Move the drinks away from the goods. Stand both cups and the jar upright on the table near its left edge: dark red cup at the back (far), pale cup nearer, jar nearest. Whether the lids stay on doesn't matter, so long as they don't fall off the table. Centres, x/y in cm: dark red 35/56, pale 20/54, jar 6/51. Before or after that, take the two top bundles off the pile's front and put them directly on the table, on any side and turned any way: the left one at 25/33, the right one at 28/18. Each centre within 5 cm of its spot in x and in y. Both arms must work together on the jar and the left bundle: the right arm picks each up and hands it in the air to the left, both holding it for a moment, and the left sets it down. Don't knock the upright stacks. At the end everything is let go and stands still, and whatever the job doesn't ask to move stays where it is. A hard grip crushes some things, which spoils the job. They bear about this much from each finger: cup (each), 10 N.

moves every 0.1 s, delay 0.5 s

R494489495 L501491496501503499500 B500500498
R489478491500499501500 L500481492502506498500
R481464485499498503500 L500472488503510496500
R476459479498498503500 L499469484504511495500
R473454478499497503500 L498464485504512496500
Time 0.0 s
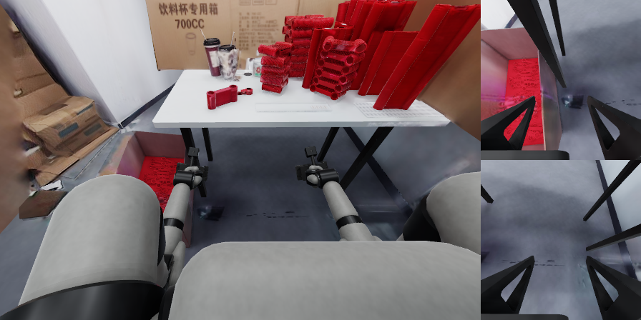C546 R581662384514565574598478501087e571610266 L444662384489565575598519498089e452610265

R473454477499497503500e492506488 L501463486504513495500
R475455476498498503500e489506492 L501459490505514495500
R471454477498497504500 L502458491505514495500
R469453478499496505500 L504456494505514495500
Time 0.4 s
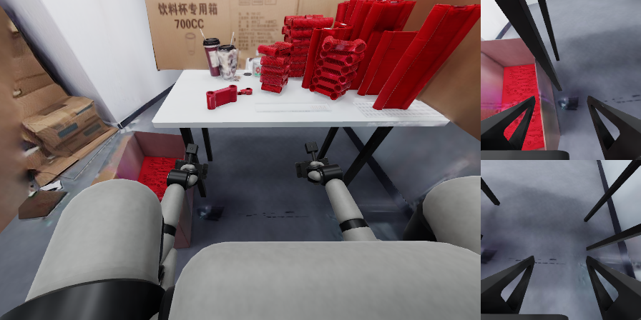C546 R576651379511566574598480503087e572611261 L446652381500562579598514489089e447610260

R472451478500497504500 L504455497505514495500
R474450479500498503500 L504455499505515495500
R472451483500496504500 L504454500505515495500
R484466490501498502500 L502469502504508498500
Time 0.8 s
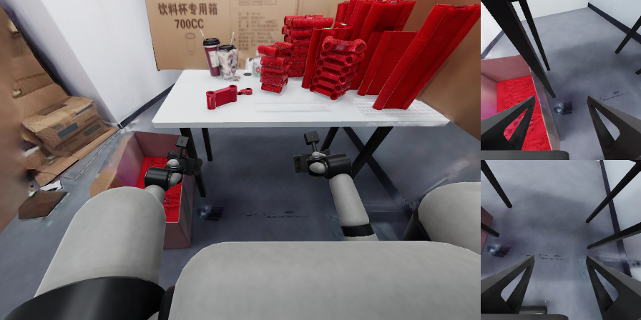C546 R566632370507568573598483507087e570613257 L447635377520555581596507471089e438608252

R488469496500498501500 L501465503504508497500
R492475496498499501500 L500475502502506498500
R493482494498500501500 L498484501
R499490492500501500500 L498493500
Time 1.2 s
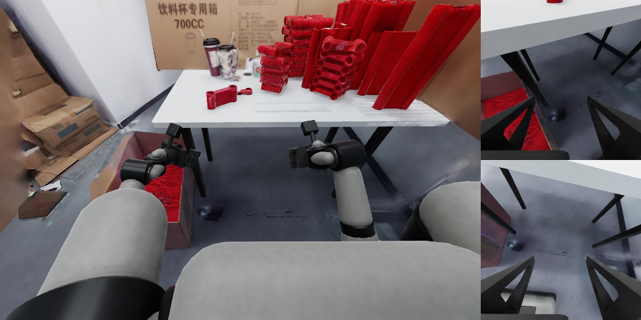C546 R554614360499569572599489512087e567613259 L449619375541547578588501453089e432604250

R487478493497499501500 L501476501502506498500
R489478492497499501500 L499478501502505498500
R492479496501500502500 L498483502
R501487496503501500500 L498491501
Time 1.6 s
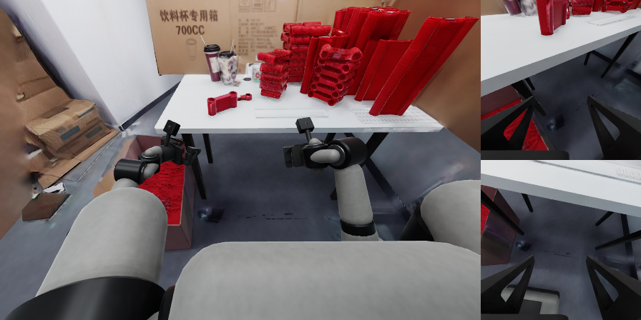C546 R554606356496569572598491515087e572607258 L455611373550542576584501445089e435597249

R491479492497498501500 L501476504502506497500
R489478492497498501500 L500475504502506497500
R493479496503500502500 L498481504502503500500
R501488496503501500500 L501490502
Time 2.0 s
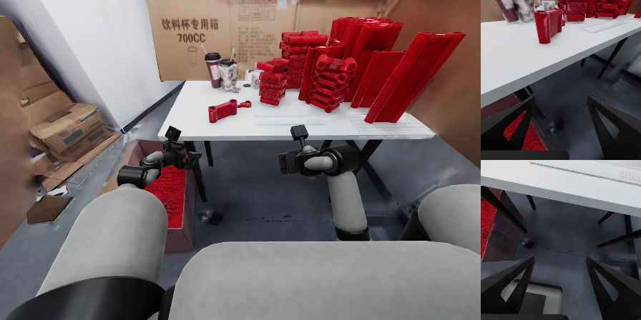C546 R545610357493571570598492517087e566607258 L450615375553539575582500442089e432596250

R488481492496498500500 L502476503502506497500
R488478494498498501500 L501477503502506497500
R494479495503500502500 L498481505
R490474494498499501500 L502472507503506498500
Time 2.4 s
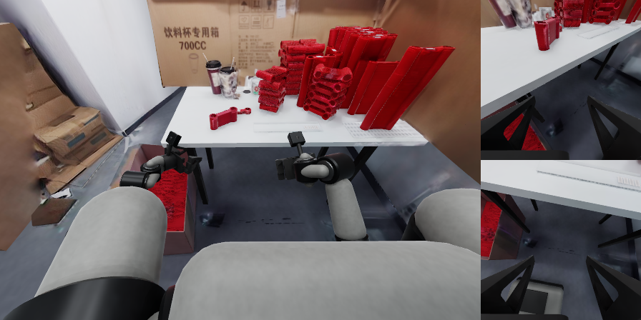C546 R544615356492571570598494518087e568608255 L451621378557537573579500438089e433597253

R490479490497499501500 L502476505502506498500
R493478494503500502500 L498481505
R490474494499499500500 L501472507503506498500
R490479490498498500500 L502476505502506498500
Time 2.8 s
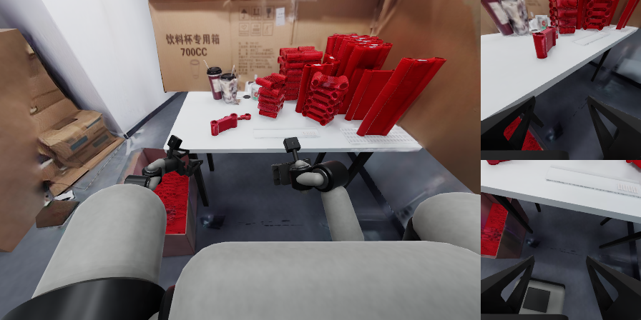C546 R542621352490570570598495519087e569611250 L454627378562534570575499434089e436598255

R494478494503500502500 L499481505502503499500
R491475493499500501500 L501474508503506498500
R491479490498499501500 L501479506501505498500
R494479495 L500483505
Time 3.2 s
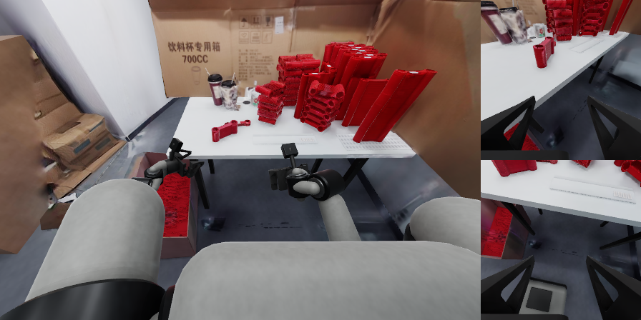C546 R541623348489571570598495520087e571609245 L456630378567530567571499429089e439596258

R491476493499499500500 L502473508503506498500
R490479490499499501500 L502479506502506498500
R494482493 L500483506
R499483491 L501479507503503499500
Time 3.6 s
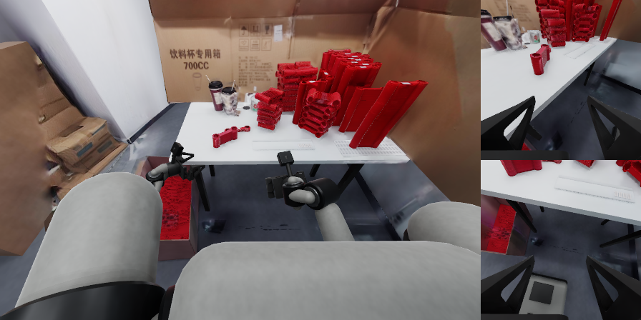C547 R533629342488571569598497521087e566613238 L453638378573527563566498424089e437598263

R491479492499499501500 L498477508503504499500
R493481494 L500478509502503499500
R497488498 L502478510502502499500e510469525
R500495500 L505486506
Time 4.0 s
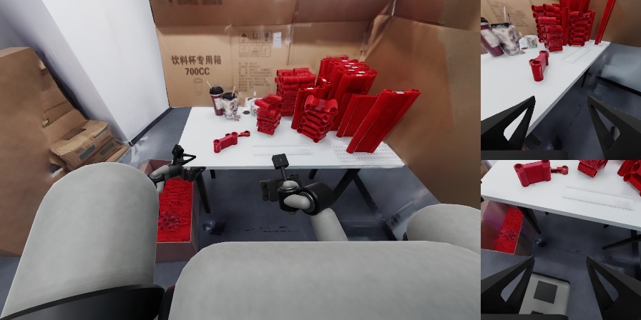C546 R531628344485571569597498522087e566609241 L455639384577524560562498421089e442592276

L501497500
L497501497
L497500498
L498500498
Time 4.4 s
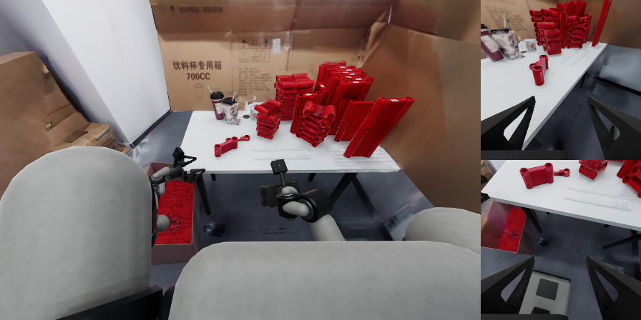C547 R530632337484571569597499524087e569611233 L455644381579522558559499420089e448588283

L498499499
Le496499497
Le496499497
R500498500 Le496499497
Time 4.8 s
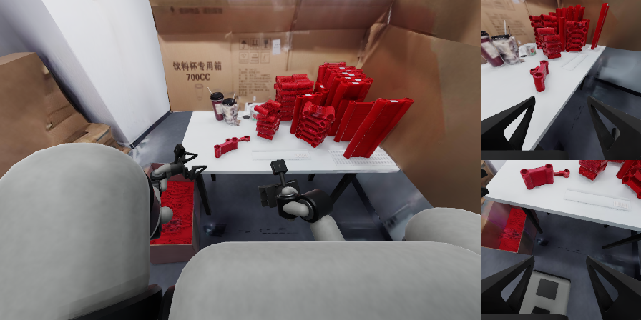C547 R530633337484571569597499524087e569611233 L456642382579521557558500419089e450586285

R500498500 Le496499497
R500498500 Le496499497
R500498500 Le496499497
R500498500 Le496499497
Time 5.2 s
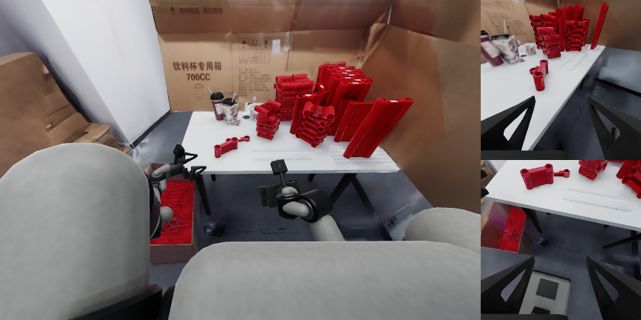C547 R530633337484571569597499524087e569611233 L456643382579521557558499419089e450586286

Le496499497
Le496499497
Le496499497
Le496499497
Le496499497
Le496499497
Le496499497
B505501500
B510502500
B515503500
B518504500
B519504500
B519504499
B519504500
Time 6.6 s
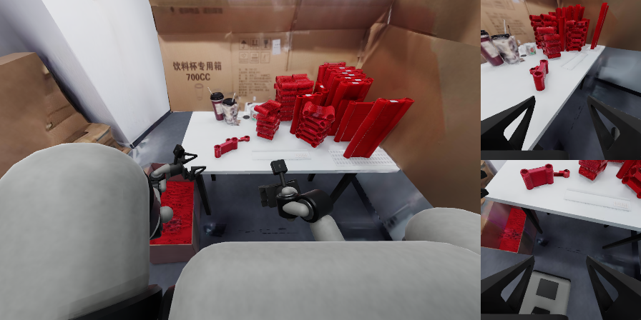C547 R530633337484571569597499524087e569611234 L456643382579521557558499419089e450586286

B519504500
B518505499
B518505499
B518505499
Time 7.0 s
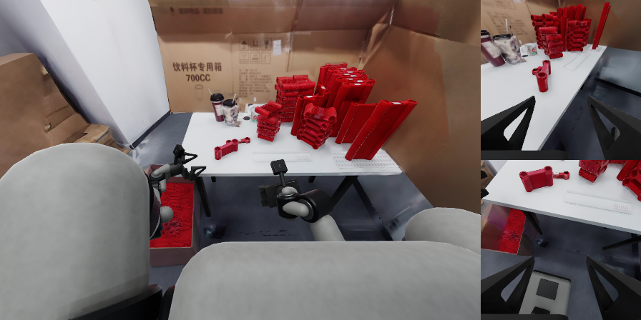C545 R530631343484571569597499523087e569609239 L456641388580521557558499419089e450584292

B519504500
B519504500
B519504499
B519504499
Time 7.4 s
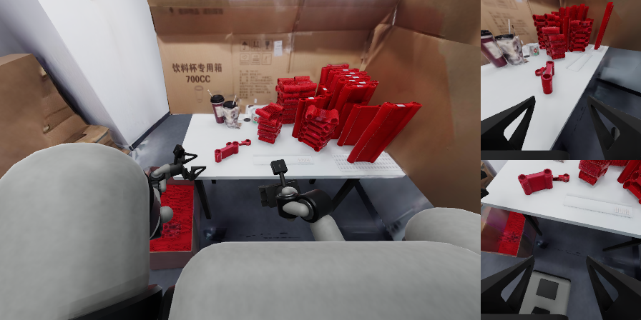C545 R526629341484571569597499524087e564607238 L451639386579521557559499419089e445583290

B519505499
B519505499
B519505499
B519504499
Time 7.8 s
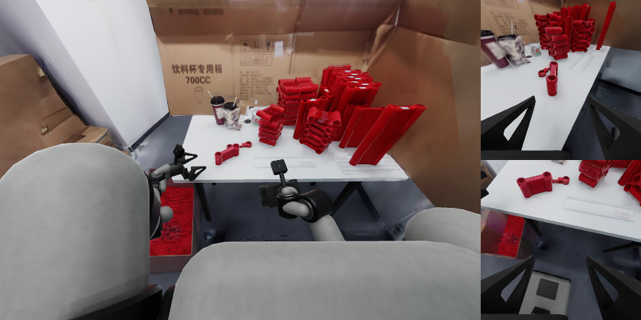C546 R528636341484571569597499524087e567615238 L453647386579521558559499419089e448590289

B519504500
B519504500
B518505499
B518505499
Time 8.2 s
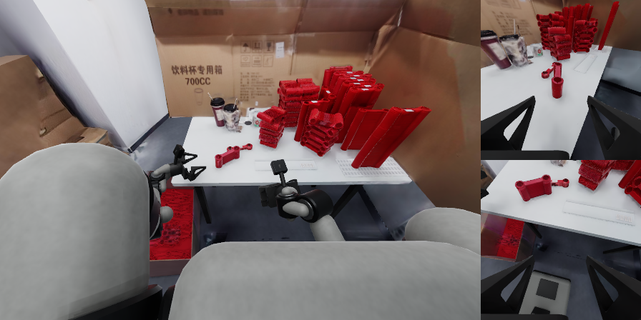C546 R529632340485571569597499522087e567610236 L455642386580521556557499418089e448586290

B518505500
B519504499
B519504499
B519504499
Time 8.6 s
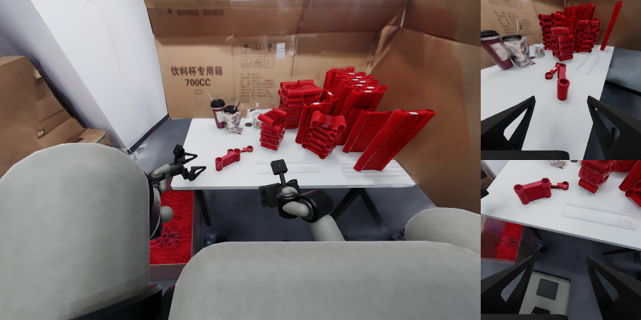C546 R532632344484571569597499523087e570610240 L457642389580521557558499419089e451585293

B519504500
B519505499
B519505499
B519505500
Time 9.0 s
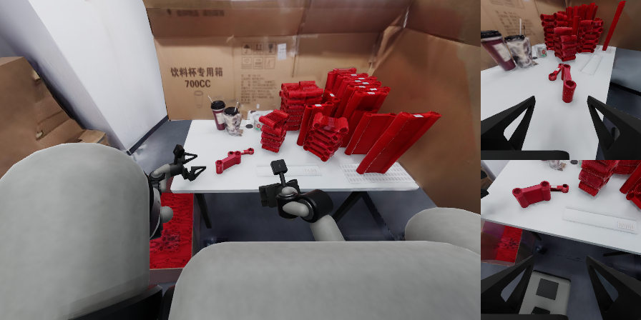C546 R530633343484571569597499523087e568612240 L455644389580521557558499419089e449587292

B519504499
B518504499
B518504499
B518505500
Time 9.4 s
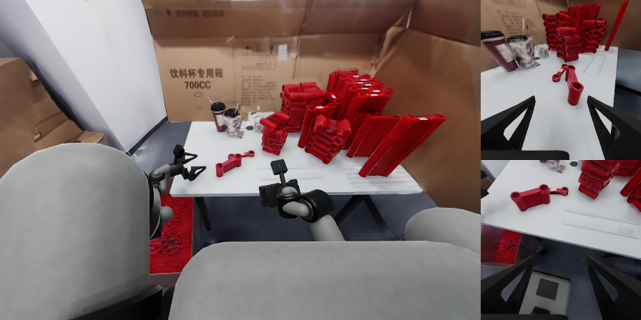C546 R527632342484571569597499524087e566611239 L452643387579521557559499419089e447586291

B519505500
B519505499
B519504499
B519504500
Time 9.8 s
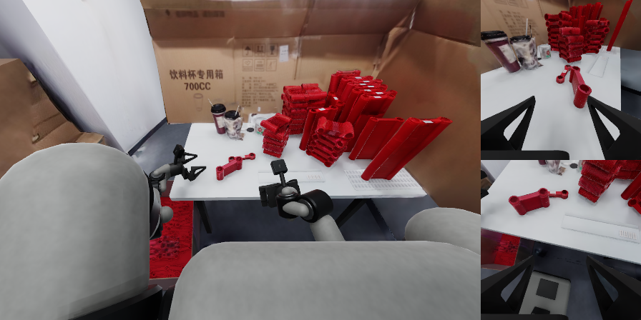C546 R527632342484571569597499524087e565610238 L452642387579521557558499419089e446586291

B519504499
B519505499
B519505499
B519505499
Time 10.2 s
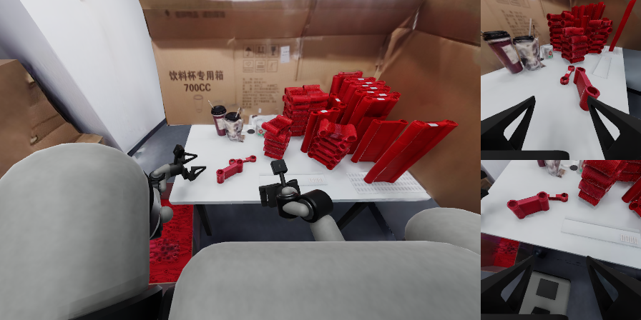C545 R530631343484571569597499523087e568609239 L455641388580521557558499419089e449584292

B519504500
B519504500
B518504499
B518504499
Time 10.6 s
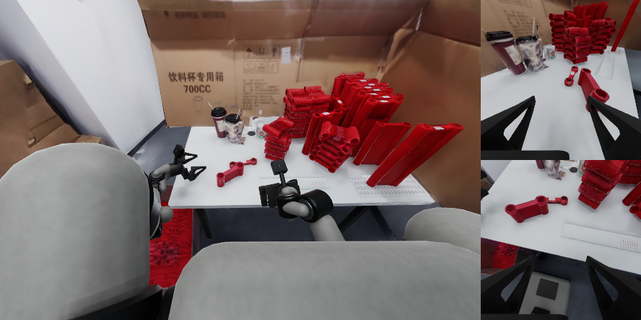C545 R531636342484571569597499524087e569615238 L456647387579521557558499419089e450590291

B518505499
B519505500
B519505500
B519505499
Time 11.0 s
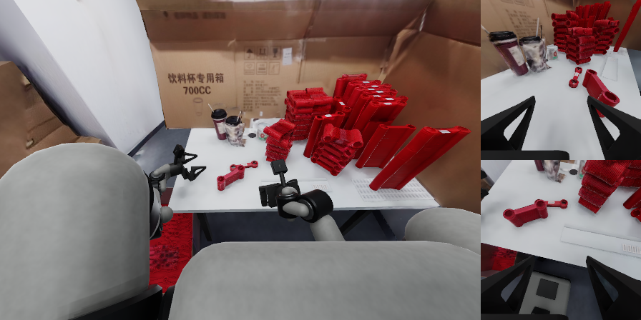C546 R532631342485571569597499523087e570609239 L457641388580521556558499418089e451584292

B519504499
B519504499
B519504499
B519504500
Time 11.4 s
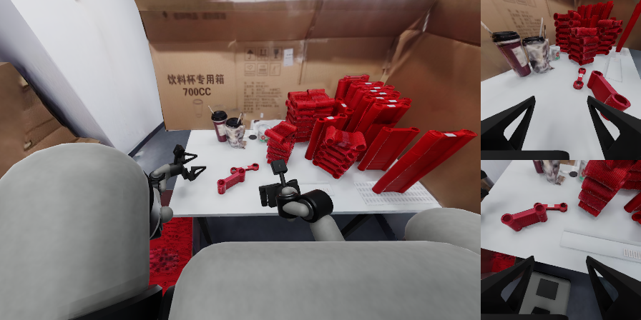C546 R526627340485571569597499523087e564606236 L452638385580521556558499418089e445581289

B519505500
B519505499
B518505499
B518505499
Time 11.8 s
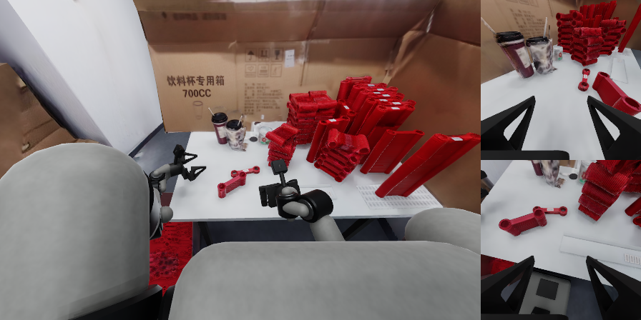C546 R531632342484571569597499524087e570610238 L456642387579521557559499419089e450586291

B518504499
B519504500
B519504500
B519504499
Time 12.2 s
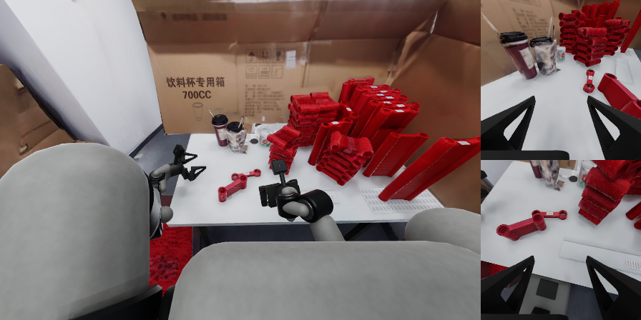C546 R525634339484571569597499523087e562612235 L450644384580521557558499419089e444587288

B519505499
B519505499
B519505499
B519504499
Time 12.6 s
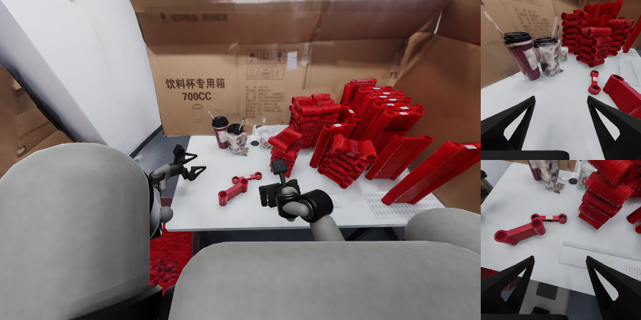C546 R532633340484571569597499523087e570612237 L457643385579521557558499419089e451587289

B519504500
B519504500
B519505499
B518505499
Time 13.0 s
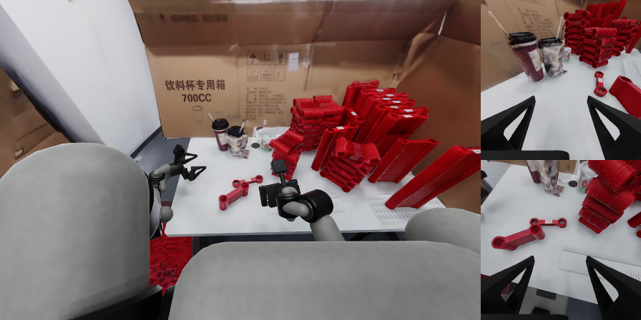C546 R527630345485571569597499522087e564609241 L452640391580521556557499418089e446584294

B518505499
B518504500
B519504500
B519504499
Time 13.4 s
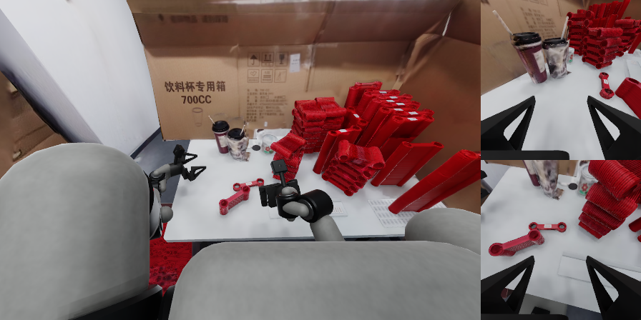C546 R531634341485571569597499523087e568612237 L456644386580521556558499418089e449587290

B519505499
B519505499
B519505499
B519504500
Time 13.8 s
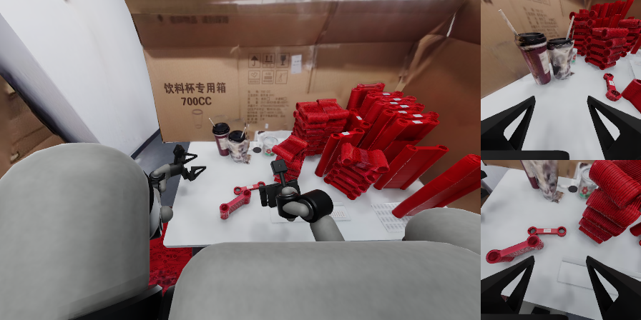C546 R527628340485571569598499522087e563607235 L452638386580521556557499418089e445582290

B519504500
B519504499
B518505499
B518505499
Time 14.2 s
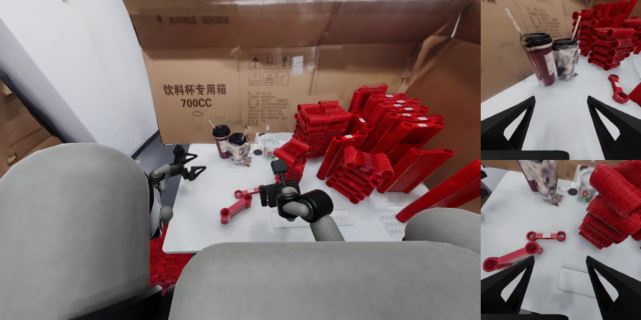C546 R527633344484571569597499523087e565612240 L453643389580521557558499419089e446587293

B518505500
B519504499
B519504499
B519504500
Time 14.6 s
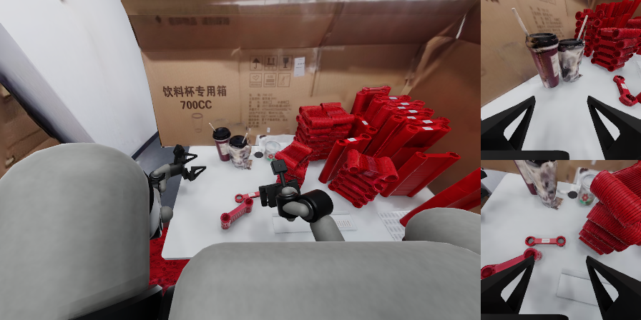C546 R530633342484571569597499523087e568611238 L455643387580521557558499419089e449587291

B519505500
B519505499
B519505499
B514503499
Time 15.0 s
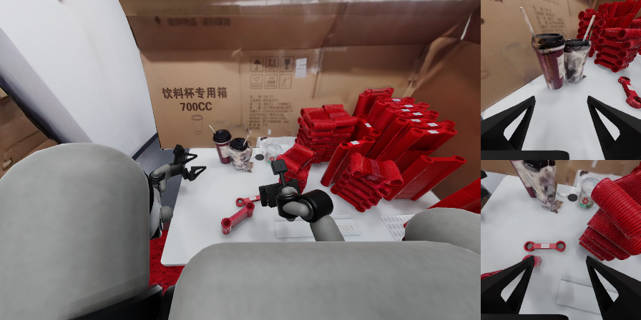C546 R534631341484571569597499524087e573609237 L460641386579521557559499419089e454584289

B509502500
hold
hold
hold
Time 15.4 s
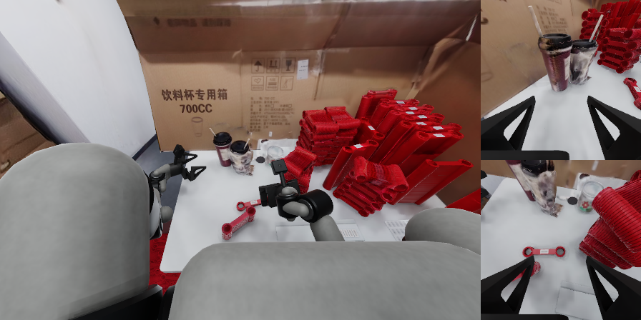C546 R530634341484571569597499524087e569612237 L455644386579521557558499419089e449587289

hold
R500509500 L509502507
R500519500 L518504514
R500526500 L527508520
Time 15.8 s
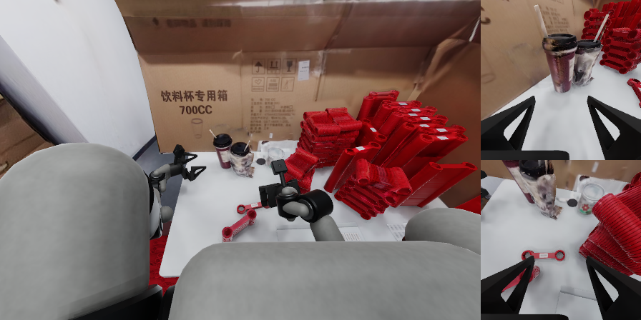C547 R529631342484571569597499523087e568610239 L455641387579521557558499419089e449585291

R500531497e489522492 L531511522
R499527498e485523491 L528511520
R498527498 L524510519
R496526498 L521508519e512518507
R498519499 L520507516e512516506
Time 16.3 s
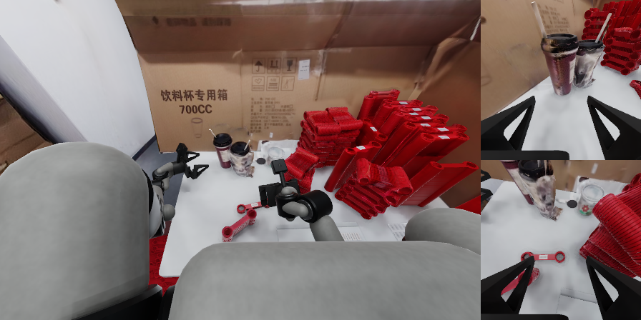C547 R529632343484570570597499523087e567610238 L459641390580521557558500419089e450585293

R498511499e490516497 L519505514
R499506499e499514502 L516505512
R496503498 L515501514
R500502500 L515500514e515501510
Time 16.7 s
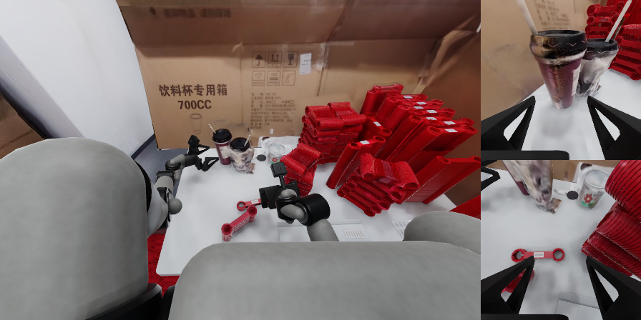C546 R532638338486571569598498522087e565613231 L472640394581521555557500418089e455585292

R502501502 L515500512501498501500
R503501500e500501499 L514501505
Re498500499 L508500502
R499499499
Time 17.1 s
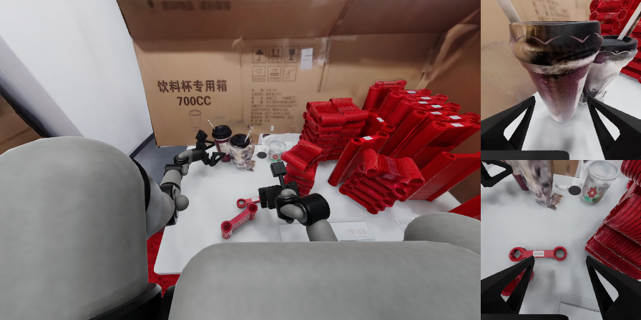C546 R530632340484571568597500523087e564609234 L478632400580522556557499418089e458580296

hold
L499502500
L499502500
hold
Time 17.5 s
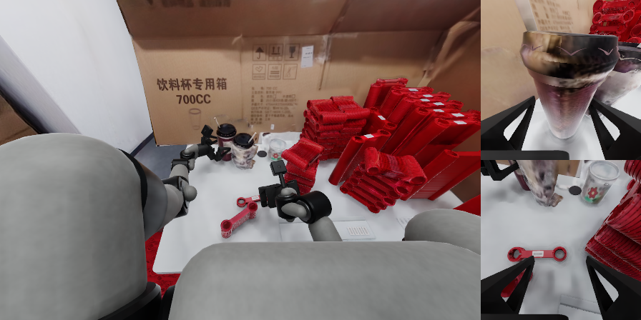C546 R527635341485571569597498523087e564612236 L480633405579521557558500419089e459582299

L500500499500500500484
L501500498500500500484
L500500498499500500492
hold
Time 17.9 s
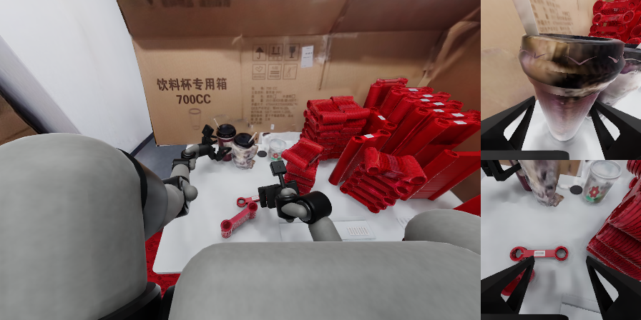C546 R526635340484571569597500523087e563612236 L480633405579521557559500419089e459582299

L497493499
L495487500
Re488486490 L490482502e501498492
Re485484488 L489479504e504511484
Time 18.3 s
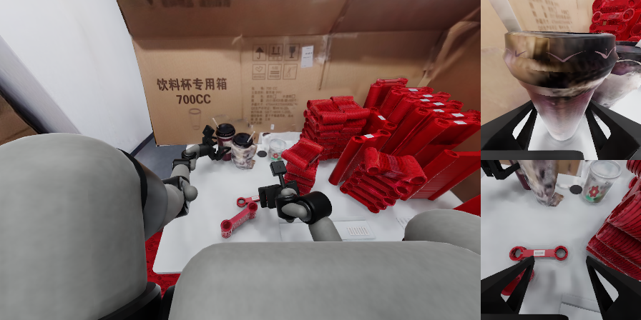C546 R526635340484571568597499523087e564612236 L481634405579521557558501419074e459581300

R497499496 L492483499e507503491
R498496499 L501492495
L507489498500503498500
Re486495493 L498485502
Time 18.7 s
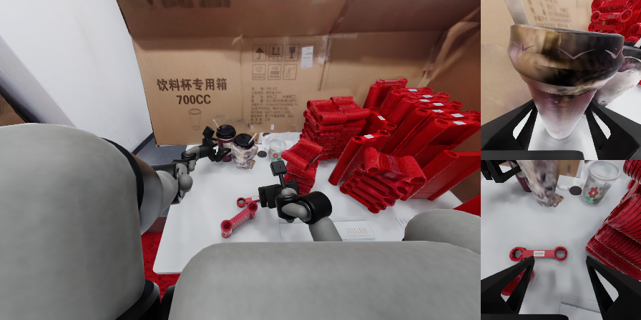C546 R527635341485570569597498523087e563612235 L480633404580523556558499418074e457575302

R500503500e484497492 L496485502
R498503497 L496484502
R498501499 L497486502
L498489503
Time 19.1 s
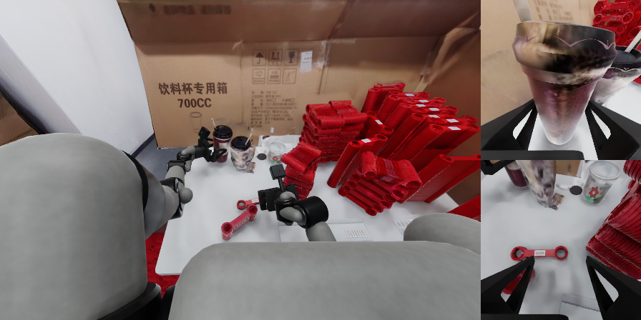C546 R531639339484571569597499523087e565613232 L480636402578523557559500419074e461582297

L499493502e497489506
L499495501e498489506
L498492503
L498488505
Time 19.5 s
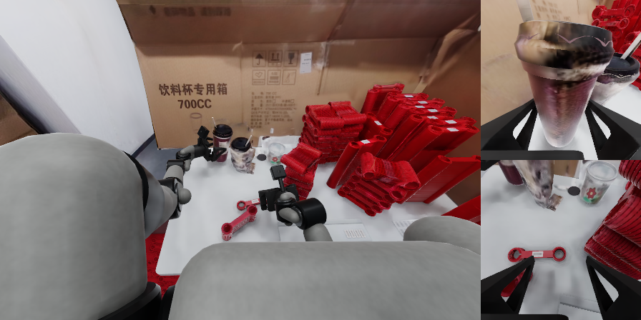C546 R532640338486571569598499521087e562613228 L481633401580522556557499418074e460581296

L500494502
L502500499
hold
hold
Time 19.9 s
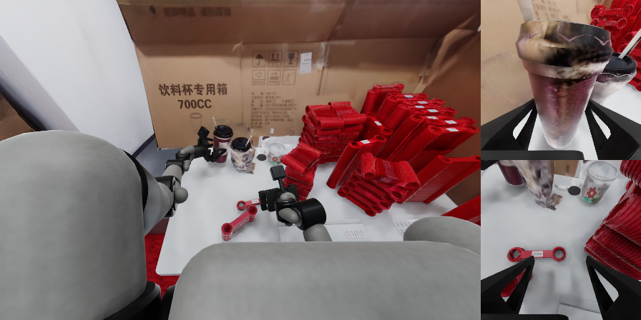C546 R532641338486571569598498522087e561613228 L480634400580523555557498418074e458580296

hold
hold
hold
hold
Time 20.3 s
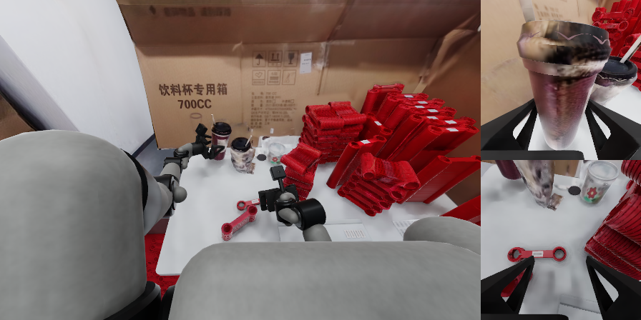C546 R532641338485571569598499522087e561613228 L479631402580522556558500418074e458579296

hold
hold
hold
hold
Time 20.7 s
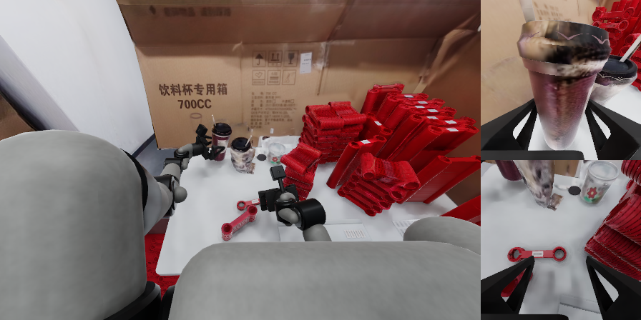C546 R532641338485571569598499522087e561613228 L479632401580522556558499418074e458579297

hold
L499498500
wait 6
L494499500501497500500
L488499500502493499500
L477499501503487499500
L466497503504483499500
L464495503505481498500
L465497502506480497500
L466498501505480497500
L471500500504483497500
L479499500503487498500
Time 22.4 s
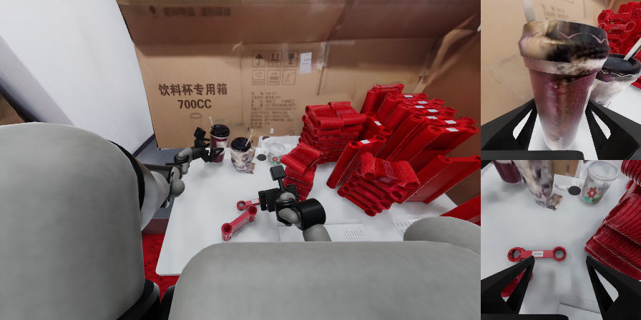C546 R532641338485571569598499522087e561613228 L475633400574519565566499425074e457574300

L483498501503490499500
L485498501503491498500
L486499500503491498500
L488499500502493499500
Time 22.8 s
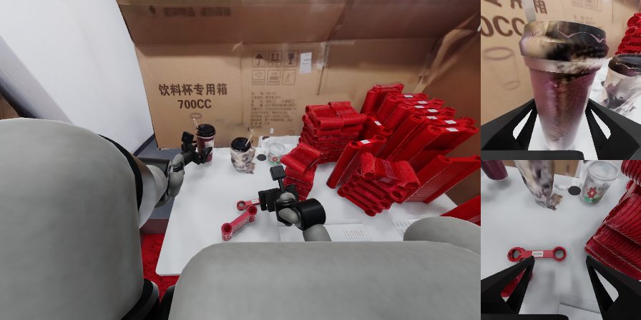C546 R532641338485571569598499522087e561613228 L461634401555512583583501445074e457571301

L491498500502494499500
L490497501502494499500
L491497501502494499500
L491498500502495499500
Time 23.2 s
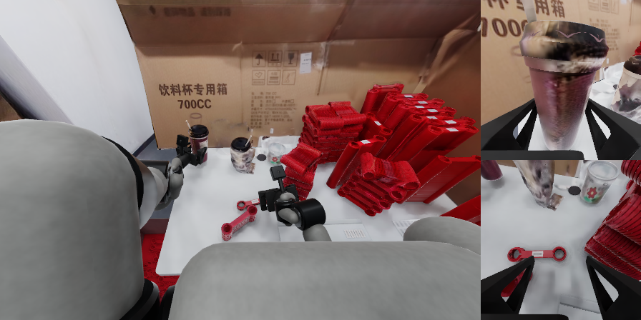C546 R532641338485571569598499522087e561613228 L454634401544509590590501456074e457572300

L493497500502496500500
L495497500501497500500
L497497501
L498497501
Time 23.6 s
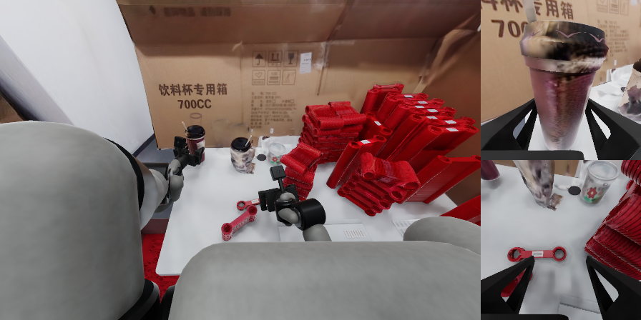C546 R532641338485571569598499522087e561613228 L451634401538507592593501462074e456573300

L497497501
L497497501
L498497500
L499498500
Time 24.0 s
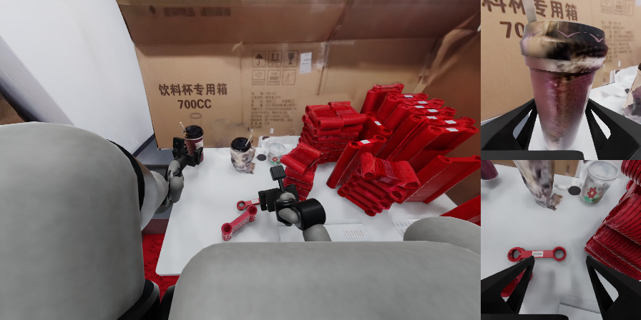C546 R532641338485571569598499522087e561613228 L449634400535505594594501465074e456574299

L500497501
L500499500
hold
hold
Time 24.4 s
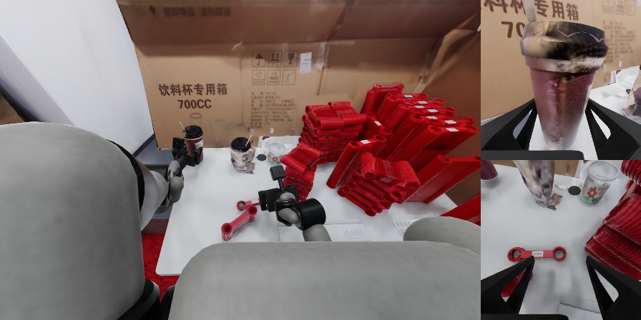C546 R532641338485571569598499522087e561613228 L449634401534505594594501466074e456573300

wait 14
L500506499502500500500
L499514498503500499500
L498520494
L497526488
L497516492e500517488
L500504497e498501501
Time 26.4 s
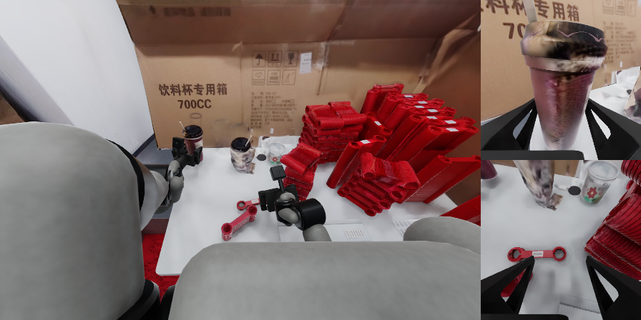C546 R532641338485571569598499522087e561613228 L449633401534504594594501466074e457575298

L507500500501502500516e496495505
L506500500501502500516e493495504
L498502499499501501509
L497505498
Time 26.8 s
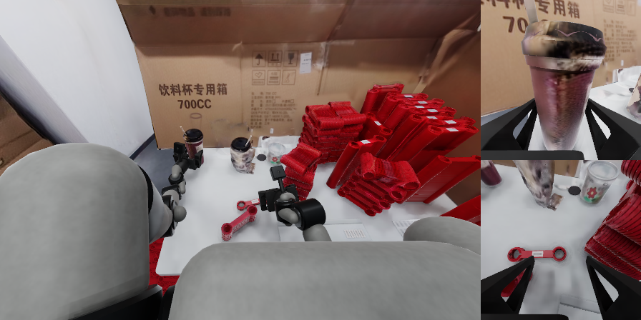C546 R532641338485571569598499522087e561613228 L447639400532502595595500468074e457588289

L502504498e498504497
L501502499
L497506497
L497506498
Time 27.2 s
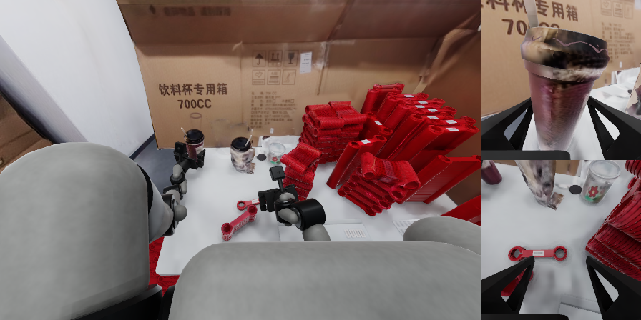C546 R532641337485571569597499522087e561613228 L449638400533500595595500467088e457588290

L499501492
L496499489499499501500
L488497482496500502500
L489488477497501502500
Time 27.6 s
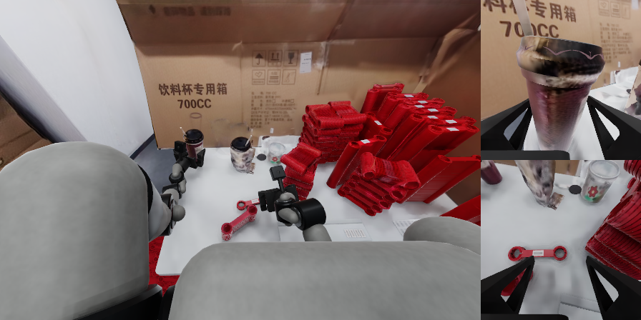C546 R532641337485571569597499522087e561613228 L450637401535500594594501465089e456587290

L492487473496501502500
L497490477497501502500
L509492480497507502500
R501500497 L520494478496514502500
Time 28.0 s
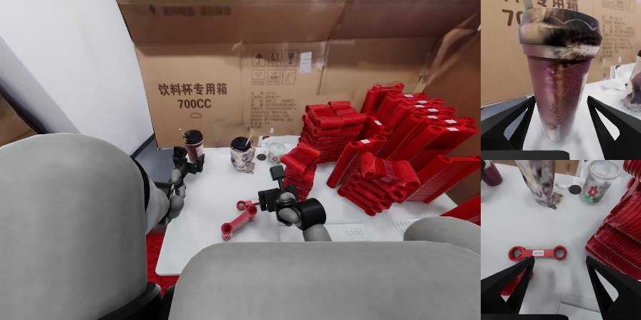C546 R532640337485571569597499522087e561612228 L448641395533504594595499467089e456580295

L530494483496518502500
R500502499 L534496487497519503500
R500505499 L522497493499513502500
R500506500 L523498496499513502500
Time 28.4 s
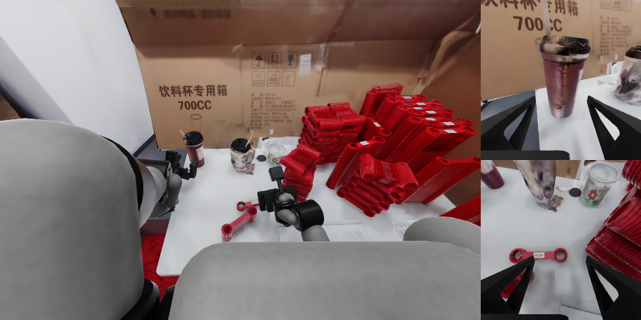C546 R531642338485570569597499522087e561612227 L445640386534509594594500466089e456571300

R500505500 L533499497499517503500
R500502500 L524498498499513502500
L524498500499513501500
L529499501498515502500
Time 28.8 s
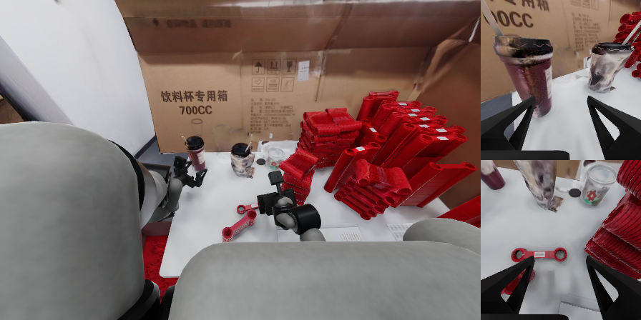C547 R529645343484571569597499523087e560610232 L453644383552514584585500447089e454571304

L525498501499513502500
L521499501499511501500
L519499501499510501500
L518500499499510501500
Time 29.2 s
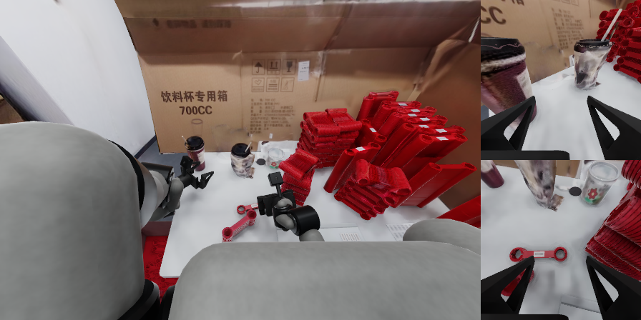C547 R529646343484571569597499523087e560610231 L462645382565517574575500434089e455571304

L514502498498508501500
L512501498499507501500
L508500499499505501500
L507501498499504501500
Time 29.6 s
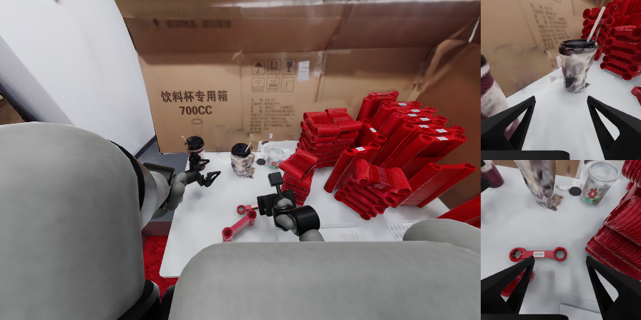C547 R529647343484571569597499523087e560610231 L471644383576519562563501423089e456572303

L508501498499505501500
L509500498499505500500
L510500498499505500500
L508501498499505501500
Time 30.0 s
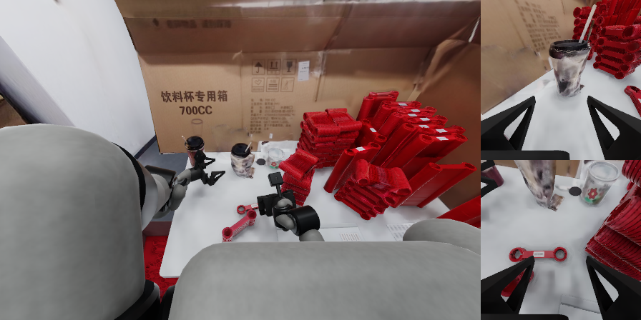C547 R529647343484571569597499523087e560610231 L476645384581520555556501417089e456573303

L506500498500504501500
L502500497
L500501497
L500501497
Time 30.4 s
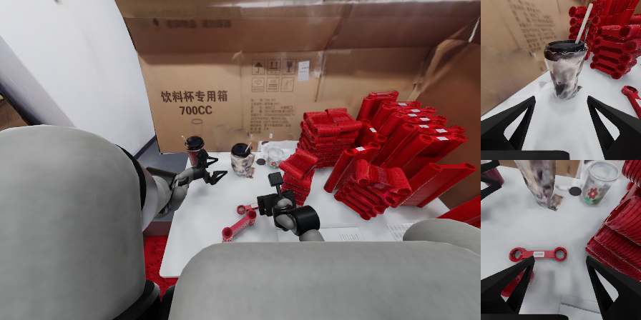C547 R529647343484571569597499523087e560610231 L479645384583520551552500415089e456574302

L501500498
hold
hold
hold
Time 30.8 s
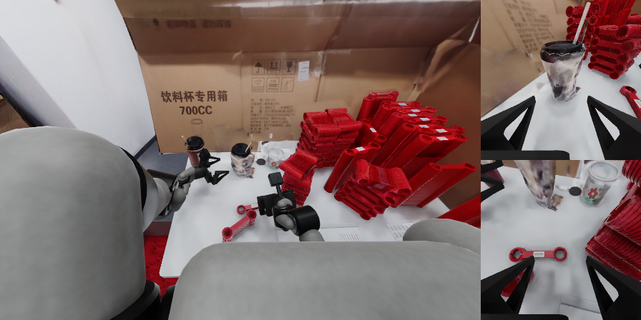C547 R529647343484571569597499523087e560610231 L481645384585520549550500414089e456575302

hold
L510502506
L520505512
L525507515
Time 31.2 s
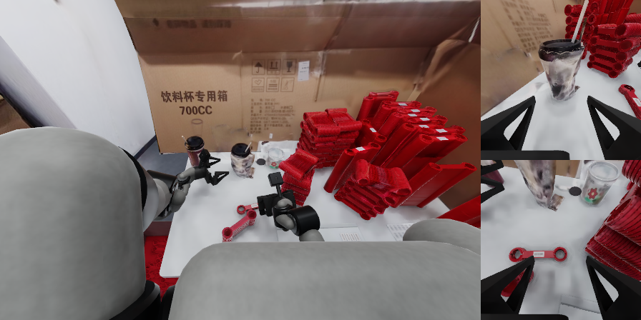C547 R529647343484571569597499523087e560610231 L481645384585521548549500413089e456576301

L526508515
L525507511
L522505512
L520500513
L519502512
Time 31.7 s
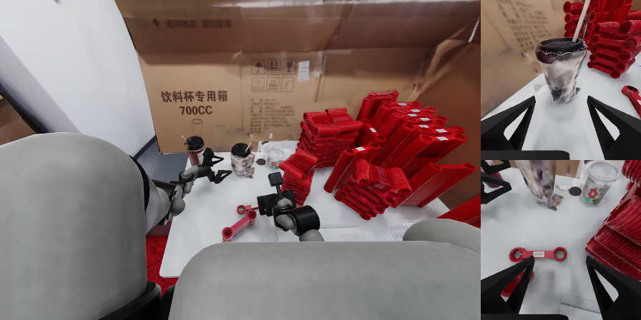C547 R529647343484571569597499523087e560610231 L485646387586522547548501412089e456580298

L520499513
L519501511
L511500508501499500490
L505497506501499499490
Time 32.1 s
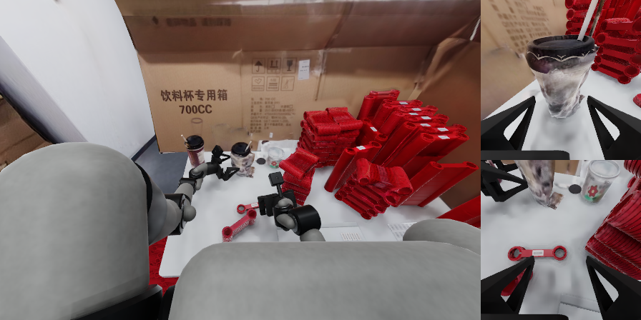C547 R530646342484571568597499523087e560610231 L494647391585522547549500413089e461586295

L500499504500499499494
L500499502e496501501
L502499502e495501500
L502499501e494501500
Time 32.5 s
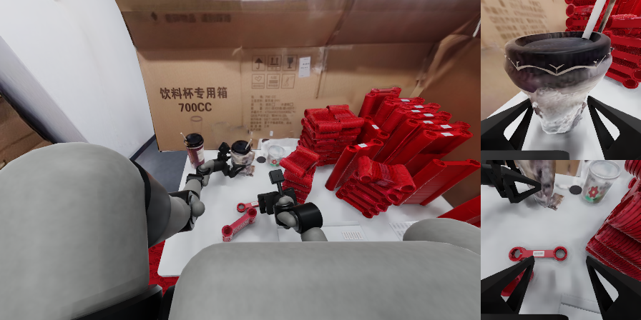C545 R528643342484571569597499523087e559610231 L500645393586522547548500412087e464586296

Le494502500
Le493502500
L498495500e475503493
L497489499e463506486
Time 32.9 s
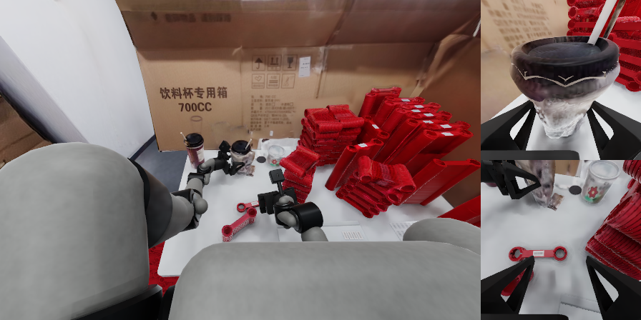C545 R528642342484571569597499523087e559610231 L500644395585522548549499413079e466586297

R500502500 L484485498e458508479
R500502500 L472485497500497502500
L477488497500497502500
R500502499 L485491496
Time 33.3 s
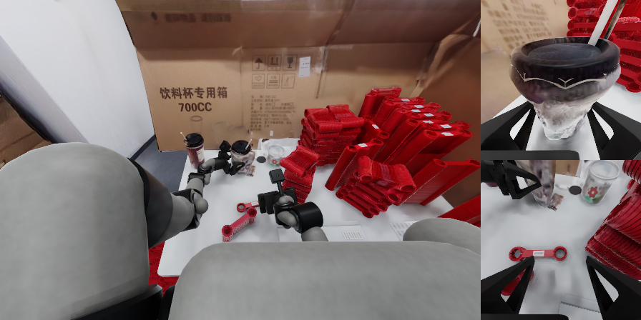C545 R528642342484571568597499523087e559610231 L502643394586521547548499412079e464586296

R500502499 L493495498
L496499500
L498501502
L500499502
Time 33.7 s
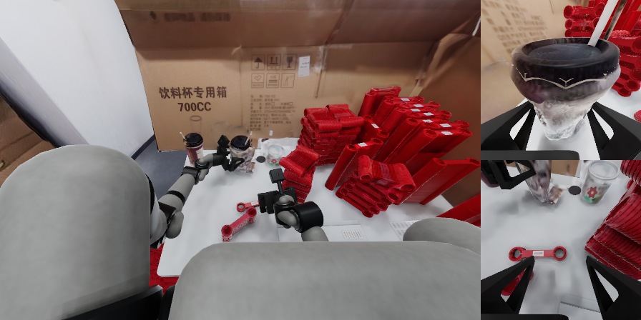C545 R528642342484571569597499523087e559610231 L498636393586521547548499412079e452587290

L499499503
L499499503
L499499502
L499499502
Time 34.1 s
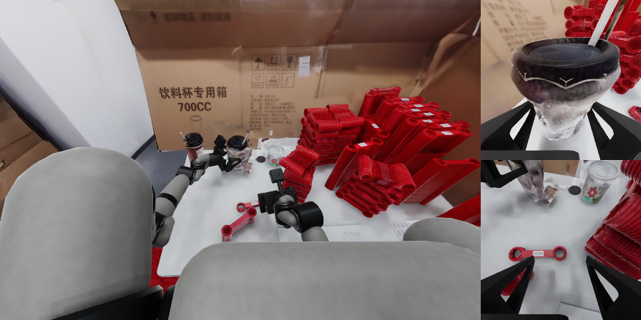C545 R528642342484571569597499523087e559610231 L496635391586522547548499412079e447588286

hold
hold
hold
hold
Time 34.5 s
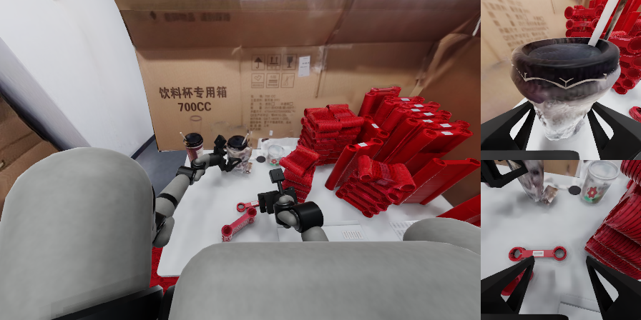C545 R528642342484571569597499523087e559610231 L496634392585522547549499413079e447588286

hold
hold
hold
L490502495501499499500
L481503490
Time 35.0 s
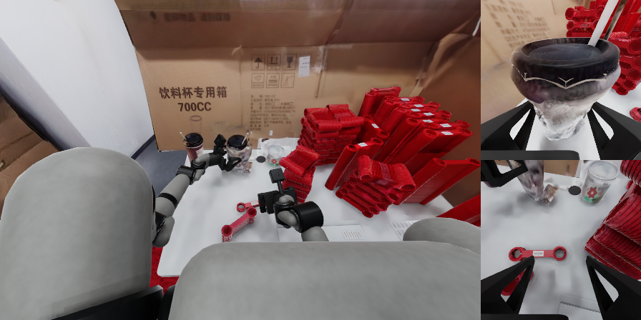C545 R528641342484571569597499523087e559610231 L496634392585522548549499413079e447588286

L470507485500497500500
L464509482500496499500
L467508484500496499500
Re492502497 L468507485501496500500
Re491502497 L467506483501496499500
R497502499 L467504485501496499500
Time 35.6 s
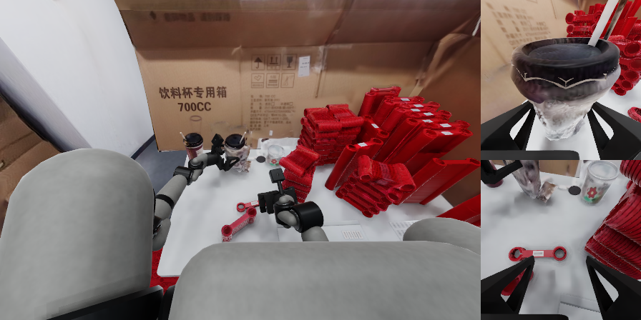C545 R528641342484571569597499523087e559610231 L493632390585520549550500413079e445588284

R498503499 L465506484501496500500
R499502500 L466506482501496499500
R500502500 L468506483501497499500
R500502500 L467506482501497500500
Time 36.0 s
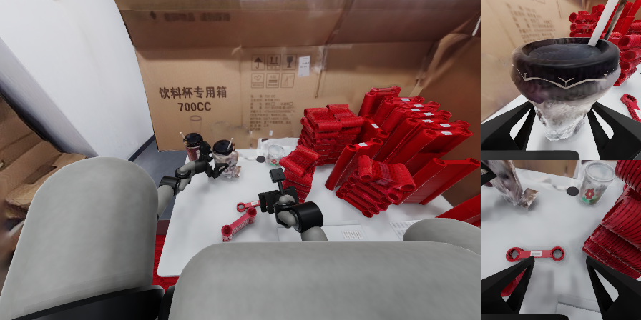C545 R529641342486571569597497523087e558610231 L480635384583518553554499416079e438590276

R501502500 L468505481501497499500
R500502499 L469505482501497499500
L472508483501498500500
L473510483501498499500
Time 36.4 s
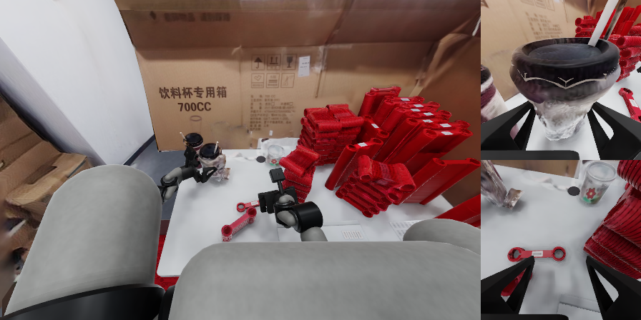C545 R529641342485571569597499523087e557610231 L467635379579516559560499420079e432590269

L479513487
L486518490
L495519494
L499519497
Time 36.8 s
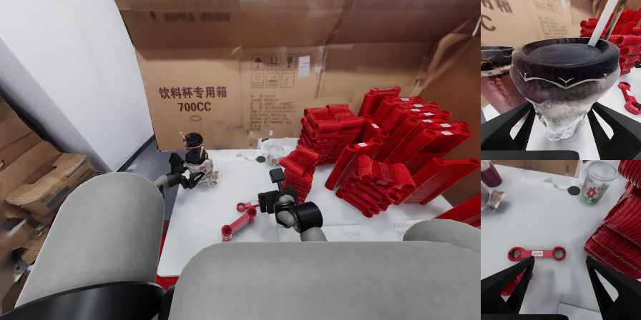C545 R529641342485571569597499523087e557610231 L455636373576514564564499423079e429590263

R501495500501498496500 L501508500
R502488500501497493500 L500503499
R504479500502495488500e515501512 L500504497500501501511
R508472503503494484500 L499505497499500501511
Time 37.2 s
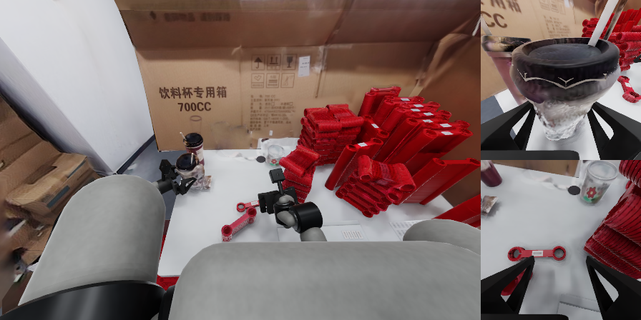C545 R529642342485571569597498523087e557610231 L447641369574513566566499425079e429591262

R507469502503492483500 L499505497499500501507
R509468503504493481500 L499505497
R514467503504492479500e540473533 L492504491
R512466504504492481500e529469526 L487498486
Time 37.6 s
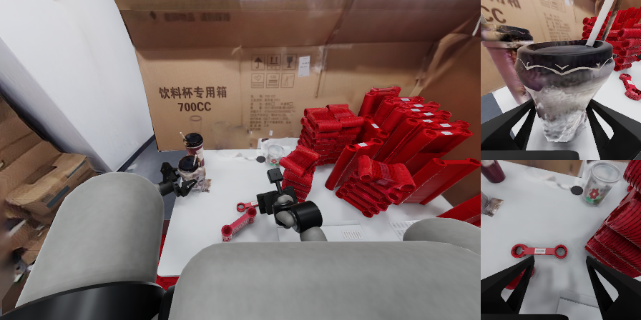C545 R528639340486572568596493527087e560610233 L447643369574512566566499425081e432592264

R515468506504492482500 L480494481
R517470508504493482500 L474494477
R515480507503496488500 L482496483
R515481508503496488485 L485495480498500502500
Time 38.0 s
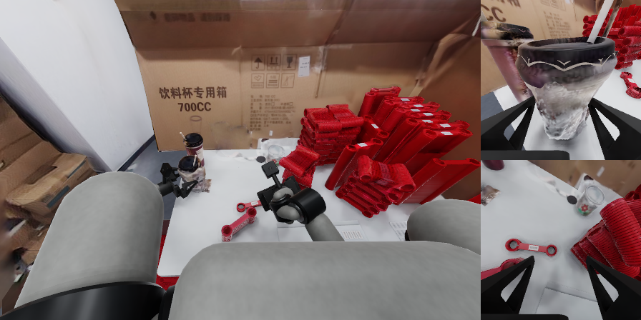C545 R530628340496572569589471536087e574606244 L446644369574513566566499425089e432591265

R518483508503494485485 L484489478497501503500
R515485508503496488492 L485492483497500503500
R515488508503497491488 L492493486495499504500e483490474
R513491507502497492488 L498489490494499504500e481486473
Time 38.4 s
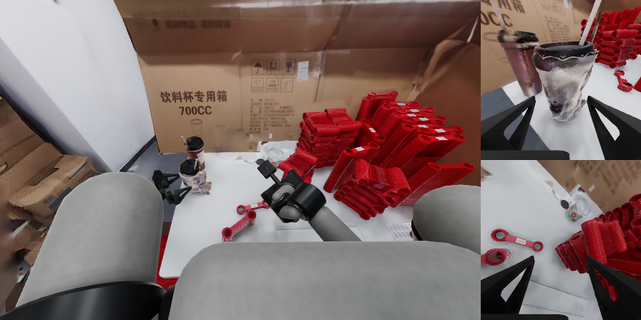C547 R535624342504570571576452544087e585601254 L440648363574512566566500425089e433593264

R514491507502497492493 L499488490495500505500
R511493506501497493500 L493491491495499505500
R508496504500497494500 L496492493497499504500
R505497503500499497500 L497499495497499502500
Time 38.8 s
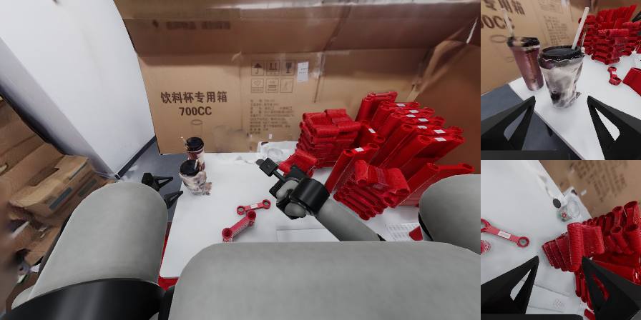C546 R538622345509567573564440547070e590598262 L432647357574517565566501425089e424592256

R505498502500499497494e501498500 L497500496497499501500
R506499502500499497494 L497496497498499502500
R507498503501499496495 L497493497498499502500
R506497502500499496500 L497494496498499502500
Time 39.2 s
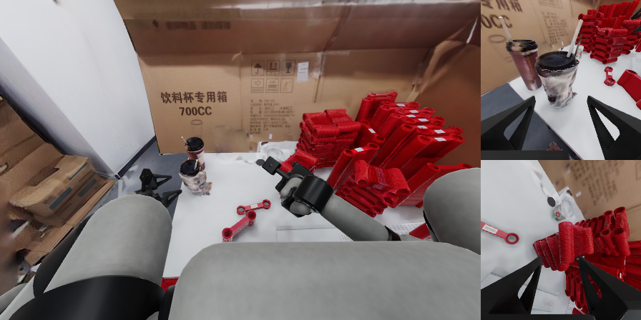C546 R542619347512564575557433548061e594594265 L433641355573524564566500425089e418587249

R506496503501499496500 L497496496497499502500
R505496504 L497499497
R503498502 L497500499
R502499502 L498501499
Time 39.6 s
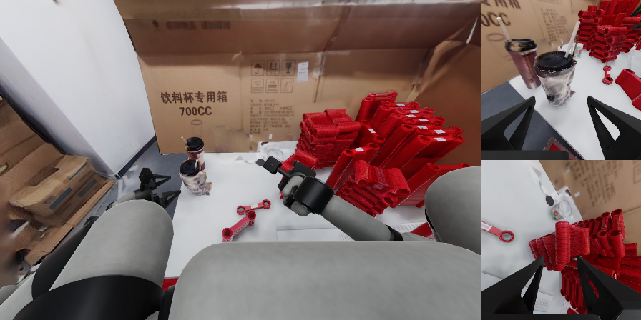C546 R543619348514564576553431549056e595592266 L432640353572528563566500425089e416584246

R502498502 L498501500
R502499502 L497500500
R502498502 L498499500
R502499501 L498499500
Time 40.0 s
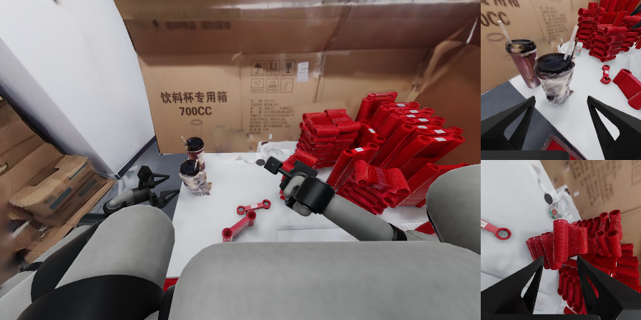C546 R544618348515563576551429549056e597590266 L432638352572530562566500425089e413580245

hold
hold
hold
hold
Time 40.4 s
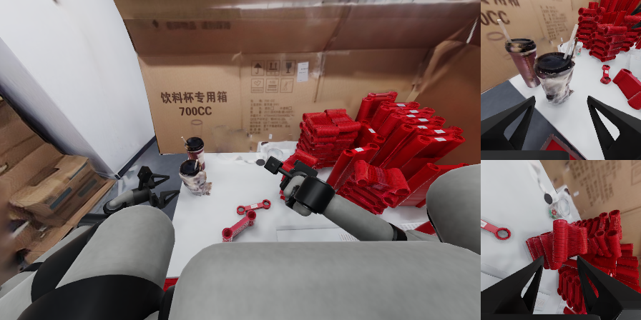C546 R545618348515563576551429549056e597590267 L432638352572531563566499425089e413580245

hold
R496501509500500500493
R491505518500500500493
R486506524
R484506525
R488507521
R492506517e486507505
R496508513e489507501
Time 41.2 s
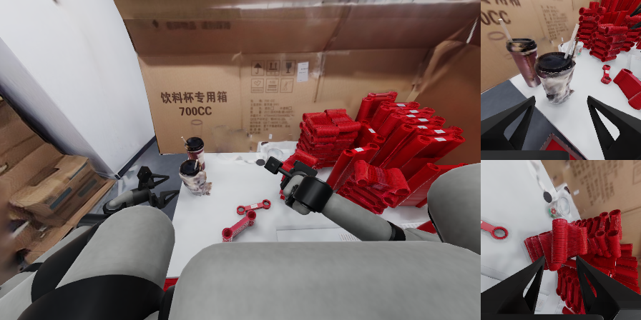C546 R545620351516563576549428549051e596590268 L432638352571531563566499425089e413580245

R498509511
R500513509
R501510510
R499506505499501502471
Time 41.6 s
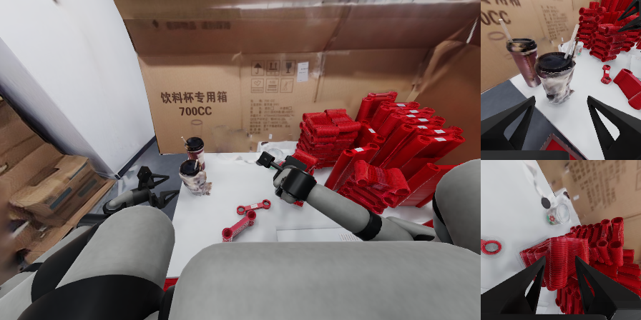C546 R541623360516562577549428548049e591591274 L432638352571531563566499425089e413580245

R498503500499501502471
R497501498499500501483
R497501498499500501484
R497491500499500501484
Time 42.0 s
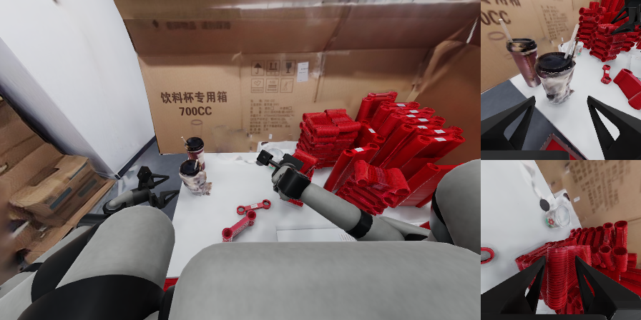C546 R541626365516562577549427548049e588593275 L432638352571531563566499425089e413580245

R496481501
R493477505
R488472510
R491481508
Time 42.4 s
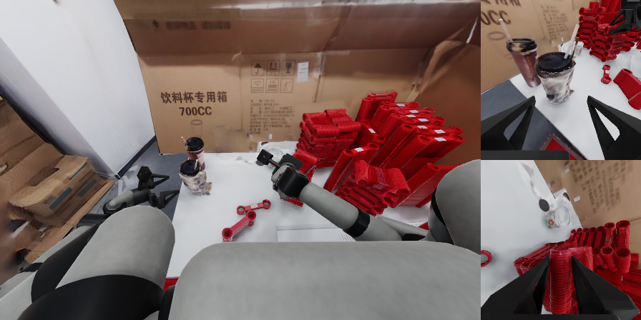C546 R541627366516562577550428548037e587593275 L432638352571531563566499425089e413580245

R495491503
R498499499
R499500498
hold
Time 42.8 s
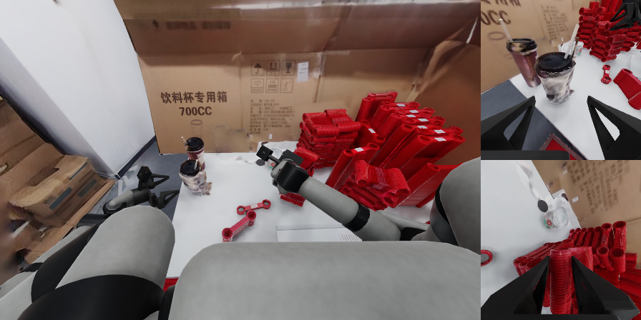C546 R540622368516563576550428549037e587592278 L432638352571531563566499425089e413580245

hold
hold
hold
hold
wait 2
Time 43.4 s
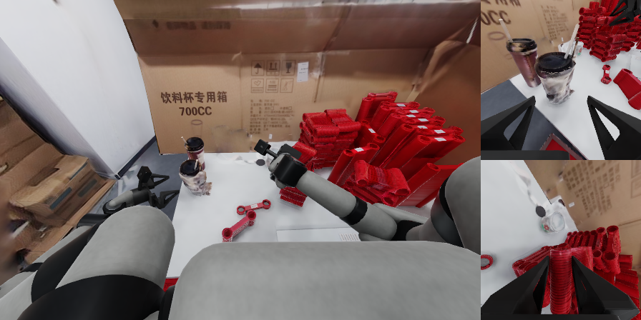C546 R538619369516562577551428548037e586590281 L432638352571531563566499425089e413580245

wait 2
R497498499500496500490 L503496498503503502500
R494498499500491500490 L507493495505506503500
R492497499500485500490 L511490492509510505500
R491493499501482500490 L515489489510513507500
R490493498502481499490 L516488488511514507500
R490495497501481499490 L517487487511515507500
R491496496501481500490 L516487488511514507500
R492494496501480500490 L516486488512514508500
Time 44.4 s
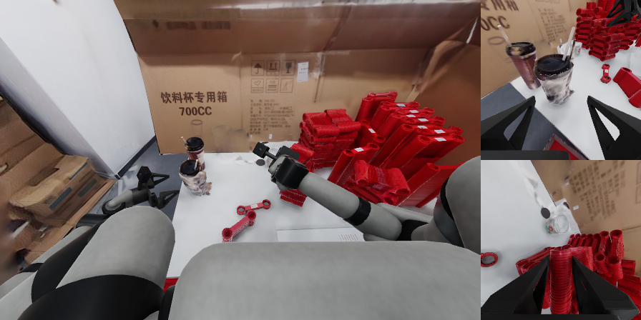C546 R536620368509564576547430554037e589588280 L433637351573530561563505423089e413580245

R493495494501480500490e521466498 L517487487512515508500
R493496494501481500490e518466499 L517488487511515507500
R496496496502481499490 L517487489511514507500
R499498496501481498490 L517485491512514508500
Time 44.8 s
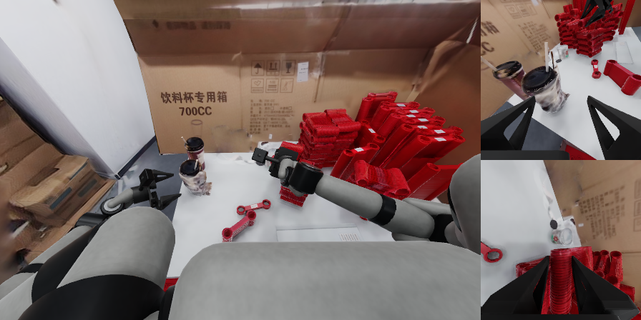C546 R531620366488564576531429564037e599579279 L438632347581528552547523415089e413580244

R500499494501481498490 L517485491513515508500
R499498494501481499490 L517487492512515508500
R499499493501481499490 L517487494512514507500
R500498494502482499490 L518488495512515507500
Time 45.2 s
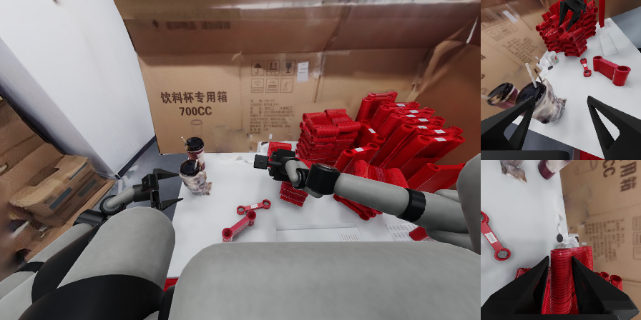C546 R525619363465563569512430570037e606568278 L444628342586530540527540412089e413580245

R501497495502481499490 L518490495512515507500
R501499493501481499490 L518490497512514507500
R502499493501481499490 L518490498512514507500
R501499491501481499490 L519490499512515507500
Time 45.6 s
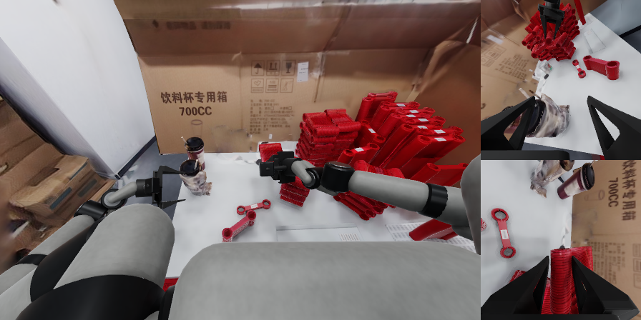C546 R522620358447564556492430571037e610560276 L450623339589534529505556418089e413579246

R502499491502481499490 L519490501512515508494
R501498491502481500490 L518491503512514508494
R500498490501481500490 L518492504512514507492
R500498490501481500490 L518493505512514507500
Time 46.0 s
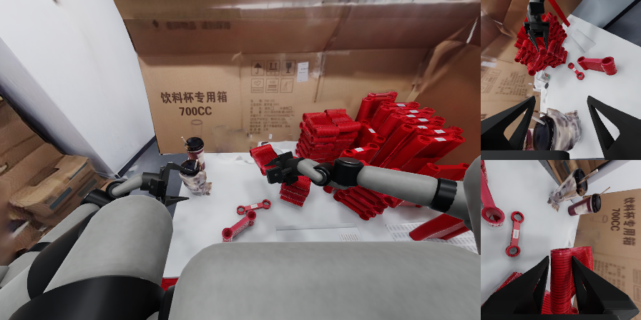C546 R521621354433563540472430566037e611557276 L456619337590539517484568429089e414580251

R499498491501480500490 L517493507512514508493
R499498491501480500490 L518493508512514508495
R499498491501481501490 L519493509513514507493
R498498490501481501490 L519494510513514507500
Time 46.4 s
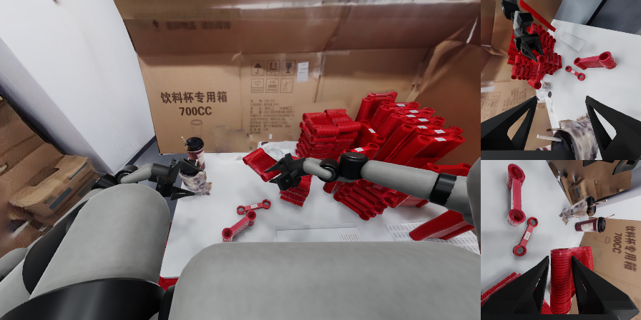C546 R522622348426564520455430555037e611557278 L464616338588547506464576446082e416581257

R499498490501481500490 L518495511512514508494
R498497491501483501490 L516495511511513507500
R499496496502488501490 L512495509508509505500
R500497497501490500490 L510497507506507504494
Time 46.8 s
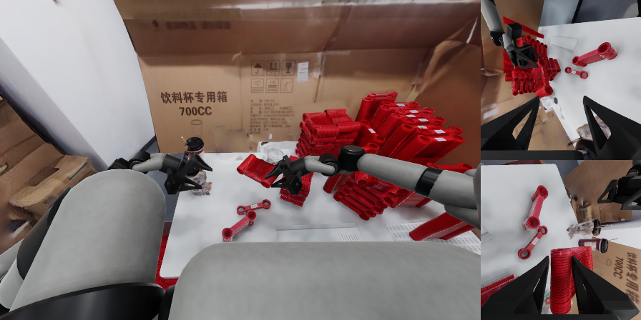C546 R522623343423564498441430541037e607560283 L470614340583555498447578467073e419581266

R500497496501491500490 L509499505506507504493e504490513
R500496497501492501490 L508499504505506504500e503490512
R500497497501492501490 L507494505505506502500
R501497499501495500490 L506496504504505502500
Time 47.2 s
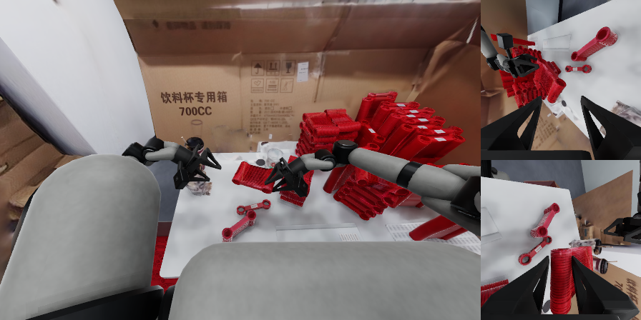C546 R521624338425563479434430525037e602563288 L477612344577563493437577489067e423580275

R500496499501495500490 L507497503503505502500
R501497497500493500490 L507497503504505502500
R501498498500494500490 L506497502504505502500
R500497499501497500490 L505497500502503501500
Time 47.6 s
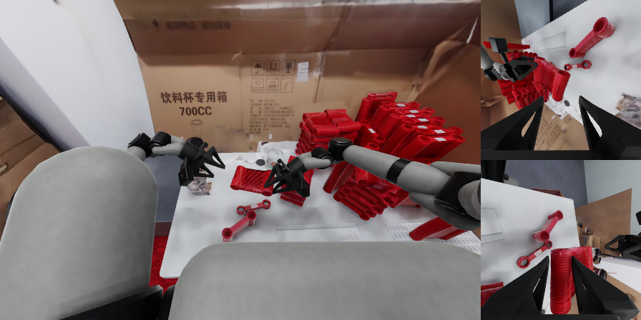C546 R521625336428563471431429516037e598564291 L479612346573568492432573499060e424577280

R501497500 L504497499
R502498500 L502498499
R501497500 L502498499
R501497500 L502499499
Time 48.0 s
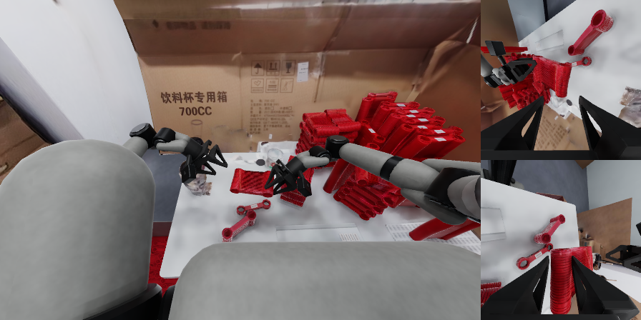C546 R521625335431563465430429511037e596565294 L481612348571570492430571506060e424573283

R500497500 L502499499
R500497500
R500497500
R500498500
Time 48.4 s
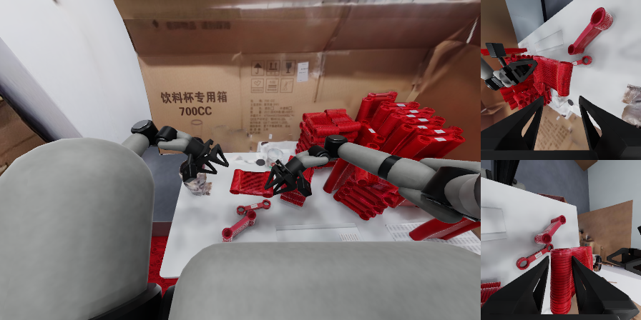C546 R521625334431563464430430510037e595565294 L482612348570571491430571508060e424572284

hold
hold
hold
hold
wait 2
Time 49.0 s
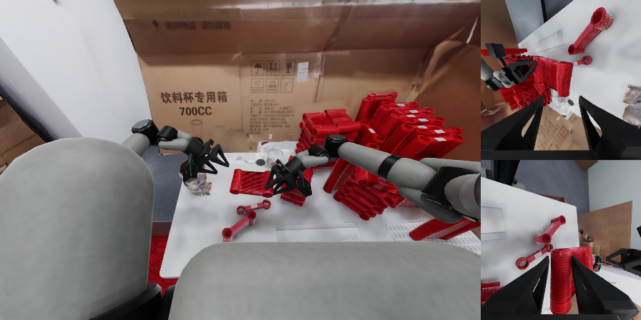C546 R521625335431563464430429509037e595565294 L482612348570571491430571509060e425573284

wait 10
L504507499500500498500
L509516498
L513520498499500497500
L515521497499500496500
L509510499
L507507498
L508507500
L507504501e500499500
L506506499e498497499
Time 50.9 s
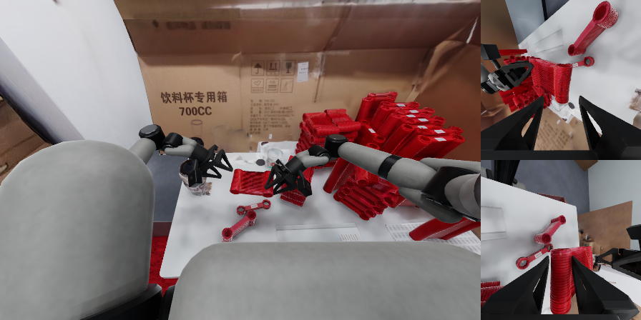C546 R521625335431564464430429509037e595565294 L486618348572569490432572509060e427577284

L505505500
L505503502
L504502501
L505503501
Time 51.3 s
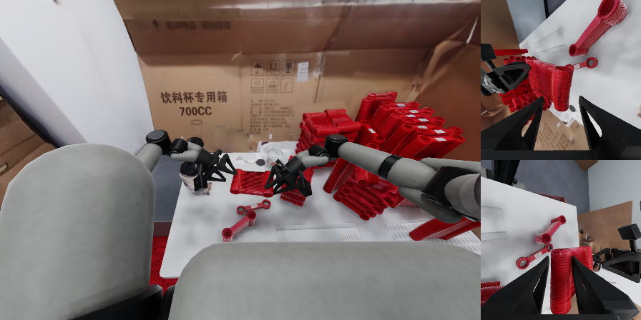C546 R521625335431564464430429509037e595565294 L490622347573567490434574509060e430580284

L505504501e496493501
L506504501e495490501
L503503500
L499499504
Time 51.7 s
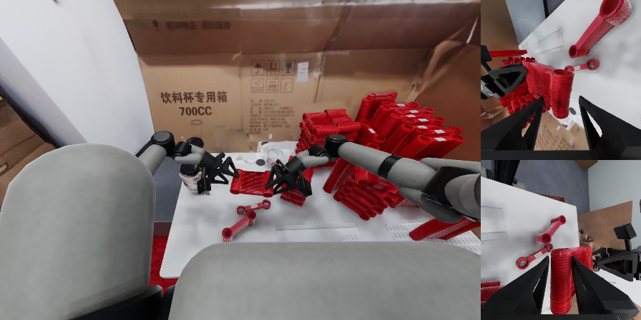C546 R521625335431564464430429509037e595565294 L492624346573568490433574509060e430580284

L500499502501499500460
L500498502501499500460e497493501
L500497503501499500475e497493501
R499498500 L500496503500499499483
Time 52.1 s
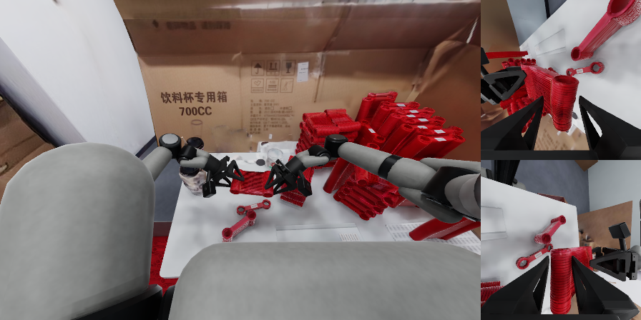C546 R521625335431564464430429509037e595565294 L495627345574567489434574509060e430580284

L500496503501500500483
L499496502501499500483
L498497502
L501497502
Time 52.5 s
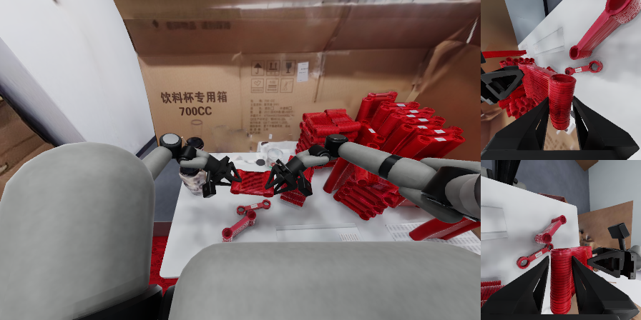C546 R522625335432564465430430509037e595565294 L495628346573567490433574509038e429580284

L501498501
L500498501
L500498501
L501498501
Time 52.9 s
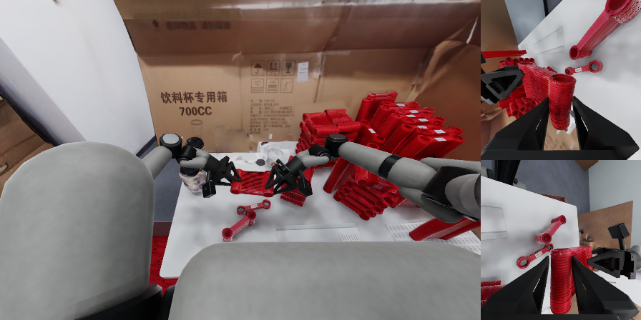C546 R522625335432564465430430509037e595565294 L495628346573568490433574509038e429579284

L501498501
L501498501
L501498500
hold
hold
L500498500
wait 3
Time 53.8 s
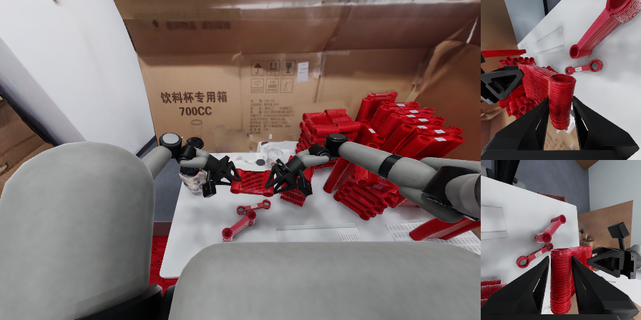C546 R522624335432564465430430509037e595565294 L495627346573568490433574509038e429579284

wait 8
R500499500500500500520
R500499500500500500520
R500499500500500500516
L499502499
L499502499
L499502499
L499501499
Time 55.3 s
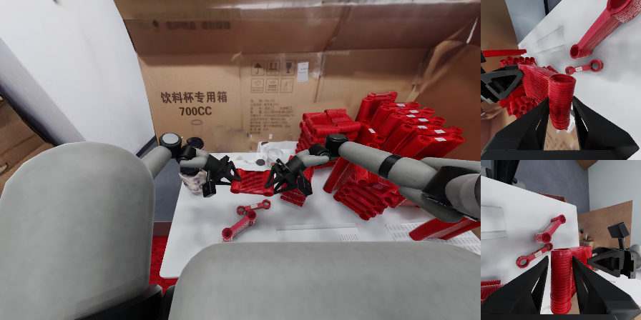C546 R522624335431564465430429509046e595565294 L495627346574567491434574509038e429579284

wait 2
R509491504
R517483509
R524477517500502500500 L499502502499497500490
R526477520499503499500 L498504504499494500490e492489498
R520483515499503499500 L498503503500494500490e491487498
R511490513497509498500 L493504507500490501490
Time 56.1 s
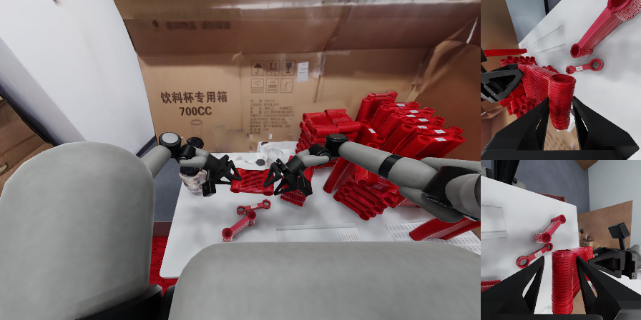C546 R522624335431563465430429509053e595564294 L495627346574567491434574509038e429579284

R504494511493514498500 L493505514501485500490
R506497514492518497500 L493511511499483500490
R507495518493519497500 L492516508498482501490
R507496518494519497500 L491514509499481501490
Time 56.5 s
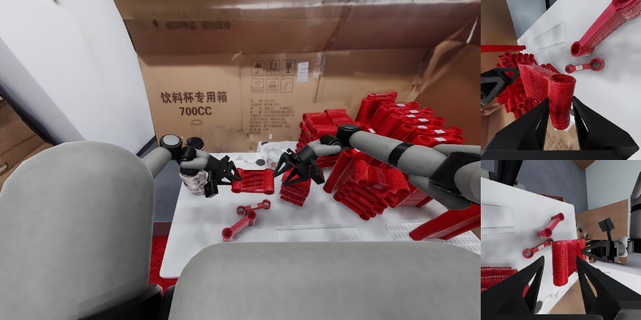C546 R531617341430563466430429512053e595557296 L495629347574567493433574505038e427577283

R503497515493518498500 L492512510499482501490
R502497515493518498500 L491513510499482501490
R504498516493518498500 L491512512499481501490
R503497516493518498500 L492512511499481500490
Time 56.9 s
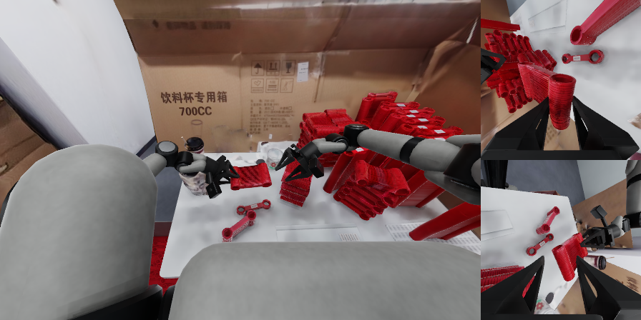C546 R532615345426562474433433532053e597551296 L492632352573568510433573491038e423576279

R503497515493518498500 L492512511499482500490
R502498514493517498500 L492512511499482501490
R502498516493518498500 L492511511500482501490
R501498515493518498500 L494511511500482500490
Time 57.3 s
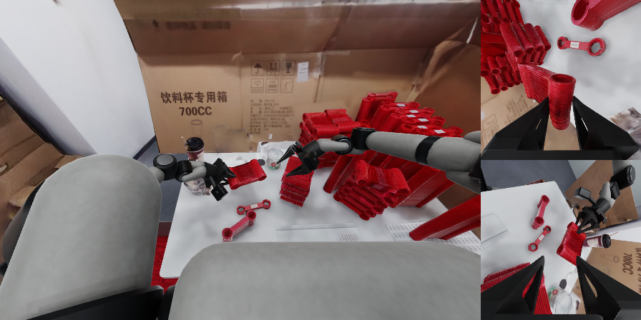C546 R533615352423562487443440556053e600547293 L489637357566569528436572473038e421579272

R500498514493518498500 L493513510499481501490
R500499514493518498500 L496514510500485501490
R499500514493518498500 L498515510501488500490
R498501513493518499506 L499524509500493499490
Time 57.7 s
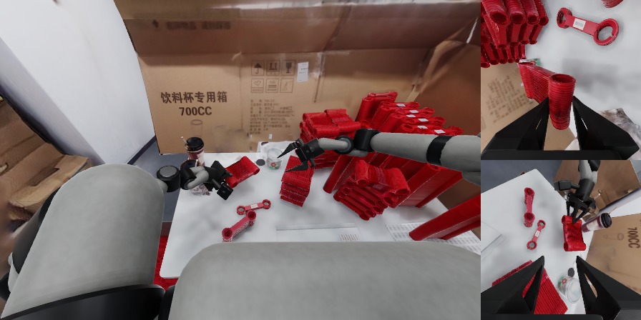C546 R534616358423564500458449575053e602543290 L485643362556571544445571456038e421583267

R498501513493518499506 L501532507
R497502513492518498509 L504527504
R496502512493518498507 L506515505
R493502512493517499508 L505507506
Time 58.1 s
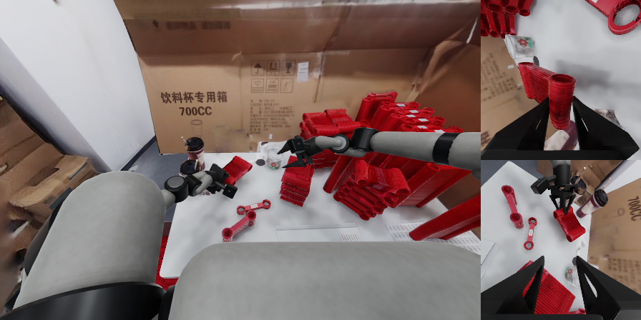C546 R534616364427567513477459588053e603540289 L482649366543572555456570444038e424588263

R492504510493517499506 L504508505
R493504511493518498508 L505503503501501500515
R491503511493517498507 L506495504501501499515
R490504511493517498509 L504491505502501499513
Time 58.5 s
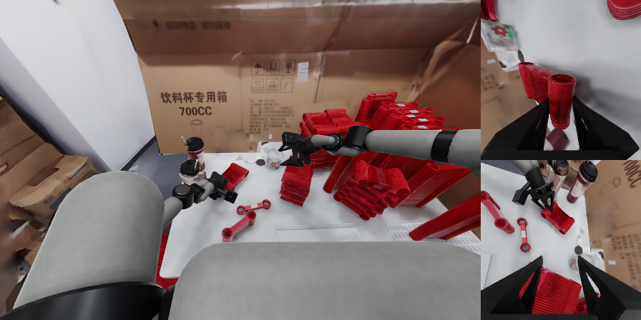C546 R535618369434571524502469595060e603539289 L481662368540573555458568440038e430593265

R491503513493517499507 L503494503
R491505512493517499508 L499489495
R494507512492518498506 L494482490
R495510509492519498508 L488476485
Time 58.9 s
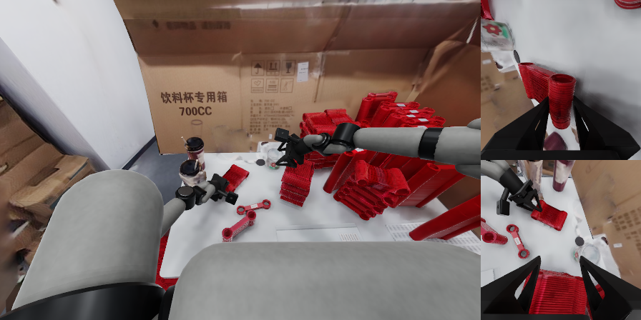C546 R534622373444576532526480595067e600540292 L481666369540573556458568440044e433595266

R493509509492518498507 L480477481
R493510509492517498513 L486476481499499501514
R494509509492516498511 L489479485499499501514e478478491
R495506505495511499507 L493486491499500501508e486483496
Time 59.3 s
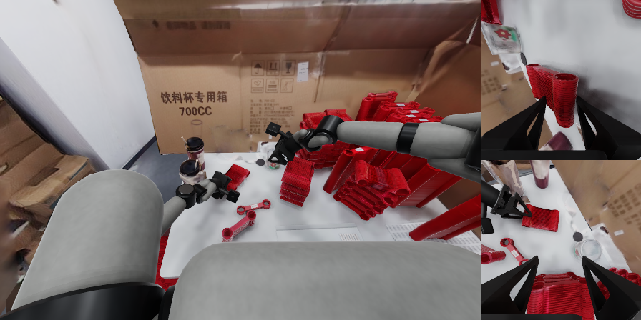C546 R530623379454581537548488587074e595543297 L483661369542571557459571443051e431594265

R496505503496508499500 L495488493499500501519
R499505502495509499500 L498486495500500500518
R499505503496508499500 L499485497500500500510
R497504502497506499500 L496491497
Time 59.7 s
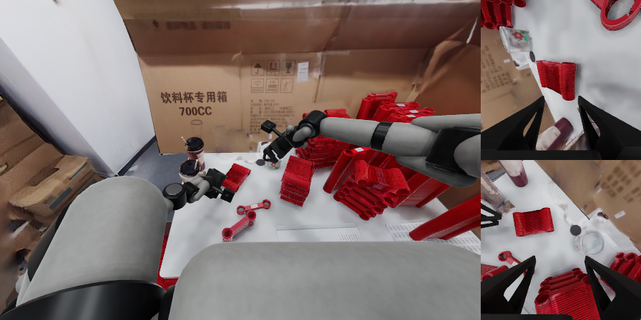C546 R528626383466586538568494573085e588548302 L479651363542570557459571443060e423588259

R499504501497505499500 L498491497
R500502500498504500500 L497494498
R501502501498504500500 L497495498500499501508
R501503501497504499500 L498495497500499501508
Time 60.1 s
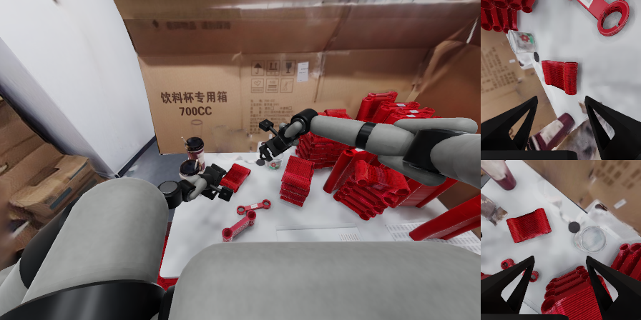C546 R527628385472588538577497564087e583551305 L478645361542571557459571443081e418583258

R500503501497504499500 L499492497500500500505
R498502501498504499500 L497493498
R500502500498503499500 L497496499
R501501498 L499498499
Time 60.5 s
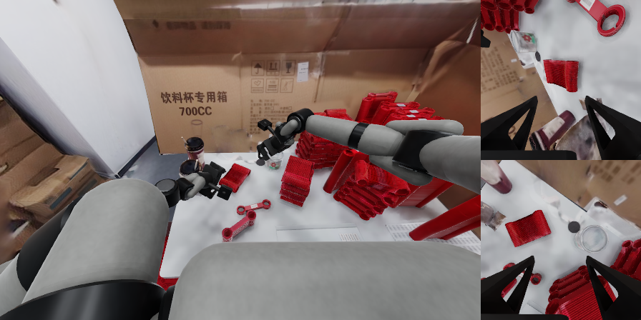C546 R526629386474589537581499559087e580553306 L477642360542571557459570442083e416581258

R502501498
R502501499
R502500499
hold
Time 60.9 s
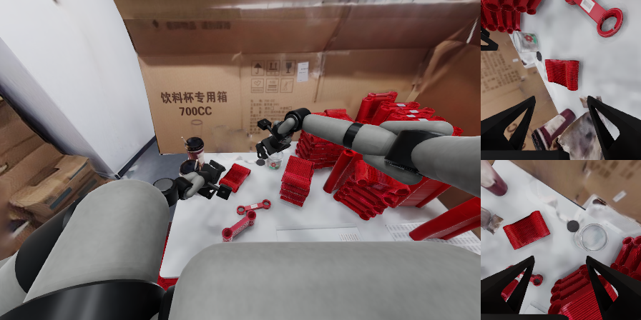C546 R526630387477590537583499555087e578554307 L477640359542571557458571443089e415579257

hold
hold
hold
B503497500
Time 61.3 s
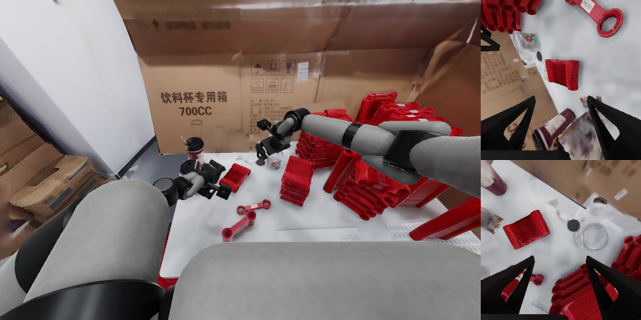C546 R526630387477591536584500555087e578554307 L477640359542571557458571443089e415579257

B505492499
B508488500
B509485500
B510484500
B510484500
B510484500
B510484500
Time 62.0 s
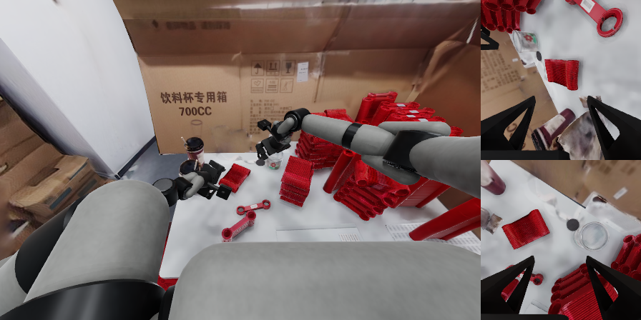C546 R526630387477591536584499554087e578554308 L477640359541571557459570442089e415579257

B510484500
B510484500
B510483500
B510483500
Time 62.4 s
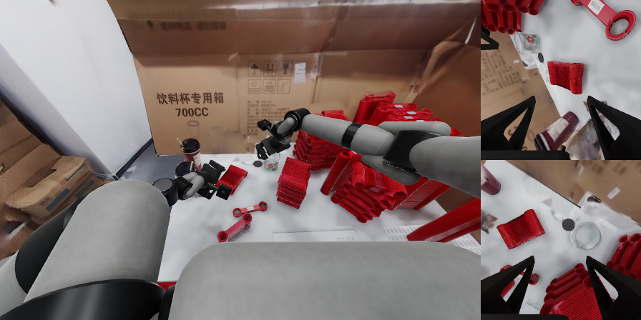C546 R529631383477591535584499555087e581555304 L479641355541571557459570442089e419580253

B510483500
B510484500
B509484500
B509484500
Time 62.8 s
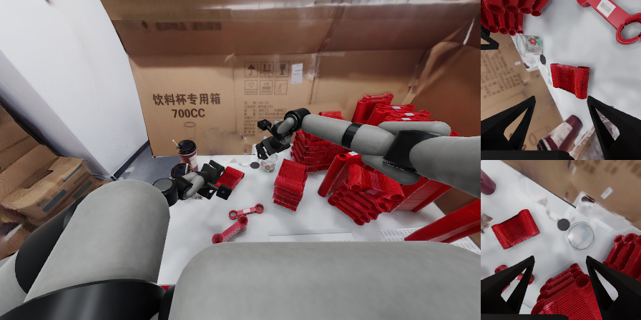C546 R529629383477591536584499554087e581553304 L480638355541571557459570442089e418578253

B509484500
B510484500
B510484500
B510484500
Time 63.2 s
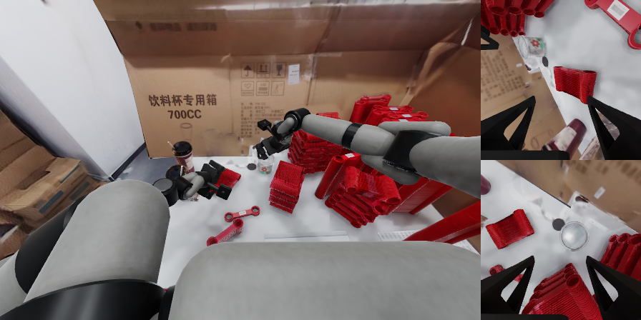C546 R531628385478591536584499554087e583552306 L482638358542571557458570442089e420577256

B508488500
B505492500
B503496500
hold
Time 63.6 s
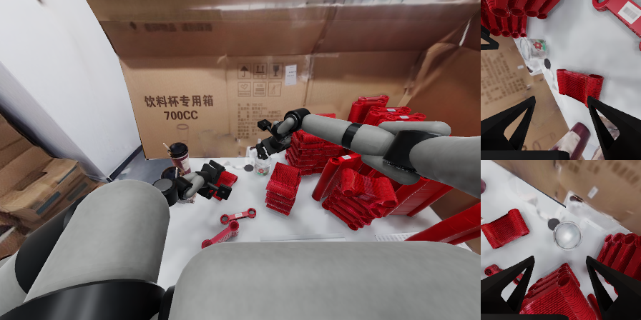C546 R528630386478591536584499554087e580554306 L479640358541571557459570442089e417579256

hold
hold
R499509503498500498500
R497519505495500497500
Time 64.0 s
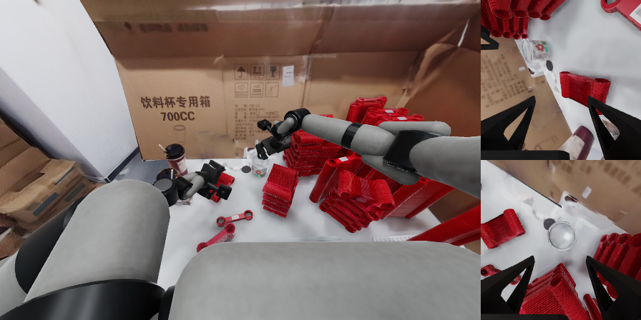C546 R528632381478591536584499554087e579557302 L478642354541571557459570442089e417582252

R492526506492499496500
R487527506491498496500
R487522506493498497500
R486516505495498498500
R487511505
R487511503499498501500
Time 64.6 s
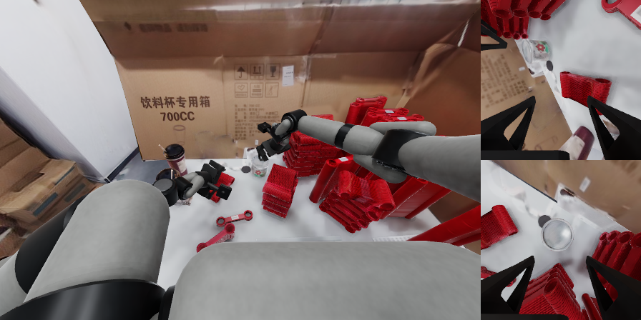C546 R534635389483593531585498553087e577554310 L483638360541571557458570442089e421578257

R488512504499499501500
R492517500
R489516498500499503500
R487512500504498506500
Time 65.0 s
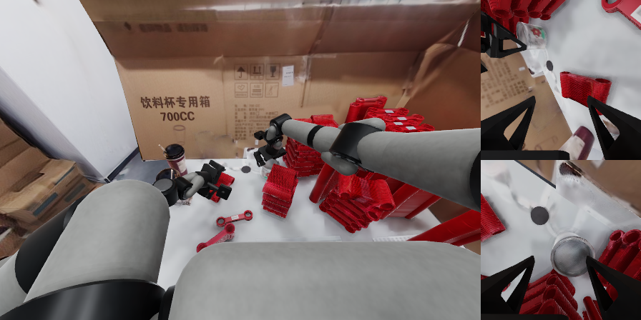C546 R533646390489597522585498553087e559554314 L483638360541571557458570442089e421578257

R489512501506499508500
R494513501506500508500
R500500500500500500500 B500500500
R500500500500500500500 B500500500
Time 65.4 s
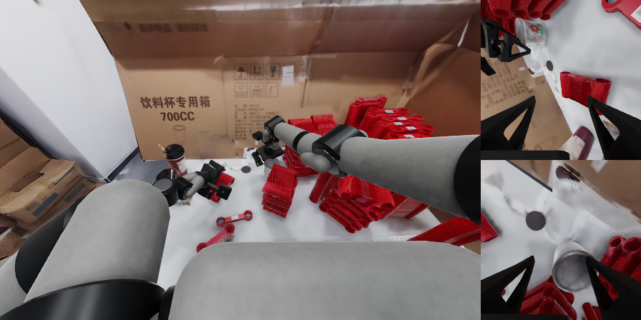C546 R532649394490597523585496553087e552557314 L483638360541571557458570442089e421578257

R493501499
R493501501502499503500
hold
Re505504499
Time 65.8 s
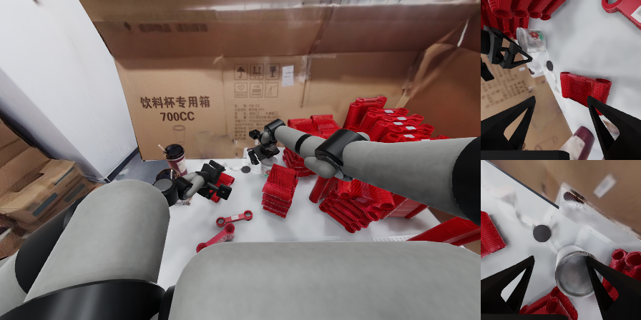C546 R528649398484594531584496554087e554559313 L483638360541571557458570442089e421578257

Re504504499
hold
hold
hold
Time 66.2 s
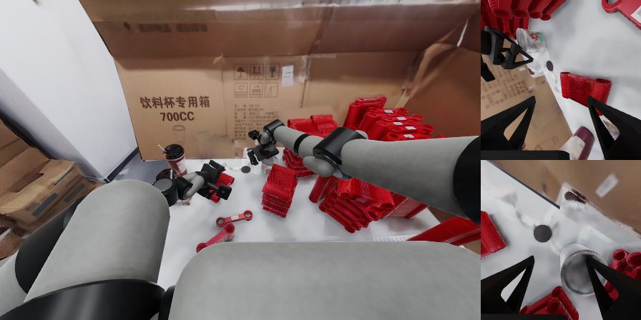C546 R526649398483593532584497554087e553558313 L483638360541571557458570442089e421578257

R500489500
R501480500
R508479502501505499500
R510479507503509499500
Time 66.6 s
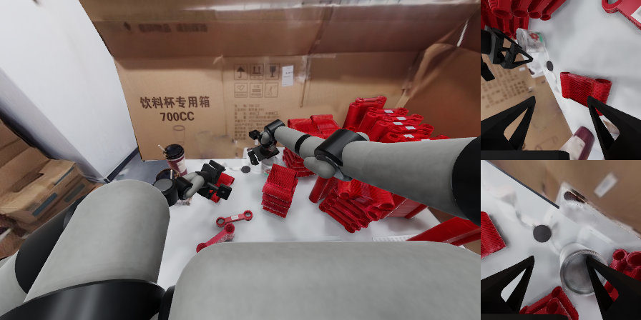C546 R526649398483593532584497554087e554559313 L483638360541571557458570442089e421578257

R514484505502513499500
R514489503501515500500
R510492502501511501500
R508495500500509500500
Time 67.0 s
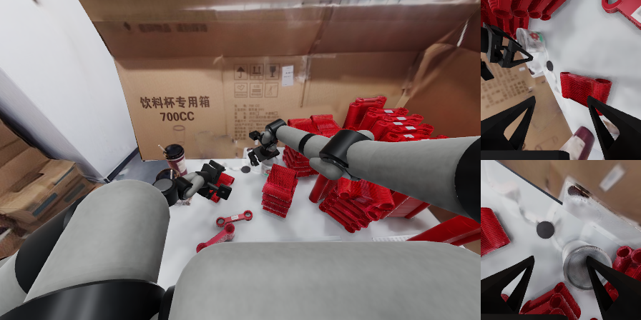C546 R527648395482594529585500553087e557559313 L483638360541571557458570442089e421578257

R507494500500508500500
R506493501501508501500
R505493501501508501500
R505495501501505500500
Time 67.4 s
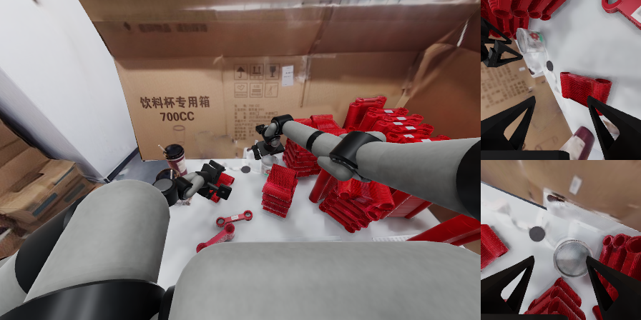C546 R532642397488593535593498537087e562559313 L483638360541571557458570442089e421578257

R504495502501505500500
R504493502501506500500
R503493503501505500500
R506488507502502498500
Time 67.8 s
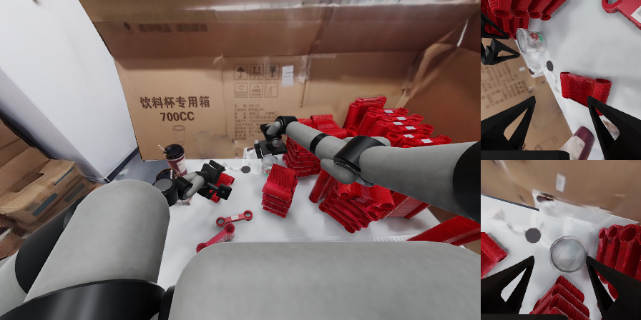C546 R535641397491593536597499526087e565561312 L483638360541571557458570442089e421578257

R501487509503501499500
R499492505
R500495502
R498495502
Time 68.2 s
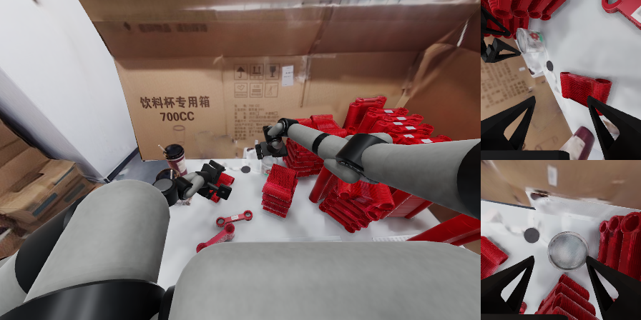C546 R536643395492593535598502518087e565559312 L483638360541571557458570442089e421578257

R499495503
R500496502
R500497501
hold
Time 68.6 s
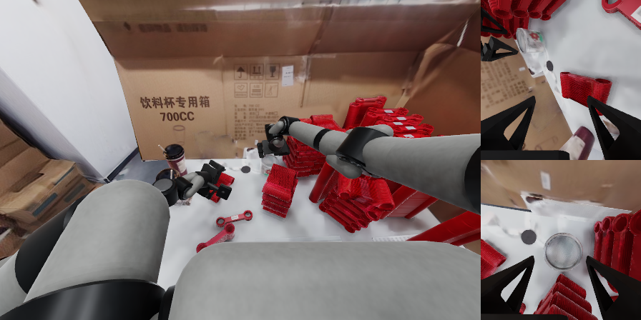C546 R538641397494593536599500517087e564556313 L483638360541571557458570442089e421578257

hold
hold
hold
R500501502
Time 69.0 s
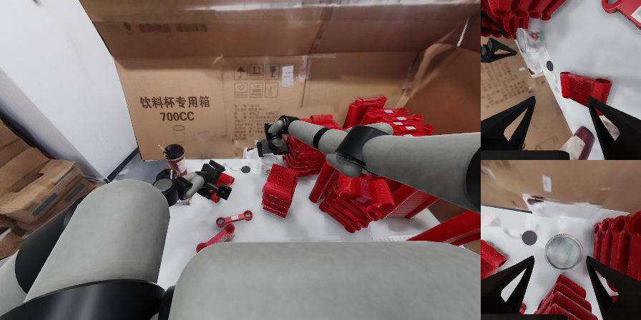C546 R537640397494593537599500517087e563555313 L483638360541571557458570442089e421578257

R501504504501500500500
R498505505
R496505504e480489503
R496504502e480488503
R494501504501499502500
R494501506502499502500
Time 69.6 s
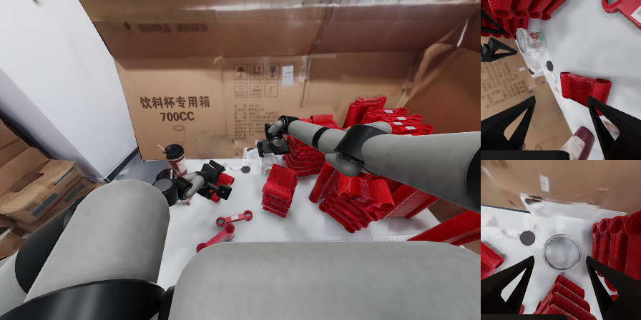C546 R538641398496593537599498516088e562555313 L483638360541571557458570442089e421578257

R496505505
R496509501
R493509498e497507499
R493508499500498502500e497506499
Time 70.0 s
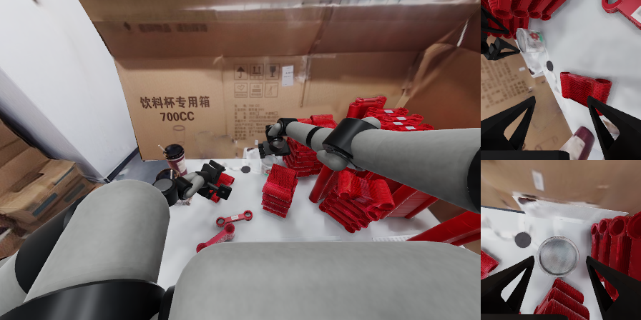C546 R540643399496592538599498516088e557553314 L483638360541571557458570442089e421578257

R494508499
R497510499
R498509499
R496509497
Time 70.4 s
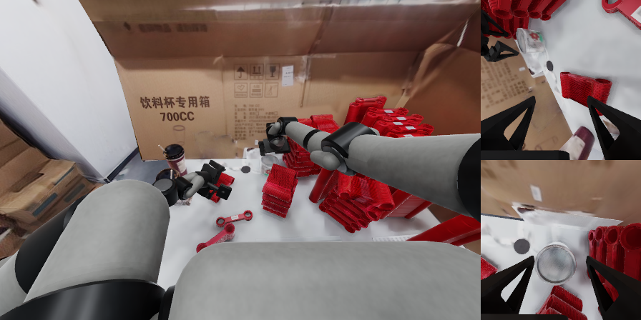C546 R540643403496591541599497515088e556556314 L483638360541571557458570442089e421578257

R492509497
R494508497
R496508495
R496509492497500501500
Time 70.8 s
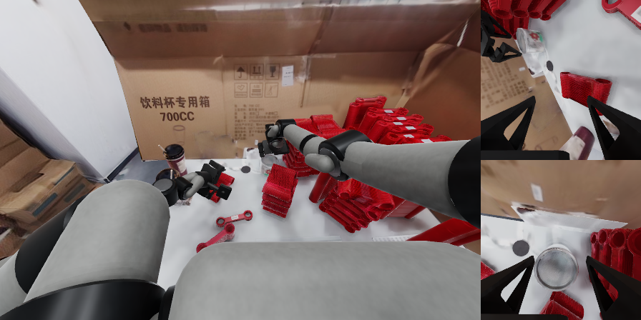C546 R540646404496591542599497516088e556560314 L483638360541571557458570442089e421578257

R498510492496500501500
R499509492496500501500
R497507491496500501500
R496506491495500501500
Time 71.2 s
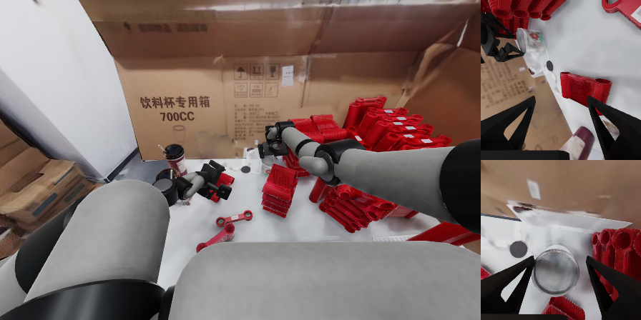C546 R540648404495591542599498516088e554564313 L483638360541571557458570442089e421578257

R498505492496499501500
R497505492496499501500
R498506491495500501500
R498504493497500501500
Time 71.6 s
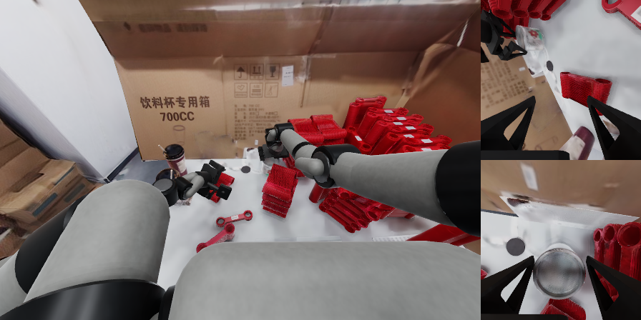C546 R540651402496592539599497516088e552566312 L483638360541571557458570442089e421578257

R498502498 L498501501
Re497502498 L498503500
R505502500e496506496
R504502500e494506496
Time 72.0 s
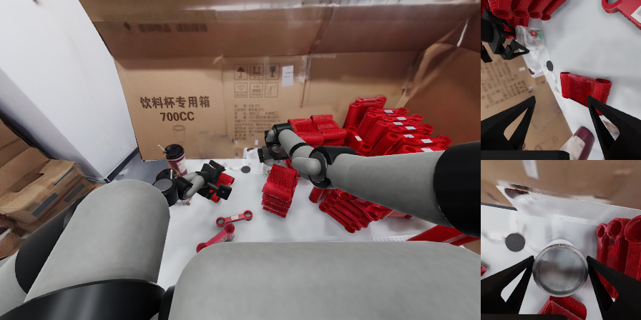C546 R540652400496594535599497517088e551566312 L483638360542571557459570442089e421578257

R502504497e493504497
R500504498e492504497
R501502499e492503497
R500502499e492503497
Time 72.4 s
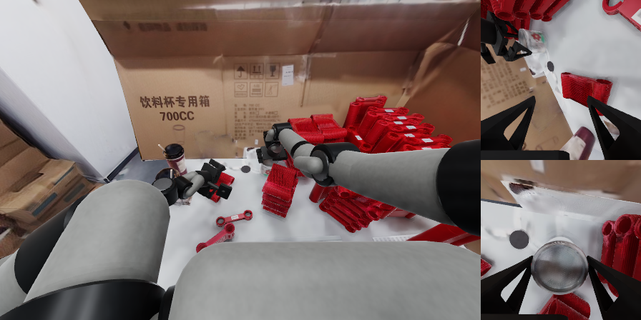C546 R535652396495594534599500516088e547565309 L479637357542571556458571443089e415577256

Re492502497
Re492502497
Re492502497
Re492502497
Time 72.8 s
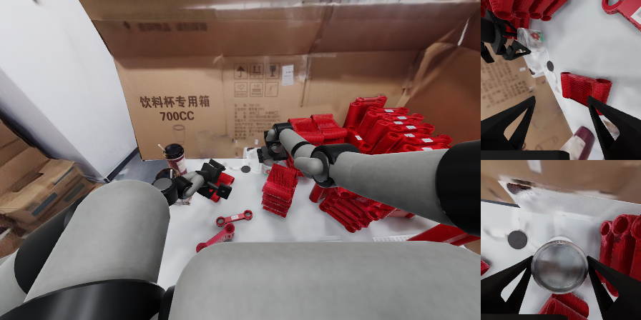C546 R535652396496594533599499516088e547565309 L479637357542571556458570443089e415577256

R500502500e492502498
R500502499e492502498
R499502500e492502498
Re492502498
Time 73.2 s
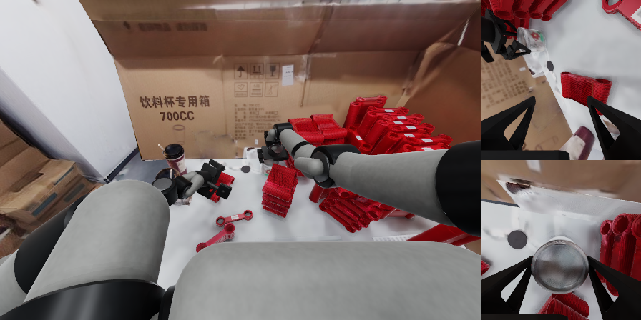C546 R535652396495594533599499516088e548565309 L478637357542571556458570443089e415577256

Re492502498
R497501499e492501498
R497501500e492501498
Re492502498
R503501501e492502498
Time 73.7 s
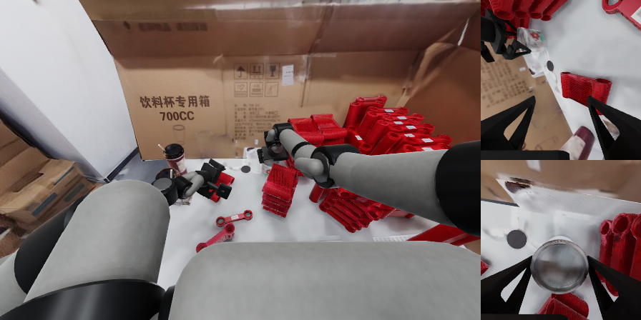C546 R536652396496594533599498516088e548566309 L478637357542571556458570443089e415577256

Re493501498
Re493501498
R499502499500500501488
R499503498500500501488
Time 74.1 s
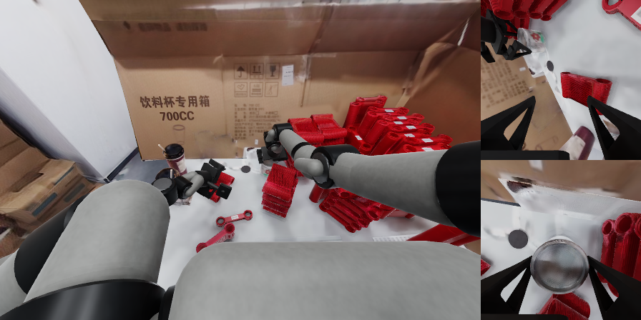C546 R535652395495594533599499516088e548566309 L478637357542571556458570443089e415577256

R502503499500500499491
R503503499500501499491
R498493499500501499491
R494484499
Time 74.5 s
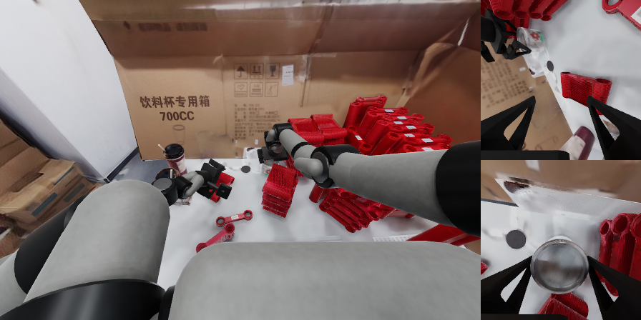C546 R535652395495594533599499516087e548566309 L478637357542571556458570443089e415577256

R486477499
R478471503
R470472503
R472479502
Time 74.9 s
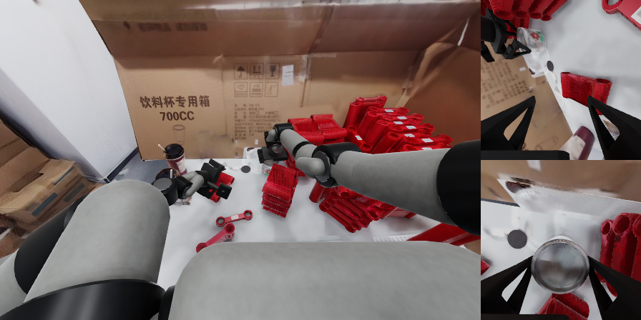C546 R535652395495594533599500516086e548563310 L478637357542571556458570443089e415577256

R488489501
R497496501
R503499502
R503499503
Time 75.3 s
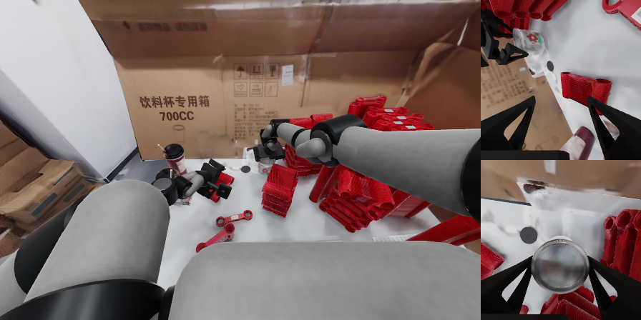C546 R528646393495595531599500515086e544551312 L478637357542571556458570443089e415577256

R503499502
R503500501
R501499502
R501499502
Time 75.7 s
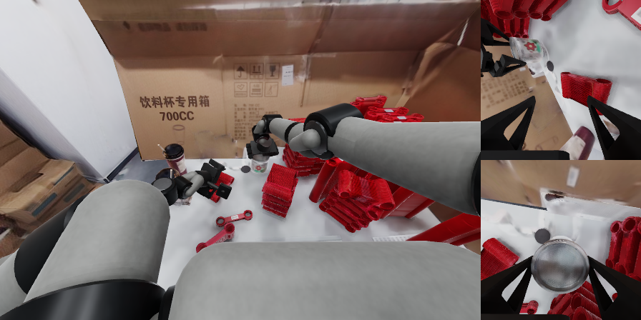C546 R522642392495595532599500517086e540547313 L478637357542571556458570443089e415577256

hold
hold
hold
hold
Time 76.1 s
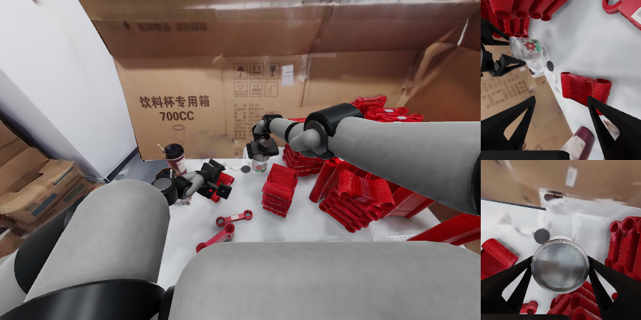C546 R523642393495595532599500516086e540546313 L478637357542571556458570443089e415577256

hold
R499501501500499500490e501503500
R497501503500497500490e502508500
R493502503499495501490e503514499
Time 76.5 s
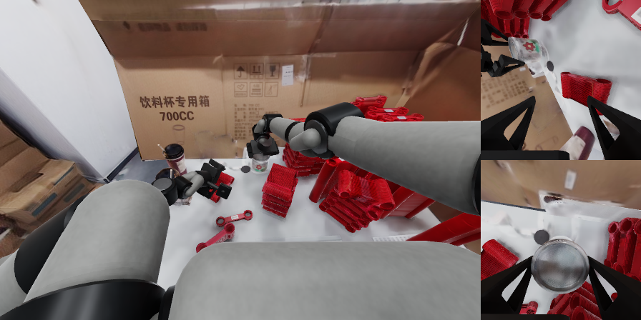C546 R523641393495594533599499516086e540547313 L478637357542571556458570443089e415577256

R489501505500493501490e503519498
R486501504500492500490e503523497
R485502501499491500490e504527496
R484501498499490500490e504530494
R483499495499491501490e504531492
R484499491498491500490e504532491
R483497489499492500490e502531489
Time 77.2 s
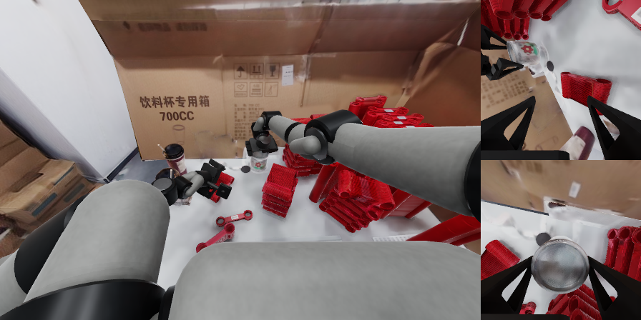C546 R521639396494594534598498522086e542551312 L478637357542571556458570443089e415577256

R483497485499493501490e503530488
R482497483499493502490e502528488
R487497483499495501490e501524489
R492499484499496500490e501520490
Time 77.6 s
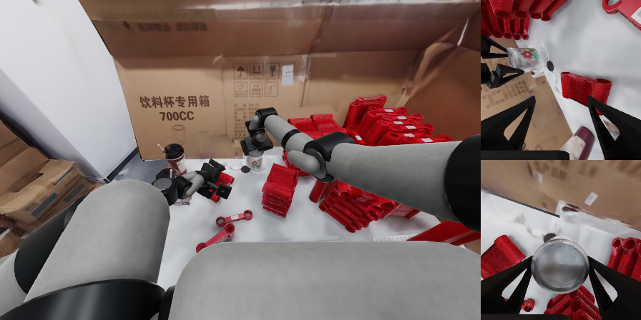C546 R515637396490594532594498534086e543561310 L478637357542571556458570443089e415577256

R492499486499497500490e500516492
R494500490e500510495
R496501495e500506497
R498502497
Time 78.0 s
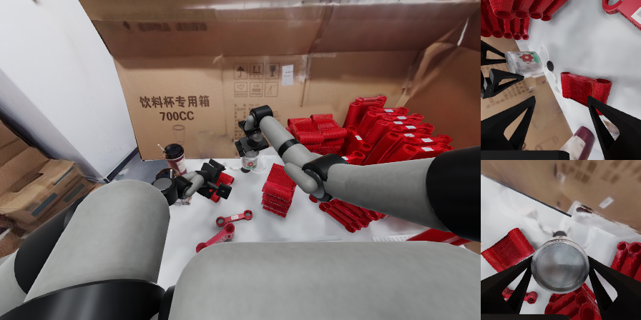C546 R509635391487594531591499542086e544572306 L478637357542571556458570443089e415577256

R498502497
R498501498
R498501498
R498502498
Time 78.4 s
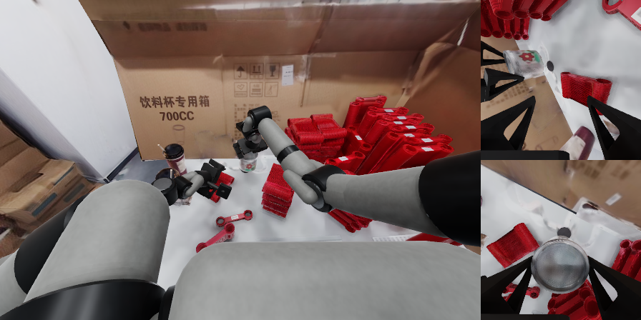C546 R507633387486594530590499544086e545577303 L478637357542571556458570443089e415577256

R498501498
R499501499
hold
R500502500
R500503499
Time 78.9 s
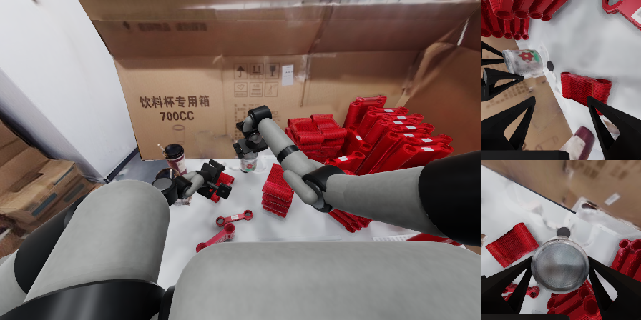C546 R508633387487594530590498544086e545577303 L478637357542571556458570443089e415577256

R500502499
hold
hold
R498499494500496501490 L498500494497499497500
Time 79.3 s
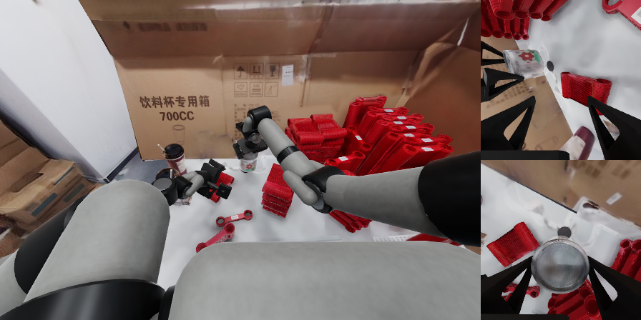C546 R507633387486594530589499545086e545577303 L478637357542571556458570443089e415577256

R496498488500493501490 L496498489494499494500
R496497481499489500490 L494496481491499491500
R497498476499487500490 L493496475489499489500
R497498473499486500490 L493495472488500487500
R498495474500485500490 L492495471487500487500
R496496473500484500490 L491496472487499487500
R497494475501485500490 L491497472488499487500
R497494475501485500490 L492499477488499487500
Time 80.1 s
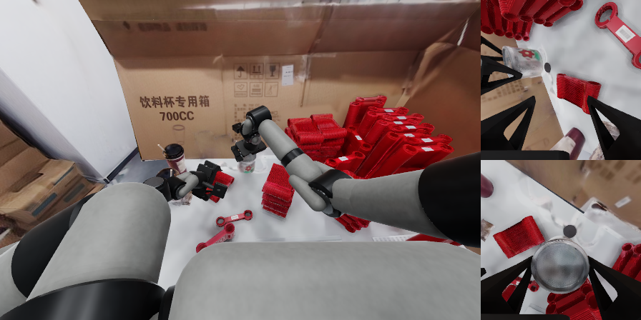C546 R504632381482594528583499556086e550579301 L476636352548572550467567434089e412571255

R495495474500484500490e527481504 L490502482487498488500
R494495476501484500490e525477506 L494503486486498487500
R497493480503485499490 L497504489486499487500
R496494480503485500490 L498503493487499487500
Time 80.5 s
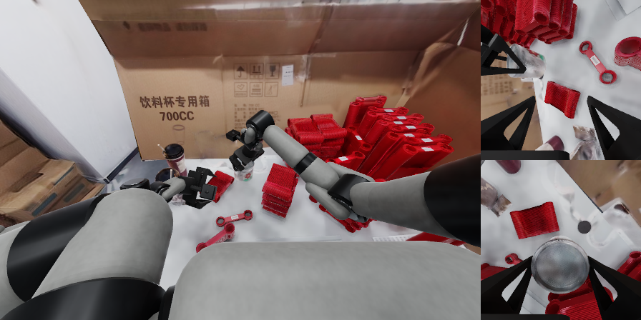C546 R501630369476594523568500573086e561579299 L473633341562570536480559422089e407559254

R494496475500484501490 L501501493487499486500
R493497473500484500490 L500501493487498486500
R493497475501485500490 L499501494487498486500
R492496478501485501490e509477504 L499502493488499486500
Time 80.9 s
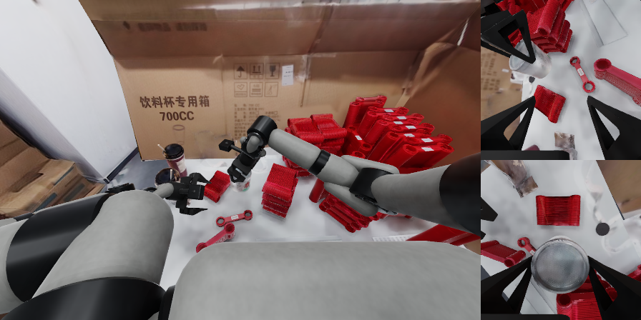C546 R498629356472595515549501587086e571574300 L470633334573564525491545411089e406554255

R493497481501487501490e507478504 L500501495490499488500
R497496489501491500490 L501501496493499491500
R496497490501493501490 L501501497494500492500
R495497490501493501490 L500502497494500493500
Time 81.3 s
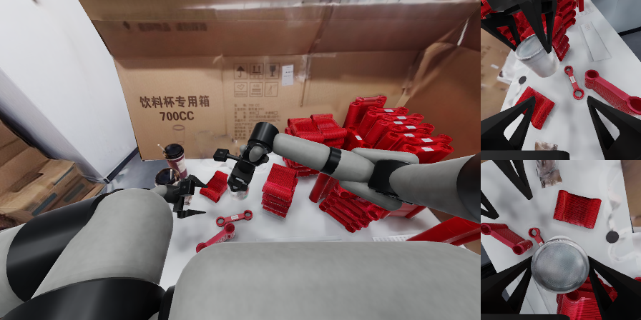C546 R495628345469595509528500596086e577567300 L468634330583553515501527404089e407559254

R496498491501493501490 L501502497495499494500
R497499493501495500490 L501501498496499495500
R497498498501497500490 L500502498497500496500
R497498498501496501490 L501502497497500496500
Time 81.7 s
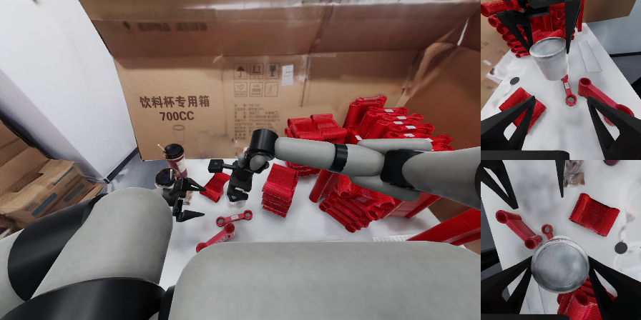C546 R493628336468595503511500599086e579560301 L468634328590542510505512401089e408563254

R497499496501496501490 L501501498497500496500
R497499494501496501490 L501502498496500496500
R498499496500496500490 L501502498497500497500
R498498500 L501502499
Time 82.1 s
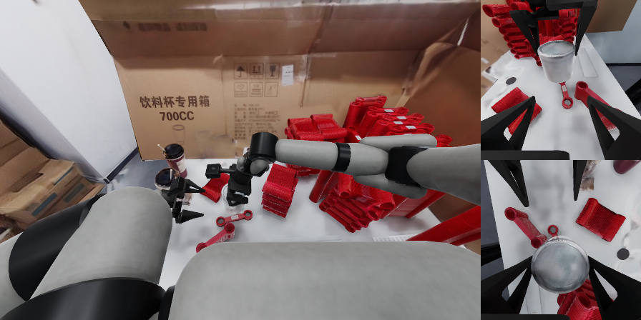C546 R491628332468595501503500600086e580558302 L467634328593536508507505400089e409565253

R499498504 L501502499
R499500504 L501502500
R499500503 L501502500
R499500503 L501502500
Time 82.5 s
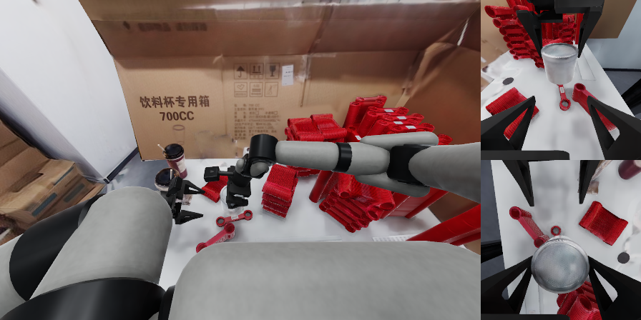C546 R490627329467594499498500600086e580557302 L467634327594532507507501400089e409567253

R499500503 L501502499
hold
hold
hold
hold
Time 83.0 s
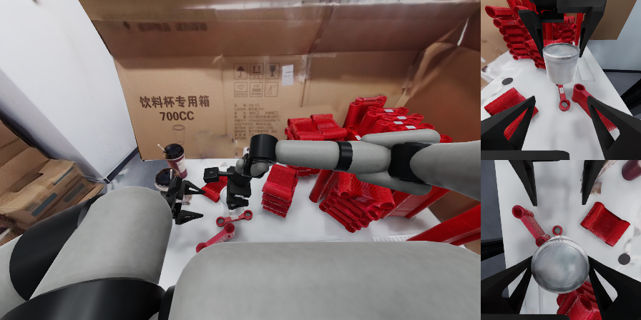C546 R490627329467595498496501600086e580556302 L467634327595531507507500400089e409567253

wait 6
L511505502
L522509503
L530510503
L531508504
L525505505
L521502504
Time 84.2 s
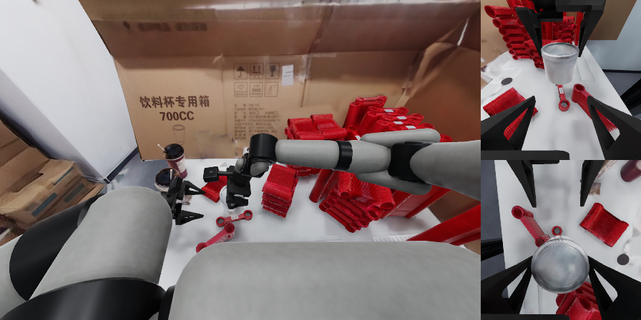C546 R490627329467594498496500600086e580555302 L468634327595531506507499400089e410568253

L518501504
L518500503
L511500503
L509501503
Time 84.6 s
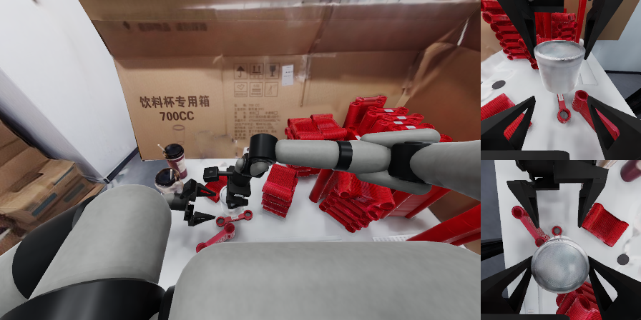C546 R490627329467594498496500600086e580555302 L478638327595531506507498400089e412573253

L510502503
L512501502
L508500502
L506500502
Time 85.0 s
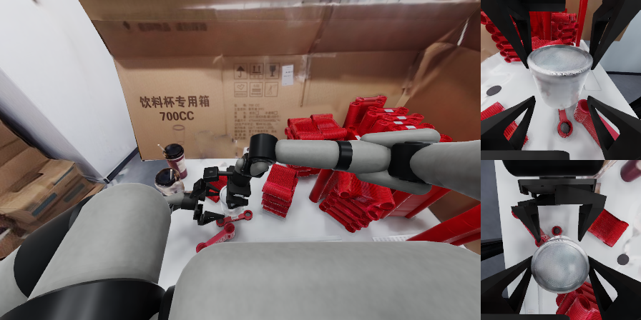C546 R490627329467594498496500600086e580555302 L485638328595531506507499400089e414576254

L507501502
L509501502
L509501502
L507500502
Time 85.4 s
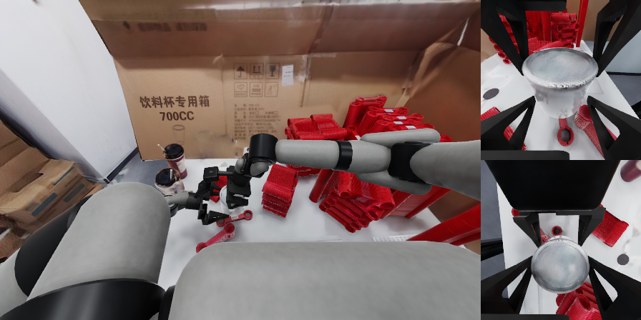C546 R490627329467594498496500600086e580555302 L489638328595531506507498400089e415577254

L504501502501499500489
L501501502501499500489
L501501501501500500494
L501501501501500500494
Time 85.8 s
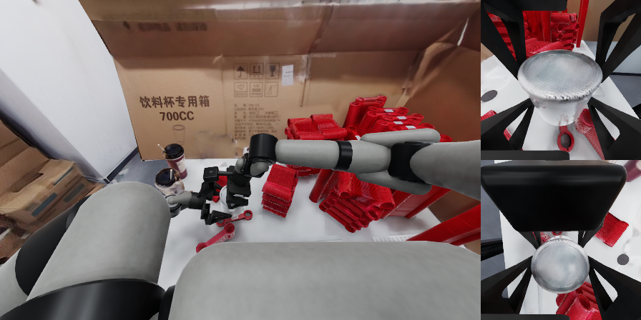C546 R490627329467594498496500600086e580555302 L491638328595531506507498400089e415578254

L501501501501500500494
L500501501501500500504
hold
hold
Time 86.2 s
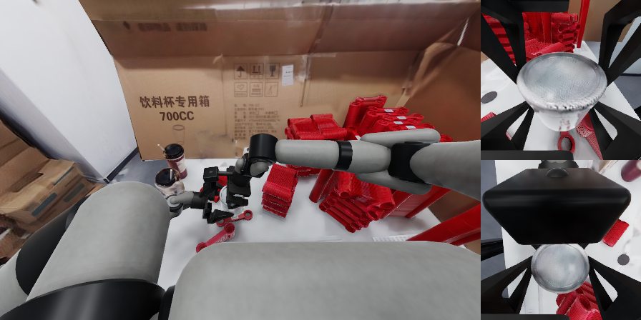C546 R490627329467595498496500600086e579555302 L492638329595531507507499400085e416578254

hold
hold
hold
R500501500500500500514
R500501500500500500505
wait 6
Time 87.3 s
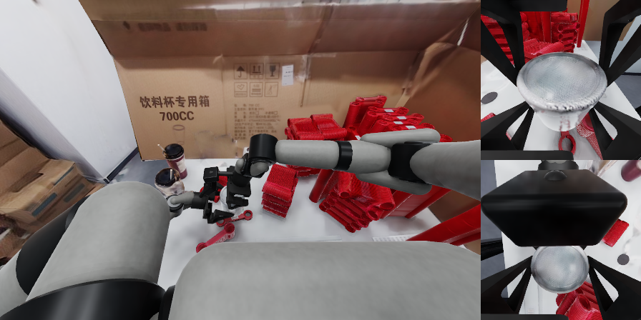C546 R490627329467595498496500600087e580555302 L492638329595531507507500400085e416578254

R504489500
R509478500
R521478495501501500500 L492502499
R532488489 L483502498
R536496486499503499500 L479502499
R535503485499503499500 L474504496499497501500
R534506482 L472504495499494501500
R535509480499502500500 L468507494499493501500
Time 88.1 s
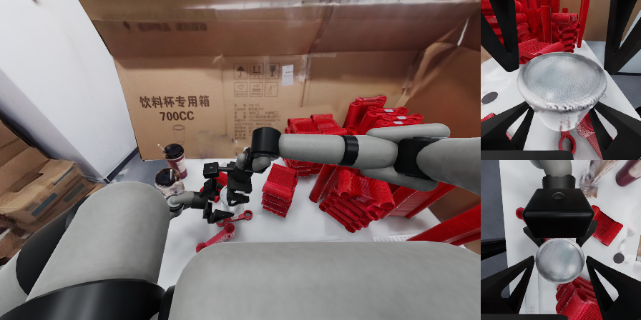C546 R491621329466594499495499600087e582552301 L492638329595531507507500400085e416578254

R526508487 L478505497500495501500
R525509486500503500500 L477506497500492501500
R527508482 L473506496500489500500
R535511478499502499500e522479473 L468508493499488501500
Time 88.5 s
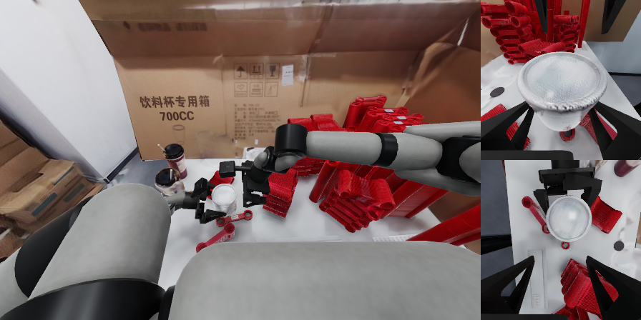C546 R504617324466594500498499600087e593547295 L484638329595530510510500401085e414575253

R527509488e513481482 L479507495499492501500
R524506489500502500500 L477507496499492501500
R526506487 L473505497500489500500
R536512481500503499500 L468507495500488501500
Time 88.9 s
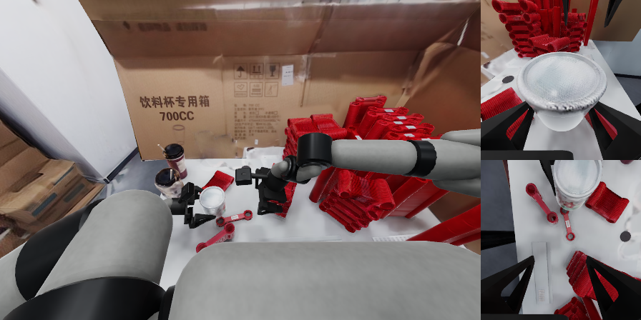C546 R514619319465594501500498600087e602543287 L474639327593530519520500402085e411571251

R525509487499503499500 L477508495499492502500
R521508487e504483483 L479507494499492501500
R525511483500501501500e504480480 L474506495500489500500
R537515483500504498500 L468509494500487501500
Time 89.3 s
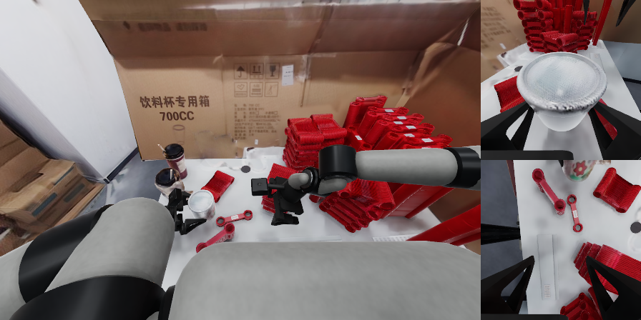C546 R524622312464593501501499600087e608536279 L465641325590530532533499406085e409566249

R529510495502503498500 L478509493499492501500
R524510491501502499500 L480507493499492500500
R528515484 L474506494499489500500
R535519480499503499500 L467508494499488501500
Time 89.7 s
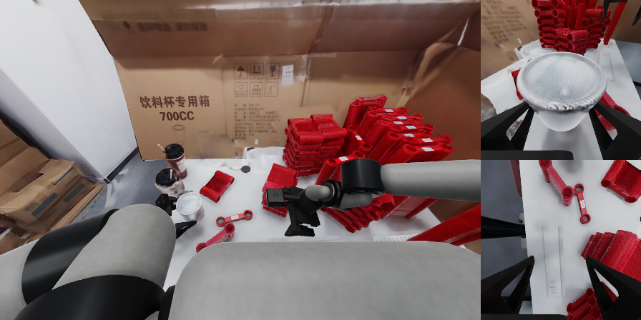C546 R533625305463593500502501600087e612530270 L455642324585531544546499411085e407563248

R526513487499503499500 L477507494499492501500
R524513485499503500500 L481508494499492501500
R526515482e499492487 L479509495500490501500
R536519477499503499500e499492485 L474511495500489501500
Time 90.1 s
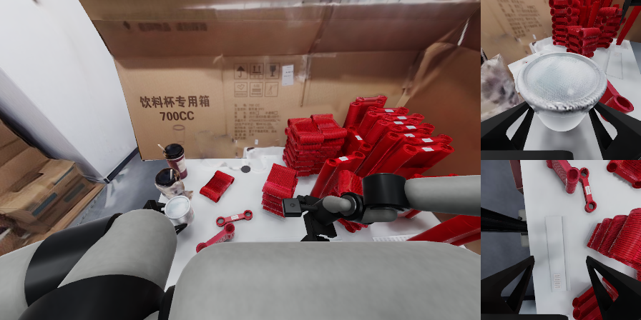C546 R543628301464593503504499600087e614525262 L445645322578531555558499419085e407561248

R526512489500503498500 L483508495499492500500
R523509495502502499500 L492514497499496500500
R524512487 L497520499
R530514484500503499500 L497522499
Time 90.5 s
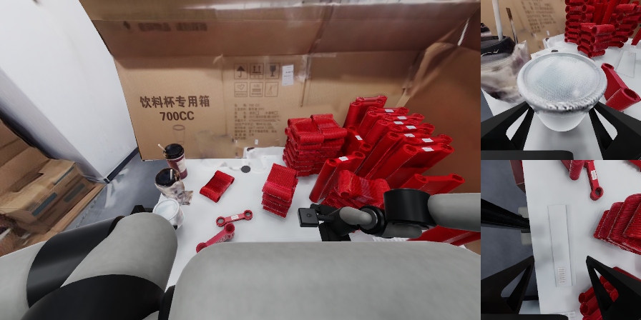C546 R552632295463593503506499600087e615521255 L435647320569532565568499427085e406560247

R523513482499503499500 L500519497
R516510487 L501516498
R515509489 L502514499
R513509489 L502512500
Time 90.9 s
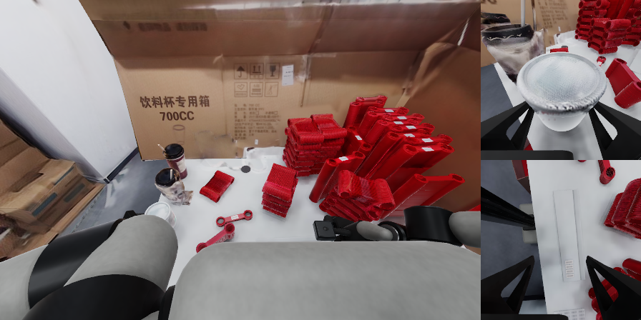C546 R562637290463593504508499600087e614519251 L428651319562533571575500434085e407563245

R511508490499502500500 L501509501
R508506492 L500505502
R505505493 L500506502
R503504495 L501507502
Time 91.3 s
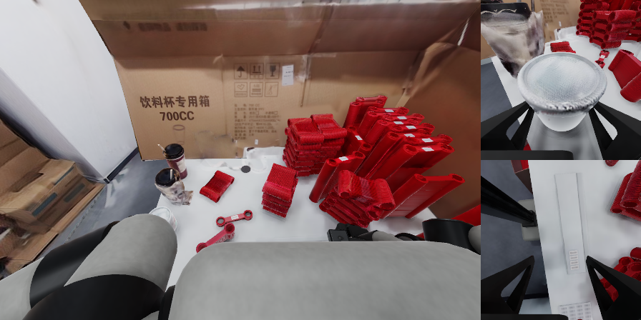C546 R570640286464593505510498599087e614518248 L428658318562533571575499434085e410571242

R502504495 L501509501
R502504495 L501509501
R502503495 L500506502
R502503495 L501503502
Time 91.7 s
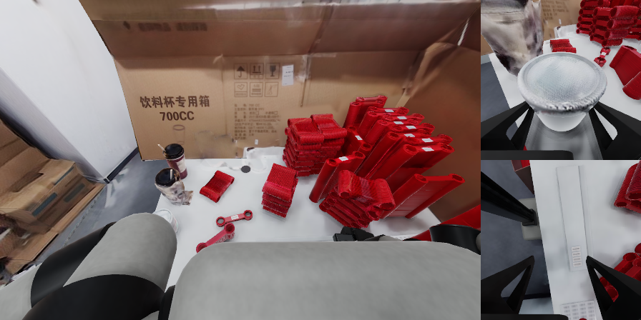C546 R573641284463593506511498599087e614518247 L428660318562533571575499434085e412575241

R502503496 L501502501
R501503498 L500502501500501501514
R501502499 L500502500500501500506
hold
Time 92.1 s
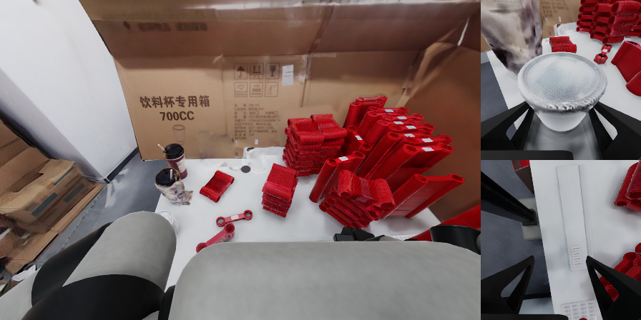C546 R573642284463593506511498599087e614518247 L428663318562533571575499434085e414578240

L501502500
L501502500
hold
hold
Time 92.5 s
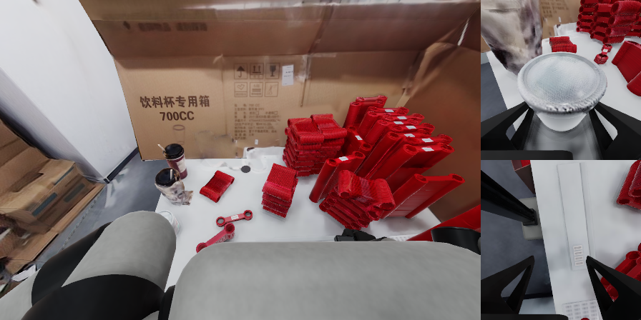C546 R573642283464593505512499599087e614518247 L428663318562533571575499434087e414578240

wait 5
L492497491
L484493482
L477486472
L474481468
L483465476
L493453484
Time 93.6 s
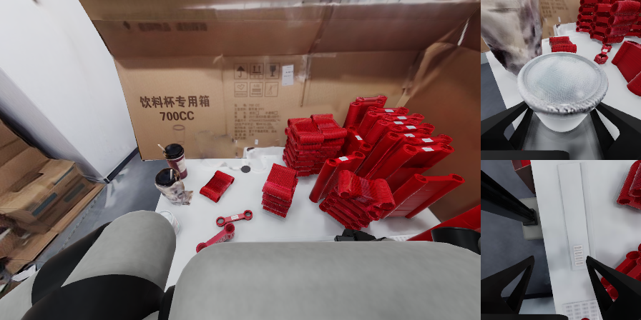C546 R573642283464593505512499599087e614518247 L428663318563532571575499434089e414578240

L506452496502505504500
L513457505506509506500
L526468508509511505500
L529479506509511505500
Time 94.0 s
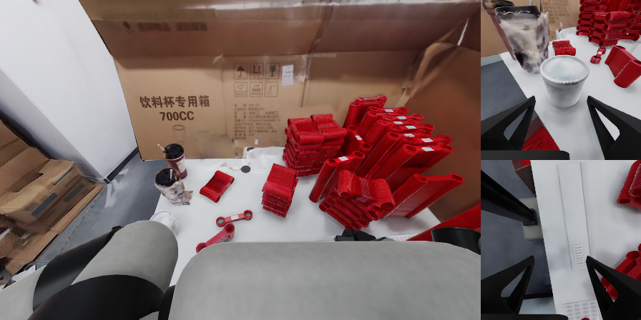C546 R573642283464593505512499599087e614518247 L419656309562531572576499435089e410569241

L525486505508509504500
L525485508508508504500
L528482510509509504500
L525483510508509504500
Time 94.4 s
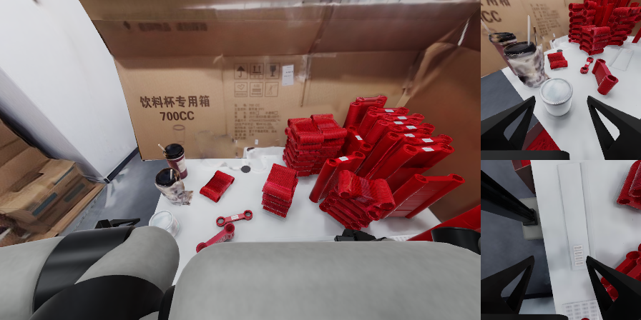C546 R573642283464593505512499599087e614518247 L423638307567532567569506428089e405551251

L524484510508509504500
L528484509509510505500
L526485509509509504500
L526485509508509504500
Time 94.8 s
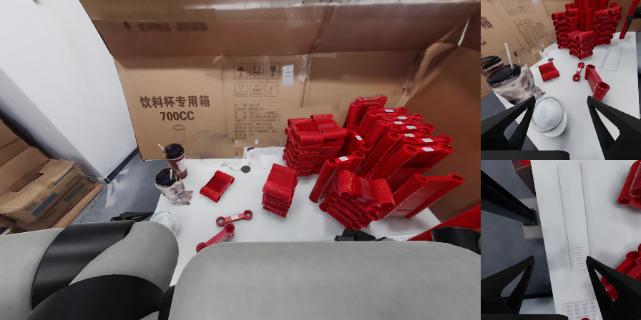C546 R573642283464593505512499599087e614518247 L435632308575528560558517420089e405546254

L529485509509510504500
L527485508508509503500
L526486509508508503500
L530486507509510504500
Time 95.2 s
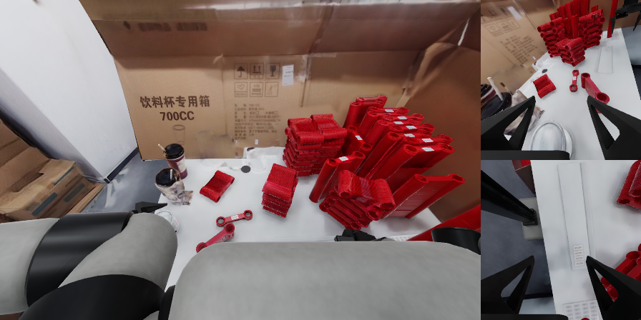C546 R573642283464593505512499599087e614518247 L446626311581527552544530415089e405542256

L527487508509508503500
L527488508508508503500
L532489507509510504500
L529489506508510503500
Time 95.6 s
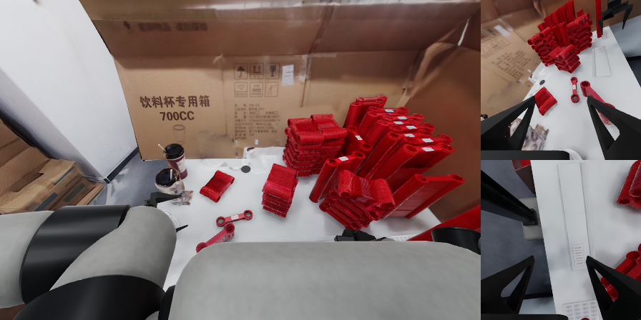C546 R573642283464593505512499599087e614518247 L457620314586527543530541414089e405539258

L529491505508510503500
L533493505508511505500
L531491504507509503500
L530492505508509503495
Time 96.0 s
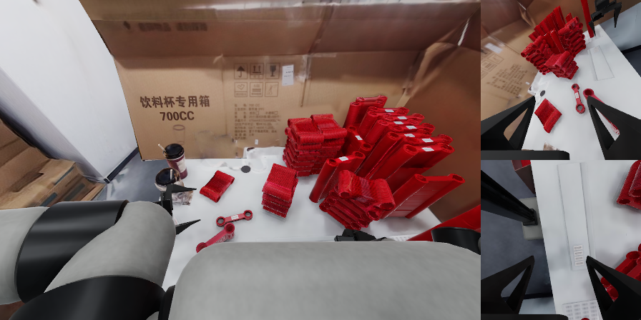C546 R573642283464593505512499599087e614518247 L469616317590528534516552416089e405538258

L533495505509511504495
L531493505508510502500
L531493505507509502500e506527502
L534494506509510504500e508529506
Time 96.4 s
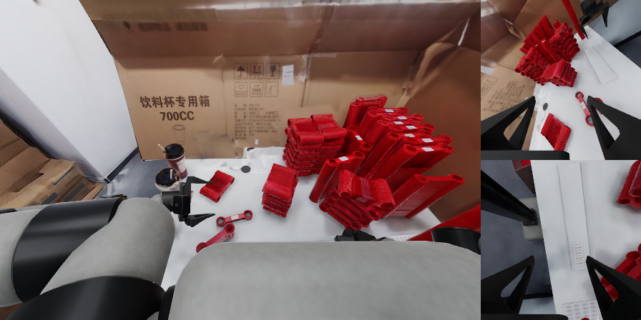C546 R573642283464593505512499599087e614518247 L481612319592530524501562421089e405543257

L530491509510510504500
L530492510509509503492
L534497506508511504492
L532497505507509502500
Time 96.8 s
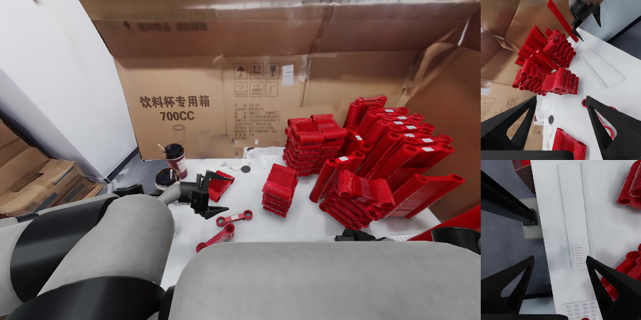C546 R573642283464593505512499599087e614518247 L493610321593533514487569429084e406553255

L531496507508509502500
L534498506509510504500
L532497505508510503500
L532496505508510503493
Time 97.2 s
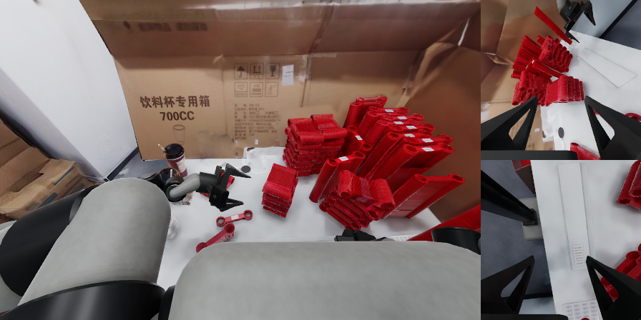C546 R573642283464593505512499599087e614518247 L506608323592538505472575441078e410565257

L534498506509511504493
L533496504508510503500
L532495505508510503500
L534497504509512504500
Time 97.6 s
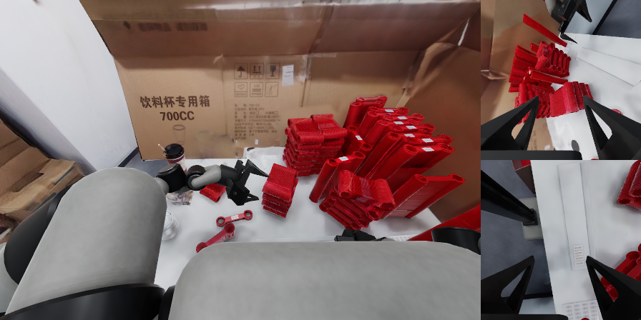C546 R573642283464593505512499599087e614518247 L518607325590543497461579454076e418576263

L532497504508511503500
L533495504508511503492
L534498504509511504492
L532497503508510503500
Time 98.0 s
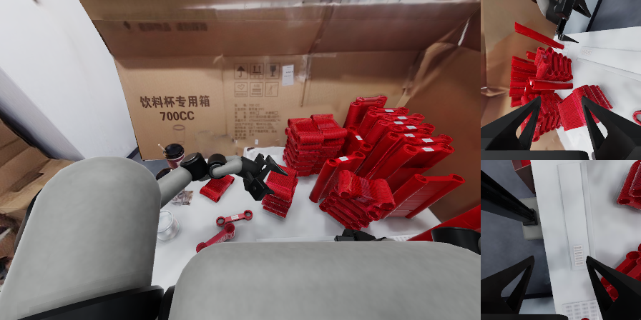C546 R573642283464593505512499599088e614518247 L531606328587549490451581468069e427583273

L532497503508511503491
L534499504509512504491
L533497503508511503495
L529496502507509503500
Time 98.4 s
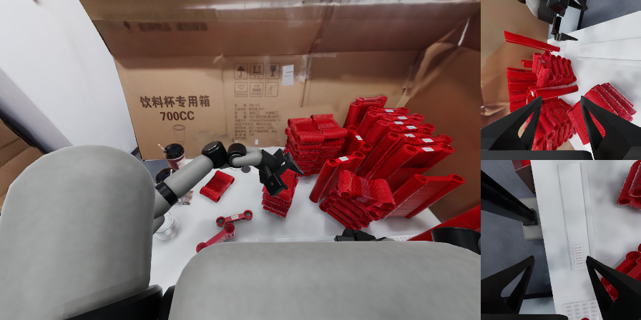C546 R573642283464593505512499599088e614518247 L543606330581556484442580485063e438584283

L524499502506508503500
L520500500505508503500
L517500500505506502500
L514500500504505502500
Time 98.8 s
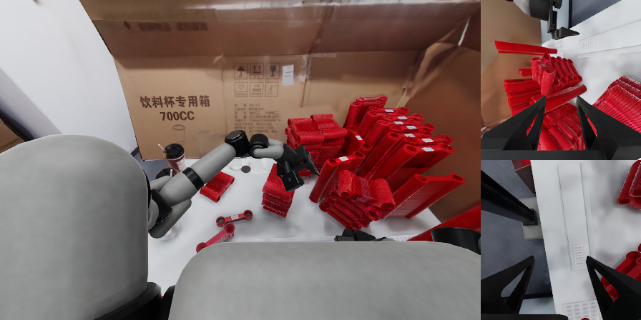C546 R573642283464593505512499599088e614518247 L556605332576562479437578502052e451582293

L507502498502504501500
L506502498502503501500
L506503499502503501500
L507502499502503501500
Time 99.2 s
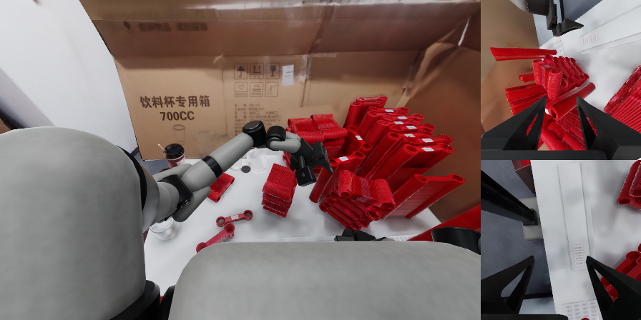C546 R573642283464593505512499599088e614518247 L565604334571566477435575514052e461579299

L507501499502503501500
L507502498502504501500
L506503498502504501500
L504502498
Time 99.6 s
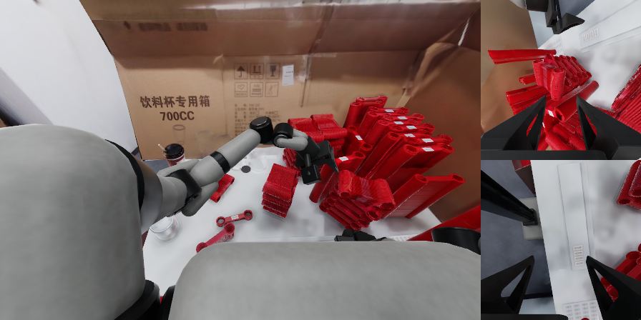C546 R573642283464593505512499599088e614518247 L569604334569568476434573519052e466577301

L502501498
L500502498
L499502498
L499502498
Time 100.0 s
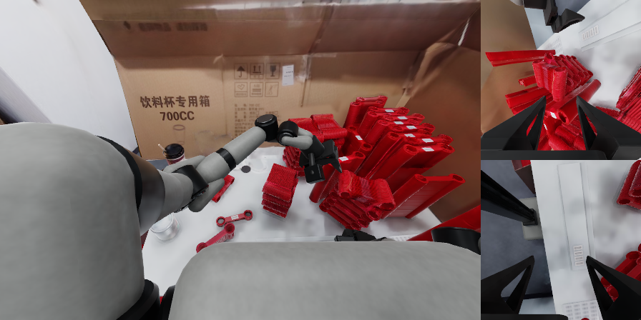C546 R573642283464593505512499599088e614518247 L571604335567570476434572523052e469575303

L500503499
L500502499
L500502499
hold
hold
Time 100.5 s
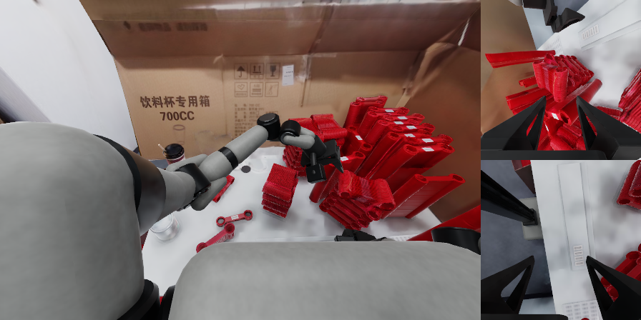C546 R573642283464593505512499599088e614518247 L572604335567570475434571524052e470575303

hold
L507507497
L513513494
L515516492
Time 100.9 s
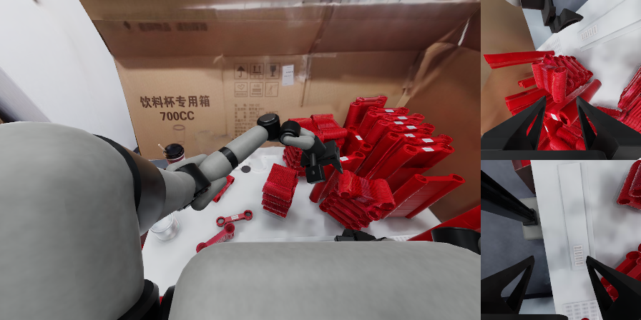C546 R573642283464593505512499599088e614518247 L572604334566571475434571524052e471575303

L514516493
L512513496
L512511495
L511511495
L511512495
L511513495
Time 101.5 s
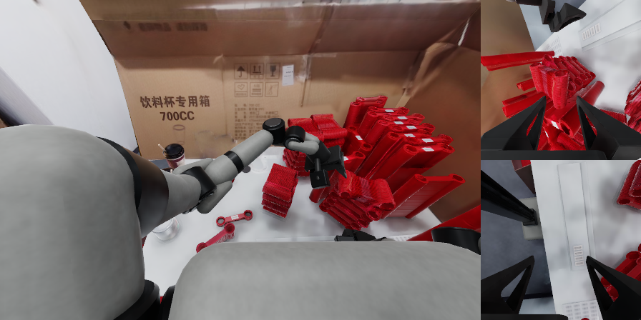C546 R573642283464593505512499599088e614518247 L576608333566571476434571525052e474576302

L511512495
L507507496499500500468
L503503498499500500468
L500501500500499500482
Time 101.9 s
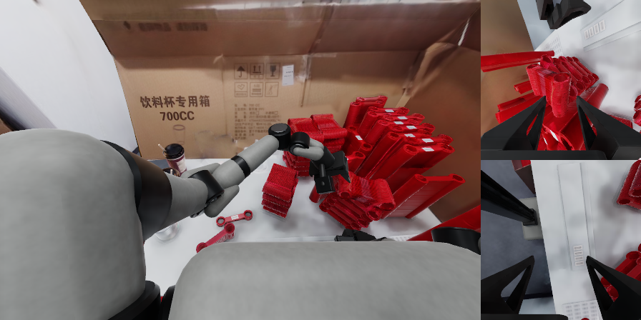C546 R573642283464593505512499599088e614518247 L580612331566571476434571525052e478578301

L500502500500499500487
L500502500500500500487
L500501501500499500487
L500502501
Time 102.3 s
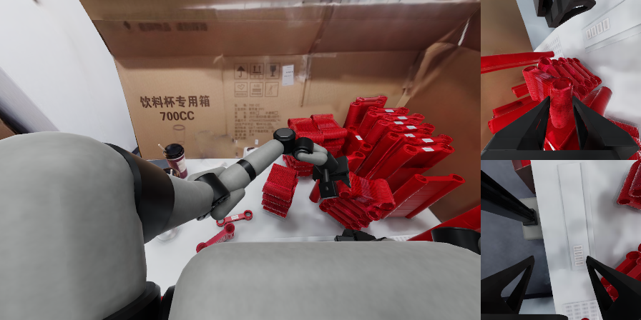C546 R573642283464593505512499599088e614518247 L583616330566571475434571525036e481579300

L500501501
L499492499
L498483497
L494475490
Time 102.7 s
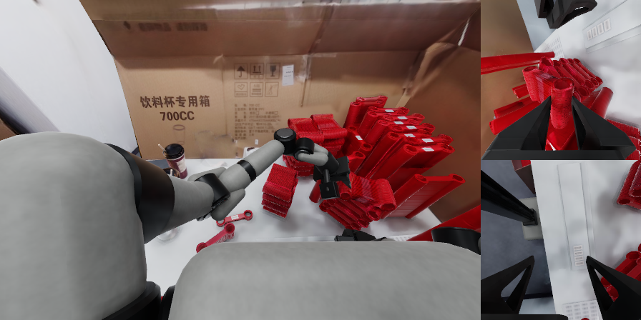C546 R573642283464593505512499599088e614518247 L584616329567570475434571525034e481580300

L490472487
L489477487
L490484489
L494493494
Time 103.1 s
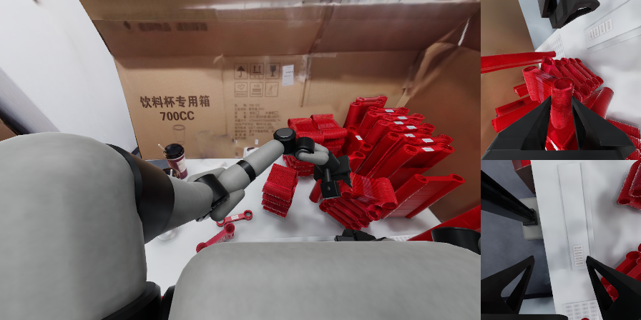C546 R573642283464593505512499599088e614518247 L584613329567570475435572524034e479580300

L498499498
L499502500
hold
hold
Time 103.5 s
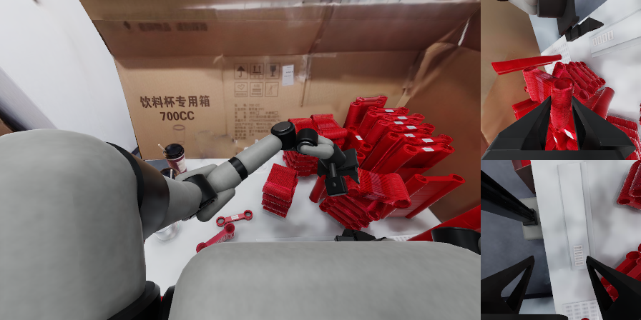C546 R573642283464593505512499599088e614518247 L581602324568569475435572524034e473580300

hold
hold
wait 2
L488499501500498500490
L475498503500496500490
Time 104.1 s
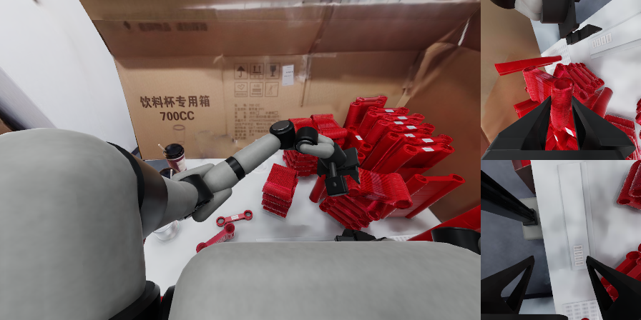C546 R573642283464593505512499599088e614518247 L580601323567570476435572524034e471579300

L465500505499495500490
L462502508499493501490
L461502507500493501490
L475502504500496500490
L475502505499496500490
L470499504499495500490
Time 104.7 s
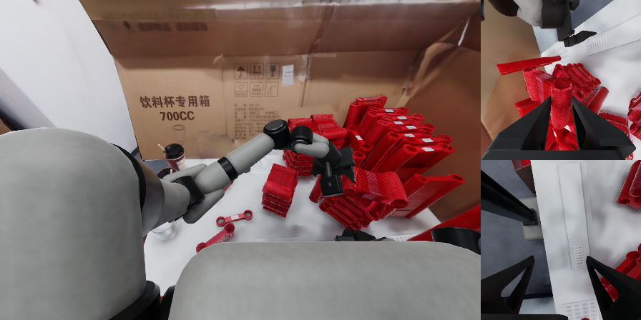C546 R573642283464593505512499599088e614518247 L574599323568570477434572523034e465580299

L463497505500493500490
L473502505500494500490
L474504504499495500490
L469501507499495499490
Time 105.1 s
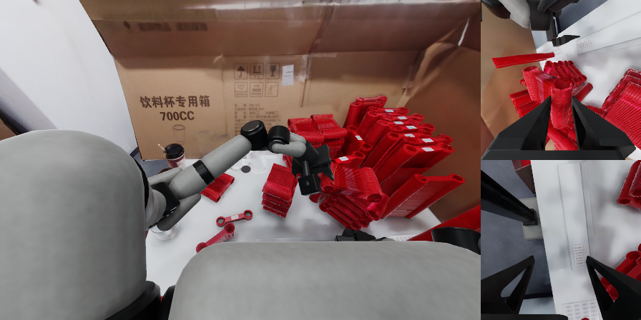C546 R573642283464593505512499599088e614518247 L561599325569571482432571518034e452580295

L464500509500494499490
L474503507500495500490
L477505505499492499490
L472505511499487498490
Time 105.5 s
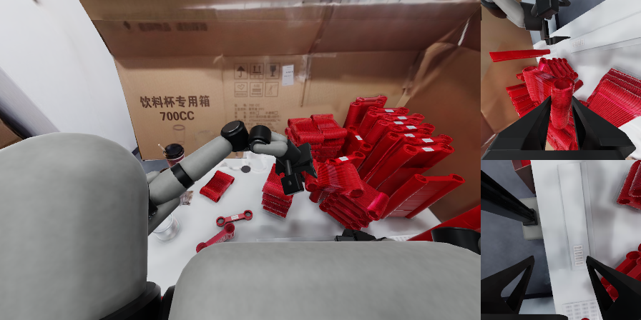C546 R573642283464593505512499599088e614518247 L549599326569571487430570513034e442579290

L475507511500489499490
L476513511499487500490
L475511515500483499490
L470514519501480499490
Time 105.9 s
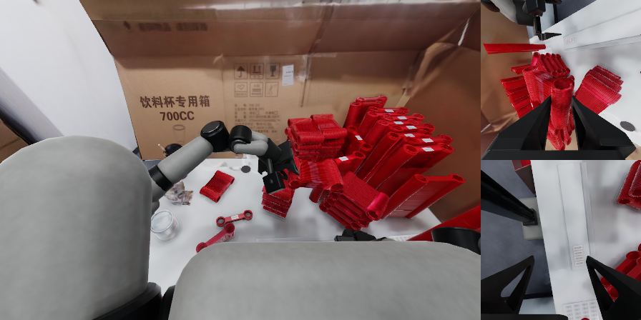C546 R573642283464593505512499599088e614518247 L538598329569572493429570508034e433577285

L469520520500480500490
L483514510499489500490e489496487
L483511512500489500490e490494490
L477511519502484499490
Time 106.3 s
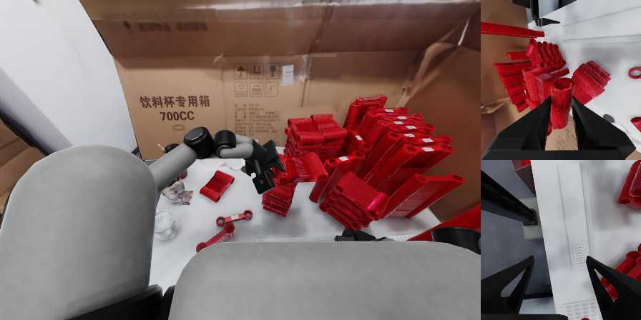C546 R573642283464593505512499599088e614518247 L528600334571570505430571494034e426578278

L481510515502487500490
L482515510500488500490
L478514516500484499490
L475518520501480499490e496502487
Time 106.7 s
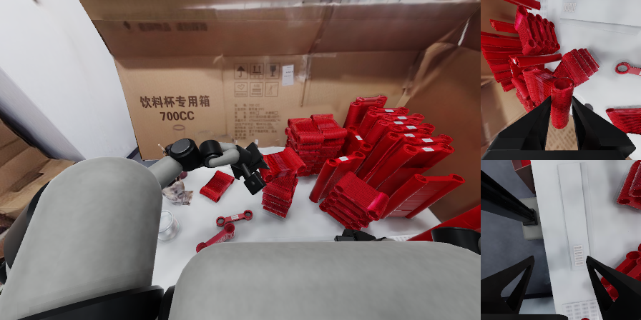C546 R573642283464593505512499599088e614518247 L519606340568571520433570477034e421578269

L478524515501480500490e498505488
L486528511501485500490
L490533509501489500490
L492531509500491499490
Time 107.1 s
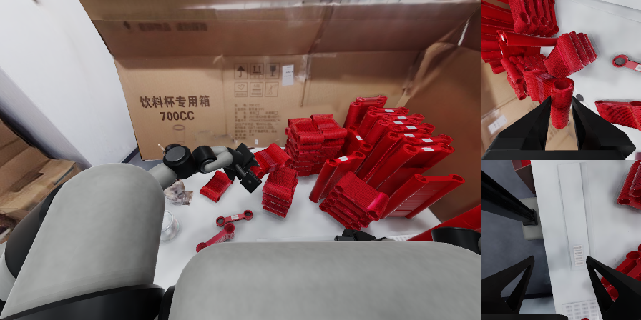C546 R573642283464593505512499599088e614518247 L510609346562571534439571465034e418577265

L498532506500493499490
L503534504501495499490
L504536504502495499490e514517498
L503526502501496499490e509510500
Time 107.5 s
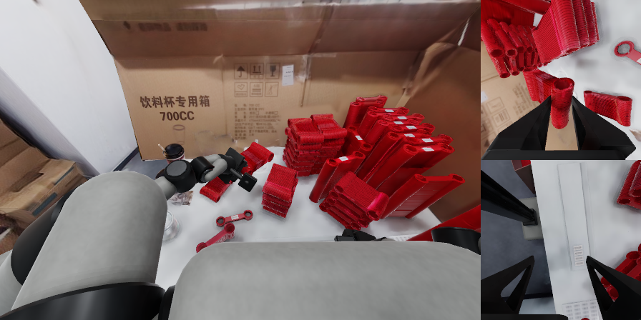C546 R573642283464593505512499599088e614518247 L502619352551571549448570451034e418579260

L503524502501496499490
L504528504502496499490
L505535502501495499490
L506535498
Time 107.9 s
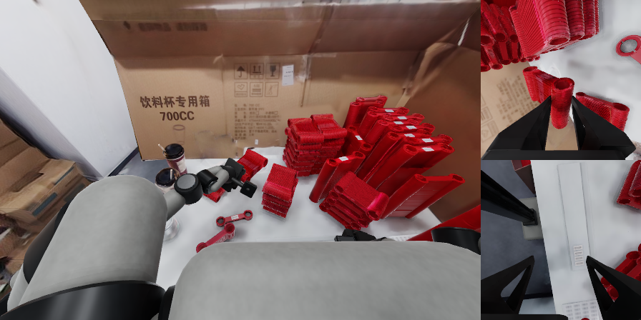C546 R573642283464593505512499599088e614518247 L501632354546571553453570446034e423586258

L506528499
L504523499
L505514499
L505512499
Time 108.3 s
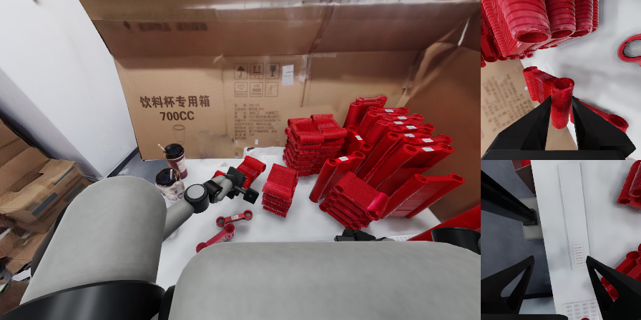C546 R573642283464593505512499599088e614518247 L502643355543571555456570444034e427591258

L504512500
L503513499
L503510499
L503509499
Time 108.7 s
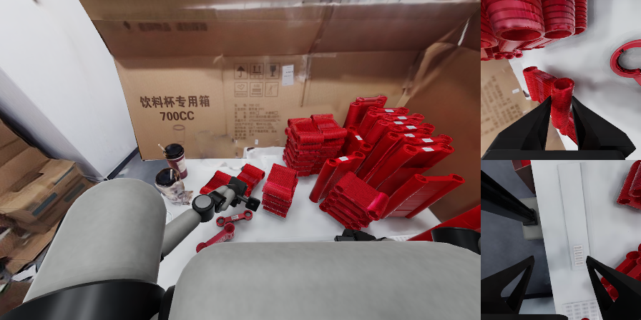C546 R573642283464593505512499599088e614518247 L503654354542571556458570442034e432595257

L503509499
L503509499
L503509499
L503507499
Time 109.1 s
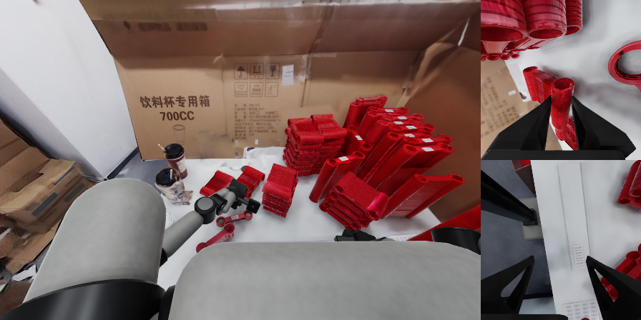C546 R573642283464593505512499599088e614518247 L503658354542571557458570442034e434596257

L502504499
L502502499
L502501499
L502501500
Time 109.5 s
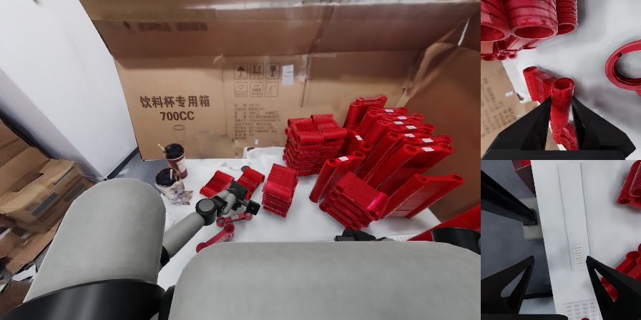C546 R573642283464593505512499599088e614518247 L503661354542571557458570442034e435597258

L502502499
L502502500
L501502500
hold
hold
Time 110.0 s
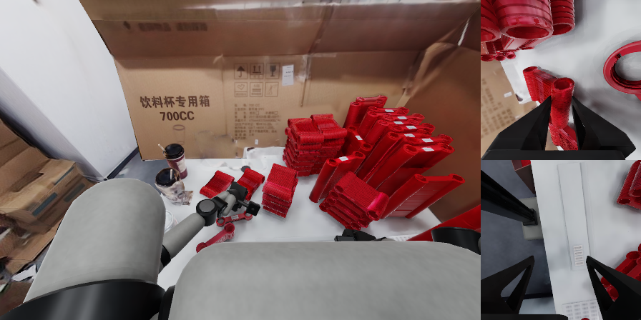C546 R573642283464593505512499599088e614518247 L504662354542571557458570443034e436597258

hold
L501499502500500500517
L503496504500500500517
L502498503500500501513
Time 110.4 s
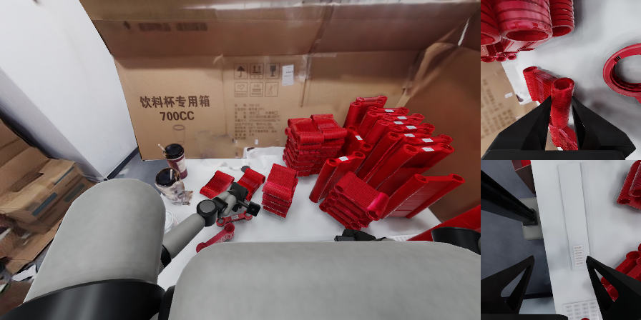C546 R573642283464593505512499599088e614518247 L504662354542571557458571443034e436598258

hold
L494493493
L490485486
L483479481
L479482476497499501500
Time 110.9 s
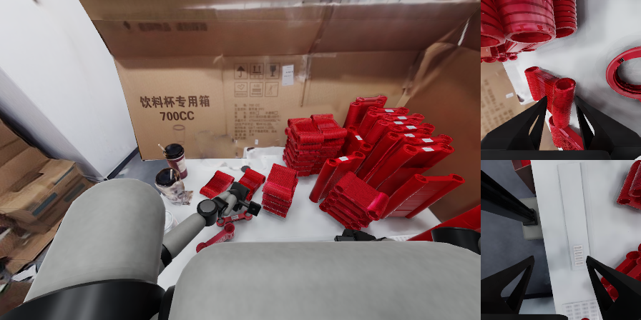C546 R573642283464593505512499599088e614518247 L505662355543570557458571444048e436598257

L478474477
L479467478
L483473482498500502500
L486483485498500503500
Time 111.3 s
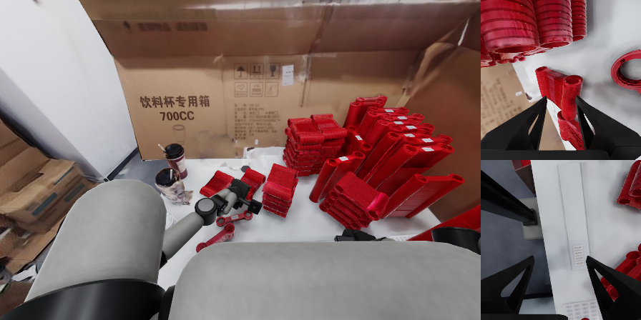C546 R573642283464593505512499599088e614518247 L505654353544568558459573446049e432595256

L490496491497499502500e487483503
L495502496e494490504
L497504499
L496502501
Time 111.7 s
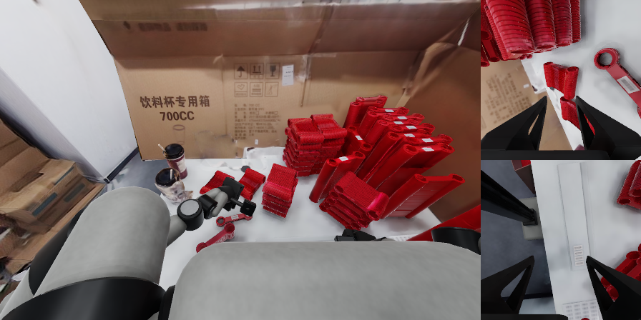C546 R573642283464593505512499599088e614518247 L499641345545568558459573446049e421586250

L497503500
L497503500
L498503500
L499502500
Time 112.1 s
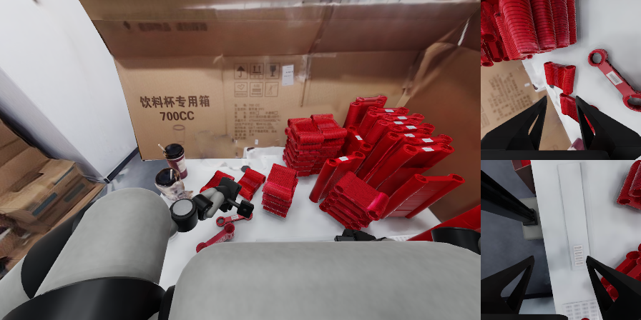C546 R573642283464593505512499599088e614518247 L496638341544570556458572444049e417580250

L499502500
hold
hold
hold
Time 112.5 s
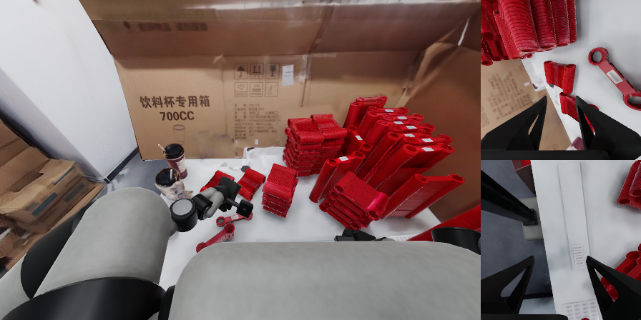C546 R573642283464593505512499599088e614518247 L496638342543570557458571444049e416580250

hold
hold
hold
hold
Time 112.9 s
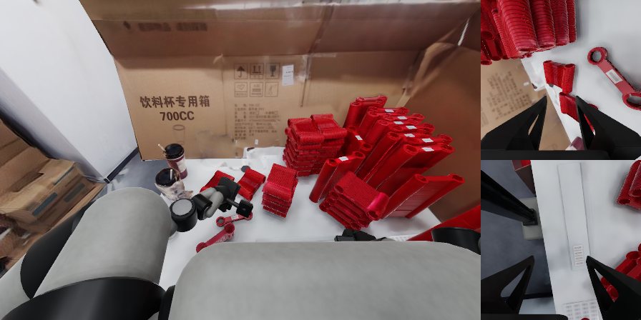C546 R573642283464593505512499599088e614518247 L496638342543570557458571443049e416580250

hold
hold
hold
hold
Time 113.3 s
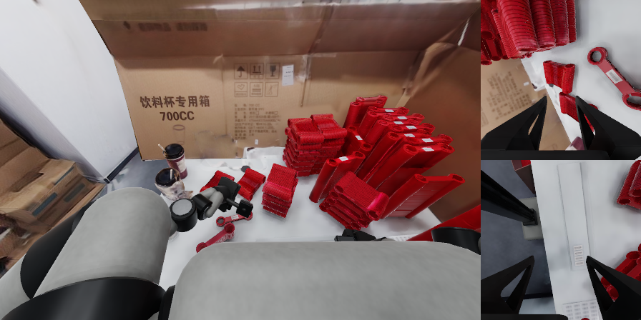C546 R573642283464593505512499599088e614518247 L496638342543570557458571443049e416580250

hold
hold
hold
hold
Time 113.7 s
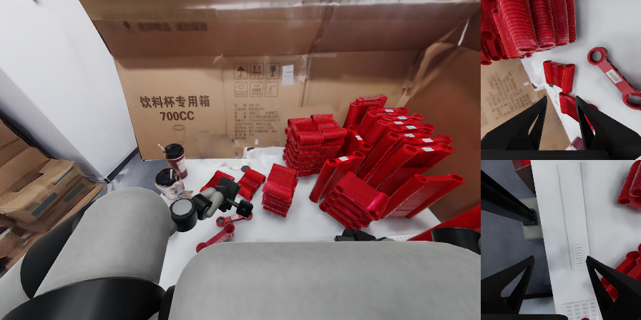C546 R573642283464593505512499599088e614518247 L496638342543570557458571443049e416580250

done
